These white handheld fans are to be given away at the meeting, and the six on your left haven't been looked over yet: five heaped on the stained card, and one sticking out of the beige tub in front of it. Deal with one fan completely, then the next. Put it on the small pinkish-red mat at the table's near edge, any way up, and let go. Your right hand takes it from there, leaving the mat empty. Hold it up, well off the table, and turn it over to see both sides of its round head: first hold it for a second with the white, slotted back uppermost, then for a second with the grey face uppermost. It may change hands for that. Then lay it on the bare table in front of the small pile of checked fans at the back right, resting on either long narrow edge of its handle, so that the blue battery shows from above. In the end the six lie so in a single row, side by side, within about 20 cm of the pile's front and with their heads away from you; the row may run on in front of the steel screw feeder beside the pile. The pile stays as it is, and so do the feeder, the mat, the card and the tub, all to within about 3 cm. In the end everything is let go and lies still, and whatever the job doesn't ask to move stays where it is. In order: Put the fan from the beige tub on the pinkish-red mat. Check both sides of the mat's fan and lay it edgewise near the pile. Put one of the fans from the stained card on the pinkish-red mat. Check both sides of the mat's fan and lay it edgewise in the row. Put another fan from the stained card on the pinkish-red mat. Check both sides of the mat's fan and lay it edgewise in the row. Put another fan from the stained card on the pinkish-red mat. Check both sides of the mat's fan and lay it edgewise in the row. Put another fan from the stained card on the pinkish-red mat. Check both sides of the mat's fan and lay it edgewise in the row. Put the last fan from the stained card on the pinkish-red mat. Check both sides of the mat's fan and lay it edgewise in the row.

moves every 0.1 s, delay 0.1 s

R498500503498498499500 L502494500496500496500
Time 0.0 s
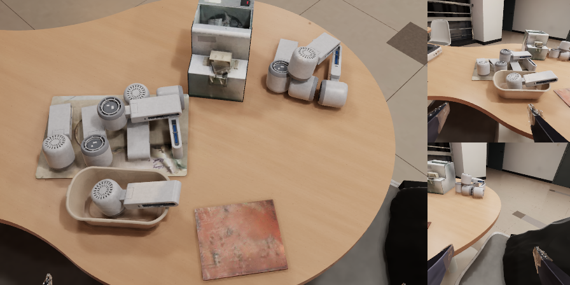C555 R579672312508513599600500492088 L429665317511515598599498489088

R495500505496496499500 L503488500492500491500
R490498511495493499482 L505475503486499484470
R487496516494491499482 L508470507480498479470
R485499522493488499490 L511467515475495474482
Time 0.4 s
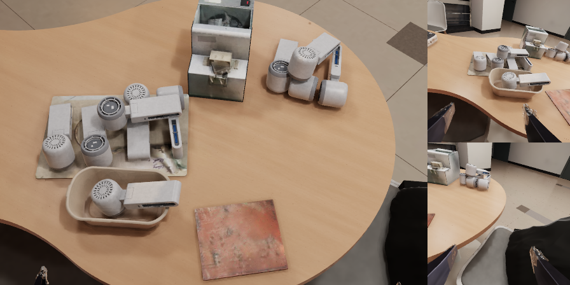C555 R576675315501524597600498499072 L430657319514530594598481492061

R484501527492487499500 L513469520471493471500
R484508531492486500500 L515474527469489472500
R485511532493485501500 L517480531468487473500
R488515529494486502500 L518490536468484475500
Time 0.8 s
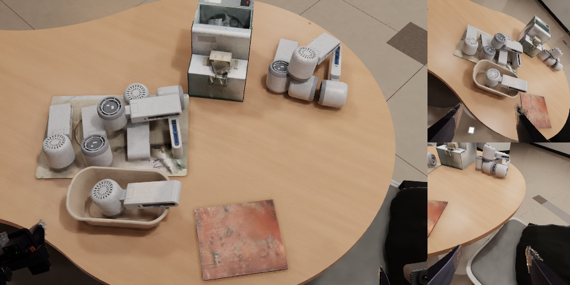C555 R572680324488538592599500513071 L434647329518555582588454512059

R489515527495488503500 L519496538468482477500
R492513521497491502500 L523506539467480480500
R495509515499493502500 L524513538467478482500
R497502509501496501500 L524525536467476486500
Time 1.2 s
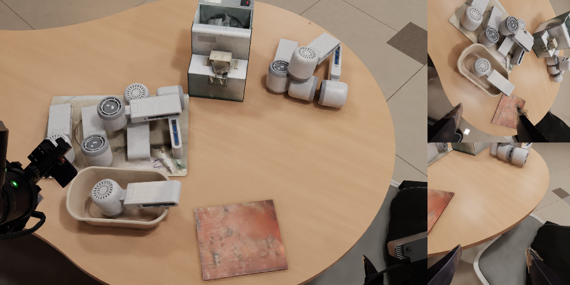C555 R570687332475546585597505525071 L442647347520579558567446551059

R498497504 L524532534467474488500
R499495503 L525542528467472492500
R499496502 L524549522468471495500
R499496502 L521551512470473498500
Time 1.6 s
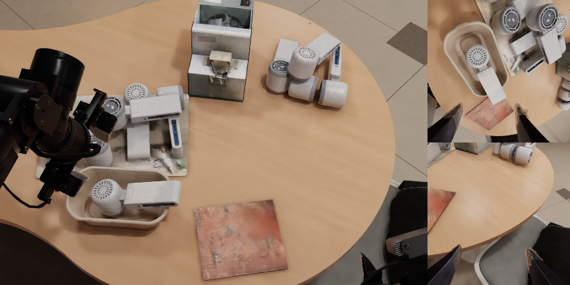C555 R569688333473546585596506527071 L453664363516596525535471589059

R500497502 L518551505473475501500
R500497501 L512539498479480502500
L508529494484484503500
L503511493491491502500
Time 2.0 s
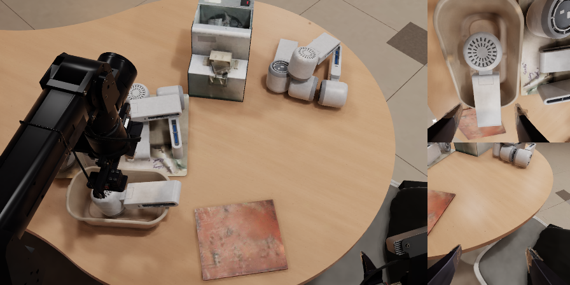C555 R569687334473545585596506527071 L459681365511599502511497599059

L499502493496496501500
L499497494
L499496496
L499494496
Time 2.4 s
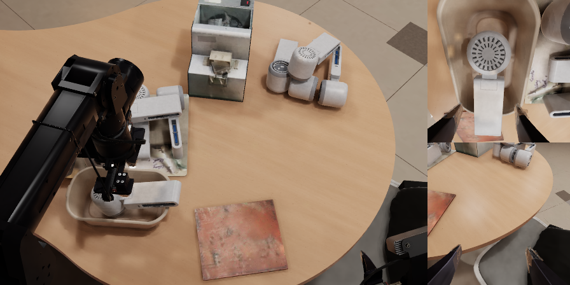C555 R569687334473545585596506528071 L459683364510600499508500600059

L499494496
L499495497
L499498497
hold
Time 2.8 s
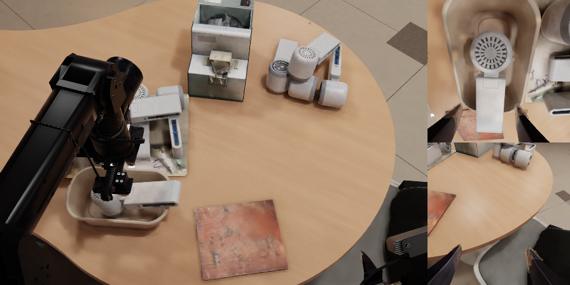C555 R569687334473545585596506528071 L459682363510600499507500600059

hold
hold
hold
L501506501
L501512501
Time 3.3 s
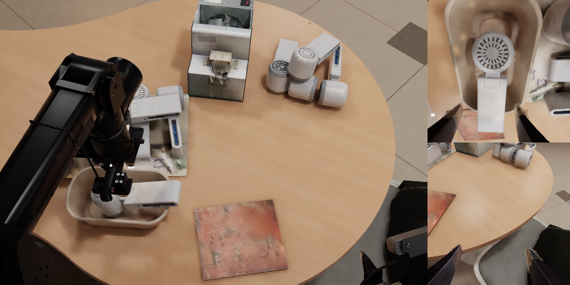C555 R569687334473545585596506528071 L459682363510600498507501600059

L502521502
L503526502501499500500
L503527503
L503525503
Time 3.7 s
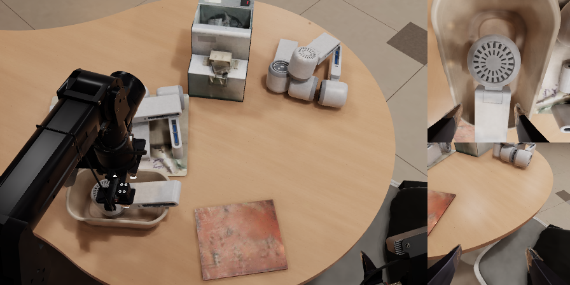C555 R569687334473545585596506528071 L459692362509600497507502600059

L502516503
L502510503
L501504503
L500501502
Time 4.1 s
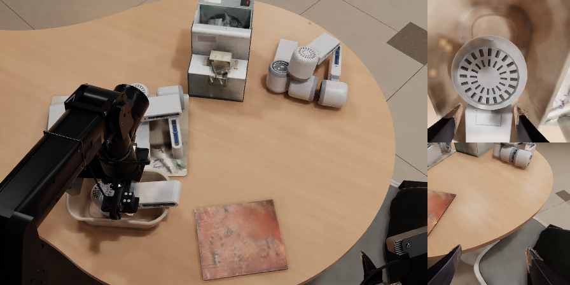C555 R569687334473545585596506528071 L460697362510600498506501600059

L500500501500500501460
L500500500500500501460
L500500500500500501460
L499501500500500501460
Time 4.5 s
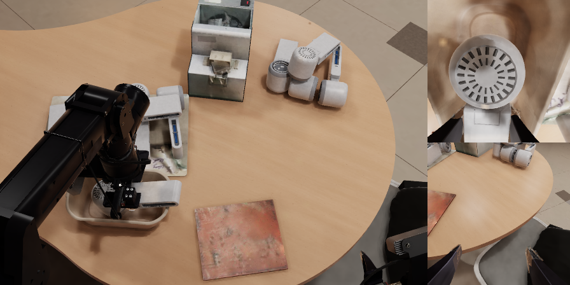C555 R569687334473545585596506528071 L460696363510600499506501600044

L499501500500500501460
L499501500500500501460
hold
hold
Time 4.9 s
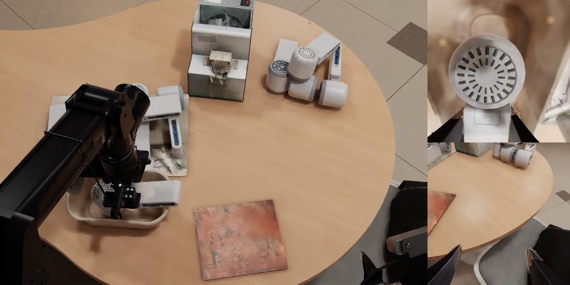C555 R569687334473545585596506528071 L460696363509600499506501600044

hold
L500496500
L500492500
L503482500501502500490
L506474500501505501490
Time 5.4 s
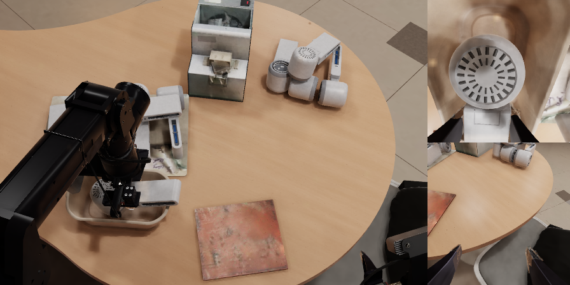C555 R569687334473545585596506528071 L460694363509600499507501600044

L518470495503515504490
L527471489505523507490
L543476481508535511490
L552479479510544514490
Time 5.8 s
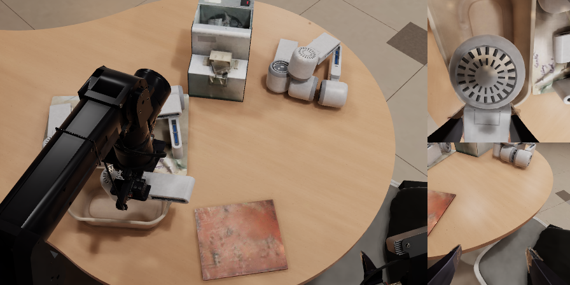C555 R569687334473545585596506528071 L468684361503600503527496596044

L557485481512547516490
L556491484513546515490
L551508491512540515490
L550518497511534513490
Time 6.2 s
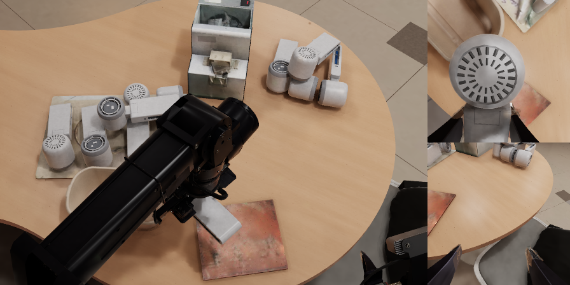C555 R569687334473545585596506528071 L494680354491598520580495560044

L540529503509525510490
L531534506508518507490
L518531508506511504490
L510528508505506503490
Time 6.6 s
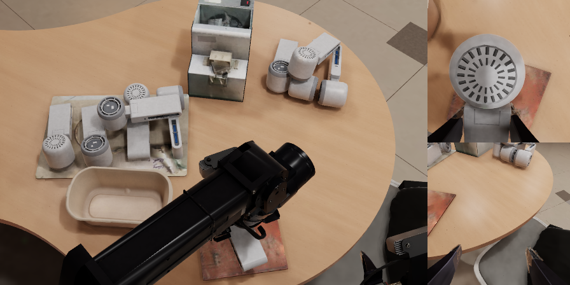C555 R569687334473545585596506528071 L507691353489595528593500538044

L504520507504503501490
L501515506504501500490
L501507505503501500490
L502499506504500499490
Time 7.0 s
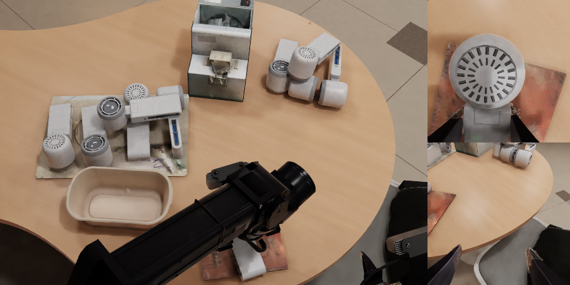C555 R569687334473545585596506528071 L508701353488595530594501535044

L502498506503500499490
L501497505
L501497505
L501497505
L501497505
L501497506
L501497505
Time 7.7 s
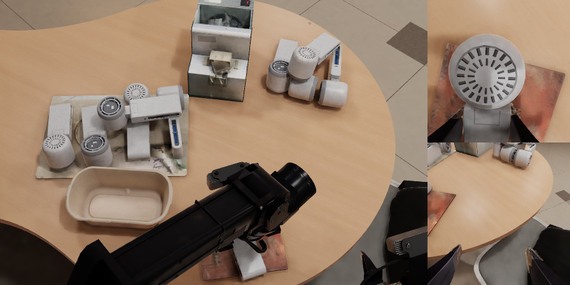C555 R569687334473545585596506528071 L508701353488594531594501534044

L500498504
hold
hold
hold
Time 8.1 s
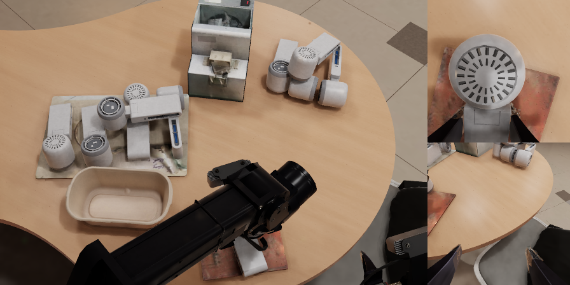C555 R569687334473545585596506528071 L509700355489594533594499535044

hold
R492503502
R484505505499499500500
R472508507 L500494498500500500519
R464509508501500499500 L501489497500500500519
R452510504 L500479497500501500516
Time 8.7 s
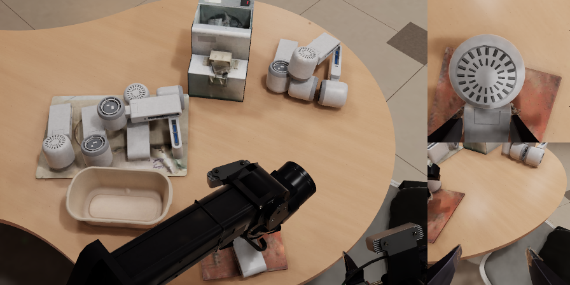C555 R560690335470547583595505531071 L508700354488594532594500534052

R445510501503502500500 L500473496
R443508494504502501500 L490468502499503498500
R445506489506502503500 L480466508499505497500
R452503485506503504500 L465469518499509495500
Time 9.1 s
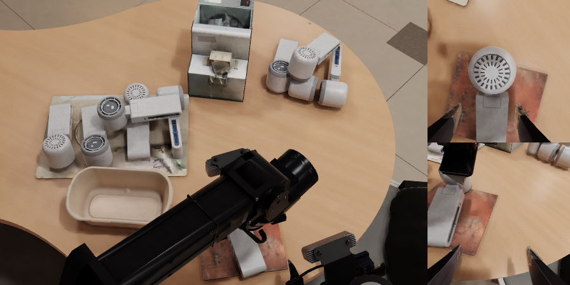C555 R538696333468546583594503535071 L507689355489593534595499532061

R460501483506503504500 L456474525500511494500
R473499486505503504500 L450478526503514494500
R482500488504503504500 L448479524505516494500
R493499495502503503500 L447479519507517495500
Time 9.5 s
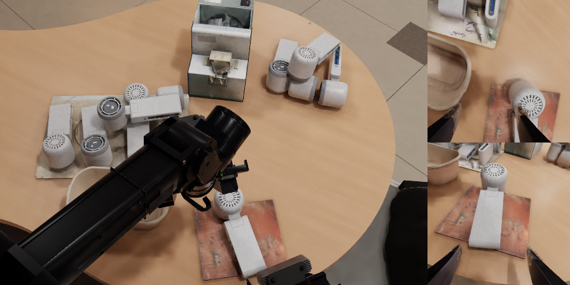C555 R521698326466539585593504536071 L483678366498593537598494520061

R499498499501503502500 L446480516509517496500
R502499501 L444482509512518499500
R503499500 L443483504514518500500
R503500500 L450485500514517502500
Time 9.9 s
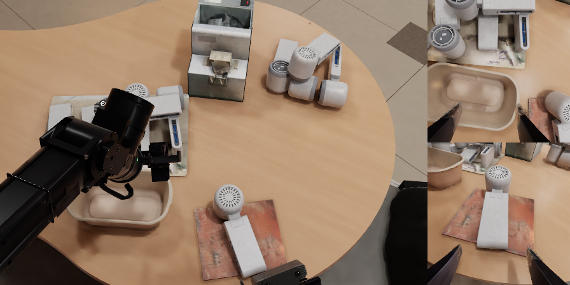C555 R520697326466538586594505535071 L462672369506589546600492504061

R503500500 L458487498514516503500
L471492496511513502500
L481494496509511501500
L495496500505507500500
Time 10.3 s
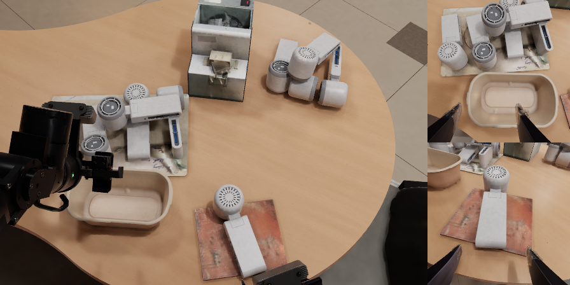C555 R521697326467538586594505534071 L444668366508582557599498489061

L503497502503505499500
L507499502501504498500
L507499502501503497500
L507499502501502497500
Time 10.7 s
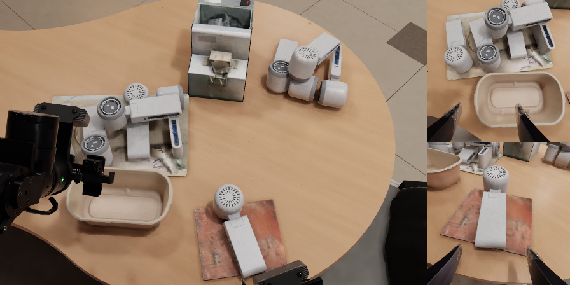C555 R521697326467538587594505533071 L442667366509580559599500485061

L506499502501502497500
L505500501
L503500500
hold
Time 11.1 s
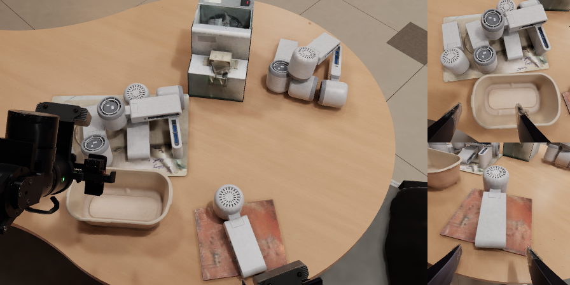C555 R521697326467538587594505533071 L444667366511580559599498484061

hold
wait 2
R497502504
R494505508
R490509515500501500500
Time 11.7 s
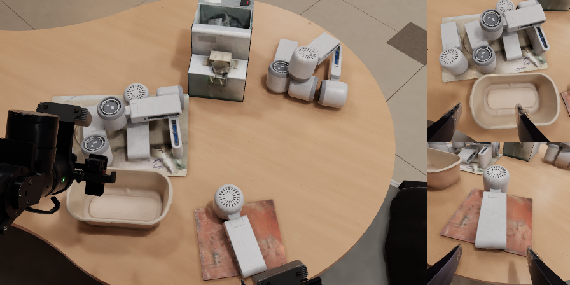C555 R521698326467538587594505533071 L444667366512580559599498483061

R488511520
R489511522
R490510521
R493507515
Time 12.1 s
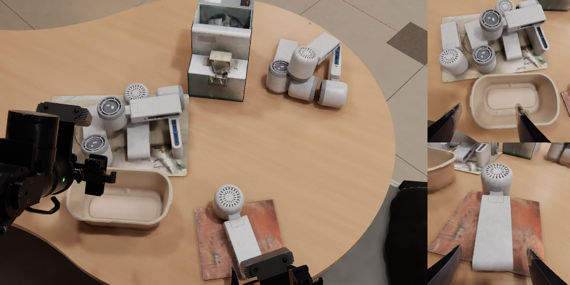C555 R517702334469538587595506531071 L444667366512580559599498483061

R495504509
R496502504
R497501502
R498501500500499499460
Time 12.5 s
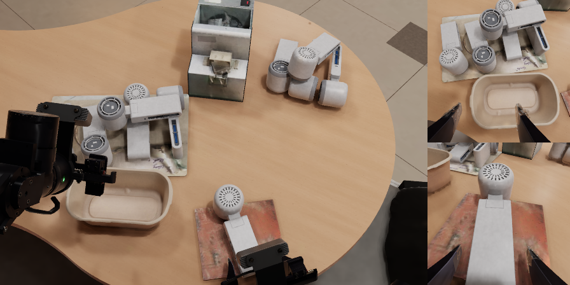C555 R516704337469538587595506531071 L444667366512580559599498483061

R498501500500499499460
R499501500500499499460
R500501500500499499460
R499501500500499499460
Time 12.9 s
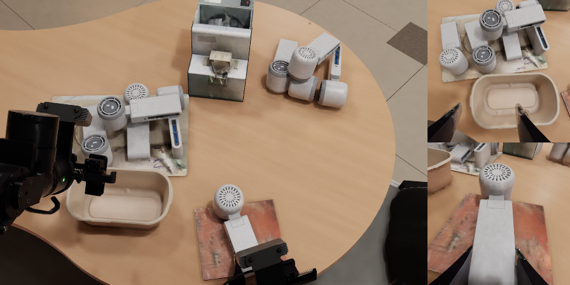C555 R516703337469538587595505532044 L444667366512580559599498483061

R499501500500499500460
R499497500
R499492500
R499481501
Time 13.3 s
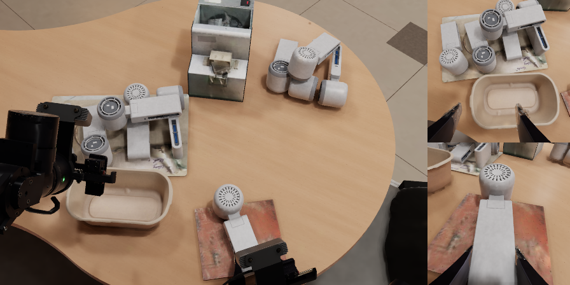C555 R516703337469538587595505532044 L444667366512580559599498483061

R499470503
R504456510500500500490
R508450514
R517447516497499499490
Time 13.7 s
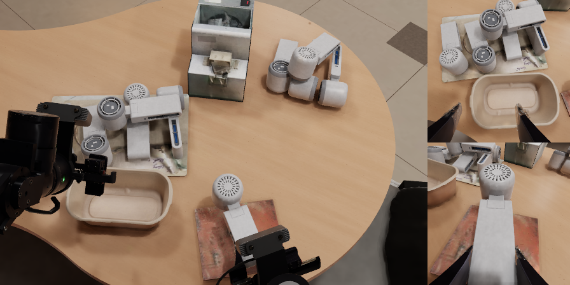C555 R517689340468540586594505533044 L444667366512580559599498483061

R525447516496498498490
R527451511495497498490
R527457506496497498490
R521468501497497499490
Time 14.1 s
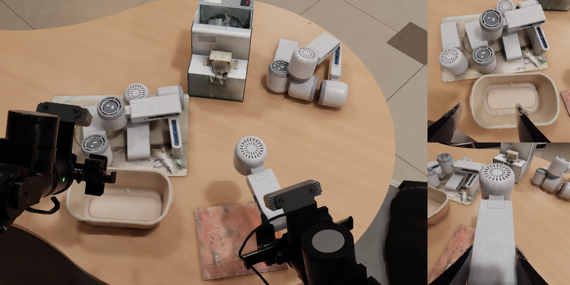C555 R527671345468545583594505534044 L444667366512580559599498483061

R515475499498497499490
R506484499
R501489500
R499491501
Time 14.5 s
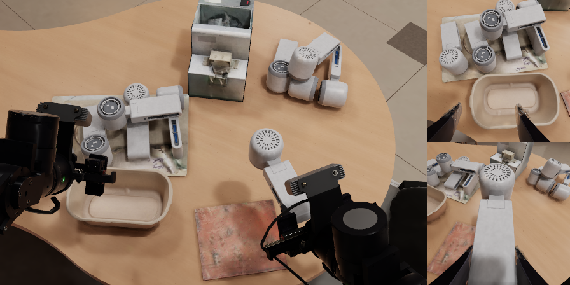C555 R532667344467549580593505536044 L444667366512580559599498483061

R499490503503500502490
R499489503503500502490
R499489503503500502490
R498490503503500502490
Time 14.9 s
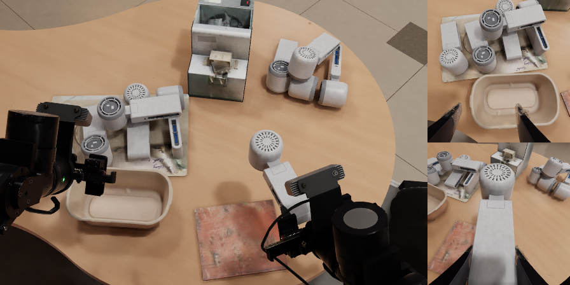C555 R532666344466549580593505536044 L444667366512580559599498483061

R499494502
R499496501
R499498500
hold
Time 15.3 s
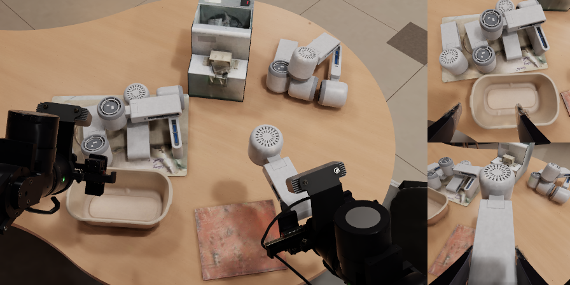C555 R531665345466547581593505536044 L444667366512580559599498483061

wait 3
R499497503500504507490
R498495507500507514490
R496490512499513528490
R496490514497517537490
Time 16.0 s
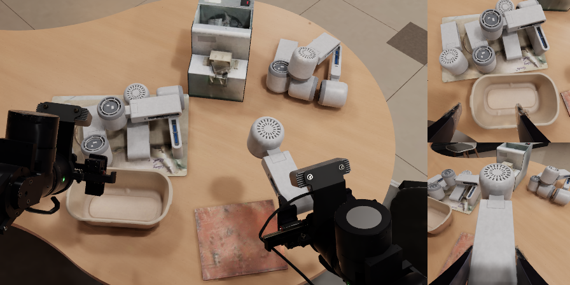C555 R530662347464540584593521530044 L444667366512580559599498483061

R496486516496519548490
R496482517496519555490
R497479515496516559490
R498478513496514560490
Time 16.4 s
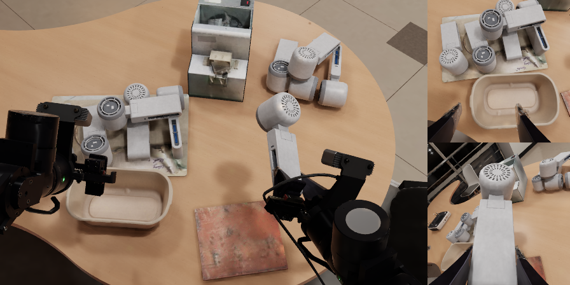C555 R527656352464523590572568511044 L444667366512580559599498483061

R500477509496510561490
R502478507496508561490
R503478504497504561490
R504478502497501562490
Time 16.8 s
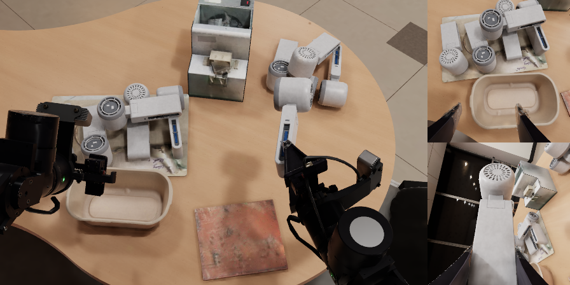C555 R526646356468497595497600502044 L444667366512580559599498483061

R506478499498497561490
R507478497498494561490
R509480494499491561490
R510481492499488561490
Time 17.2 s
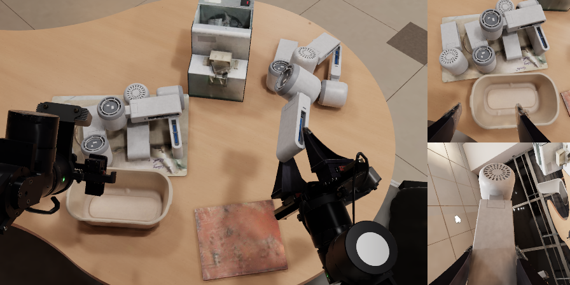C555 R528638356473477594436576500044 L444667366512580559599498483061

R510483490500486555490
R509485489501486550490
R508490491501488538490
R506494493501490528490
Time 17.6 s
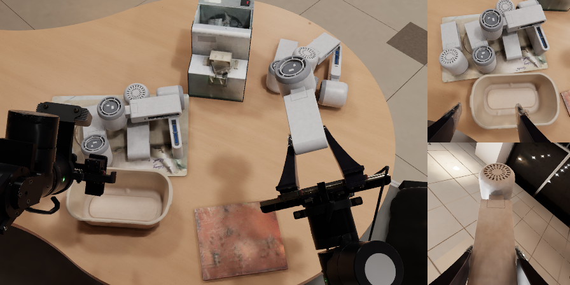C555 R532630352481460589403521488044 L444667366512580559599498483061

R504499496500494515490
R502503499499497506490
R500506501
R500506501
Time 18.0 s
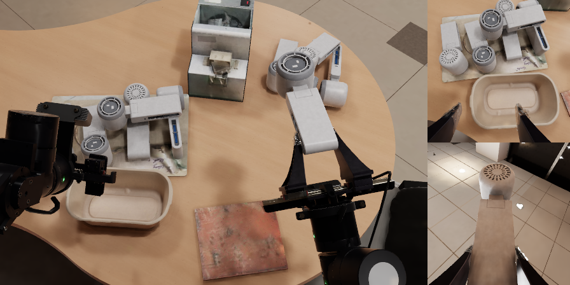C555 R534628351483454587402502482044 L444667366512580559599498483061

R500506501
R500505501
R500504501
R500504501
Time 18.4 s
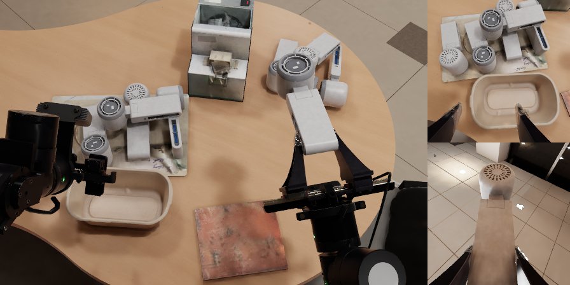C555 R534629351483455588402502482044 L444667366512580559599498483061

R500503501
hold
hold
hold
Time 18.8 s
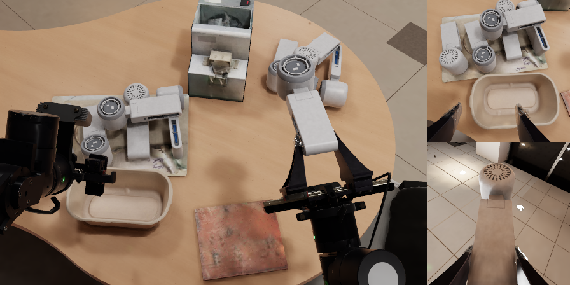C555 R534630351483456588402502482044 L444667366512580559599498483061

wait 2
R493504507498501494490
R486509514496501488490
R475518526494501478490
R467524533493501470490
R460534539491500461490 L502501510500505500500
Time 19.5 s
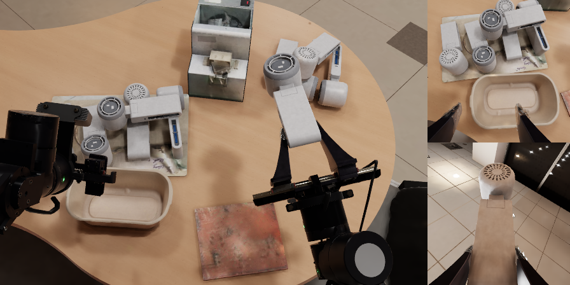C555 R526635360476467591404522482044 L444667366512580559599498483061

R457541542490498455490 L504502519500510499500
R455549540490494450490 L506506535500519499518
R457554536491491448490 L506509545501526499518
R462557529492487448490 L503514555506533498510
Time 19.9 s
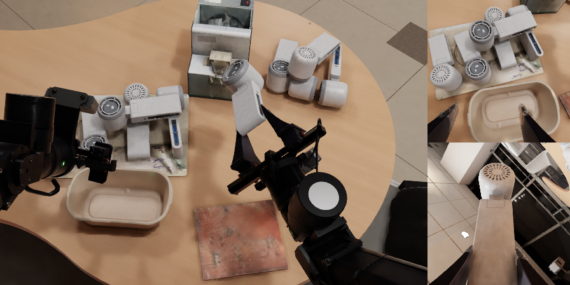C555 R511649374460494591427562472044 L446668376522579557595496468073

R466558523493484449490 L500518559509538496500
R474556515495483458490 L494519553513537496500
R481553510496484466490 L492519543515535495500
R490545507498489478490 L493514529514527496500
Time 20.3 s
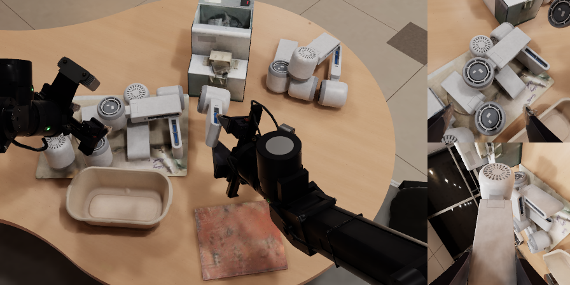C555 R499670382448529581477586454044 L445675398550570551573497432078

R495535507500493487490 L493511518512520496500
R498523507502497494490 L497504508507512497500
R500515506502499498490 L502500502503506498500
R499504505503500500490 L504499499501503499500
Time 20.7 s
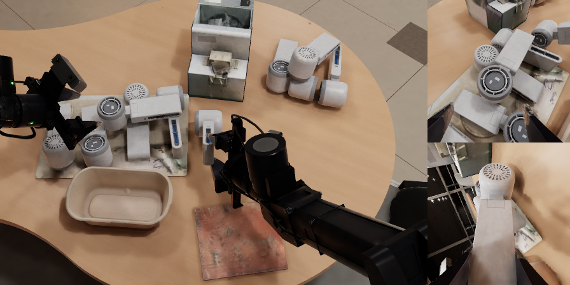C555 R497686384447541574495586449044 L441679405562562548558504419078

R499499504503500500490 L504499499
R499496503503500500490 L503499499
R500495502 L502499499
R500495502 L502500499
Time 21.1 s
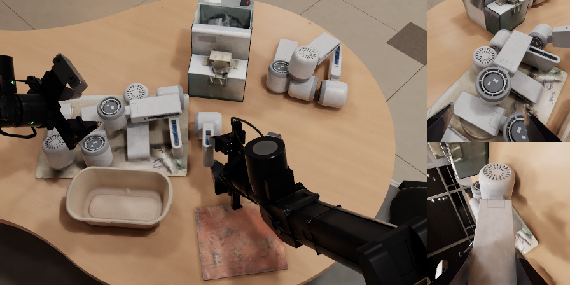C555 R497688384447540575495586450044 L442678405563562547557505418078

R500496502
R500496502
R500496502
R500497501
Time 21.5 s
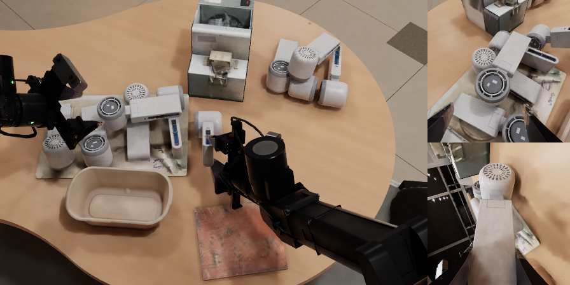C555 R497687384447539575495587451044 L442678404564561547556504418078

R500497501
R500498501
hold
R500498501
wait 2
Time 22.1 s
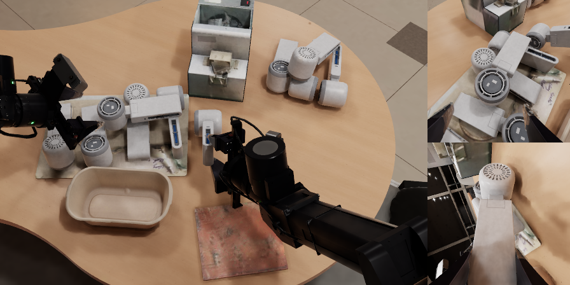C555 R497687385447539575495587451044 L442678404564561547556504418078

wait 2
R500500500
R500501499500500500540
R500503498500500500540
R500506495500500500539
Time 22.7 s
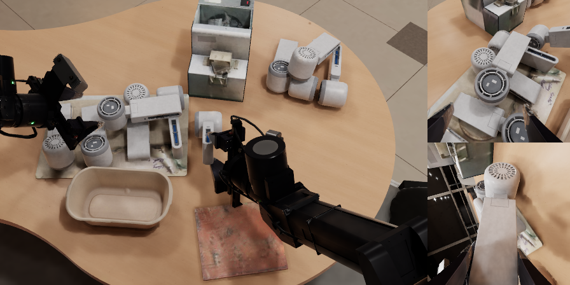C555 R497686385447537576494588453068 L442678404564561547556504418078

R501512492498500499519
R501514486498500499505
R501512482
R501507478
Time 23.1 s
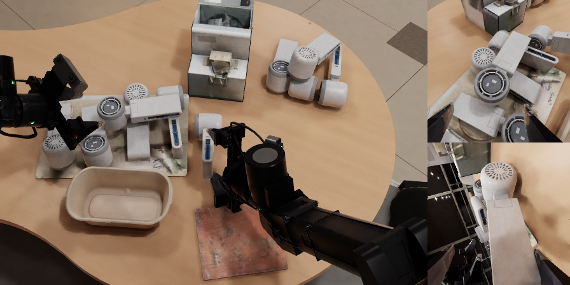C555 R497689381447538576495588453087 L442678404564561547556504418078

R501503476
R501499476
R501498477
R502497482
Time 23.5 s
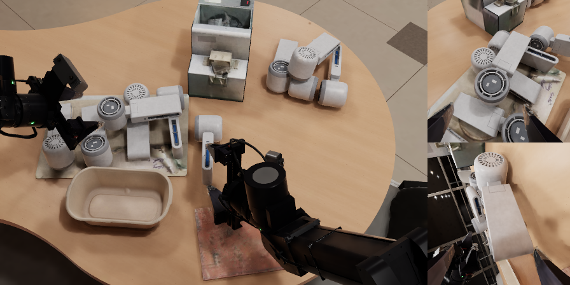C555 R497687373447537576495589454087 L442678404564561547556504418078

R502499486
R503503492497501500500
R502506494497500499500
R503508496497500499500
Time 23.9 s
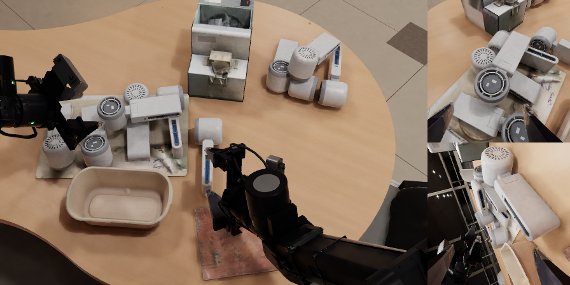C555 R496685370447536577495589455087 L442678404564561547556504418078

R503508496497500499500
R503509496497500499500
R502508497497500499500
R502506498
R501505498
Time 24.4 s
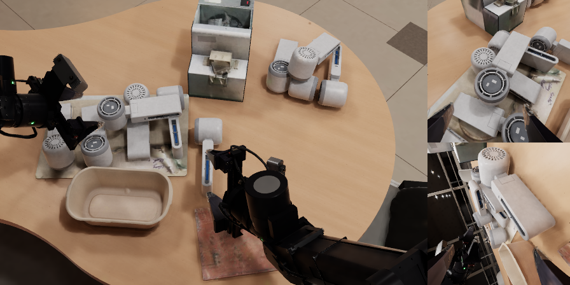C555 R497686370447537576495588454087 L442678404564561547556504418078

R501503499
R500502499
hold
hold
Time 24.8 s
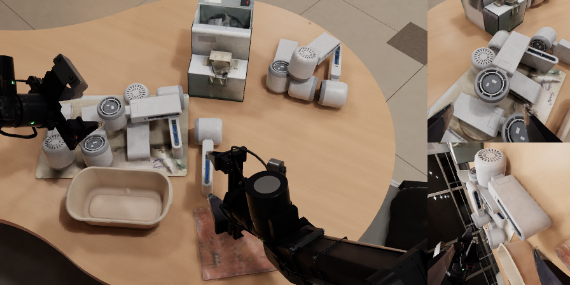C555 R497687369447538576495588452087 L442678404564561547556504418078

hold
R510498496504498493500 L503503503
R521495493509496486500 L507506506
R538489487517491473483 L514511511499500501500
R551487482523488464483 L517513516
R560488473528484455489 L516514516
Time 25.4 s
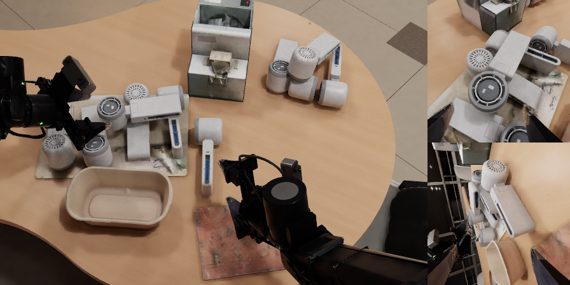C555 R507685364450540577518591464077 L447682406565562545555503417078

R563492466529481449500 L513514515
R560496461530479445500 L507507512
R558501458529478444500 L503503510
R550508458525479447500 L500499507
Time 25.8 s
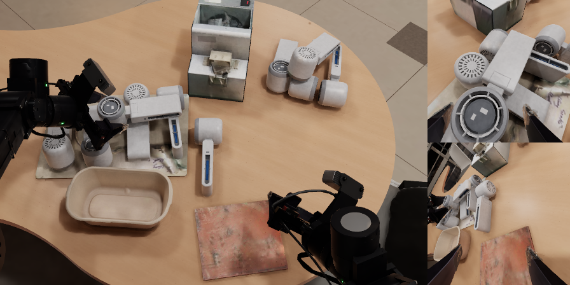C555 R535684347459543580579561507070 L453687410565562544555502416078

R544508461522480451500 L498499505
R531508470517484462500 L497498504
R521508478512488471500 L497498503
R510505489507493483500 L497499503
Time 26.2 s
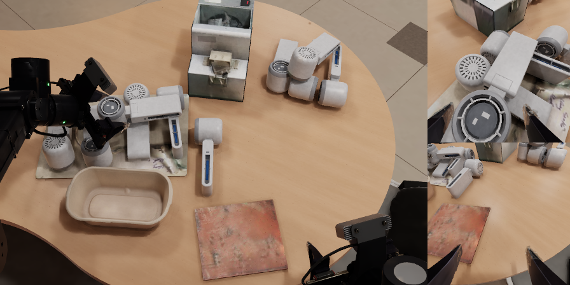C555 R548687335464545582593517532070 L453687411564562544555503416078

R502501497503497493500 L497499503
L497498502501499501460
L498498501500500501460
L499498501500500501460
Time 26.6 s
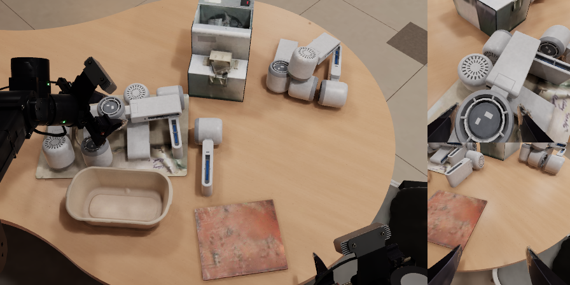C555 R549687334465545582593507536070 L452687411563563546556504417060

L500500499500500500460
L501500500500500500460
L500499500500500500460
hold
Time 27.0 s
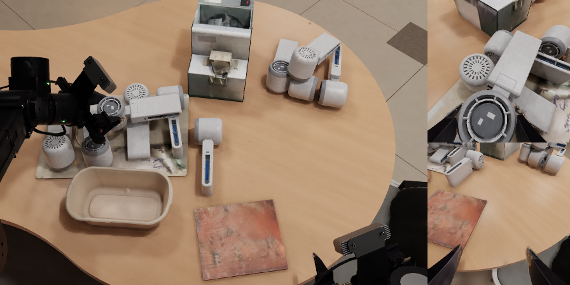C555 R550688334465545582593506536070 L452687411563563546556504417055

hold
hold
L500495500
L500490500
L505480499501502500490
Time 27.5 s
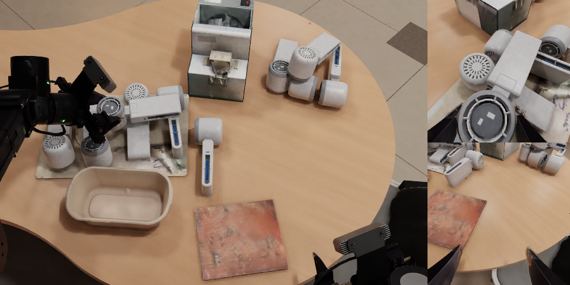C555 R550687334465545582593506536070 L452687411562564545556503417055

L509471498501503500490
L523471489501508502490
L535476480500513503490
L550485467498519505490
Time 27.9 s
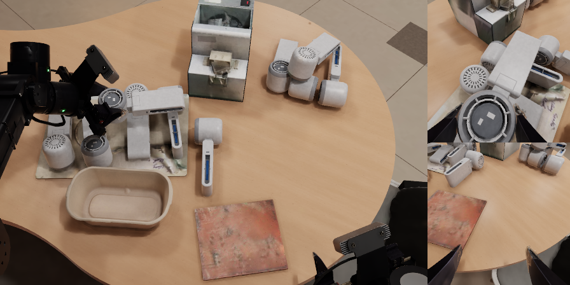C555 R550687334465545582593506536070 L456679409563565541552504415055

L559489460499522505490
L561495452499525505490
L560495449500526505490
L555495445499527504490
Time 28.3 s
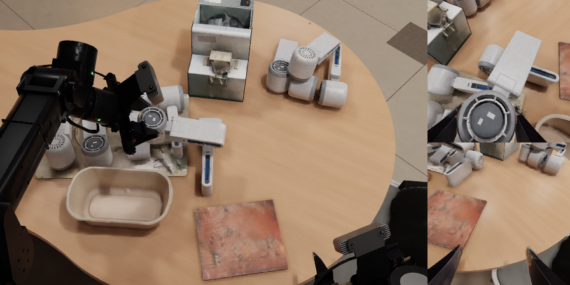C555 R550687334465545582593506536070 L481678391567572518522504403055

L552494443499527504490
L546498442499526503490
L542500443499525502490
L531510453500521501490
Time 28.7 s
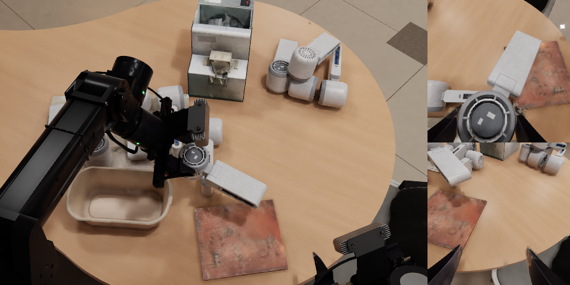C555 R550687334465545582593506536070 L499678369564577494489502401055

L522520462499517500490
L513526478500510499490
L507526489501505498490
L504519497502502497490
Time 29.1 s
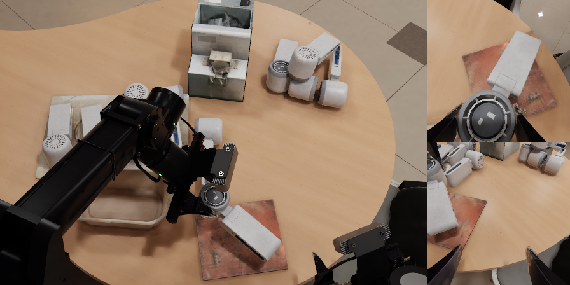C555 R550687334465545582593506536070 L505688358560578483474499403055

L503512500502501497490
L503505501501501497490
L503502500
L502500499
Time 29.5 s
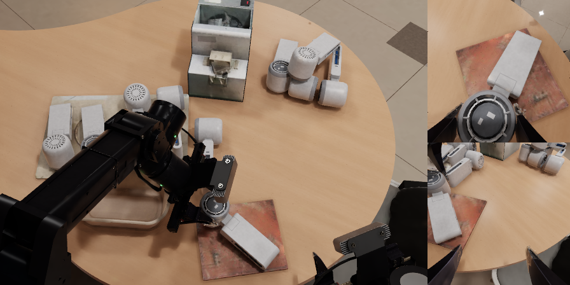C555 R550687334465545582593506536070 L505693358561578484473502404055

L502500498
L502500498
L502500498
L502499498
L502499498
L502500498
L502500498
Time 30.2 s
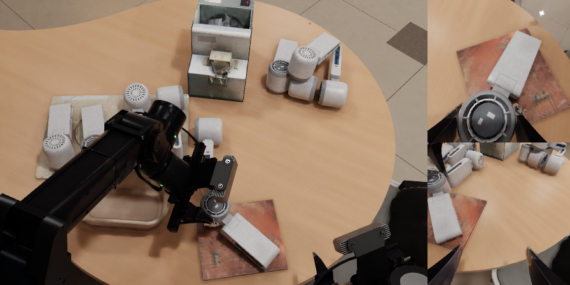C555 R550687334465545582593506536070 L505694358562577484473502404055

L502500498
hold
hold
hold
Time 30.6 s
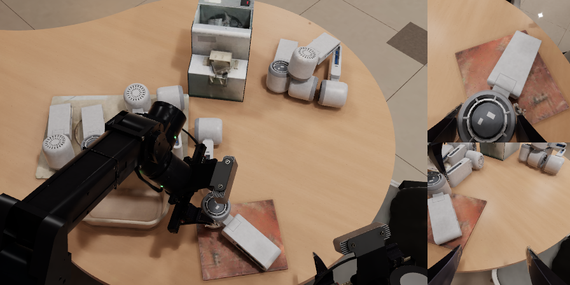C555 R550687334465545582593506536070 L505694357562576483473501404055

hold
R489505501501492500500 L500499500
R478511502501485500500
R463517499502474501500 L497495501500500500529
R456520497503468502500 L494490502500500500529
R460517493504469503500 L487483504500497502524
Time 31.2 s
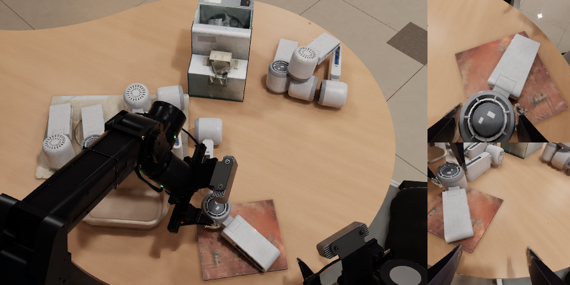C555 R539695334445545570581507559070 L505692357563575483472501404077

R468513490505474504500 L479479506500494504506
R483506493504485503500 L468474510500485508500
R493500496502494501500 L459474514499476512500
R498497499 L450479518497463515500
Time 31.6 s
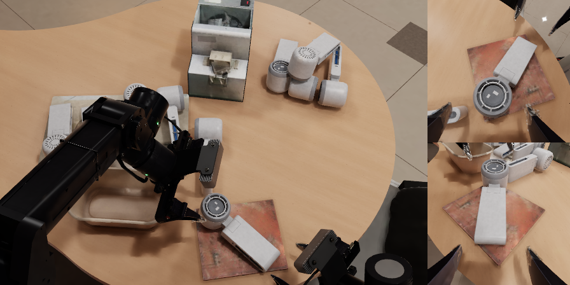C555 R532698333430540559566506575070 L496682361562578491487499401082

R500500498 L445484520497454516500
R501501498 L441484520498446513500
R501501498 L438482518500442510500
R500501497 L437480515503440504500
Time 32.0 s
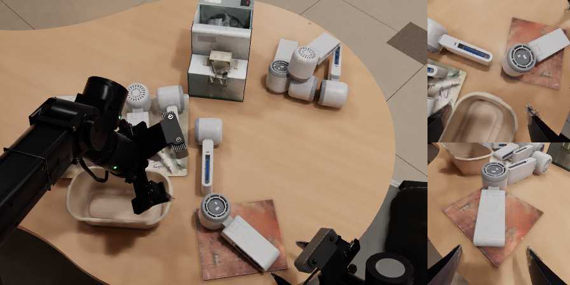C555 R532698333430540559566505575070 L476676367546587520546497411082

R500501498 L436480512506440501500
L442480509508445497500
L447481507509451496500
L458484504508462496500
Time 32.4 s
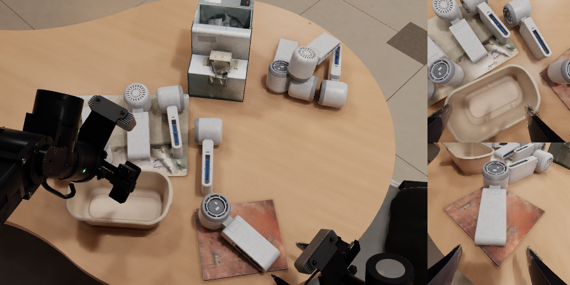C555 R532698333430541558566506575070 L456670369527584546588498452082

L466487503507470497500
L479493503505482499500
L487496504504490502500
L491498504502495503500
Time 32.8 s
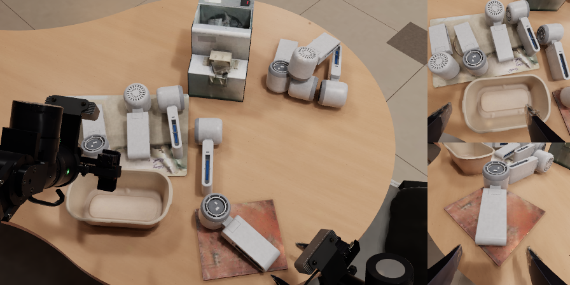C555 R531698333429541558565506575070 L447666369517580557598494479082

L492498504502496504500
L492498503502496503500
L492497504502496503500
L494498503502498503500
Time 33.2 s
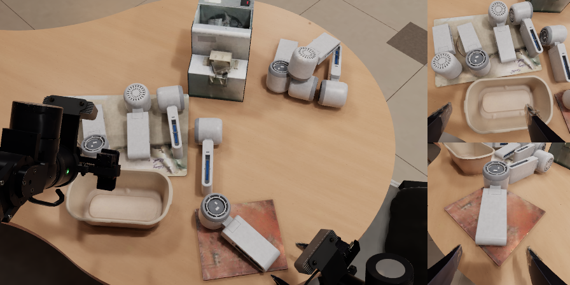C555 R531698333429541558565506575070 L446666369515580558598496481082

L497499501
L498499501
hold
hold
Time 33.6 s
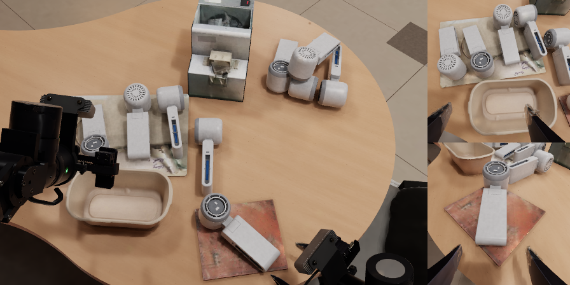C555 R531698333429541558565506575070 L445666369513579559598497483082

hold
R495502502
R491504504
R484507510
R480509515
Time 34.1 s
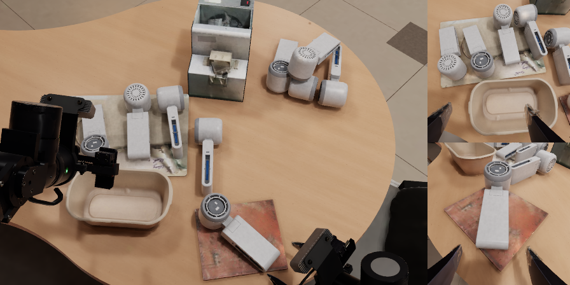C555 R528700334429541557565506576070 L445666369513579559598498482082

R481510516
R483510515500503501500
R489507512
R493504508
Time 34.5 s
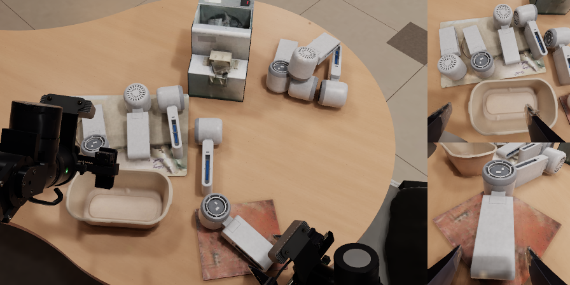C555 R522703339429541558565506576070 L445666369513579559598498482082

R498501505
R499501502
R501501501500501500460
R501501501500501500460
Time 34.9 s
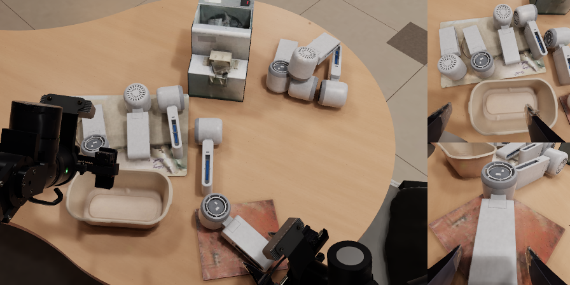C555 R521703340429540558565506576064 L445666369513579559598498482082

R501501501500501500460
R501501501500501500460
R500501501500501500460
R501501500500501500460
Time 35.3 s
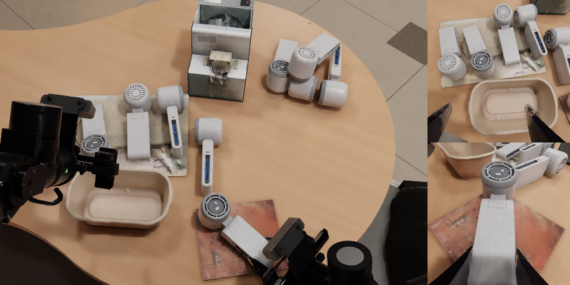C555 R521703340429540558565506576044 L445666369513579559598498482082

R501500500
R500496501
R500491501
R500479502499501501490
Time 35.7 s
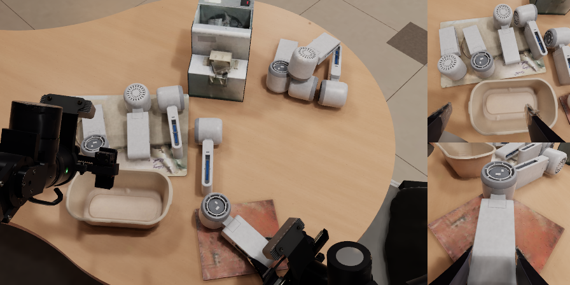C555 R521703340430541558566506575044 L445666369513579559598498482082

R499467503499502503490
R497456506496506511490
R498453507491510518490
R498455510485516529490
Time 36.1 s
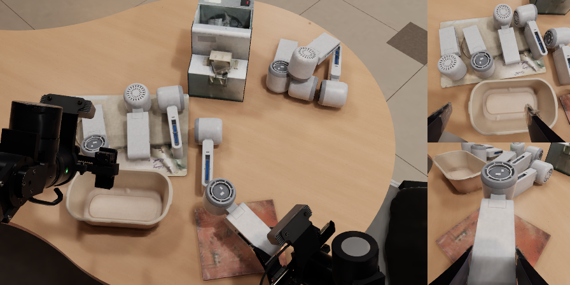C555 R521693341431539561570514570044 L445666369513579559598498482082

R498456513481520537490
R499456514478521545490
R500452515479521549490
R501451513479518552490
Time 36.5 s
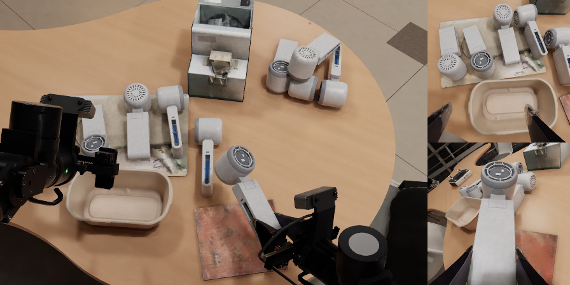C555 R520680345434526570567561541044 L445666369513579559598498482082

R502451511480516554490
R504450508481512556490
R505449506482510557490
R507449503483506558490
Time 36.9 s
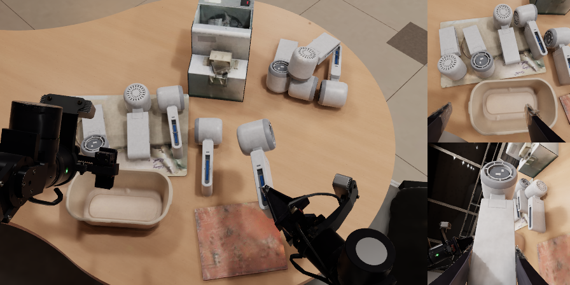C555 R521666348440505580519598508044 L445666369513579559598498482082

R508449501484503558490
R510450498485500558490
R511450496487497559490
R512451494488494559490
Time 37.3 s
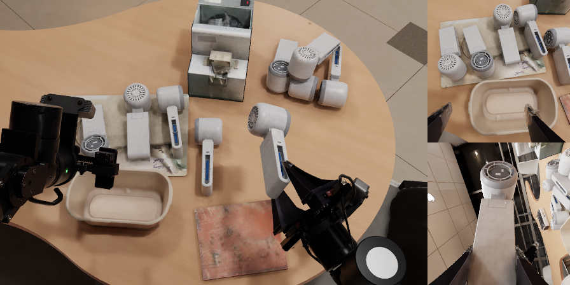C555 R524649349450482585443581484044 L445666369513579559598498482082

R513452492489491559490
R513456490492489554490
R513460490494489549490
R511468491497490538490
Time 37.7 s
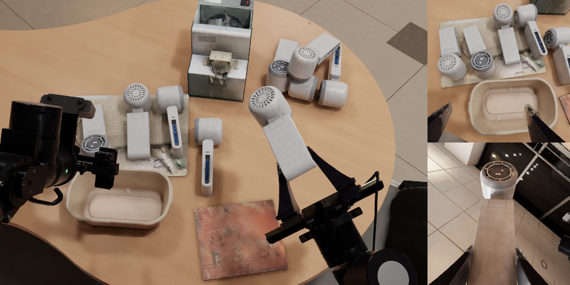C555 R529636347460465585409526468044 L445666369513579559598498482082

R509473491498492529490
R505481494501495516490
R503487495502498508490
R501490497503499503490
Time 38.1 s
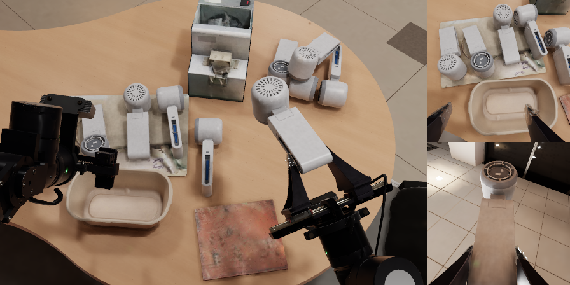C555 R531632346464459584408503462044 L445666369513579559598498482082

R501491497503500502490
R501491497503500501490
R501491497503500501490
R501492497503500501490
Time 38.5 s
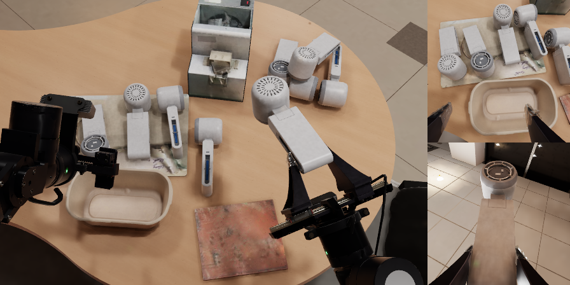C555 R531632346464458584408502462044 L445666369513579559598498482082

R500494498
R500496499
hold
hold
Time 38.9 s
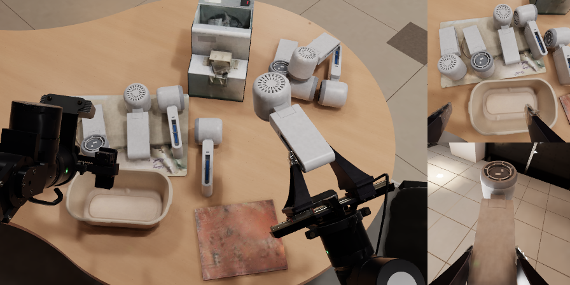C555 R531630345465456583408502462044 L445666369513579559598498482082

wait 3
R499503503501503493490
R498506506502507485490
R496513512503512472490
R495518515503515462490
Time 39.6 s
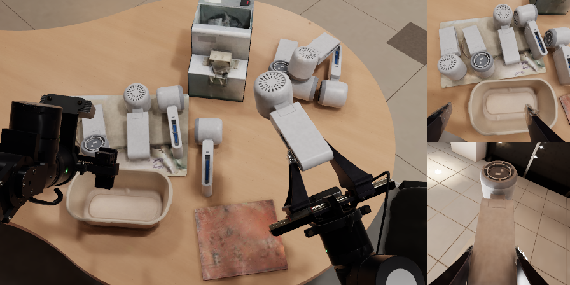C555 R531630347464458584407513467044 L445666369513579559598498482082

R495523517504517451490
R496525517506518444490
R497528515507515440490
R498529514507513438490
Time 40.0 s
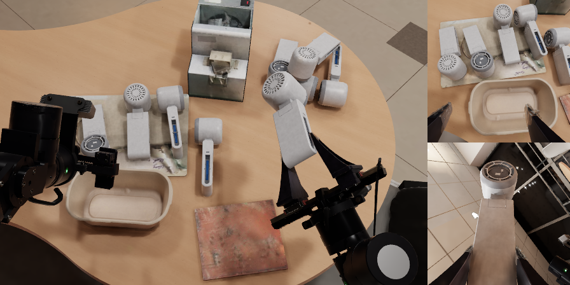C555 R529638353462478590432573489044 L445666369513579559598498482082

R499528511507509438490
R501528508507506437490
R503528505507502437490
R504528503507499437490
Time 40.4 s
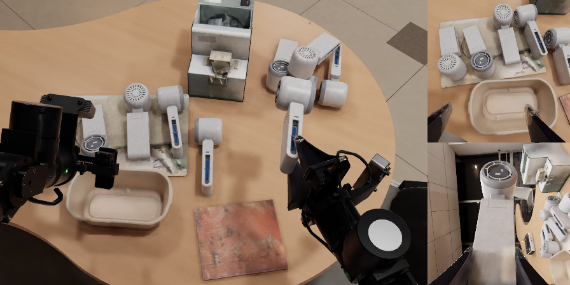C555 R528648356460500592501600500044 L445666369513579559598498482082

R505528500507495437490
R507527498507493437490
R508526495506489438490
R510525492506486439490
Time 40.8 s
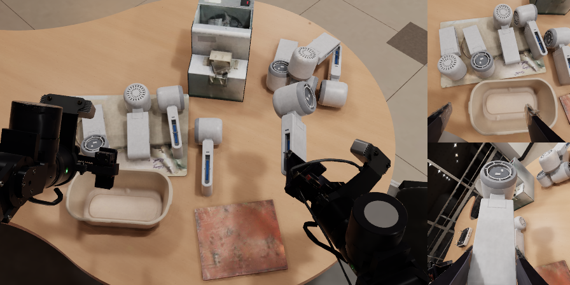C555 R531657355461523589569572511044 L445666369513579559598498482082

R511523490505484444490
R510521490503483449490
R508515491502485461490
R507511492501488471490
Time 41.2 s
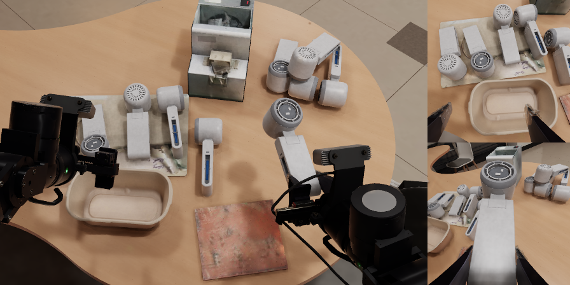C555 R535663352465542583594518530044 L445666369513579559598498482082

R504507495501493484490
R501504498500497493490
hold
hold
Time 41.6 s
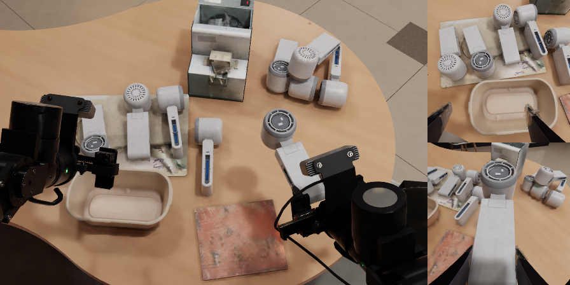C555 R536665351465546582593506536044 L445666369513579559598498482082

hold
hold
hold
hold
hold
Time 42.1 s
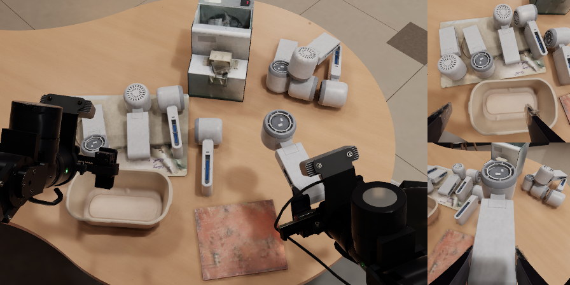C555 R536665351466547581593506536044 L445666369513579559598498482082

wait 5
R496500505497503507490
R492500510495505514490
R486500517490510526490
R480499523487512535490
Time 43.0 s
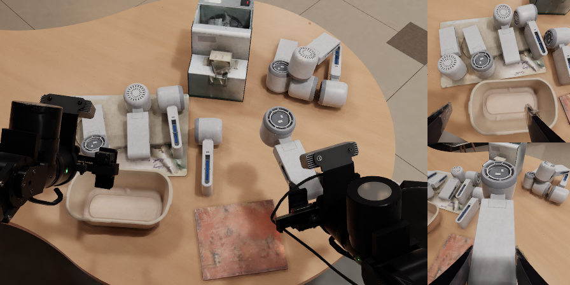C555 R534666355465547581593521529044 L445666369513579559598498482082

R475499530483516545490 L496502509498497499500
R473501533479518550490 L492504518497495499500
R473505533476519553490 L484512531494491499485
R473507533475519553490 L478518538491488500485
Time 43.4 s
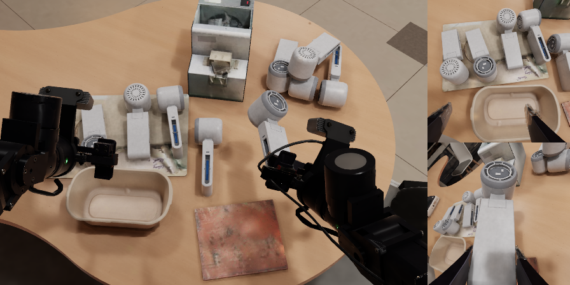C555 R524667367457544579569572498044 L442667376510581558599497487077

R474510531474517551490 L468528544489485500491
R475512530474516549490 L463535544488484500500
R480518526478513540490 L462539537489484499500
R485522522482511532490 L465538528490485499500
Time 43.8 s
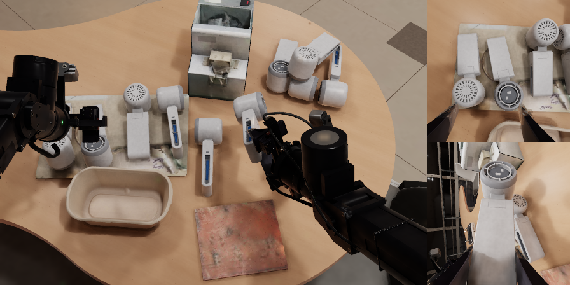C555 R515673379449541576516591462044 L429679395500587549600496507068

R491524516489507521490 L474529518492489499500
R495523512494504513490 L481523511494492500500
R498518508498501507490 L490513504496495500500
R499514506500500504490 L496506500498498500500
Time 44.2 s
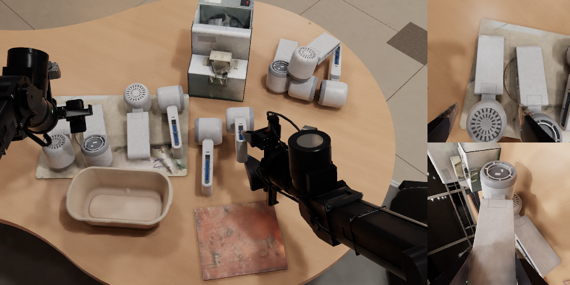C555 R513683383447540575497587451044 L421687400496590543598497517068

R499507503 L499502498
R499503501
hold
hold
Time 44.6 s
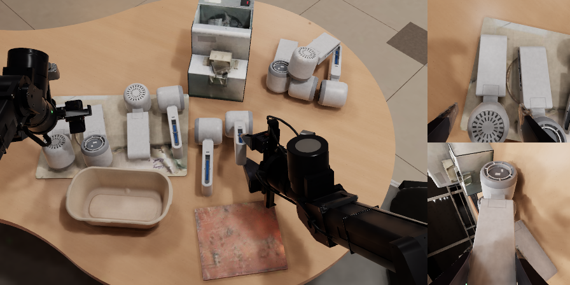C555 R512686385447539575495587451044 L421688401495591542598497518068

hold
hold
hold
hold
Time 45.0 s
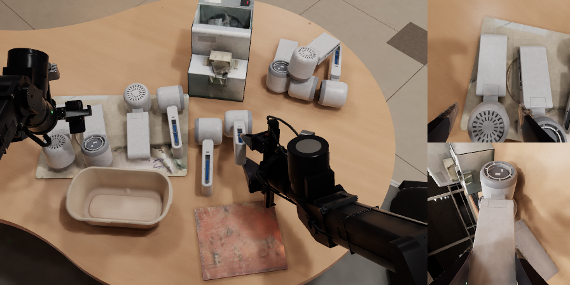C555 R512686384446539575495587451044 L421688400495591542598497518068

hold
R500500500
R500501499501500500540
R500503499500500500540
R500506496500500499539
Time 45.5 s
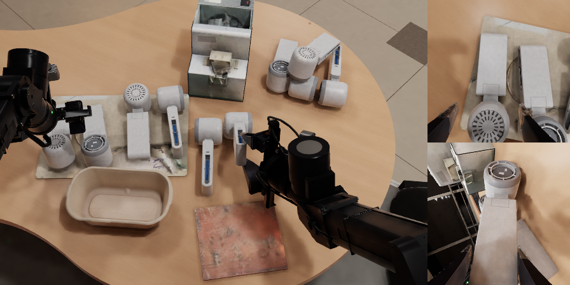C555 R512686384446537575494588453059 L421688400495591541598497518068

R500511492499500499519
R500512487498500499505
R500510484
R501505480
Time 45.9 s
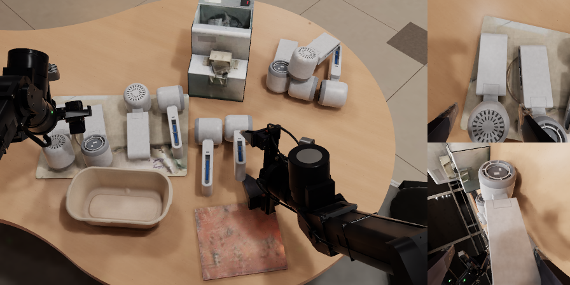C555 R512690380446538575495588452087 L421688400495591541598497518068

R500500477
R501496478
R501494479
R502494484
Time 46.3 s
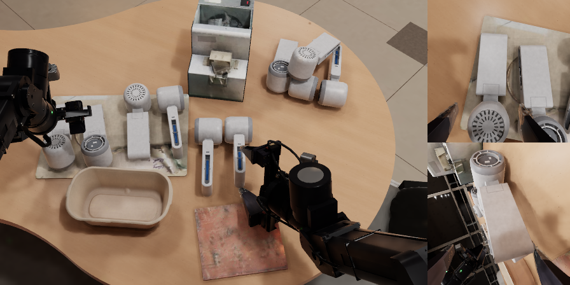C555 R512689373445537575495588452087 L421688400495591541598497518068

R501495487
R501500493
R502503496
R502505498
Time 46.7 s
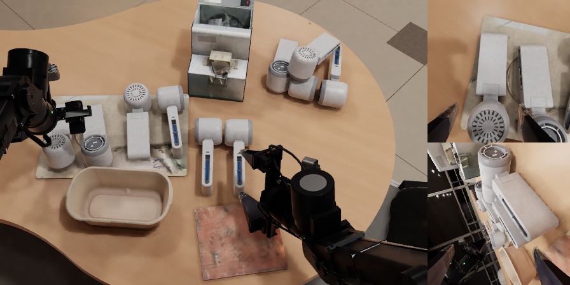C555 R512685369445536575494588453087 L421688400495591541598497518068

R502505498
R502505499
R502505498
R502504498
R501503499
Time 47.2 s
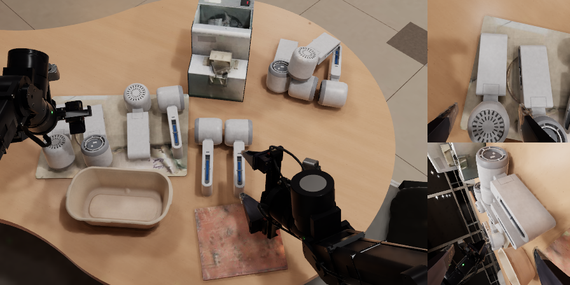C555 R512686369446537575494588453087 L421688400495591541598497518068

hold
hold
hold
hold
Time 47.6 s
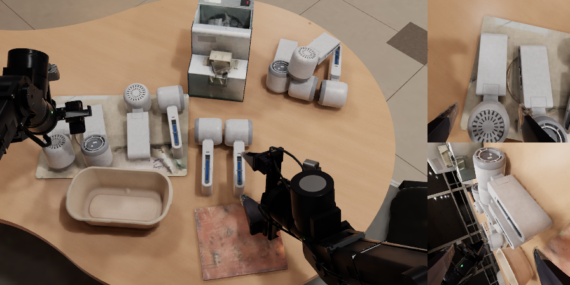C555 R512687369446538575495587452087 L421688400495591541598497518068

R510497496505498493500 L500505503
R520495493509496486500 L499510506
R536492485517492473483 L498518511500500501500
R549491479523489463483 L498522515
R556492470527485454490 L497522515500500501500
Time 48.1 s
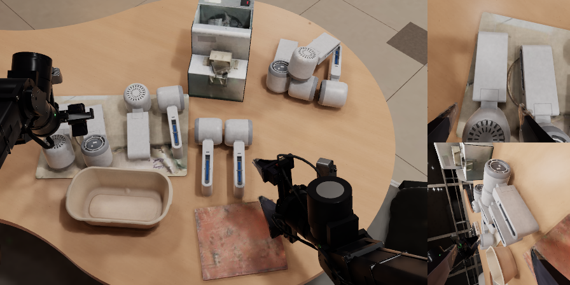C555 R521684364450539577517592464077 L421693402495591540598497518068

R557495464528482448500 L497520514
R555500459527480444500 L496513510
R551504456526479443500 L497508507
R544509458522480447500 L497501505
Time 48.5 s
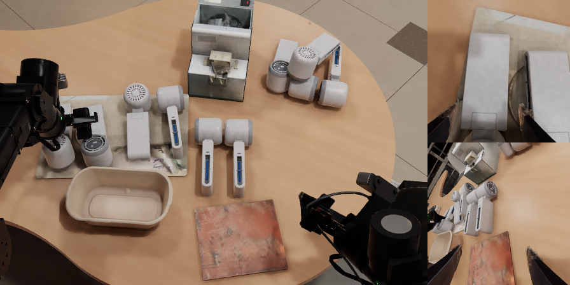C555 R544683350460542582574568501071 L420701406495592539598497519068

R537512460519482450500 L499500503
R526511468514485461500 L499499502501500501460
R518509477510488470500 L499499502501500501460
R508505488505492484500 L499499502501500501460
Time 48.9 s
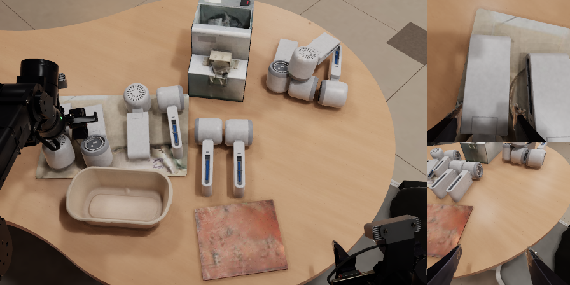C555 R558686336469544584595516527071 L420701406495592540598497519049

R502504495502496493500 L500499502501500501460
R498503498 L499499502501500501460
R498502499 L498499502501500501460
L499499502
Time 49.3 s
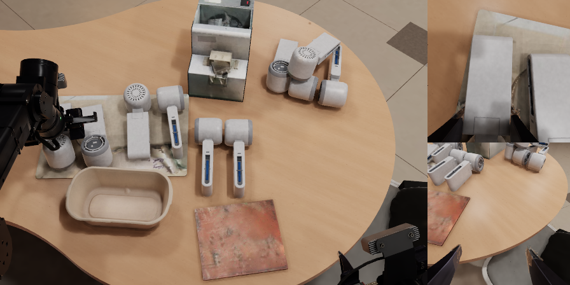C555 R560687334470545584595506531071 L420701406494592540598498519044

L499499502
L499499502
hold
hold
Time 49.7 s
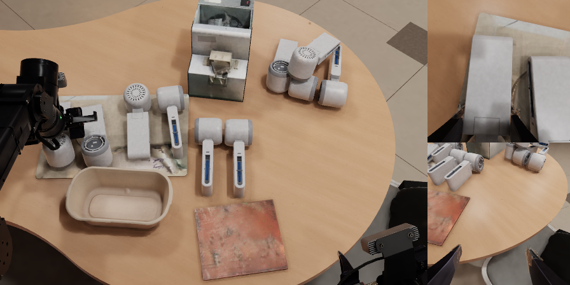C555 R560687334470545584595505531071 L419701407493591541598499519044

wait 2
L500495499
L501490499
L501475499
L500464498
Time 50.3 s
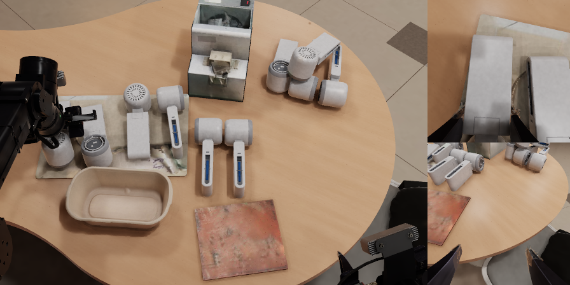C555 R560687334469545584595505532071 L419698407493591540598499519044

L508457492498504500490
L516457486497509500490
L535468478494519500490
L550476474493527501490
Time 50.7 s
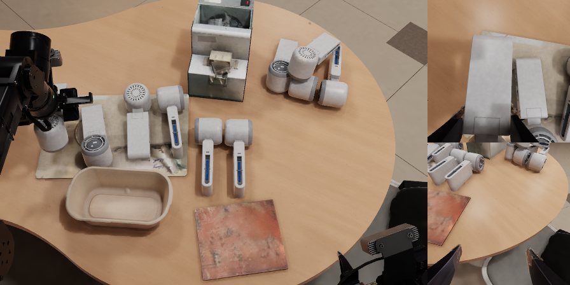C555 R560687334469545584595505532071 L422684405495592539599500512044

L565482471494537501490
L572487470494543501490
L573493466494546501490
L571495462495547500490
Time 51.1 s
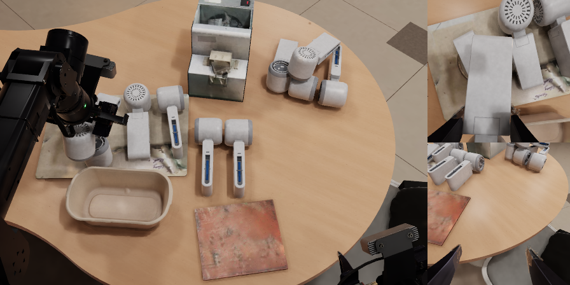C555 R560687334469545584595505532071 L447680395509595530594501467044

L569495459496548499490
L568493458497548498490
L567495455498548497490
L567496452498549495490
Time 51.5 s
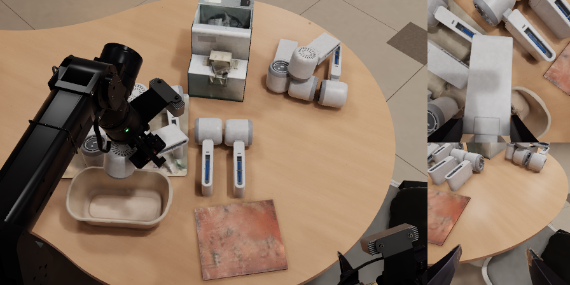C555 R560687334469545584595505532071 L474680380523596515559498420044

L565496450498549493490
L563497448498549492490
L556506452498544492490
L551512455498540492490
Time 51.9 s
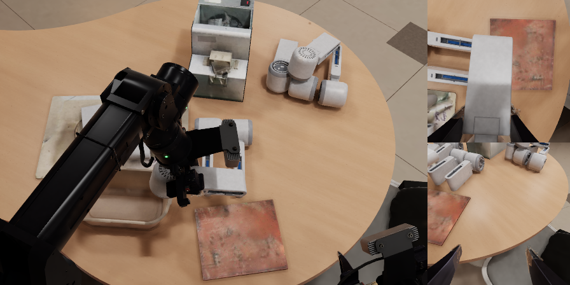C555 R560687334469545584595505532071 L502680359533594494496496400044

L538521468498529493490
L529529478498521494490
L518534490498511495490
L510534497498505496490
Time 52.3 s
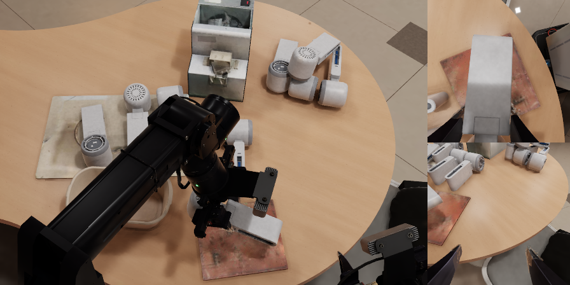C555 R560687334469545584595505532071 L512688349534593484468496405044

L506526499498501497490
L505518498498500497490
L504509497498500497490
L503505496498500497490
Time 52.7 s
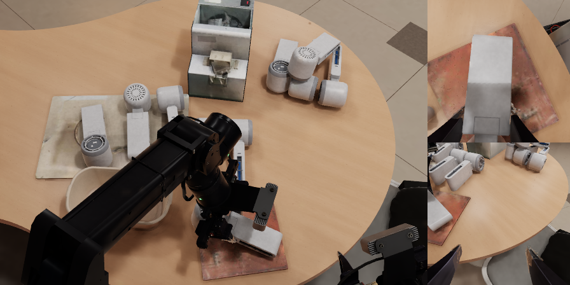C555 R560687334469545584595505532071 L513699350534593484466496406044

L503501496498500497490
L503497495497500497490
L503496496
L503496496
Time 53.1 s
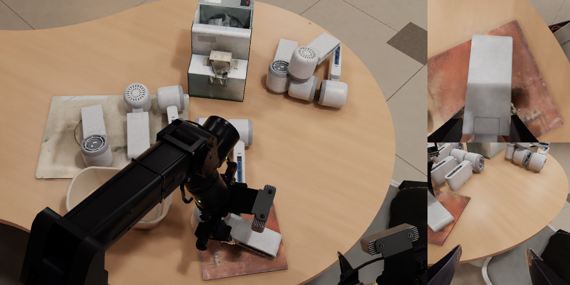C555 R560687334469545584595505532071 L513700350535592484466496406044

L503496495
L502498495
L502497495
L502498496
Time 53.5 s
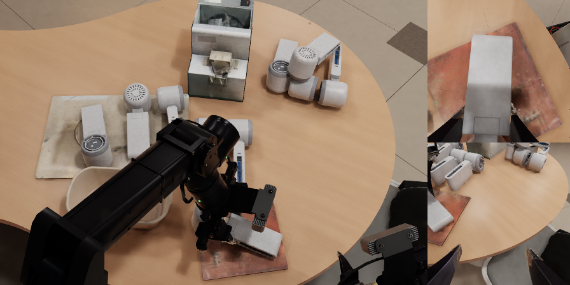C555 R560687334469545584595505532071 L513700349536592482466495406044

L501499498
hold
hold
hold
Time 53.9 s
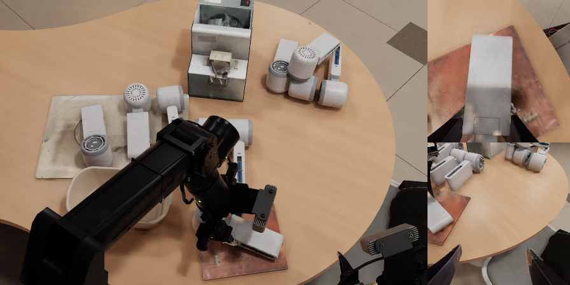C555 R560687334469545584595505532071 L514700349537591482466495406044

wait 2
R491504504498492499500
R481507507497484497500 L500498500
R464512510497469497500 L498493501501500500529
R454518510497458498500 L496487502501500500529
R452520505501452502500 L492476507501497500524
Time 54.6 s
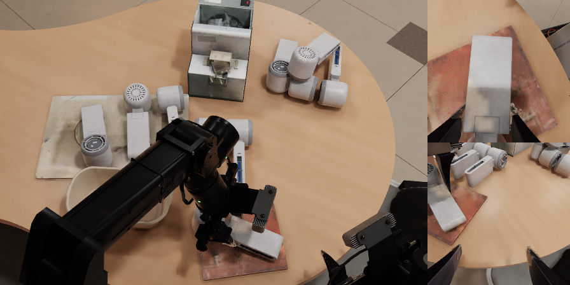C555 R551691338450549572583505555071 L513698349537591482466495406056

R455519501504452506500 L487469511501494500506
R467514497505462509500 L477462520501484500487
R477508494505472509500 L472457526501476499487
R489503494503485506500 L466463537503464498492
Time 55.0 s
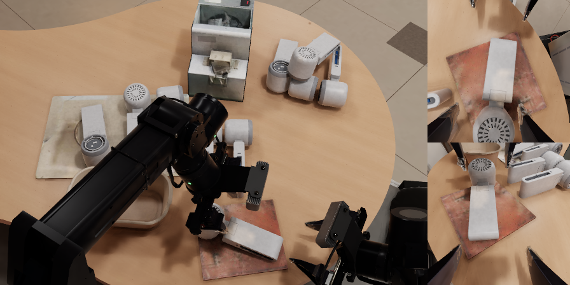C555 R537699341415540535540506591071 L508683355542590490481497402060

R496500495501494503500 L462472545503455498500
R499499497 L458486554504447497500
R499499497 L455496557504443496500
R499499497 L453502560505440495500
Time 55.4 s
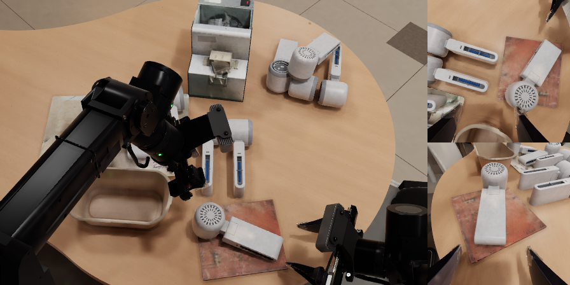C555 R536699340413538532536505593071 L494675370544589514532499405058

R499500497 L452503562507438494500
R499500498 L452509560507439494500
L452514558507441494500
L456524551506447494500
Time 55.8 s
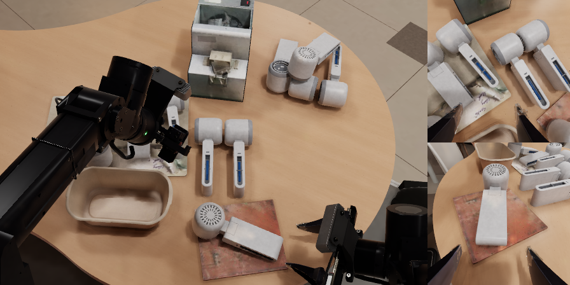C555 R536699340413537531535506593071 L476677392527584546587500451058

L459532543505453495500
L468526533505464497500
L474520525505473499500
L483510515504484500500
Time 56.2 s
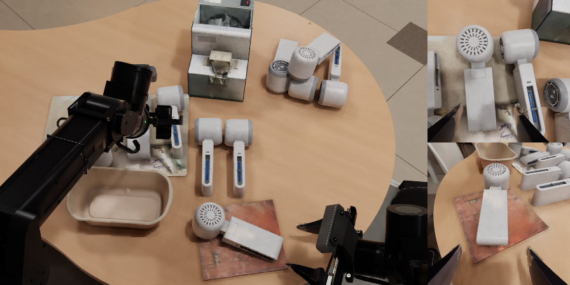C555 R536699340412537531535506593071 L462688405503582557600495502058

L490504509503491501500
L493500507503495502500
L493501506503497503500
L493503505502497503500
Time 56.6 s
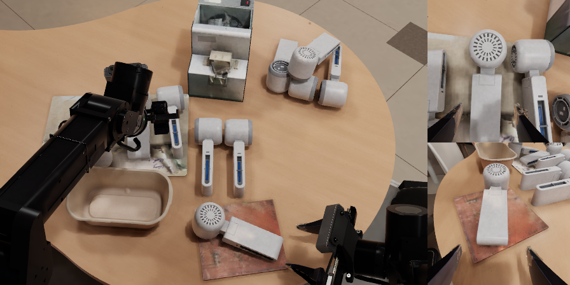C555 R536699340412537531535506593071 L461688406501581559600493507058

L493503504502497503500
L495503503501498502500
L497501502
L498501501
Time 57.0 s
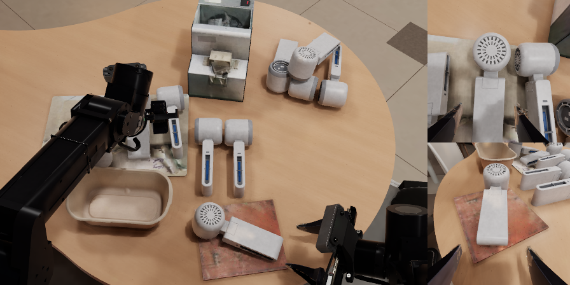C555 R536699340412537531535506593071 L460689407499580560599495509058

hold
hold
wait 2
R495502501
R490504503
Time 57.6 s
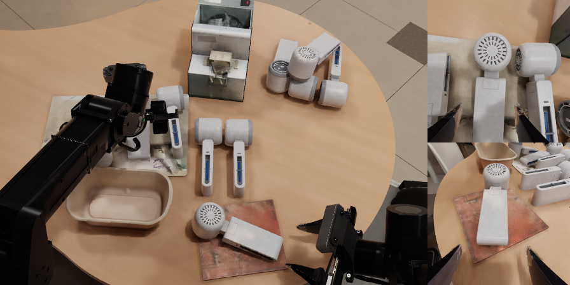C555 R536699340412537531535506593071 L460689407498580560599495509058

R482507506
R477509509
R477508511
R479507511
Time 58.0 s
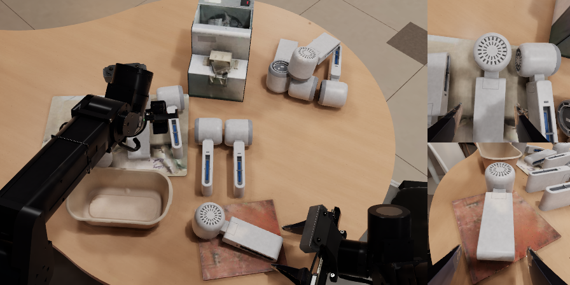C555 R529702341412537529534507594071 L460689407498580560599495509058

R486505509
R491504507
R497501506
R499500504
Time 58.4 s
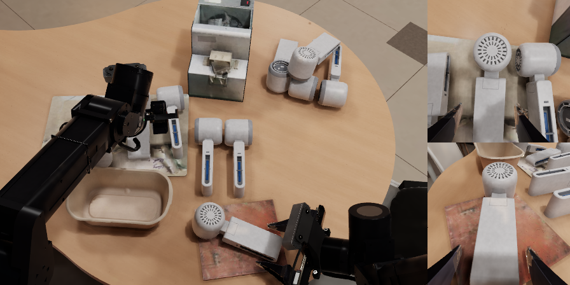C555 R523704343412537530535507594071 L460689407498580560599495509058

R500500503501501499460
R501500503501501499460
R501500503501501499460
R501500502500501499460
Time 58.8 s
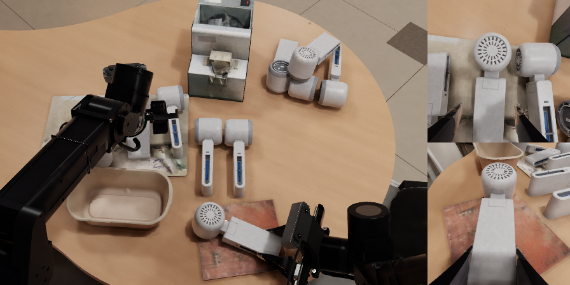C555 R523704343412537530535507594044 L460689407498580560599495509058

R501500502500501499460
R501500502500501499460
R501500502
hold
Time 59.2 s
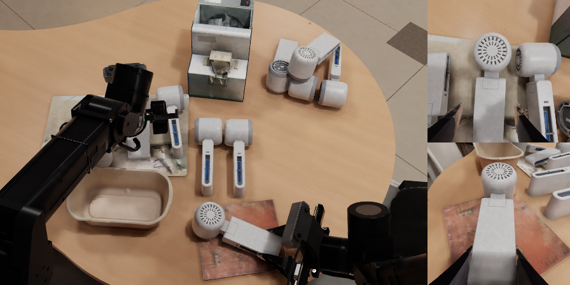C555 R523704343412537530535507594044 L460689407498580560599495509058

R500496501
R500492501
R500480503
R499469504501501501490
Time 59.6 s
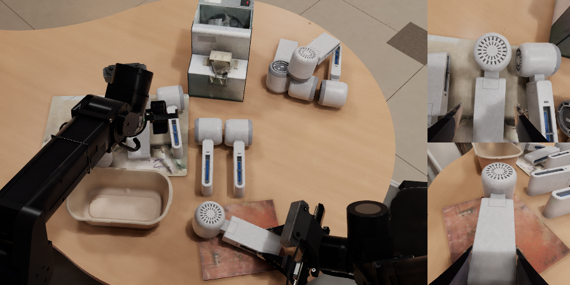C555 R524702344414540531537508593044 L460689407498580560599495509058

R497453505500503500490
R495445505498505499490
R496444505495513496490
R498449504493519494490
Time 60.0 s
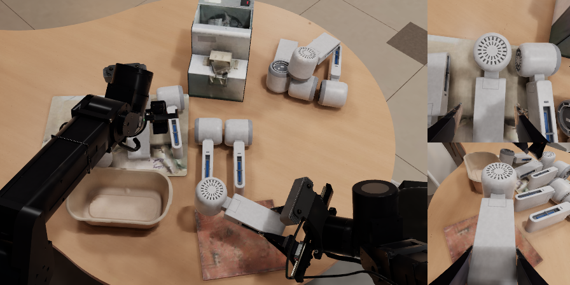C555 R523684347419544539546506589044 L460689407498580560599496509058

R505458502492529493490
R511463501493535494490
R518471500495538497490
R521474500498537499490
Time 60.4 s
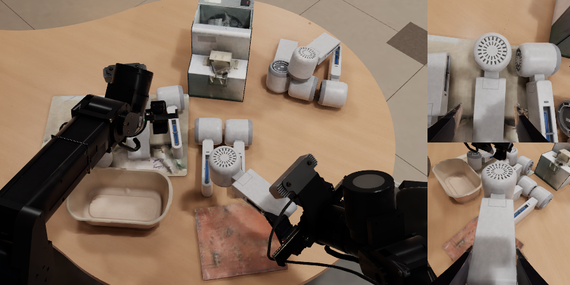C555 R525671346442555560574506567044 L460689407498580560599496509058

R520479500501530501490
R516483499502523502490
R509488500503513503490
R502491502503505503490
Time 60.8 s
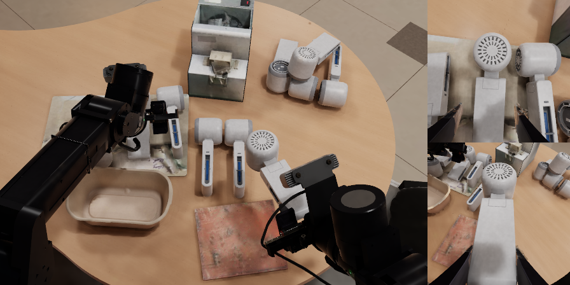C555 R532665344468557576593503537044 L460689407498580560599496509058

R498493503502501503490
R497492503502500503490
R497492503503500503490
R497492504503500503490
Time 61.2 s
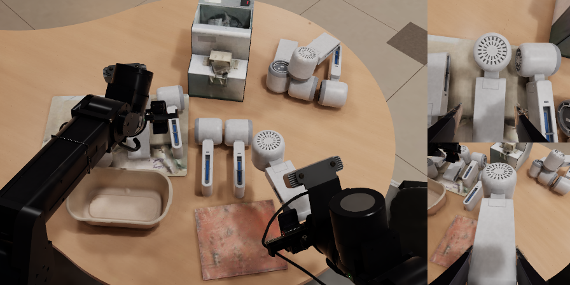C555 R532666344469557576593504536044 L460689407498580560599496509058

R497492503503500503490
R498495502
R498497501
R498498500
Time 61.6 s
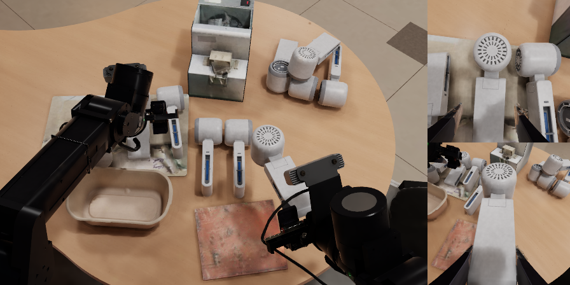C555 R532664345468555577593505535044 L460689407498580560599496509058

R499499500
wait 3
R498498504500504507490
R497495508500508514490
R494492514500514527490
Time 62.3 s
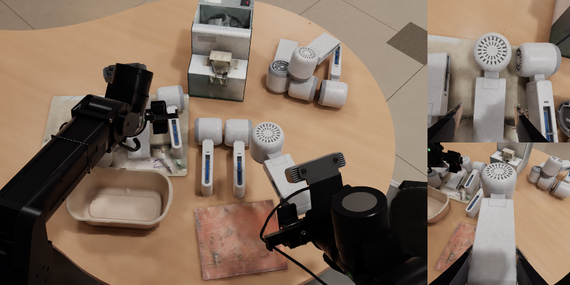C555 R531663345467552579594510533044 L460689407498580560599496509058

R494492517499519536490
R493487519498521546490
R494482520498523553490
R495478518498520558490
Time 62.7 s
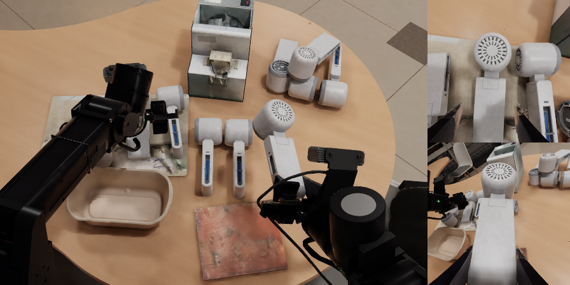C555 R527658352464533587579560509044 L460689407498580560599496509058

R497478516499518560490
R500477512499514561490
R502476509499511561490
R503475505499506561490
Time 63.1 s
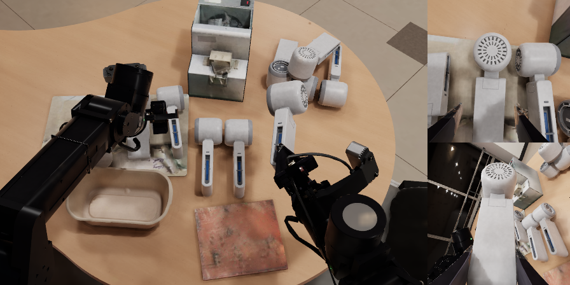C555 R525649357467508594517598498044 L460689407498580560599496509058

R504476502499504562490
R506477498499500562490
R508477496500497562490
R510477493501492561490
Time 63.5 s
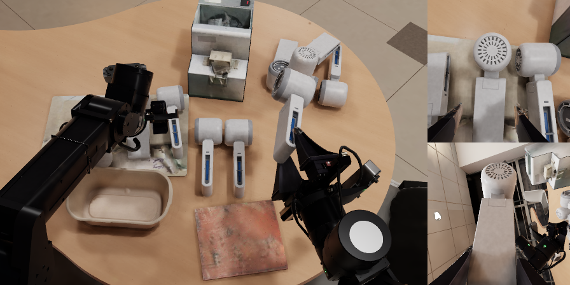C555 R526641357471486595452588498044 L460689407498580560599496509058

R511478489502490561490
R512481487502487556490
R513483487502487551490
R510487489502488538490
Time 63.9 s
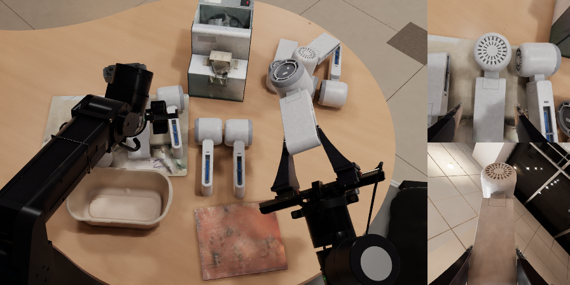C555 R531633354478464591406534491044 L460689407498580560599496509058

R508492491502491528490
R504498495501494515490
R501502499499497506490
R500504500
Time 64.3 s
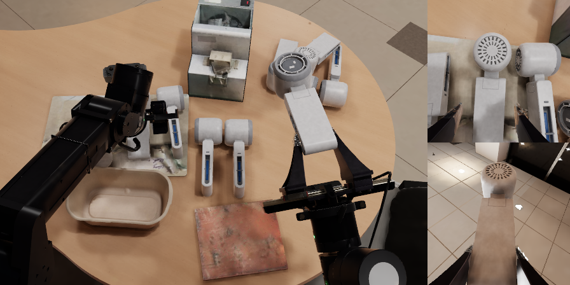C555 R534629351483455587402503482044 L460689407498580560599496509058

R500505501
R500505501
R500505501
R500504501
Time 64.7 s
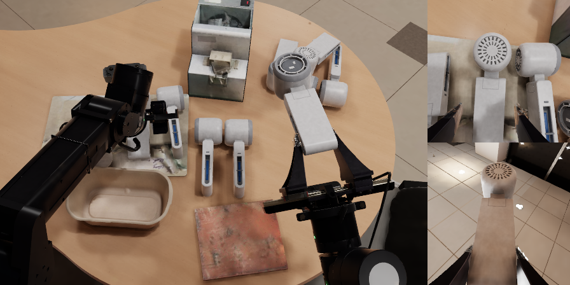C555 R534629351482455588402502481044 L460689407498580560599496509058

R500502501
hold
hold
hold
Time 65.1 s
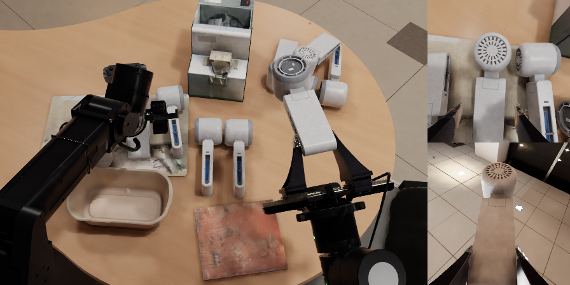C555 R534630351482456588402502481044 L460689407498580560599496509058

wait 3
R496506509499502492490
R491512517497503484490
R484525532493503468490
R479536543491502457490
R480550549489498446490
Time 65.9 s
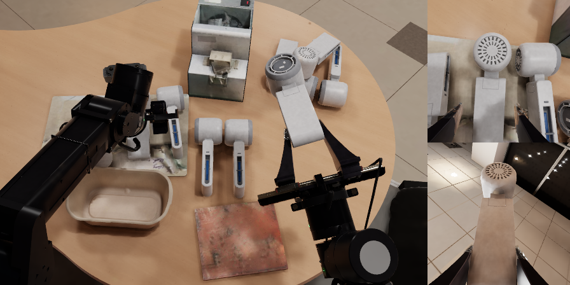C555 R530635359476466591405525484044 L460689407498580560599496509058

R482560549488495441490
R488566542488488439490
R497569535488484441490
R501566523490481451490
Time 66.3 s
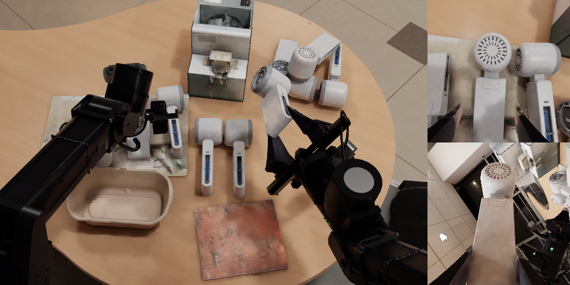C555 R525655377457506590445577469044 L460689407498580560599496509058

R505562515492480460490
R504552509495485474490
R501542506497489485490
R498530505500494493490
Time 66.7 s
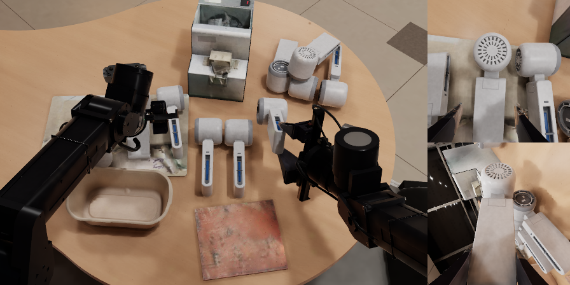C555 R528678383449537578489587452044 L460689407498580560599496509058

R498521504501496497490
R498510504503498499490
R498503503503499500490
R499499503503499500490
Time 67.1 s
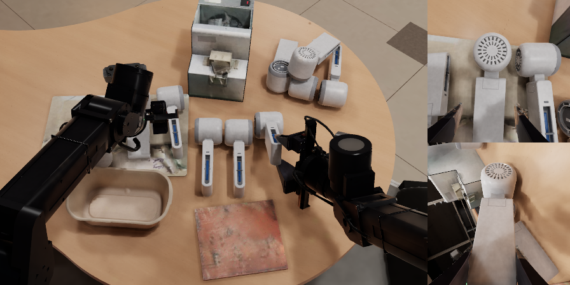C555 R528686384448540576494587450044 L460689407498580560599496509058

R499499501
hold
R499498501
R499498501
R499498501
hold
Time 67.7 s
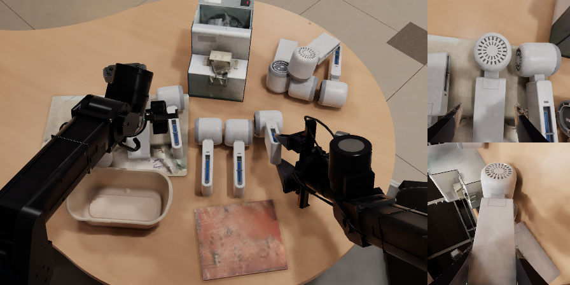C555 R528686384448539576494587451044 L460689407498580560599496509058

hold
R500500500
hold
R500502500500500500540
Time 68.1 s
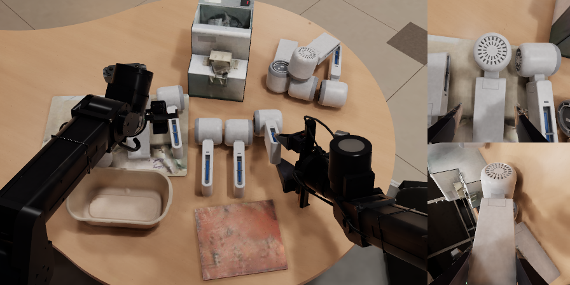C555 R528686385447538576494587452044 L460689407498580560599496509058

R500504498500500500540
R500508496500500500538
R500514492498500499519
R500517487497500499505
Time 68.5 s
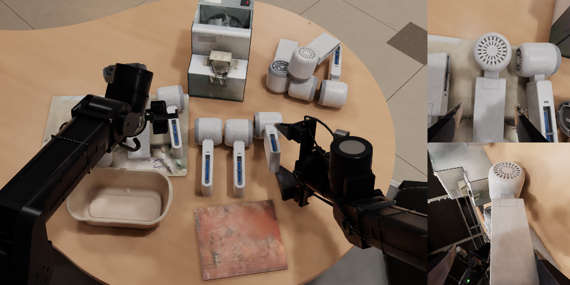C555 R528687384447536576494589454086 L460689407498580560599496509058

R500515484
R500511479
R500504476
R500497476
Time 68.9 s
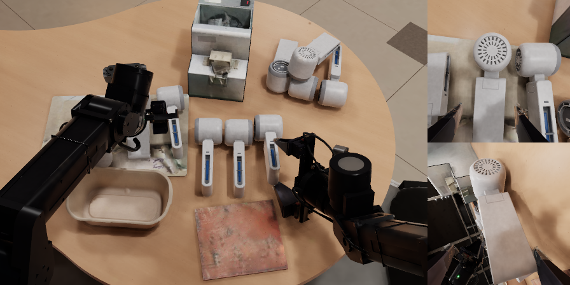C555 R528691378446538575495588452087 L460689407498580560599496509058

R501495477
R502495481
R502496485
R502501491497502500500
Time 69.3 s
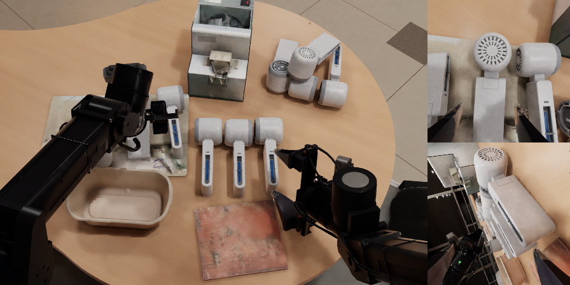C555 R527687370446536576496589454087 L460689407498580560599496509058

R502504495497502500500
R502507497497502500500
R502506497497502500500
R502506497497502500500
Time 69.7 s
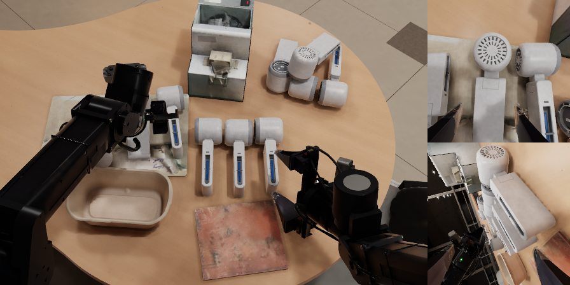C555 R527686370446536576495589454087 L460689407498580560599496509058

R502507497497502499500
R502505498
R501503498
R501502499
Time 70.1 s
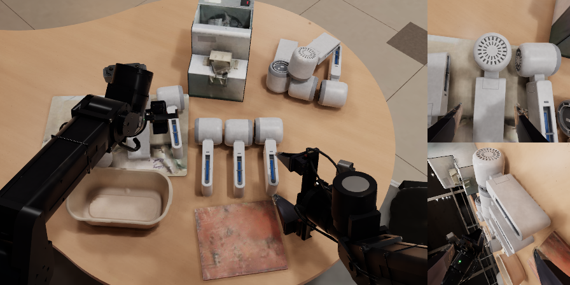C555 R527688369447538576495588453087 L460689407498580560599496509058

hold
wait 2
R509498498503498495500 L500504503
R518497495506497490500 L500508507
R532494490512494480483 L499516512499500501500
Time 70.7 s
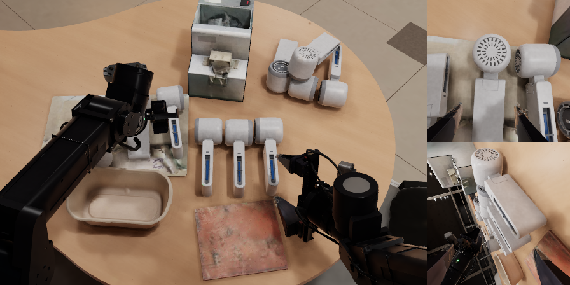C555 R530687368448539576500589455087 L460690408498580560599495509058

R542493486517492472483 L498520516
R551492479521489463489 L497521514498500502500
R556493473523487458500 L497520512
R555496468522486454500 L498514508
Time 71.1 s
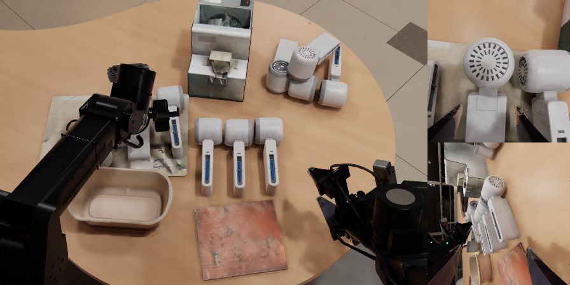C555 R549685360457540581540589477070 L460697415497580560599496510058

R552498465521485452500 L498509504
R547501462520484450500 L499504502
R543504459518483450500
R535506462515484454500 L500501499499500501460
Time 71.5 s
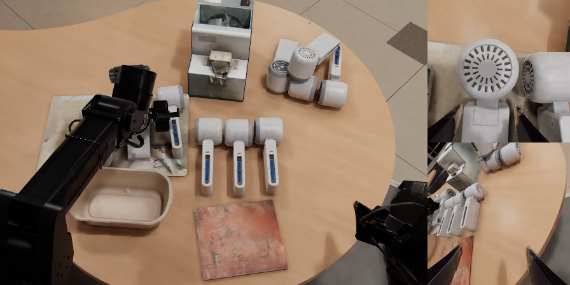C555 R568685347468543585582558502070 L459700416497580560599497510058

R528507466512486459500 L500501498499500501460
R518506474508488469500 L500501498499500500460
R512505481506490477500 L499501499499500500460
R505504490503494487500 L499501499499500500460
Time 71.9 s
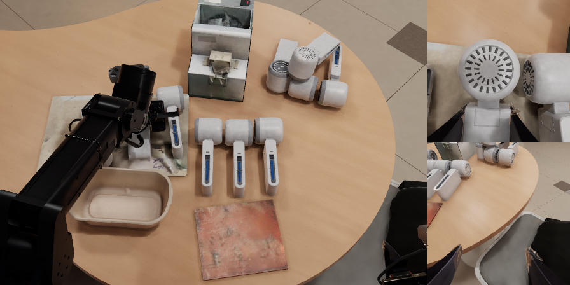C555 R579687335476544586597511521070 L459699416497580559599497510044

R500502496501496495500 L500501498499500500460
hold
R498501500
R498501500
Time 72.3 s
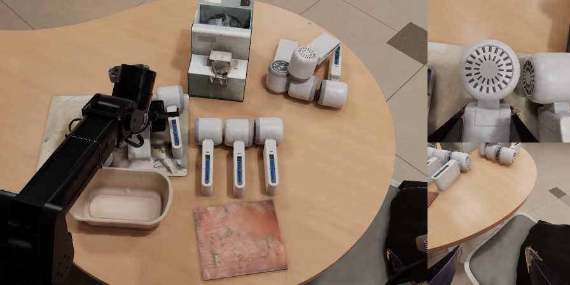C555 R580687334477545586597506523070 L459699416497581559599497510044

R498500500
hold
hold
hold
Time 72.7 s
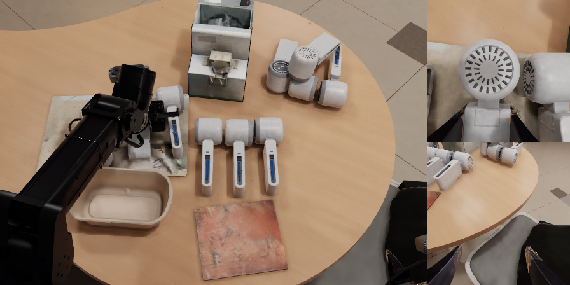C555 R579687333476545586597506524070 L459699416497581559599497510044

hold
L500496499
L500492499
L500479500
L500467503
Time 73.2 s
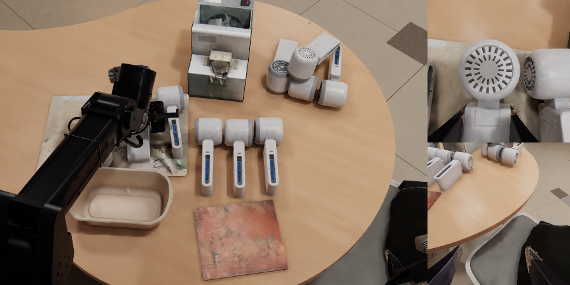C555 R579687334475545586597506524070 L459698414496583556600498509044

L503455499503499500490
L506451493503498499490
L517457480501496499490
L528457473501493498490
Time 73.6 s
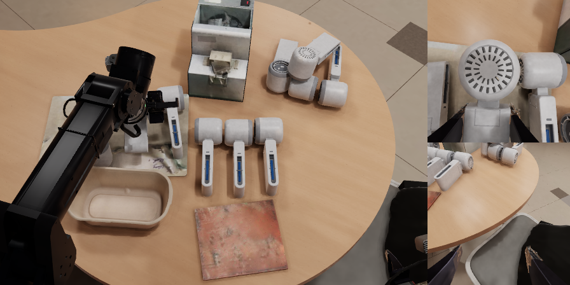C555 R579687334475545586597506524070 L461686410496585553599498511044

L541468464501490498490
L546482457499488498490
L546487453500486498490
L543488451501485499490
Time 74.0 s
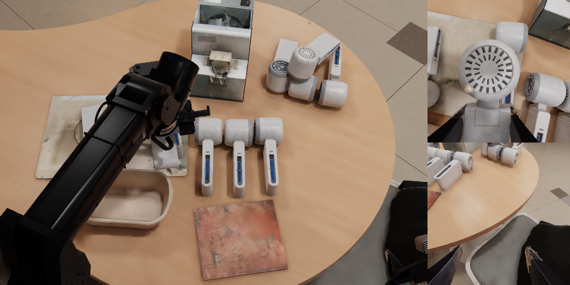C555 R579687334475545586597506524070 L476681395492587548598498520044

L540487450503484501490
L539488450504484502490
L538490448506485502490
L536490449509485503490
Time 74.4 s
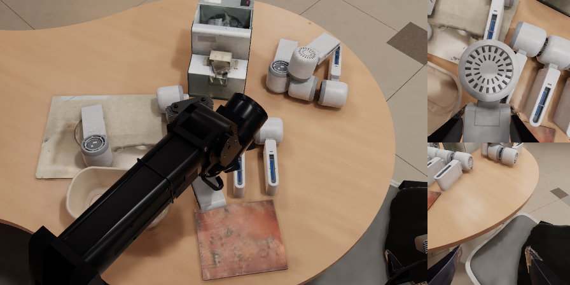C555 R579687334475545586597506524070 L492680372483588544594501534044

L532497459511487503490
L528503468511489503490
L520519483510492502490
L512526493508493502490
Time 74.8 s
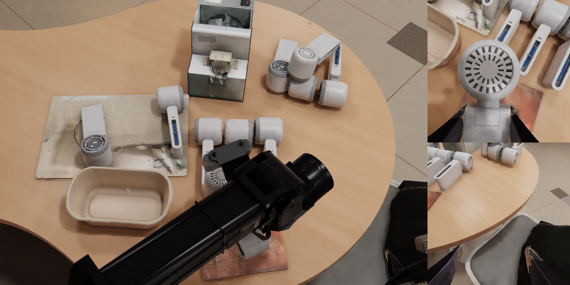C555 R579687334475545586597506524070 L505682354474584547589502545044

L507527505508495501490
L504526510507497500490
L501520510506499500490
L501513509506499500490
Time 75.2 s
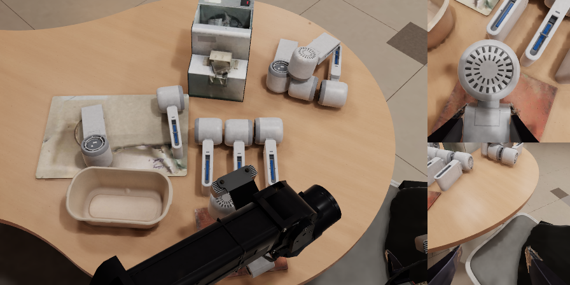C555 R579687334475545586597506524070 L507694352471583548587503549044

L501504508506499500490
L501499508506500500490
L500497508505500500490
L501494508505500500490
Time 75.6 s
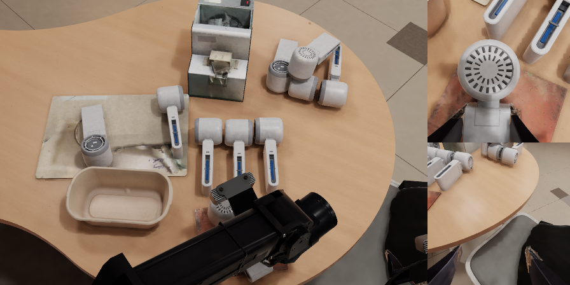C555 R579687334475545586597506524070 L507699352471582548587502549044

L502494507505499499490
L502494507505500499490
L502493507505500500490
L502494507504499500490
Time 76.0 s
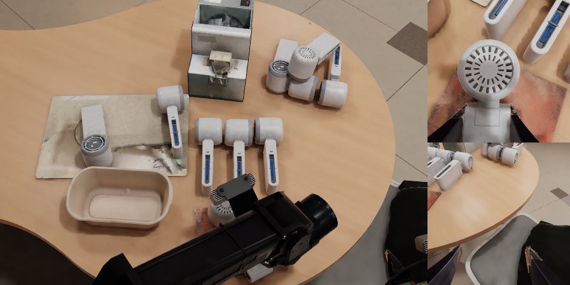C555 R579687334475545586597506524070 L507699352471582550587501549044

L500494506504499500490
L498498503
hold
L501496501
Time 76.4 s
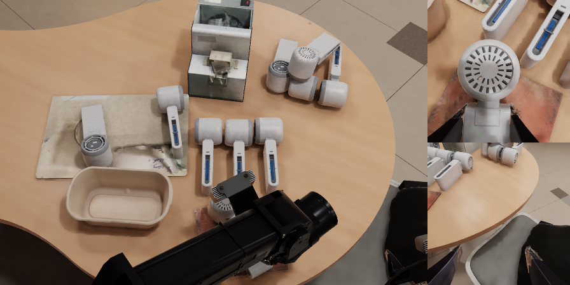C555 R579687334475545586597506524070 L507698353471581551587500549044

L501497501
L501498500
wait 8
L500499500
hold
R491503503500499499500 L501494497499500500519
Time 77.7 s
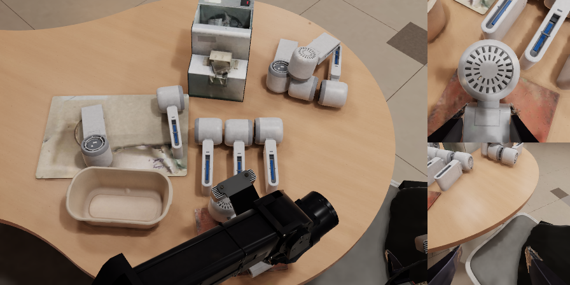C555 R579687334475545586597506524070 L507698354471580552587500549044

R482506506500498499500 L503489495499500500519
R467509508501496499500 L502479494498501500516
R457511509501495499500 L499476492496501501500
R445512505502494500500 L486470499493501501518
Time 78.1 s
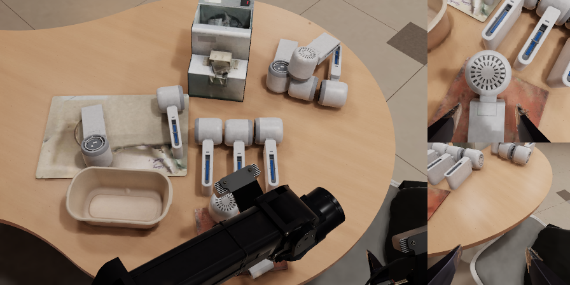C555 R570690336471546584595505531070 L508691353471580553587499549061

R438512502504494500500 L475468505490501501518
R435510494505494501500 L459475518486503499510
R437506490505494503500 L448483527484504499500
R445504485505495504500 L444496533484506497500
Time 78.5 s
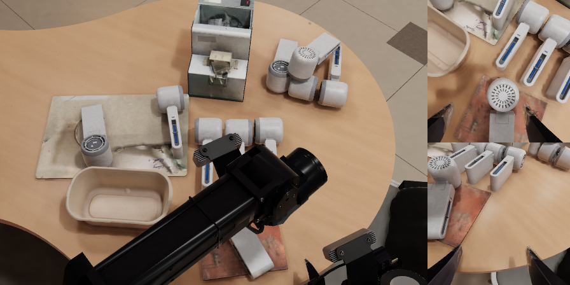C555 R541697334458544580589504544070 L495676361472585545587503549078

R452503482505497504500 L446506533485508496500
R466500485504499503500 L447513534487510494500
R477498488503500503500 L447517534489511493500
R491498495502501502500 L445517533491512492500
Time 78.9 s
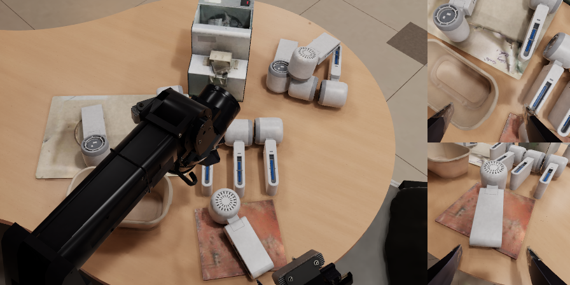C555 R525699327452540578586505550070 L471678375478591534590507542078

R498499499 L443515531494513491500
R502499501 L447511526496513492500
R503499501 L453509522498512492500
R502498501 L468508515499511493500
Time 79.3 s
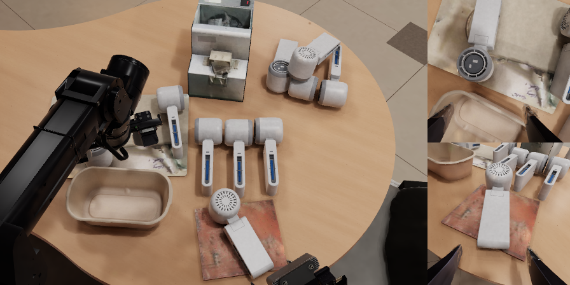C555 R524699327452539579586505551070 L447682386487594531594502533078

R502499500 L478507510500509494500
R502499500 L494505505500507495500
L503504502500505496500
L508504500499503496500
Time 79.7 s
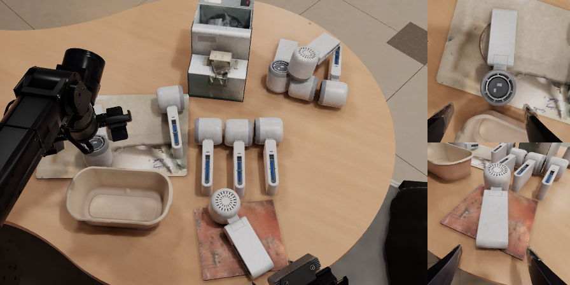C555 R525699327453538579587505549070 L439683389491594532596500527078

L508504500499502496500
L507504500499502496500
L507504500499502496500
L505503501499502498500
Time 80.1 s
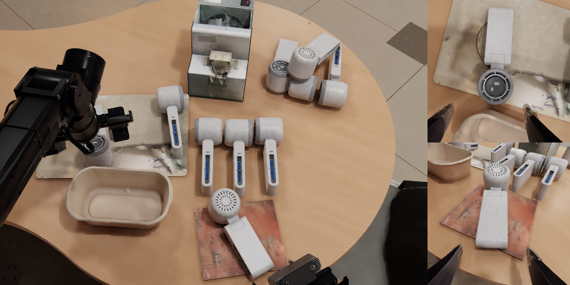C555 R525699327453538579587505549070 L441683389493595532596498526078

L502503501
L501503500
L501504499
L500503499
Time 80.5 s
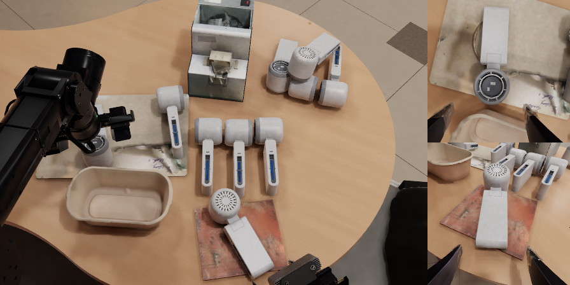C555 R525699327453538579587505549070 L441683389494595532597497525078

L500502499
hold
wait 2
R497502504
R493504507
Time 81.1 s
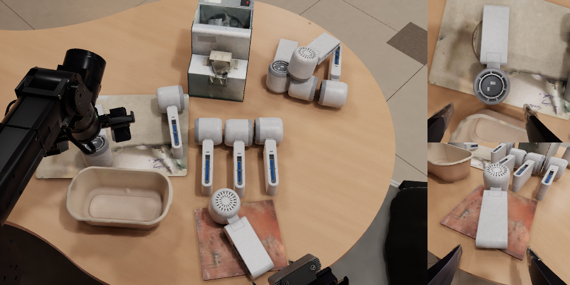C555 R525699327453538579587505549070 L441683389494595531597497525078

R489507513
R486510517
R487510518
R489510517
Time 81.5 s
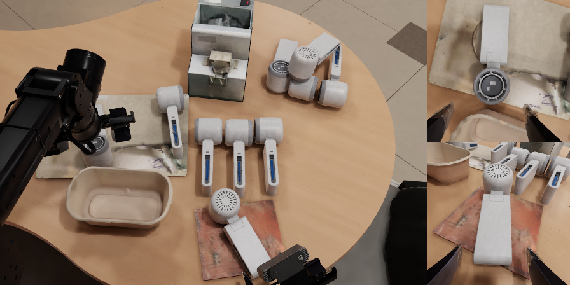C555 R520702333453538580587505549070 L441683389494595531597497525078

R492507513
R494505508
R496503503
R498503500
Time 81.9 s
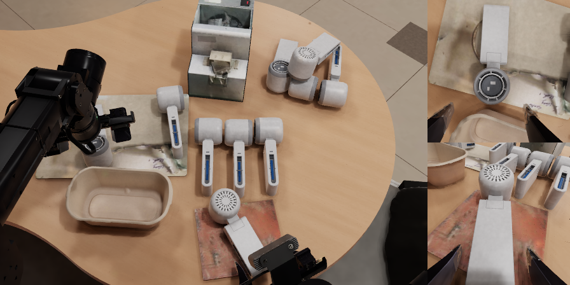C555 R519703337454538580587505548070 L441683389494595531597497525078

R499502498499499500460
R499502498500499500460
R499502499500499500460
R499501499500500500460
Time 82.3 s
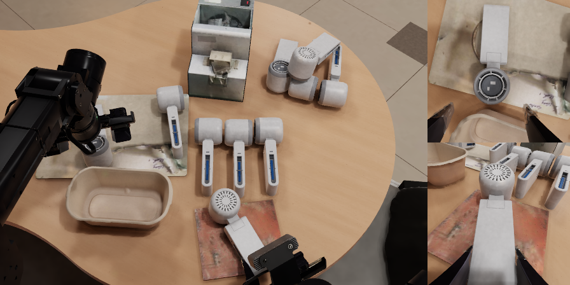C555 R518703337453538580587505549044 L441683389494595531597497525078

R499501499499500500460
R499501499499500500460
R499502499
hold
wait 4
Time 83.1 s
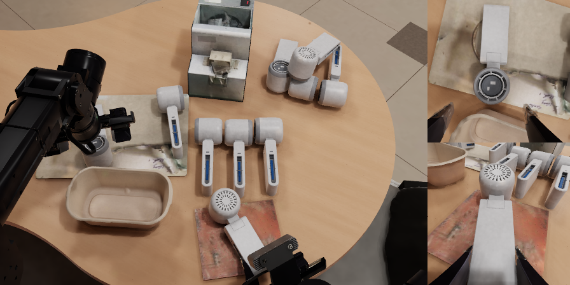C555 R518703337454538580588505548044 L441683389494595531597497525078

R499496499
R500492500
R499479501
R498466503
R499448507503500501490
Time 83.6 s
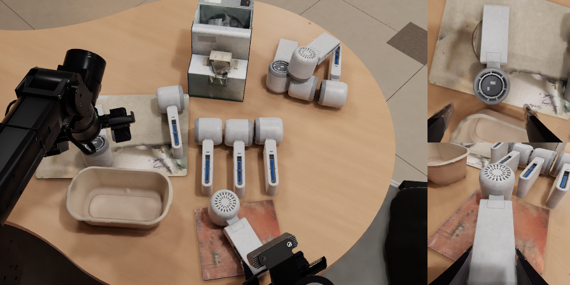C555 R518700336453541578587506549044 L441683389494595531597497525078

R500439509503501501490
R509437512501503499490
R517439514499506498490
R526450515498508497490
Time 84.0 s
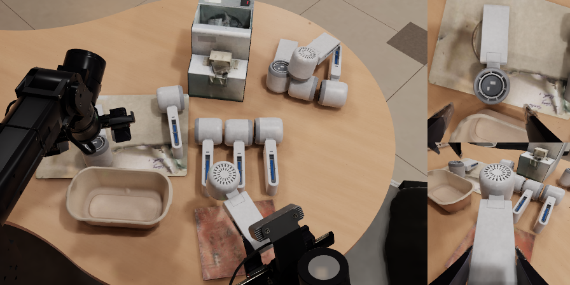C555 R518679339454541579588506548044 L441683389494595531597497525078

R531461515497509497490
R530474513497508497490
R526481510498507499490
R515487507500504500490
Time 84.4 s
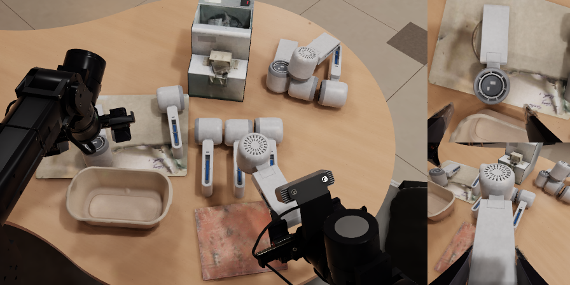C555 R530668343465549580593505537044 L441683389494595531597497525078

R504488505503501501490
R499487505505500501490
R500486506505501502490
R500486506505501502490
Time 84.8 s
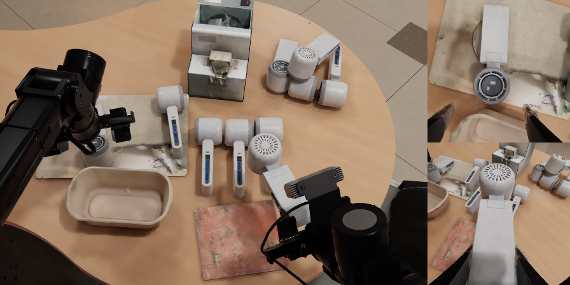C555 R531668343466551579593506537044 L441683389494595531597497525078

R500486506505501501490
R500488505505501501490
R501492504504501501490
R501496502
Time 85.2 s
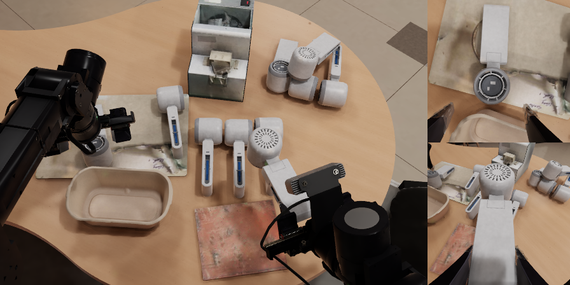C555 R531665344466548581593506536044 L441683389494595531597497525078

hold
hold
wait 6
R498498503499503507490
R497495507499507514490
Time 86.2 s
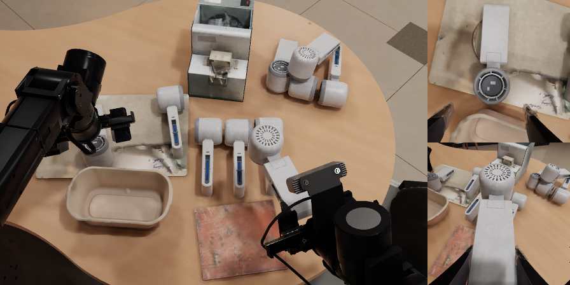C555 R531664345466546582593507535044 L441683389494595531597497525078

R495490512498512528490
R494487515498516538490
R493482516497518549490
R494478517497519556490
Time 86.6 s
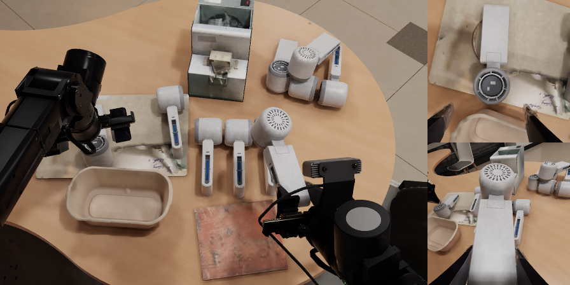C555 R529661349465535587590539521044 L441683389494595531597497525078

R495476515497516560490
R495475513497513561490
R497474510497509562490
R498474507497507562490
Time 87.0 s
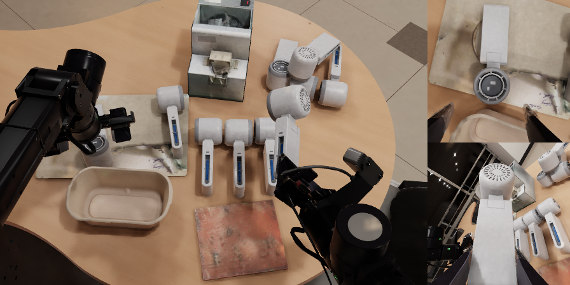C555 R527651355467509594535594504044 L441683389494595531597497525078

R500475504497503563490
R502475502498500563490
R503475499498496562490
R504475496499493562490
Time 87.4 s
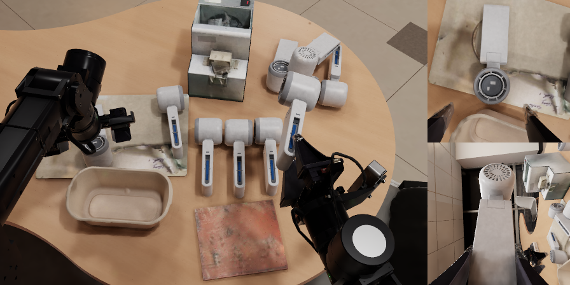C555 R528642356472486595460592501044 L441683389494595531597497525078

R505477493500490562490
R507478492501487561490
R508480490501485556490
R508481489502484550490
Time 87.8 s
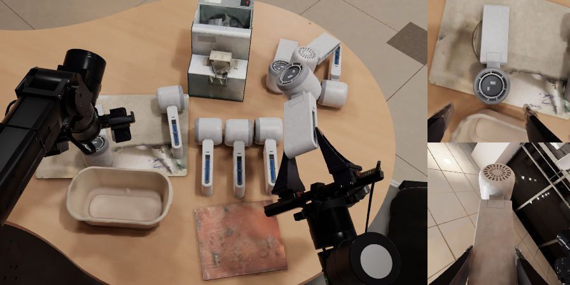C555 R531634354479466592409541494044 L441683389494595531597497525078

R506487491502487538490
R503491493501489529490
R500497496500493516490
R498500498500496507490
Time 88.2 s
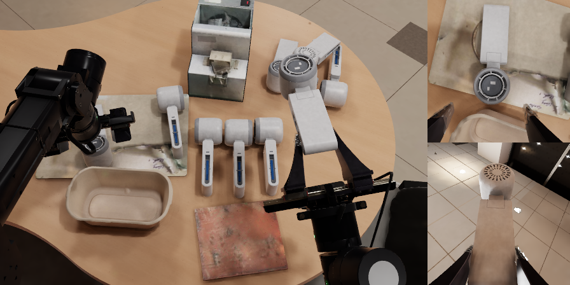C555 R534629351484456588401506485044 L441683389494595531597497525078

R497503500
R497503500
R496503500
R497503500
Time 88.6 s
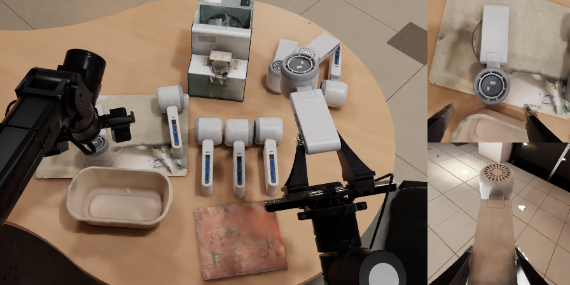C555 R535629351485455588401502484044 L441683389494595531597497525078

R497503500
R498501500
hold
hold
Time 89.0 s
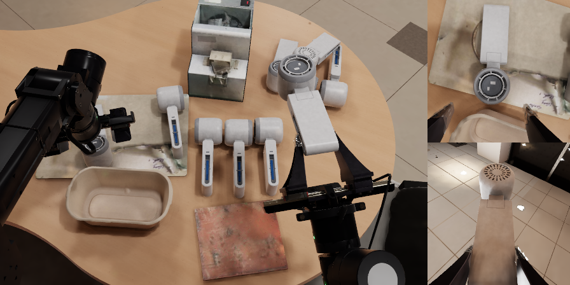C555 R534630351484456588401502483044 L441683389494595531597497525078

hold
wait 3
R497505509498501492490
R495510517497502484490
R491520531494503470490
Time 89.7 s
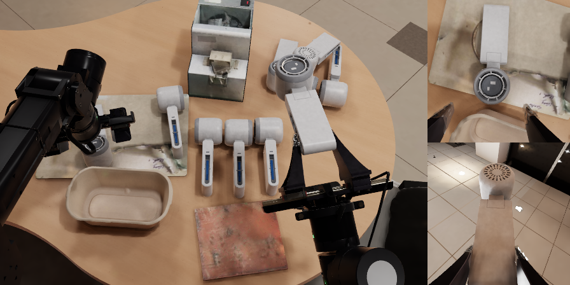C555 R533631353480458589402509482044 L441683389494595531597497525078

R492528540492504461490
R495539547490502451490
R499548550489499444490
R508555545488493442490
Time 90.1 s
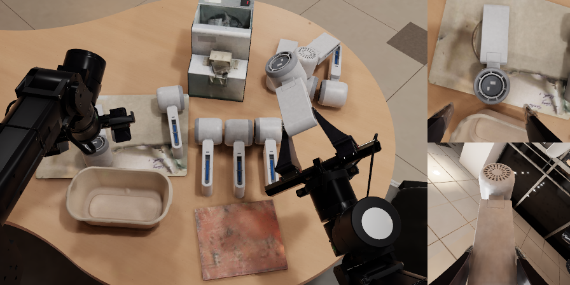C555 R531640368467480592416550481044 L441683389494595531597497525078

R515558538488489443490
R521558525489484450490
R523557515490481457490
R519554507493483470490
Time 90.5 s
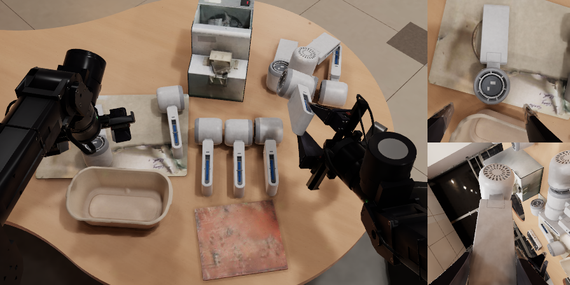C555 R539663382452525584472586458044 L441683389494595531597497525078

R514550503495486479490
R507543503498491488490
R503534505501495494490
R500523506502497497490
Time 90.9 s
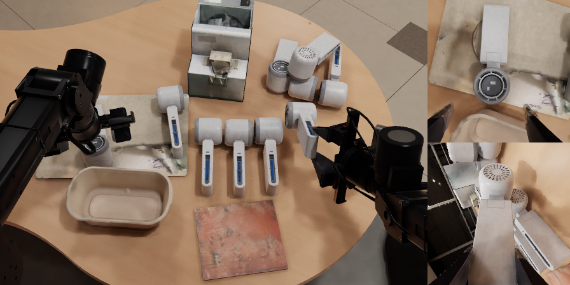C555 R543681383448540576492586450044 L441683389494595531597497525078

R500516505503498498490
R500508504503499499490
R501503503503500499490
hold
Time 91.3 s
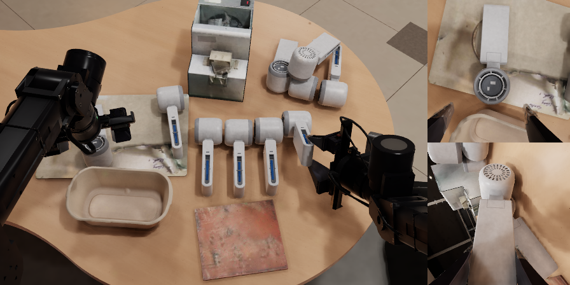C555 R543686384447539575494587450044 L441683389494595531597497525078

hold
hold
hold
hold
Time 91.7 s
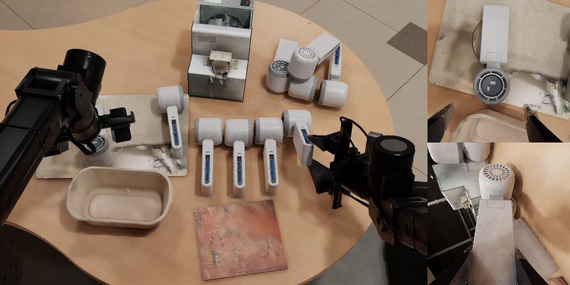C555 R543686384447538575494587451044 L441683389494595531597497525078

hold
R500501501
R500502500500500500540
R500503499500500500540
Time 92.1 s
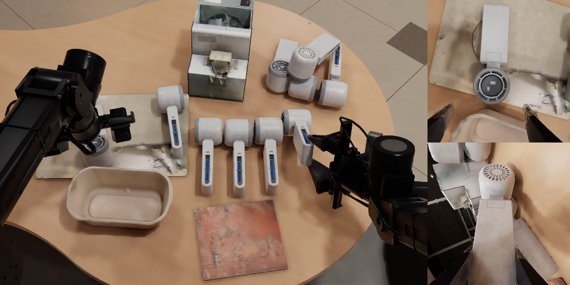C555 R543686384447538576495588452049 L441683389494595531597497525078

R500507496500500500539
R500512493498500500519
R501514488498500500505
R501512485
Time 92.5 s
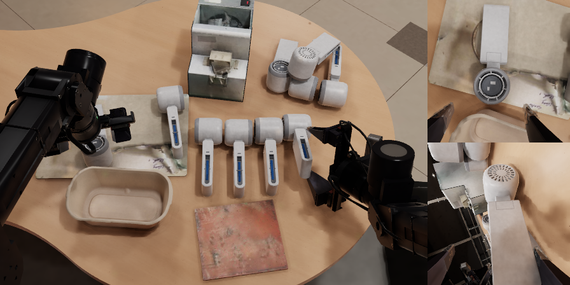C555 R543689382447537576495588453087 L441683389494595531597497525078

R500508480
R500501477
R500495477
R499493477
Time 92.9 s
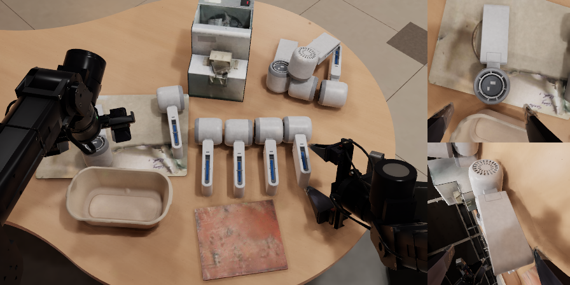C555 R543690374447538576495588453087 L441683389494595531597497525078

R499493482
R499495486
R500499492
R500502496
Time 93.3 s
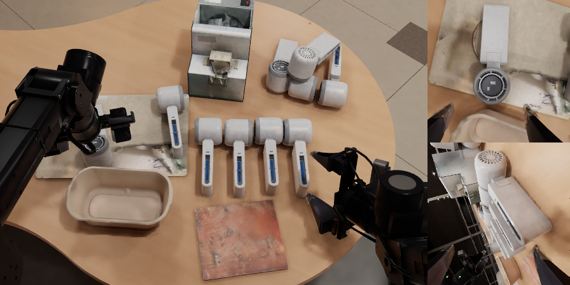C555 R543687369446536576495589454087 L441683389494595531597497525078

R501504497497501500500
R501504497497501500500
R500504498497501500500
R500504498497501500500
R500503498
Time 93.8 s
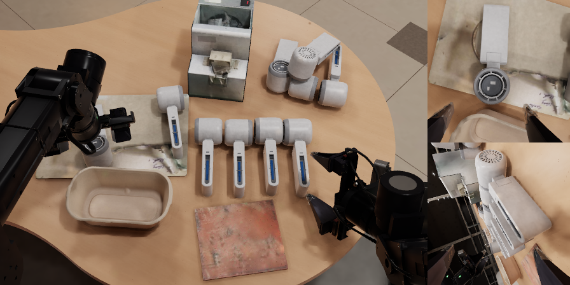C555 R543687369447537576495588453087 L441683389494595531597497525078

R500502499
hold
hold
R500499494504498493500 L500506502
R500497488509495486500 L499511505501499499500
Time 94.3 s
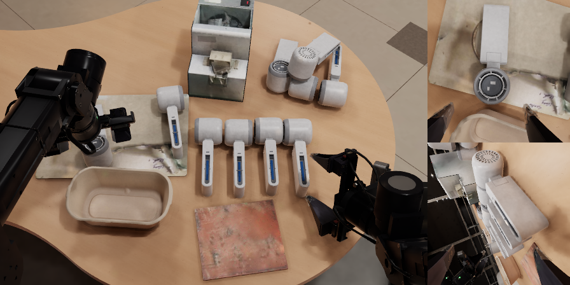C555 R543688368447539576496588453087 L441684389494595531597497525078

R501493479517490473483 L499521509
R502491473523487464483 L499527511
R503492466527484454489 L498528512
R505495462529482449500 L498525511501500498500
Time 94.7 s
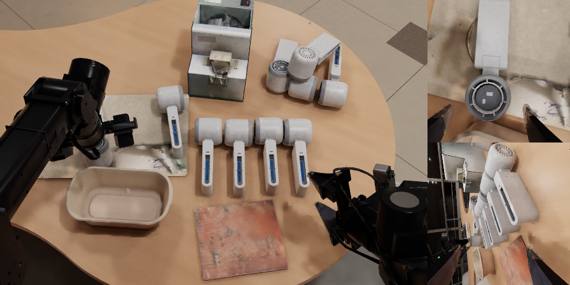C555 R543686359451540577531591473072 L441692391494595531597497525078

R508499460529480445500 L499517509
R511501461528480444500 L501511506
R511503464525481447500 L501504504
R511505467522482451500 L501502502
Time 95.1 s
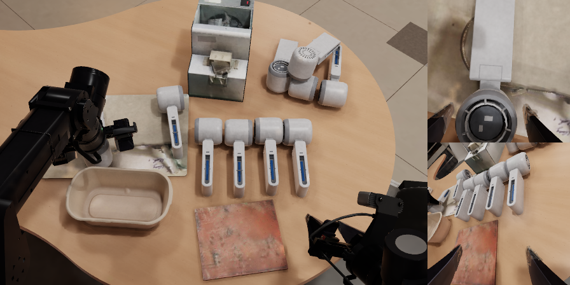C555 R546685343459543580583554513070 L440698394495595532596496526078

R510506475516486462500 L501501501
R508505483512489471500 L502500501
R504503492506494483500
R501501498503497492500
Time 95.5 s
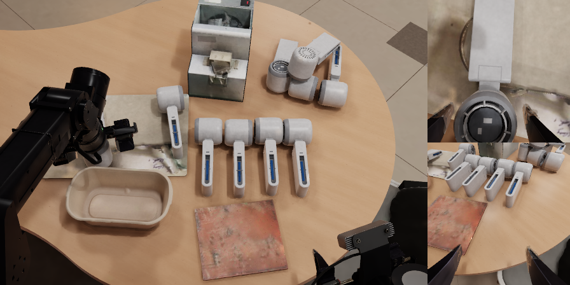C555 R549687334464544582593510535070 L440698394495595532596496526078

L501500501500500500460
L500500501500500500460
L500500500500500500460
L500499500500500500460
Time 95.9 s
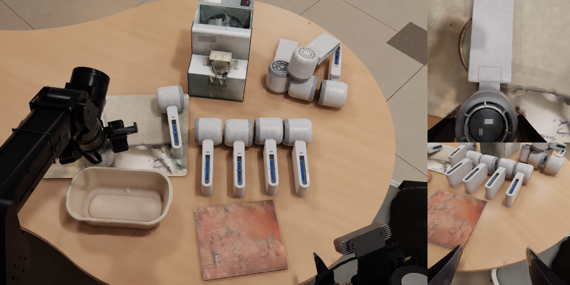C555 R550687334465545582593506536070 L441698394496595532597496526055

L500500500500500500460
L500500500500500500460
hold
L500495500
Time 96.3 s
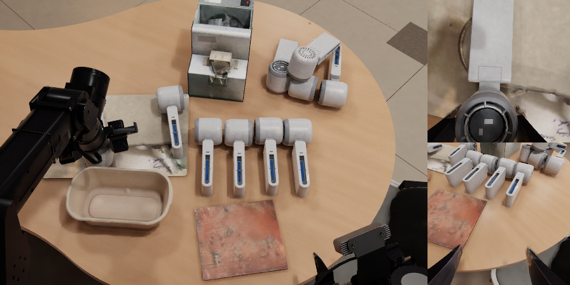C555 R550687334465545582593505537070 L441698394496595532597496526055

L500490500
L503478500500502500490
L505469500500505501490
L513459493498514502490
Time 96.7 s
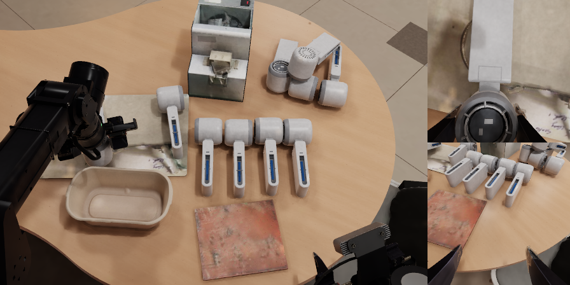C555 R550687334465545582593505537070 L441693394496595531597496524055

L522456486496522502490
L535462475493535503490
L541469467492544504490
L546483462492552504490
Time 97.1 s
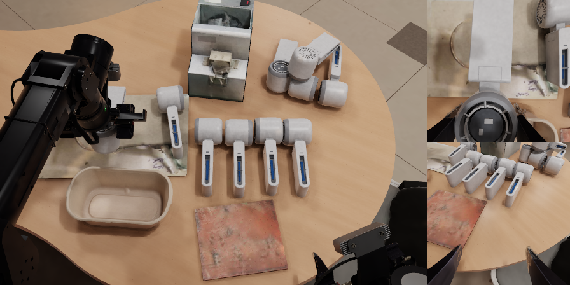C555 R550687334465545582593505537070 L453676388505597526599499486055

L548490461493555503490
L548494461495558501490
L548493461497559499490
L548497461499559496490
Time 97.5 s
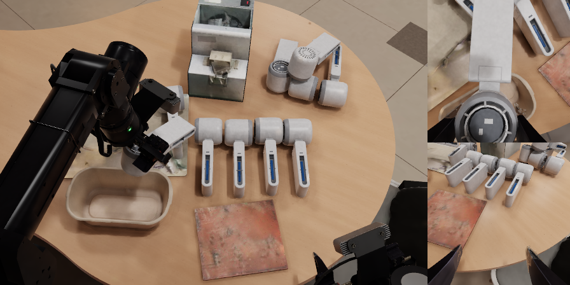C555 R550687334465545582593505537070 L471676375515598511573497431055

L548500460500559494490
L548507466501557492490
L548514471502554490490
L542527479501544491490
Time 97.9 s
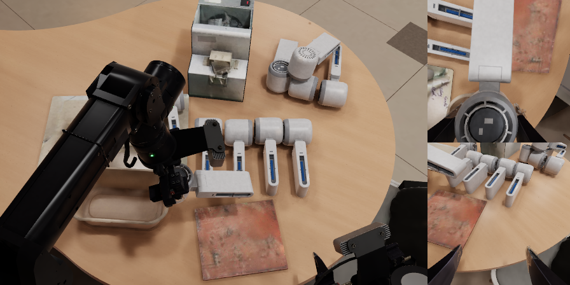C555 R550687334465545582593505537070 L492679359525597494500494400055

L536536485500535492490
L523534492500522493490
L514530495500513494490
L508520497501506496490
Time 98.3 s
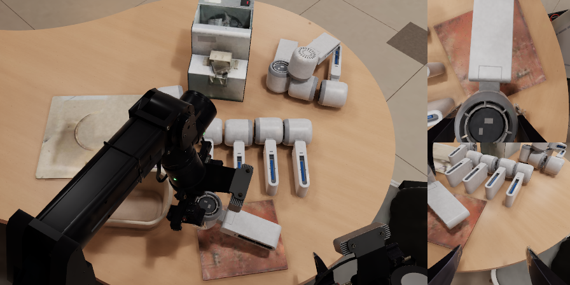C555 R550687334465545582593505537070 L501692353527595485469493405055

L506513499501502497490
L504504499500501497490
L504500500500500497490
L504499499
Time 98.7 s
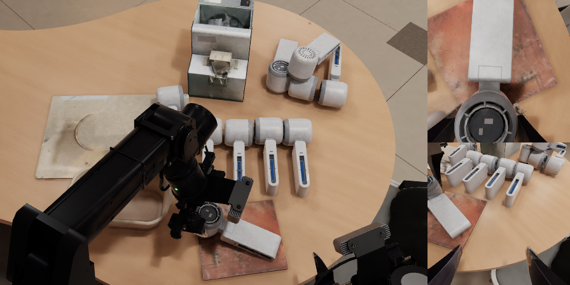C555 R550687334465545582593505537070 L501698353528595484466495406055

L504498499
L504498499
L504498499
L504498499
L504498499
L504498499
L503498499
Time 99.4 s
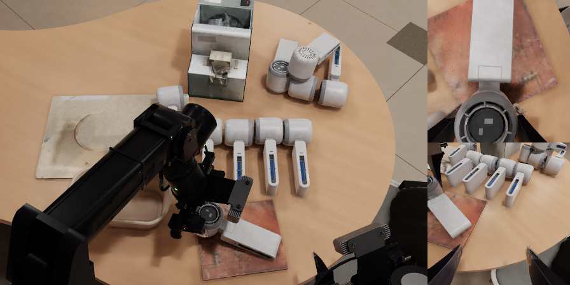C555 R550687334465545582593505537070 L501698353528595484466494406055

L503498499
L503498499
L501498498
L497499498
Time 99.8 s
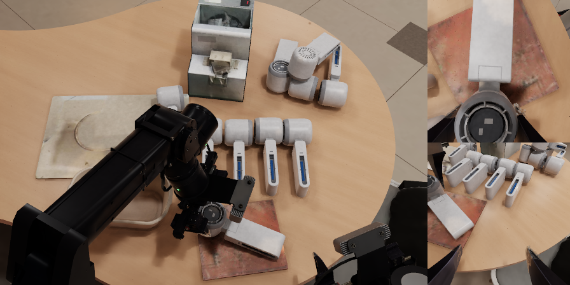C555 R550687334465545582593505537070 L503698353530594485466496406055

L497499499
L497499499
L498498501
hold
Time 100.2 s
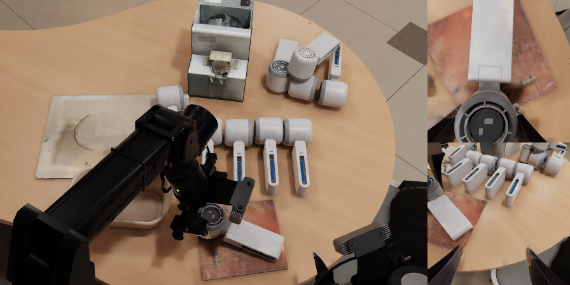C555 R550687334465545582593505537070 L503698353529594484466494406055

hold
hold
hold
R493505503498493498500
R485510505496485496500
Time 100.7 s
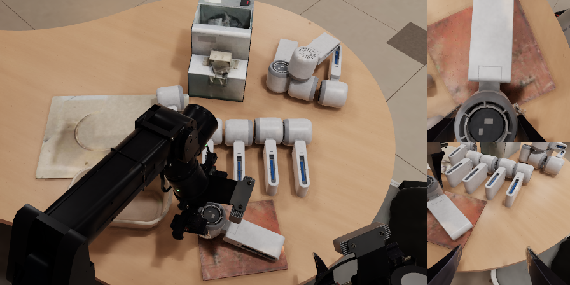C555 R549687334465545582593505537070 L503697353529594484466494406055

R474518506495470496500 L498493501501500500529
R468524506495459496500 L496486502501500500529
R468523503499454501500 L491475507501495501524
R472519500502453506500 L485472510501490502506
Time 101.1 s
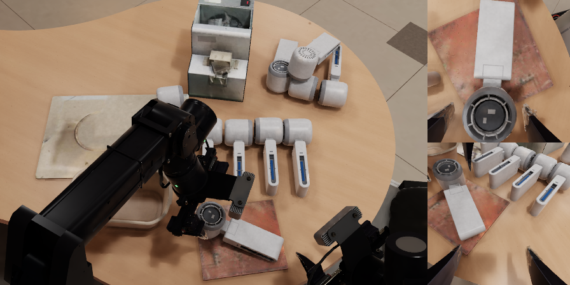C555 R540695340435550557568505573070 L502691354531594486467497406082

R482512496504463509500 L476472517502477502500
R489506494504473510500 L469473523504465503500
R494502493502485506500 L462475530507452500500
R496500493500493503500 L459479532509443497500
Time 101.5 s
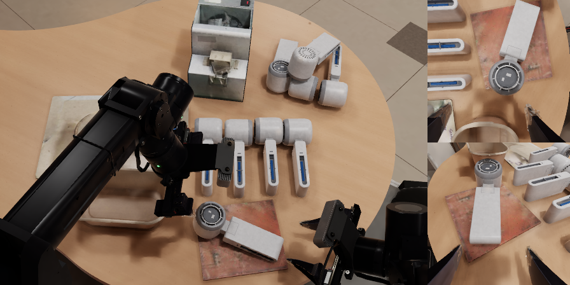C555 R537698341415541533538505592070 L491680362531595503505501400082

R498500494499497502500 L456480530510438491500
R498501495 L454479527511437487500
R498501495 L456481520511443483500
R499500496 L458482515512448482500
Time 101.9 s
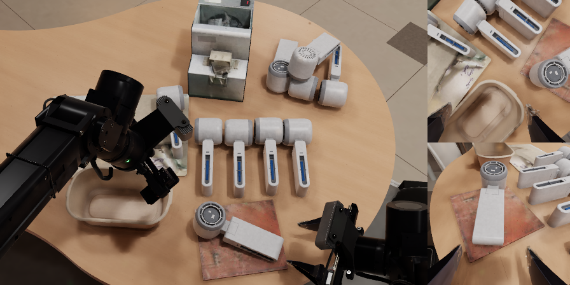C555 R536698341414540531536505593070 L475672370529590533566506425082

R499501496 L468487510510460485500
R499501497 L476490509508470488500
L488497506505484493500
L494501505503492497500
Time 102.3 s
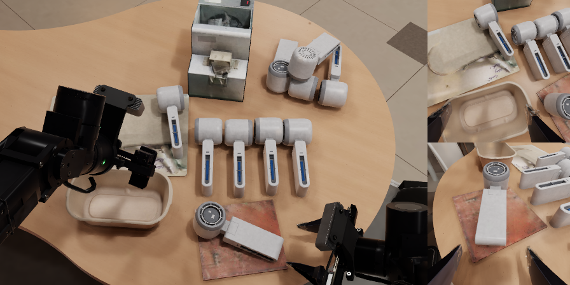C555 R536698340413539530536506593070 L462666373524581554593498462082

L497502505502497500500
L497502504
L497502504
L498502504
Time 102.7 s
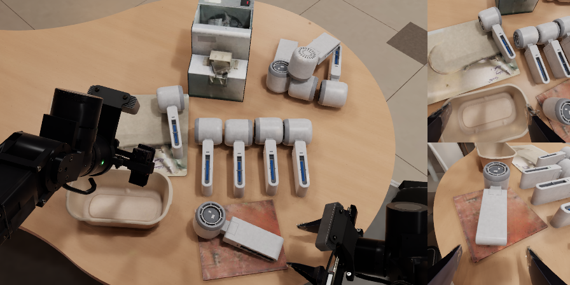C555 R536698340413539530535507593070 L461666373524580556594496465082

L498503503
L499503501
L500503500
L500502501
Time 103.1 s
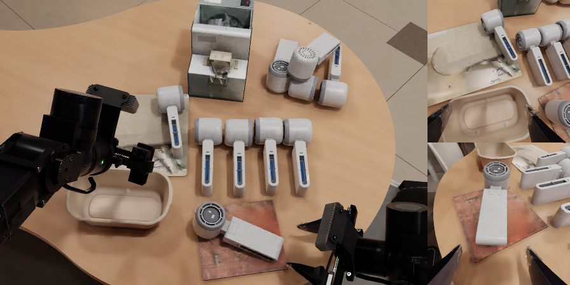C555 R536698340413539530535507593070 L461666374522579557594497466082

hold
hold
hold
hold
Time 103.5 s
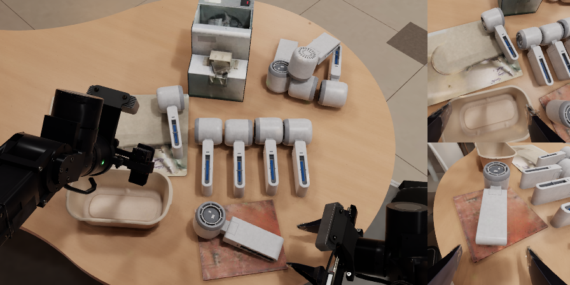C555 R536698340413539530535507593070 L461667374522579556594498466082

R495502500
R490504501
R482506505
R478509509501502499500
R477509511501503499500
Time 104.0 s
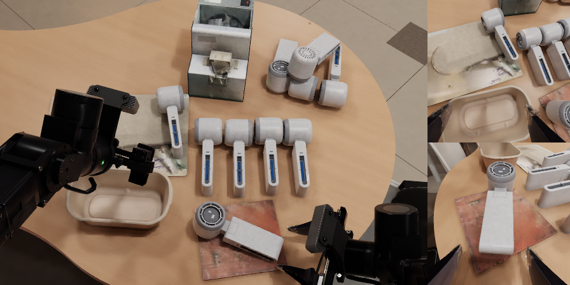C555 R530701340413539528534508594070 L461667374522579557594498466082

R479507512502503499500
R486504511502503499500
R491502509
R497500507
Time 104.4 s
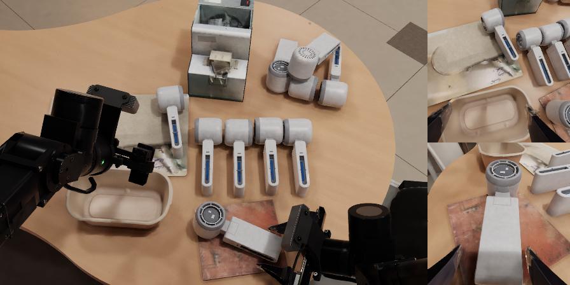C555 R523704342413540529535507593070 L461666374522579557594498466082

R500500506
R501499505501501500460
R501499504501501500460
R501498503501501500460
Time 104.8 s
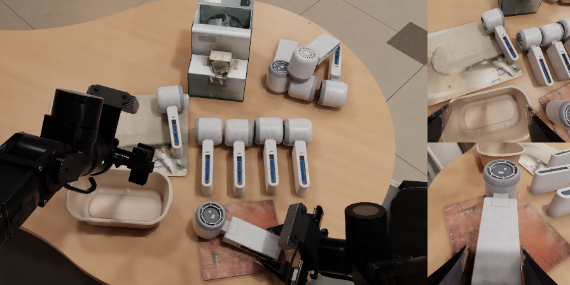C555 R523704343413540530535507593051 L461666374522579557594498466082

R501499502501501500460
R501499502501501500460
R501499502501501499460
R500499502
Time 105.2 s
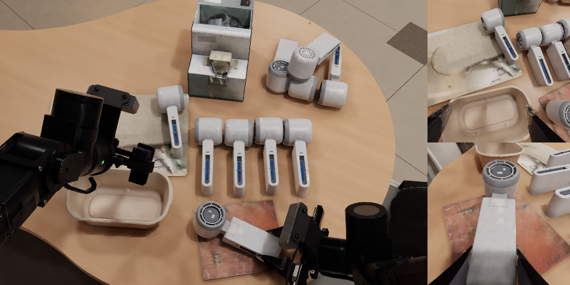C555 R523704343413540530536507593045 L461666374522579557594498466082

R501499502
R501499502
R501500502
hold
hold
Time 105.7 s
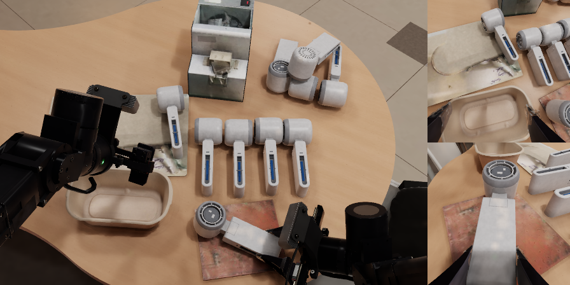C555 R523704343413540530536507593045 L461666374522579557594498466082

R500494501
R500488501
R499476502499501502490
R497465501497501504490
R495458503490507508490
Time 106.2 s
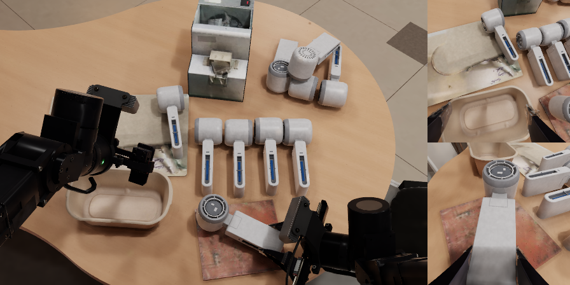C555 R524697345415541534540507591045 L461666374522579557594498466082

R494458505484513511490
R493461509476521518490
R494464513471527524490
R494462514468529531490
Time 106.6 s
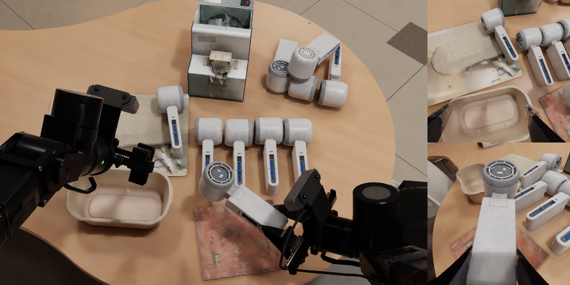C555 R523685347418537543555531577045 L461666374522579557594498466082

R495459514469530536490
R496455513470528541490
R497452512471526545490
R499451509473522550490
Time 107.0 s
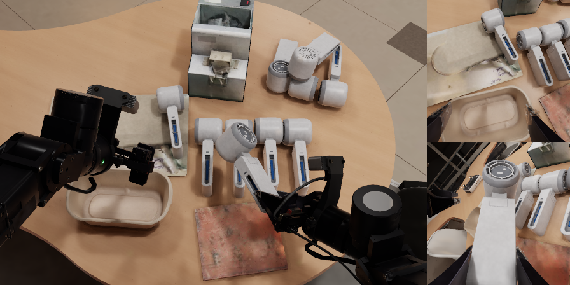C555 R521672352426524562553578533045 L461666374522579557594498466082

R501450506475519553490
R504452502476515557490
R505452500478512559490
R507453496480507561490
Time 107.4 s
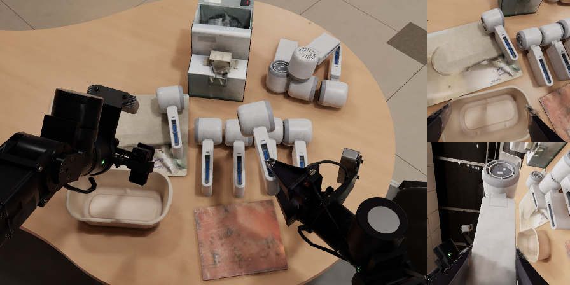C555 R521657354436502576497600494045 L461666374522579557594498466082

R510453492482504562490
R513454488485500563490
R514455486487497563490
R515459484490493559490
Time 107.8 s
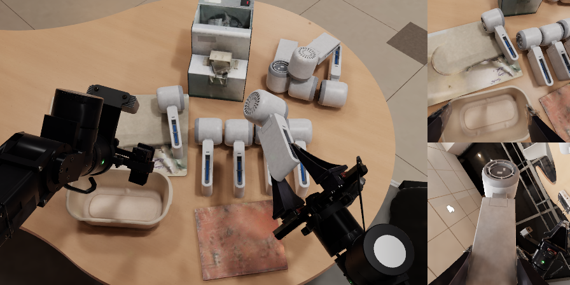C555 R525643351450478584430567475045 L461666374522579557594498466083

R516462483492491555490
R513470485495491543490
R510476487498492533490
R505485491500494519490
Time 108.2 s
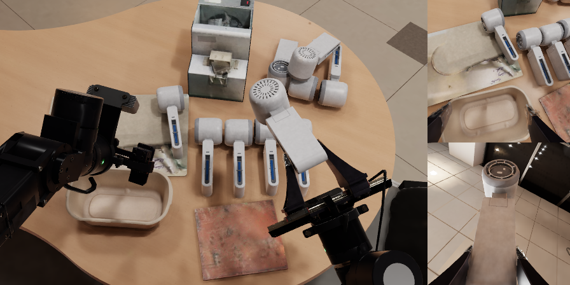C555 R530633347463461584407513465045 L461666374522579557594498466083

R502490494502497509490
R500493496502498504490
R500494496503499502490
R499494497503499502490
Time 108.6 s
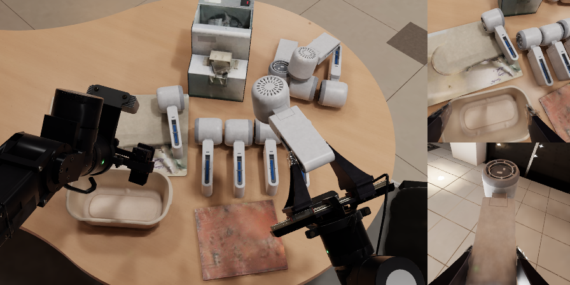C555 R532631346465458584407502463045 L461666374522579557594498466083

R499494497503499501490
R499496498
R499498499
R499498499
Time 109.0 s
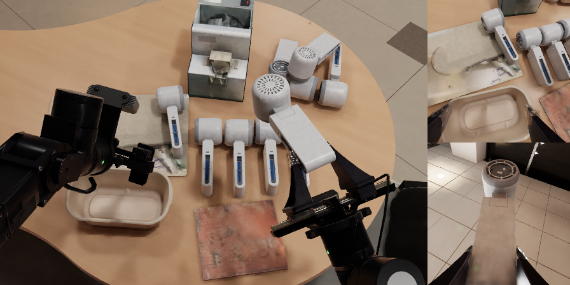C555 R532630346465456583407502462045 L461666374522579557594498466083

hold
hold
hold
hold
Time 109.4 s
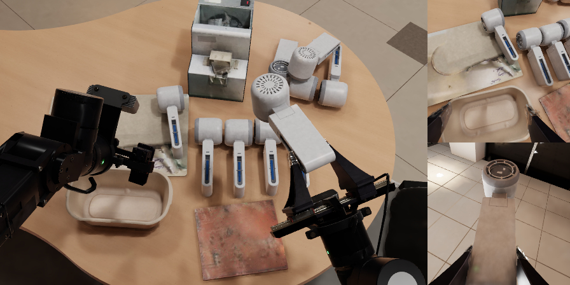C555 R531630345465456583408502462045 L461666374522579557594498466083

hold
R499503503501503493490
R498506506501506486490
R496513511502512472490
R496517515504516461490
R496521517506518450490
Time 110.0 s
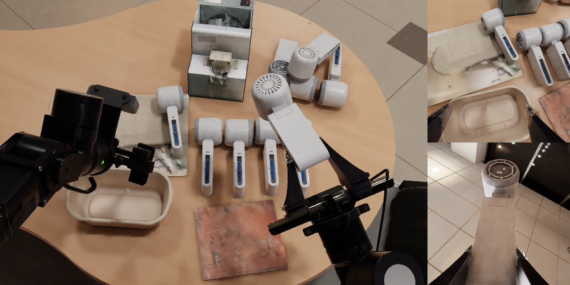C555 R530632348463462585407523470045 L461666374522579557594498466083

R496524517506518444490
R497526515507515440490
R500527513508513439490
R501527510508509438490
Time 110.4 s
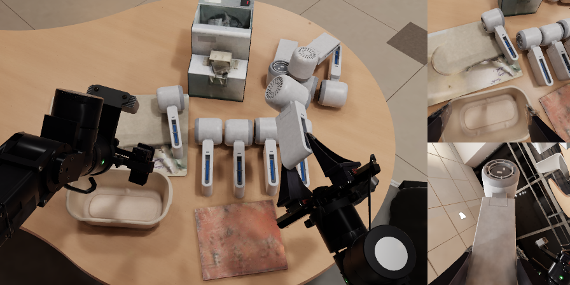C555 R528641354461484591447584492045 L461666374522579557594498466083

R502526508508507437490
R503525505508502437490
R505526503508500437490
R506526499508496437490
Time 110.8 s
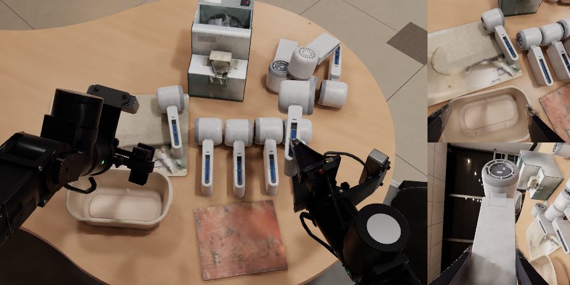C555 R528649356460503591510600501045 L461666374522579557594498466083

R508525498507493437490
R510523495507489437490
R511523492507486438490
R511522490505484443490
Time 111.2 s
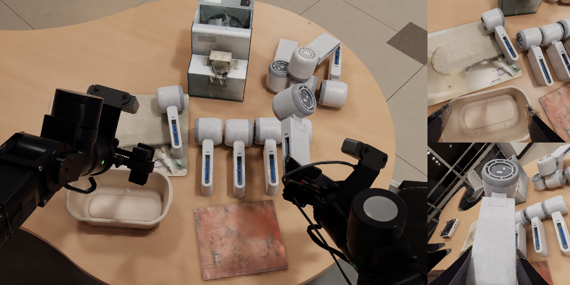C555 R532658355462526589575565513045 L461666374522579557594498466083

R510519489504483449490
R509513490503485461490
R507510492502488471490
R504505495501493484490
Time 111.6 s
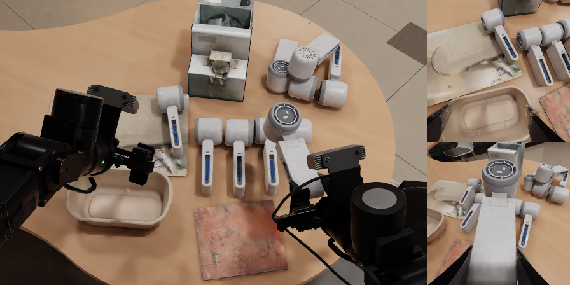C555 R536665351465545582593512534045 L461666374522579557594498466083

R502502498501497493490
hold
hold
hold
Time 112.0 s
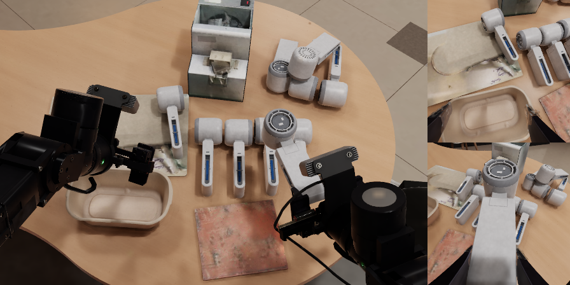C555 R536665351465547581593506536045 L461666374522579557594498466083

hold
hold
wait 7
R502500505497503507490
R503500511494506514490
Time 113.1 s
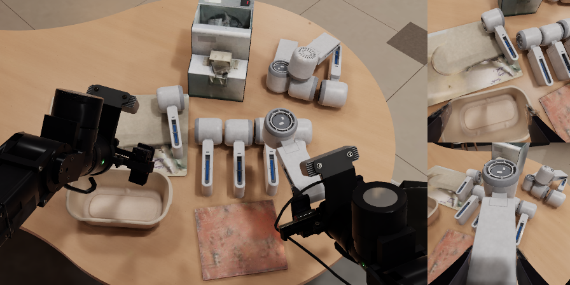C555 R536665351465546581593507536045 L461666374522579557594498466083

R505501520488510527490
R506501526483513536490
R511501532479517545490
R514502535476518550490
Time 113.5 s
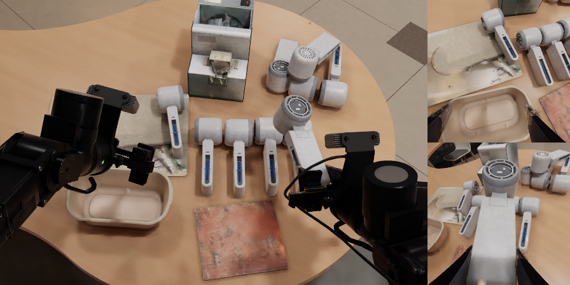C555 R539665359461546580589542519045 L461666374522579557594498466083

R519504534474519553490
R521503533473518554490
R523507530474517551490
R524513527475515548490
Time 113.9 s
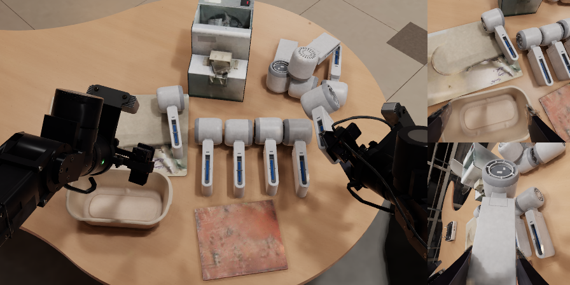C555 R550666375453542578538589475045 L461666374522579557594498466083

R520524521479511538490
R514530518484508530490
R507533513490504518490
R500532509495501511490
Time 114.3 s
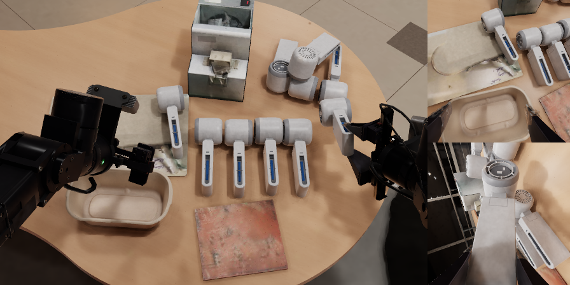C555 R558677382449540576498588452045 L461666374522579557594498466083

R497525505499499505490
R497520503500499503490
R497513501
R498510499
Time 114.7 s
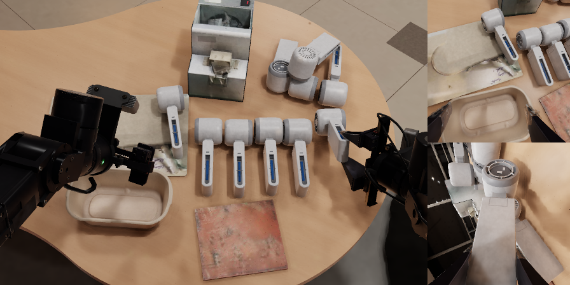C555 R558685384448538576494588452045 L461666374522579557594498466083

R497506498
R497504497
R497503497
R497504497
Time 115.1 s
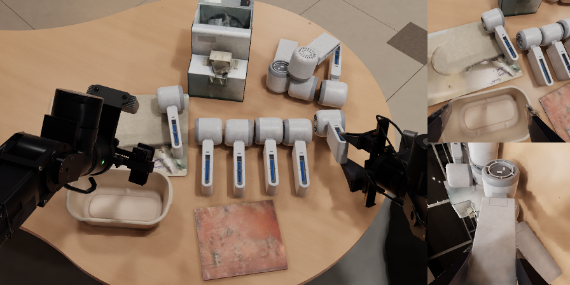C555 R558686384448538577494588452045 L461666374522579557594498466083

R497503498
R498503498
R498503498
R499502499
hold
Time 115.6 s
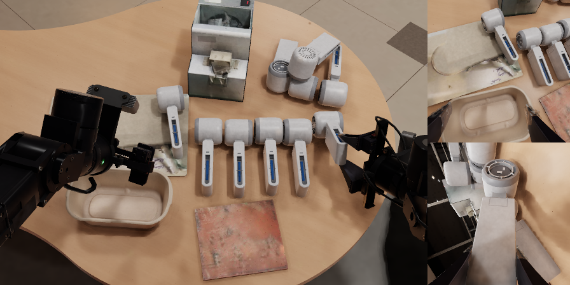C555 R558686384447538576494587452045 L461666374522579557594498466083

hold
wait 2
R500501500
R500502499500500500540
R500503498500500500540
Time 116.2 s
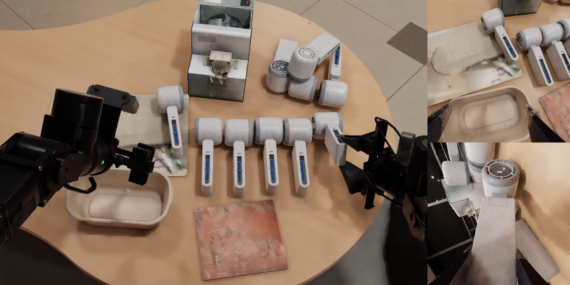C555 R557686384447538576494587452047 L461666374522579557594498466083

R500507496500500500538
R500512493499500499519
R501513489499500499505
R501513485
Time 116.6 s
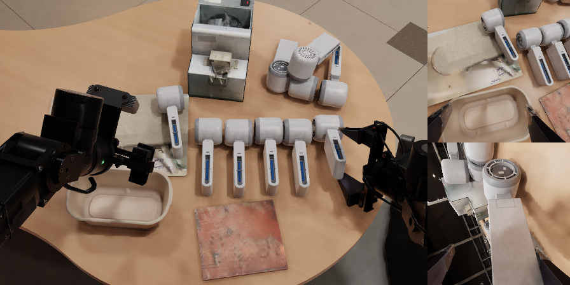C555 R557688383446537576494588453087 L461666374522579557594498466083

R501508480
R501502477
R500495477
R501494478
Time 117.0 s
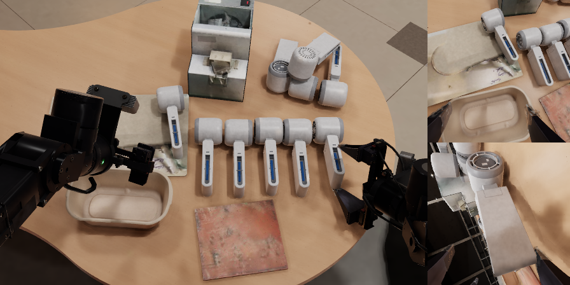C555 R557690374446538575494588452087 L461666374522579557594498466083

R501493483
R501494487
R501498492
R501502495
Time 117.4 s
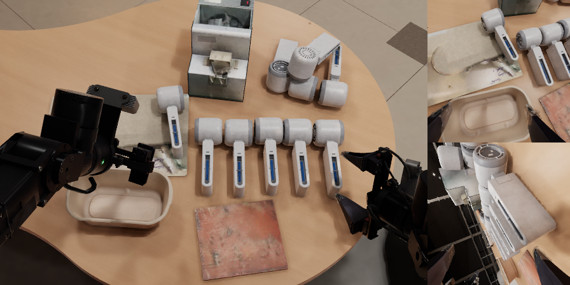C555 R556687369446536576494588454087 L461666374522579557594498466083

R501504497
R501504497
R501504497
R501504497
R501503498
R501503499
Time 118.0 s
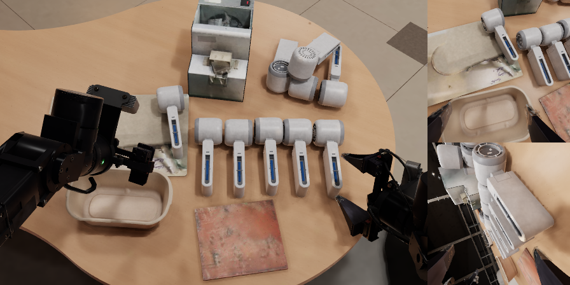C555 R556687368446537575495588453087 L461666374522579557594498466083

hold
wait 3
L504503506499496500500
L507507512499493500500
L514515521499487500460
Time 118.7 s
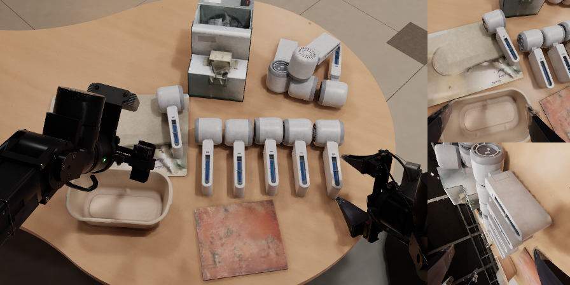C555 R556688368446538575495588452087 L462668376520580557595498470083

L519519528499484500460
L526526533501479499468
L529530535503475499487
L529530529504476499500
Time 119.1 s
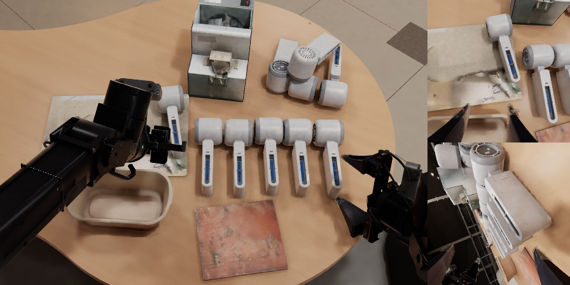C555 R556688368446538575495588452087 L470676386508580559599498489040

L526526523505478499500
L517518516506483499500
L512515510505487499500
L505506506503492500500
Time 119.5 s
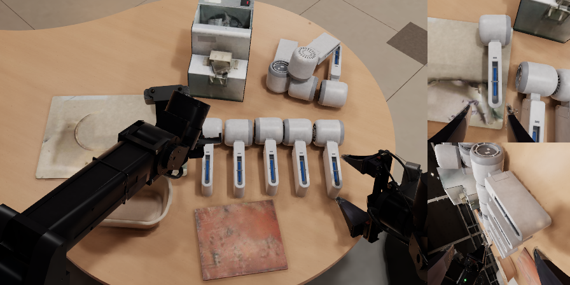C555 R556688368446538575495588452087 L480688393494577564599497513038

L500499504502496500500
L498497501
L497498500
L497498500
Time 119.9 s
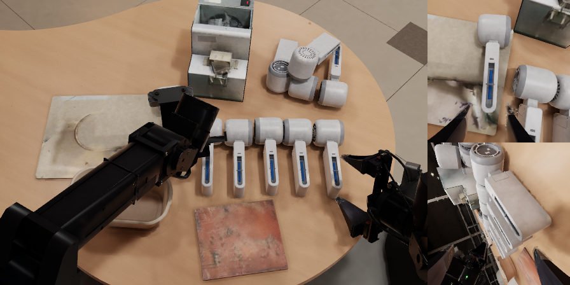C555 R556688368446538575495588452087 L481688394493576564599497516038

L497498500
L498498500
L499498500
L499498500
hold
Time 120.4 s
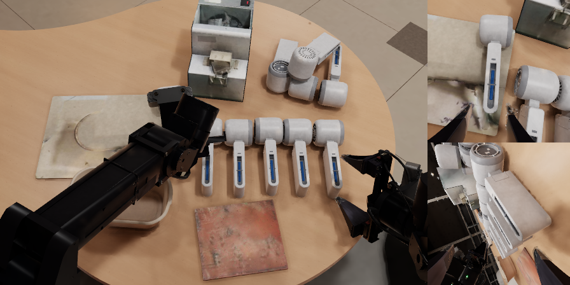C555 R556688368446538575495588452087 L480688394492576565599497516038

hold
L500498501
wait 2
R505497495504498494500 L500503504
R510495489509497487500 L500507508
R519490479517494474483 L499516514
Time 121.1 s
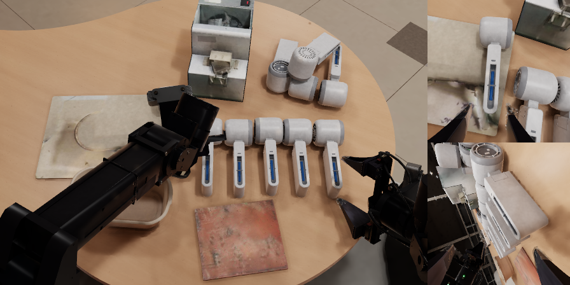C555 R558687366447538576501590456087 L481687395492575566599496516038

R524487472522491464483 L497526518
R528488464526488453489 L498526518499501500500
R528492459527486447500 L500523517
R526498456525484444500 L502516512
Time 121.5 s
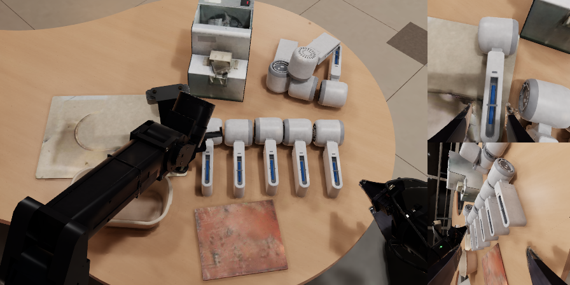C555 R566684354456540580545587481071 L478694401490575565598497518038

R525501456523484443500 L503513507
R521505459519485446500 L503508503
R518507462516486450500 L503506501
R513507472512488461500 L503505500499502499463
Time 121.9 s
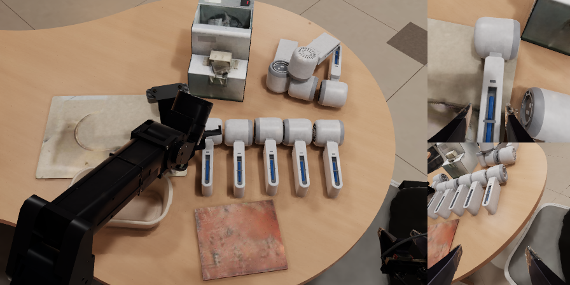C555 R577686336471543585593532515070 L478697404491575566598497518038

R509507480508491470500 L503505500499502499463
R504504490504495484500 L503505500499501499477
R501501497501498493500 L502506499499501500481
L502505499499501500481
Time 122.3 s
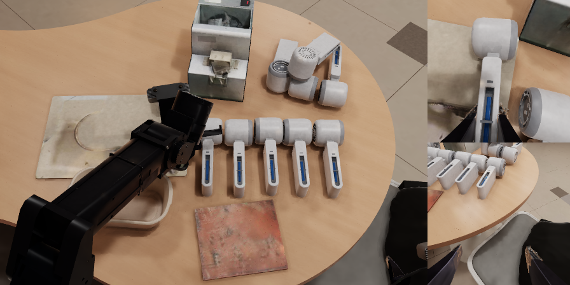C555 R579687331476545586597506524070 L479696404492575566598496517021

L501505499499501500481
L501505499
L501505499
L501504499
L501504499
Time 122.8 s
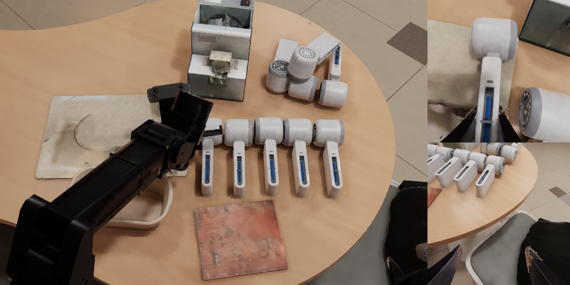C555 R580687331477545586597505523070 L479696404492575566599496517021

L501504499
L501503499
L501503499
L501503499
L501503499
L501503499
L501503499
L501503499
L501503499
L501498499
L501493500
L504479497
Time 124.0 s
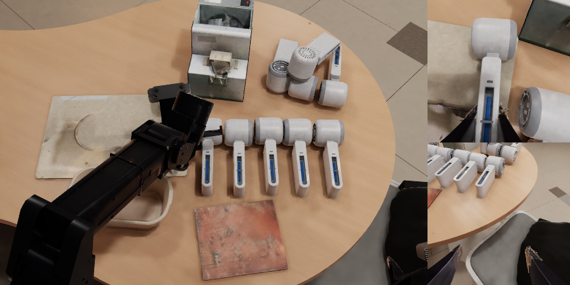C555 R580687331477545586597505523070 L479696404491575566599497516021

L506466493498499499490
L513451482498497498490
L518440474499494498490
L525444458499491499490
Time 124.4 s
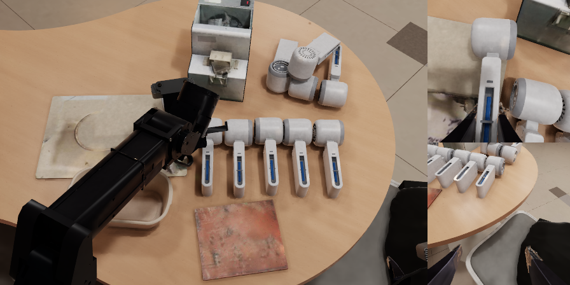C555 R580687331477545586597506523070 L483690400494580560598495517021

L528449449499488500490
L530463441499486502490
L529473438499485502490
L525481435500485504490
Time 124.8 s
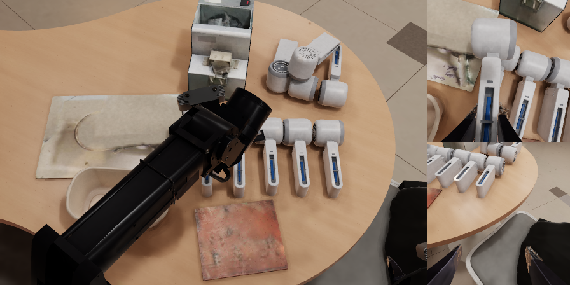C555 R580687331477545586597506523070 L497679380490583554596495527021

L522483435503484505490
L519491439507485507490
L518498443509486508490
L513509457511489507490
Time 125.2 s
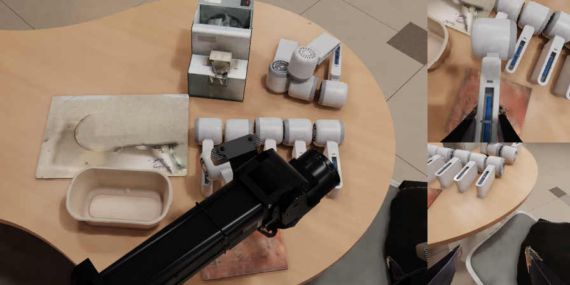C555 R580687331477545586597506523070 L511679350477583550591500542021

L508516467511491506490
L503516484511494504490
L499513497511495502490
L496509504510497502490
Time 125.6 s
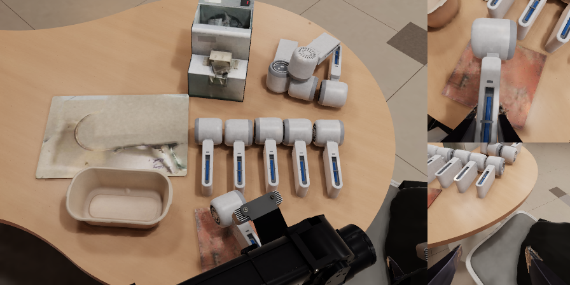C555 R580687331477545586597506523070 L515692338470580551588502548021

L495502507509499502490
L496495508507500502490
L497494508504499500490
L496493508503499500490
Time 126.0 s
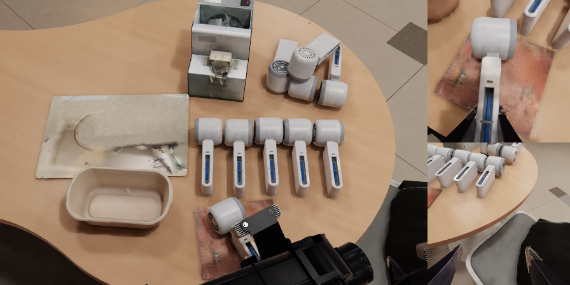C555 R580687331477545586597506523070 L515695338469577555587501548021

L496492506503499501490
L496492506
L495492505
L495492505
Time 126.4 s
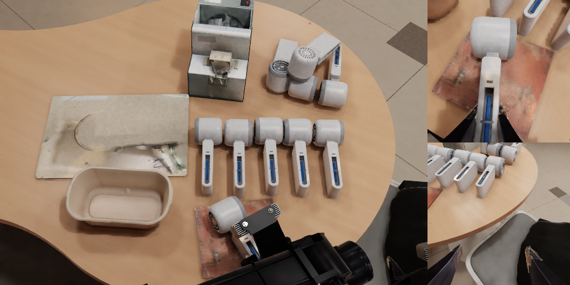C555 R580687331477545586597506523070 L515696338469577555587500549021

L495492505
L495492505
L496492505
L498493502
L501493500
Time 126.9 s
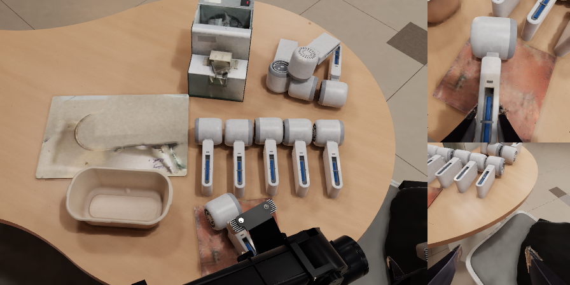C555 R580687331477545586597506523070 L513696340467577555586500551021

L502494500
L501495500
L500496501
L500497501
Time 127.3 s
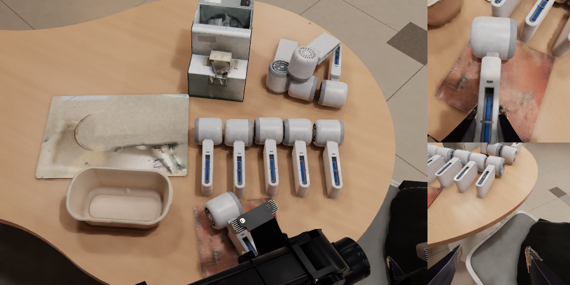C555 R580687331477545586597506523070 L514695340467576556587501550021

hold
hold
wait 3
L502494497500500500522
L504488494500500500522
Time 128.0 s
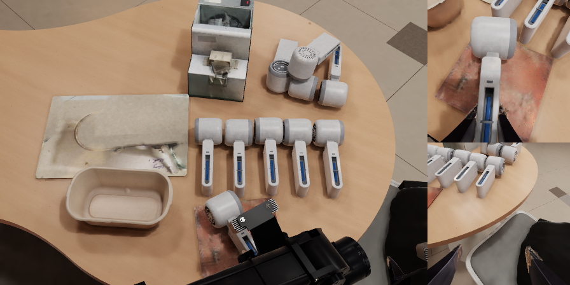C555 R580687331477545586597506523070 L514693340467575557587500550023

L502482494498501499517
L499483493494501499500
R491501505498498501500 L486482506489503498500
R482502510496497501500 L475484517484504498500
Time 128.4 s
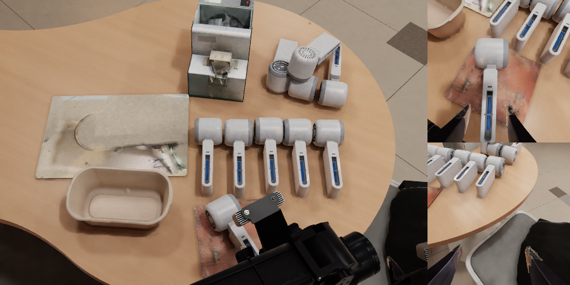C555 R578687331475545586597506525070 L513683340469576557588500547040

R465504517492495501475 L459489533482507496500
R453506520489494500475 L450494539482511494500
R439507517488493498486 L448494539486516491500
R432509513487493497500 L448493537489519490500
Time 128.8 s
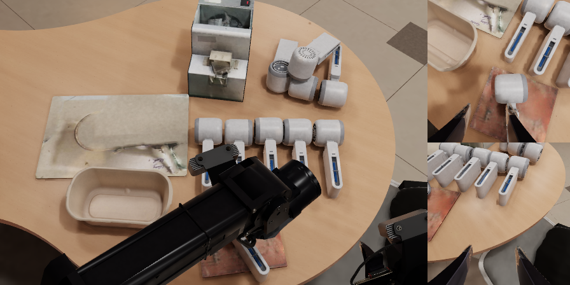C555 R563687338467553578594509533047 L495677354474585546591505541040

R429509505488494495500 L448492531494522490500
R430509499490495494500 L446491527497524491500
R436508492492495493500 L445488522503526492500
R442507489494496493500 L444486519507526493500
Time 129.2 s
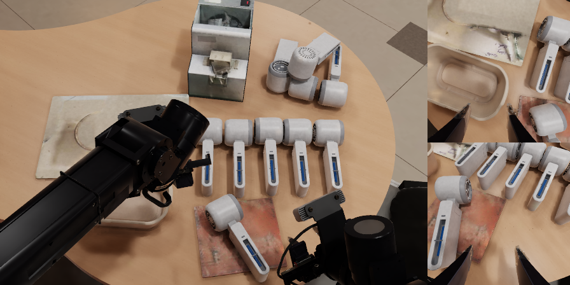C555 R531689340461565565589509545046 L466672367493589545598499518040

R458505489497498494500 L448486513511526496500
R471504491498499495500 L454486509513525499500
R488503496499500497500 L469490504511521500500
L480493503510517500500
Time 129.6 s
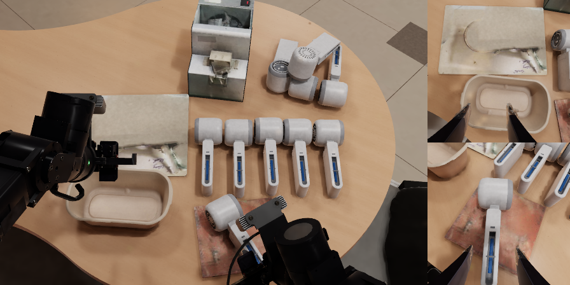C555 R517690336461569561587506549046 L444665369504583556600499494040

R503502501 L497498503506512498500
R503502501 L506500504503507496500
R503501501 L511501503501505495500
R502501501 L510503502500504495500
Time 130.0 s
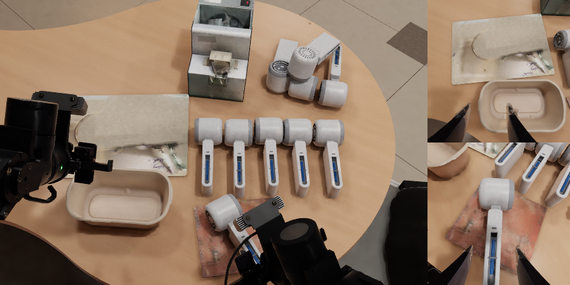C555 R518691336462570561587505548046 L441664369507580560599501487040

L509503502500504496500
L509503502500504496500
L507502502500503497500
L504503501
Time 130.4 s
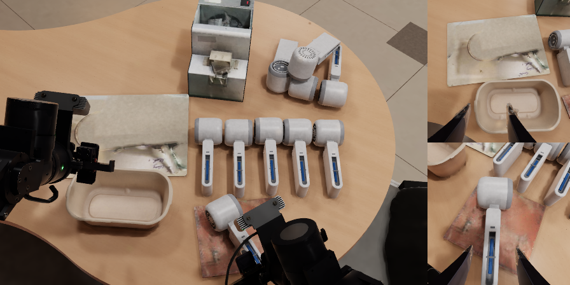C555 R518691336463570561588505548046 L443664370511579560599498484040

L502502501
L501501500
hold
hold
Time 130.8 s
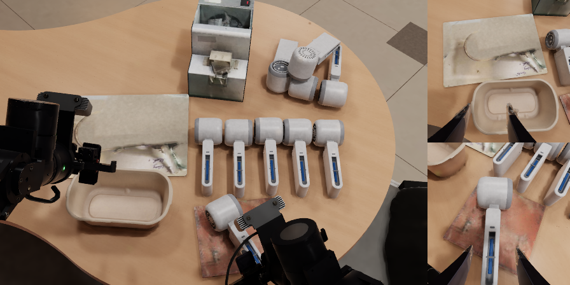C555 R518691336463570561588505548046 L444665370512580559599498483040

hold
R497503503
R494506505
R490512510
R487515514
R487516516
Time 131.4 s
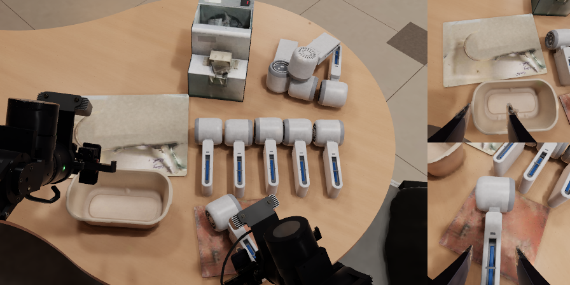C555 R516695339463571561588505548046 L444665370512580559599498483040

R489514515
R492509511
R495505507
R497501504
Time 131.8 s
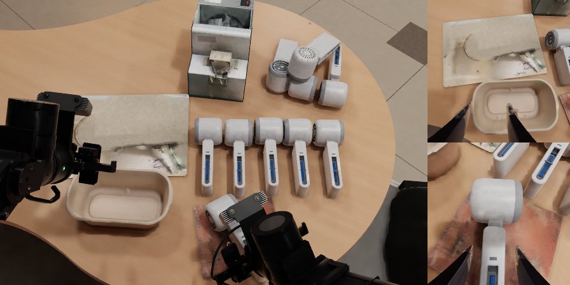C555 R512700344463570561588505548046 L444665370512580559599498483040

R498500502
R499499501500499500460
R499499500500499500460
R499499499500499500468
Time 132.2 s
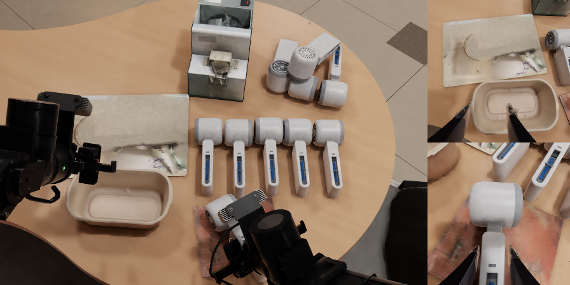C555 R512700345463570561588505547021 L444665370512580559599498483040

R500500499500499500480
R500500499500499500479
R500500499500499500479
R500495499
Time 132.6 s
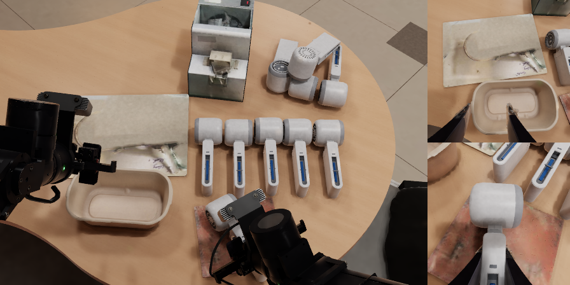C555 R512700345463570561588505548021 L444665370512580559599498483040

R500490499
R500477501500501502490
R498465504501503504490
R499452509502510513490
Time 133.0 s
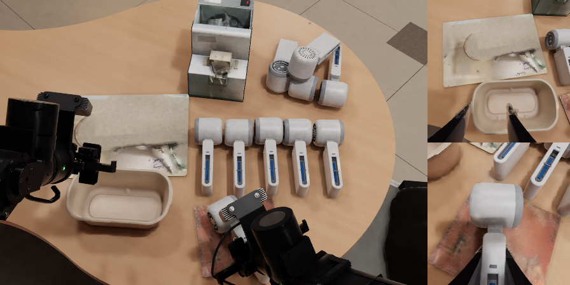C555 R513695344463571560588506547021 L444665370512580559599498483040

R502449511501517520490
R506450514500525531490
R509450517499531540490
R512450518499533548490
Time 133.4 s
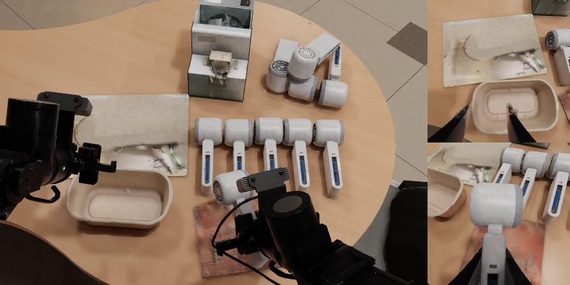C555 R514681347460561568591530527021 L444665370512580559599498483040

R514449518499532552490
R516446515500529555490
R518444512500527557490
R518446509501522554490
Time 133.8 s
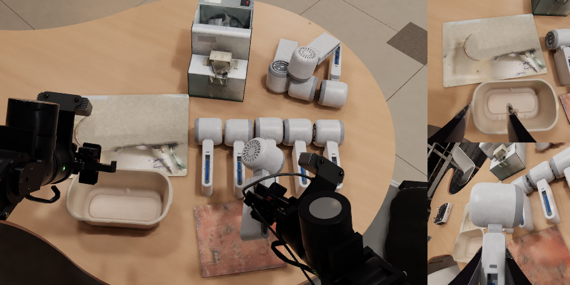C555 R519666351459538583561579494021 L444665370512580559599498483040

R518449506502518551490
R514459503502513540490
R511467502502509531490
R506478501503505518490
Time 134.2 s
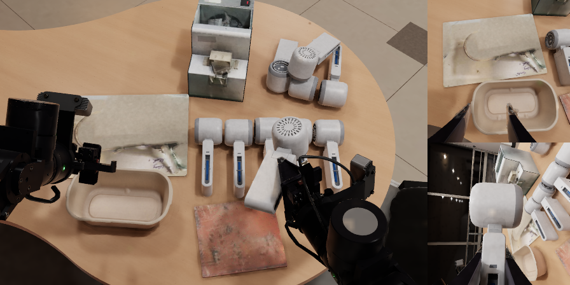C555 R524652353463517591509598485021 L444665370512580559599498483040

R503485502503503508490
R502489502503501503490
R501489501503501502490
R500489501503500502490
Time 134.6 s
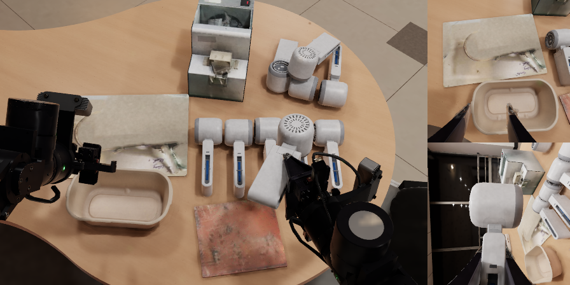C555 R525650353464514592500599485021 L444665370512580559599498483040

R500489501503500502490
R500491501503500502490
R500492501
R500496501
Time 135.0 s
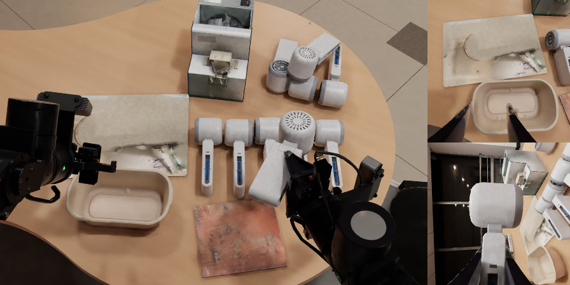C555 R525648353464512593499599487021 L444665370512580559599498483040

hold
hold
hold
hold
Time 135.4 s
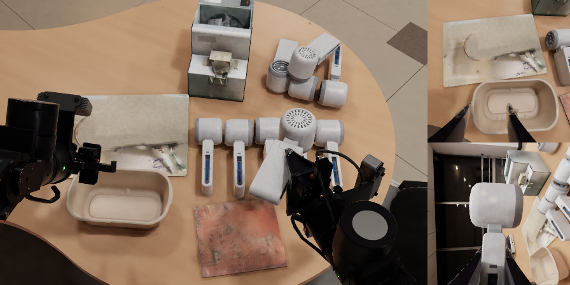C555 R525647353464511593498599488021 L444665370512580559599498483040

hold
R500500500503500493490
R501499501506499485490
R502498502512498472490
R502498503516497463490
R503497504520496453490
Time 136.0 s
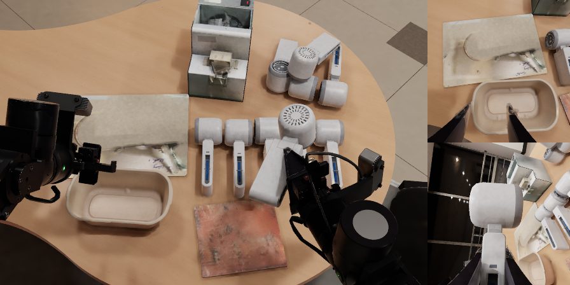C555 R526647353464510593526597500021 L444665370512580559599498483040

R504497505523496446490
R503497505524496443490
R503497505524496442490
R503496505524496442490
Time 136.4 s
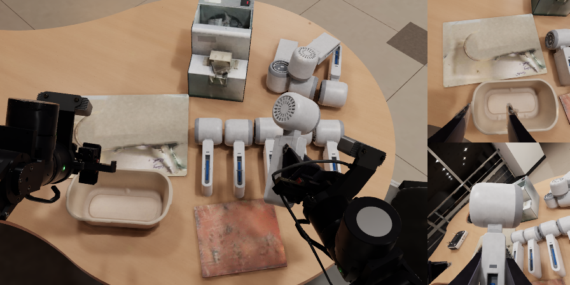C555 R527646355464508593578557525021 L444665370512580559599498483040

R503496505524496442490
R503497504523497442490
R503497504523498443490
R503496505523498443490
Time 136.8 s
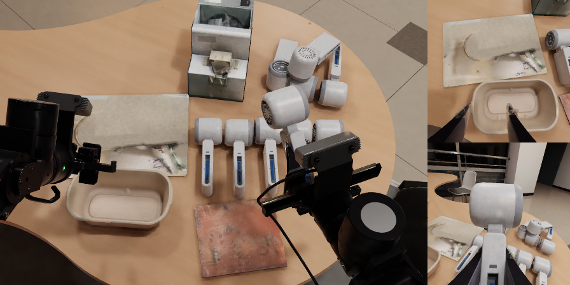C555 R530645357465507593593493536021 L444665370512580559599498483040

R504495505523499442490
R503495504523499442490
R503496504523499442490
R503496504521500447490
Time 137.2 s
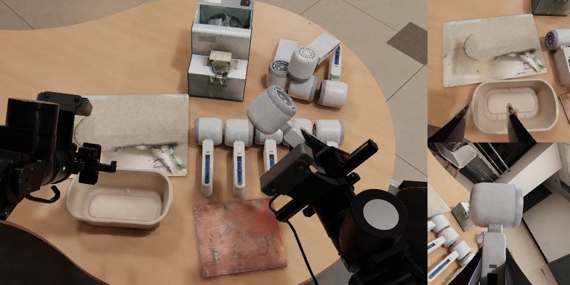C555 R532643359466505594555420524021 L444665370512580559599498483040

R502496504519500452490
R502497503515500463490
R501498502511500472490
R500500501506500484490
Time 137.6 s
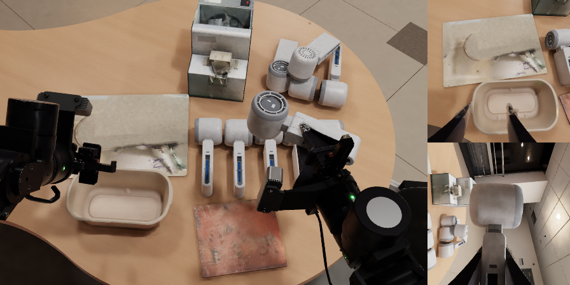C555 R533640360468503595514401508021 L444665370512580559599498483040

R500501501502500493490
hold
hold
R499502500
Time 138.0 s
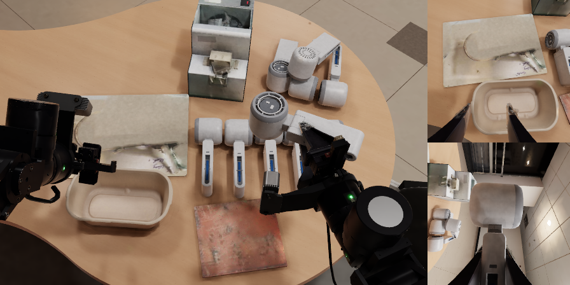C555 R533640360468503595504400505021 L444665370512580559599498483040

R499502500
R499502500
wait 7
R506504506495504505490
R512508511490507511490
R524516519482515521490
R533522525476520529490
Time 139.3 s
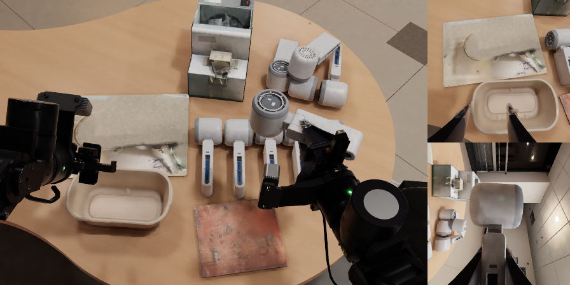C555 R535642363472508596512401512021 L444665370512580559599498483040

R543528529472527536490
R546533529470531540490
R547539528468532541490
R547543527468532541490
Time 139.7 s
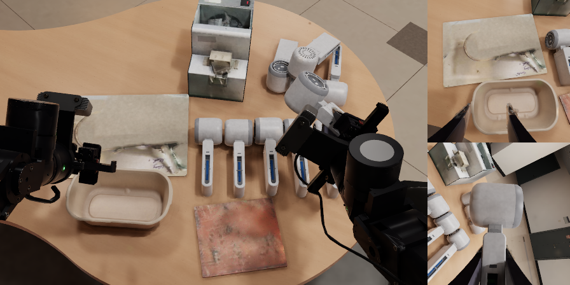C555 R551652376497537593564430530021 L444665370512580559599498483040

R545547525468531541490
R541549523468530541490
R535552516471527536490
R531555510474525532490
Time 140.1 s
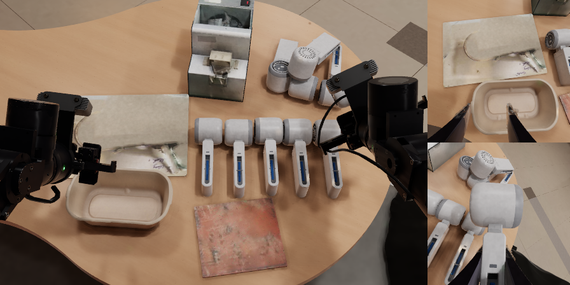C555 R565665386504566575595474518021 L444665370512580559599498483040

R522556505481519523490
R514553503487514517490
R505545503493507509490
R501538505497503505490
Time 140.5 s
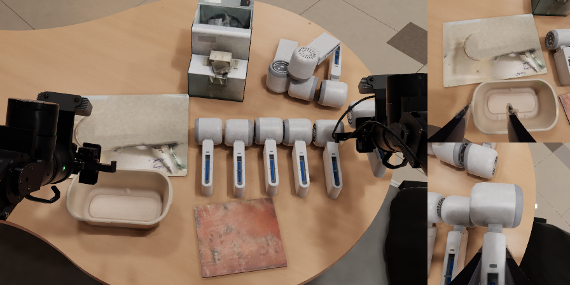C555 R574688389499582557600503497021 L444665370512580559599498483040

R500528505
R500524503
R501515501
R501509499
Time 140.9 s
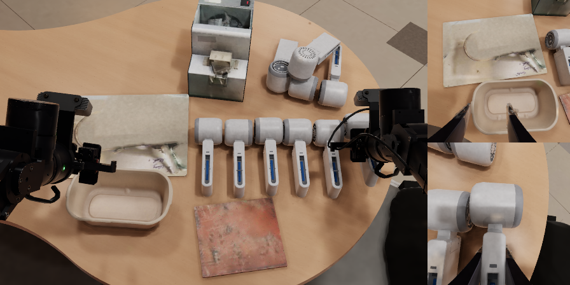C555 R574696390498582557600504497021 L444665370512580559599498483040

R501505498
R501503498
R501502498
R501503497
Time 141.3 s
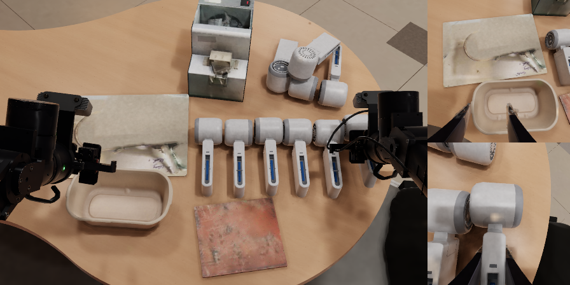C555 R574697391498582558600504497021 L444665370512580559599498483040

R501503497
R501502497
R500502498
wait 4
R500500499
hold
R500495497500500500521
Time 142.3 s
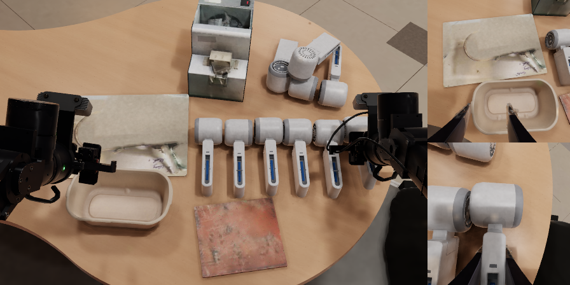C555 R573698390498582557600505497021 L444665370512580559599498483040

R500490495501500500521
R500479488501500500518
R501472482
R498466476
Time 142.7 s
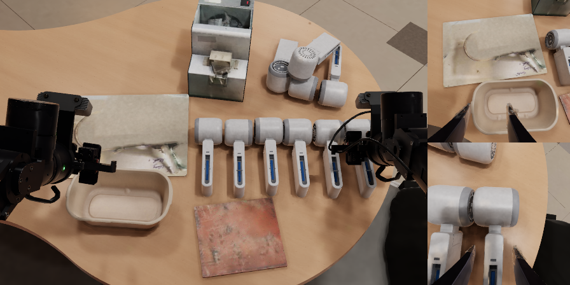C555 R574693388498581558600505497041 L444665370512580559599498483040

R494463472500499499500
R481466469502498499500
R470471468505497498500
R456479464509495499500
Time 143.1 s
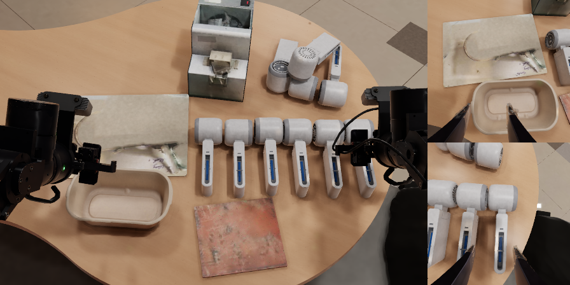C555 R567678376497579561600505500042 L444665370512580559599498483040

R449482462513494499500
R452485462514495501500
R458488464514496502500
R472492471512497502500
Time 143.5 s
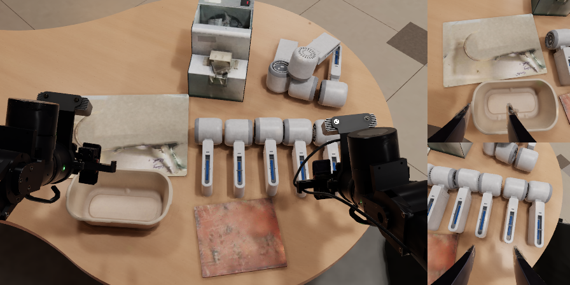C555 R549673362490570570599504509042 L444665370512580559599498483040

R482494479509499501500
R492496490505500501500
R498498498
R502499501
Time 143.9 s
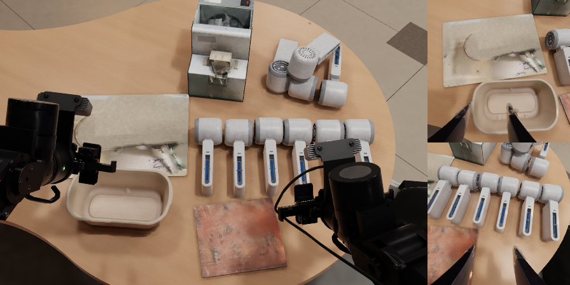C555 R542672354486563576599506513042 L444665370512580559599498483040

R502500500
hold
R502501500
R502501501
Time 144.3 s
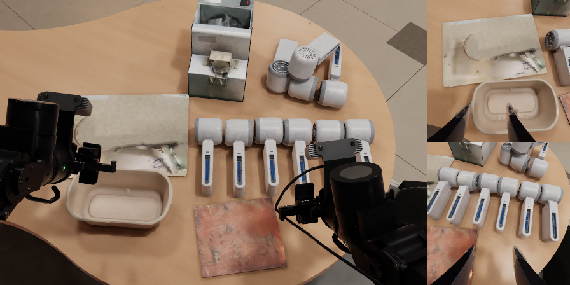C555 R542672354487563577599506513042 L444665370512580559599498483040

hold
hold
hold
hold
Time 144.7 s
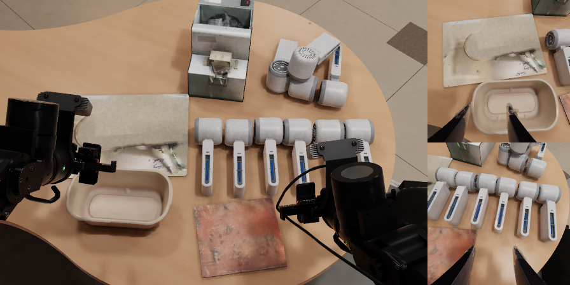C555 R543672355487563577599505512042 L444665370512580559599498483040

hold
hold
hold
hold
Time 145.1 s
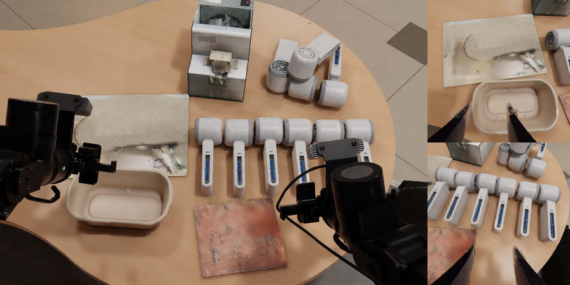C555 R543672355488563577599505512042 L444665370512580559599498483040

hold
hold
hold
hold
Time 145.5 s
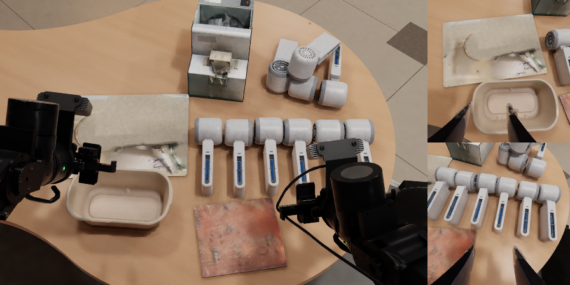C555 R543672355488563577599505512042 L444665370512580559599498483040

hold
hold
hold
hold
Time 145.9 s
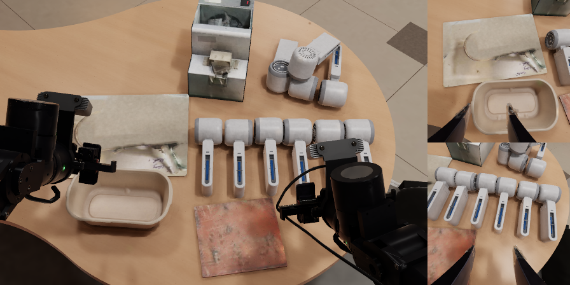C555 R543672355488563577599505512042 L444665370512580559599498483040

done
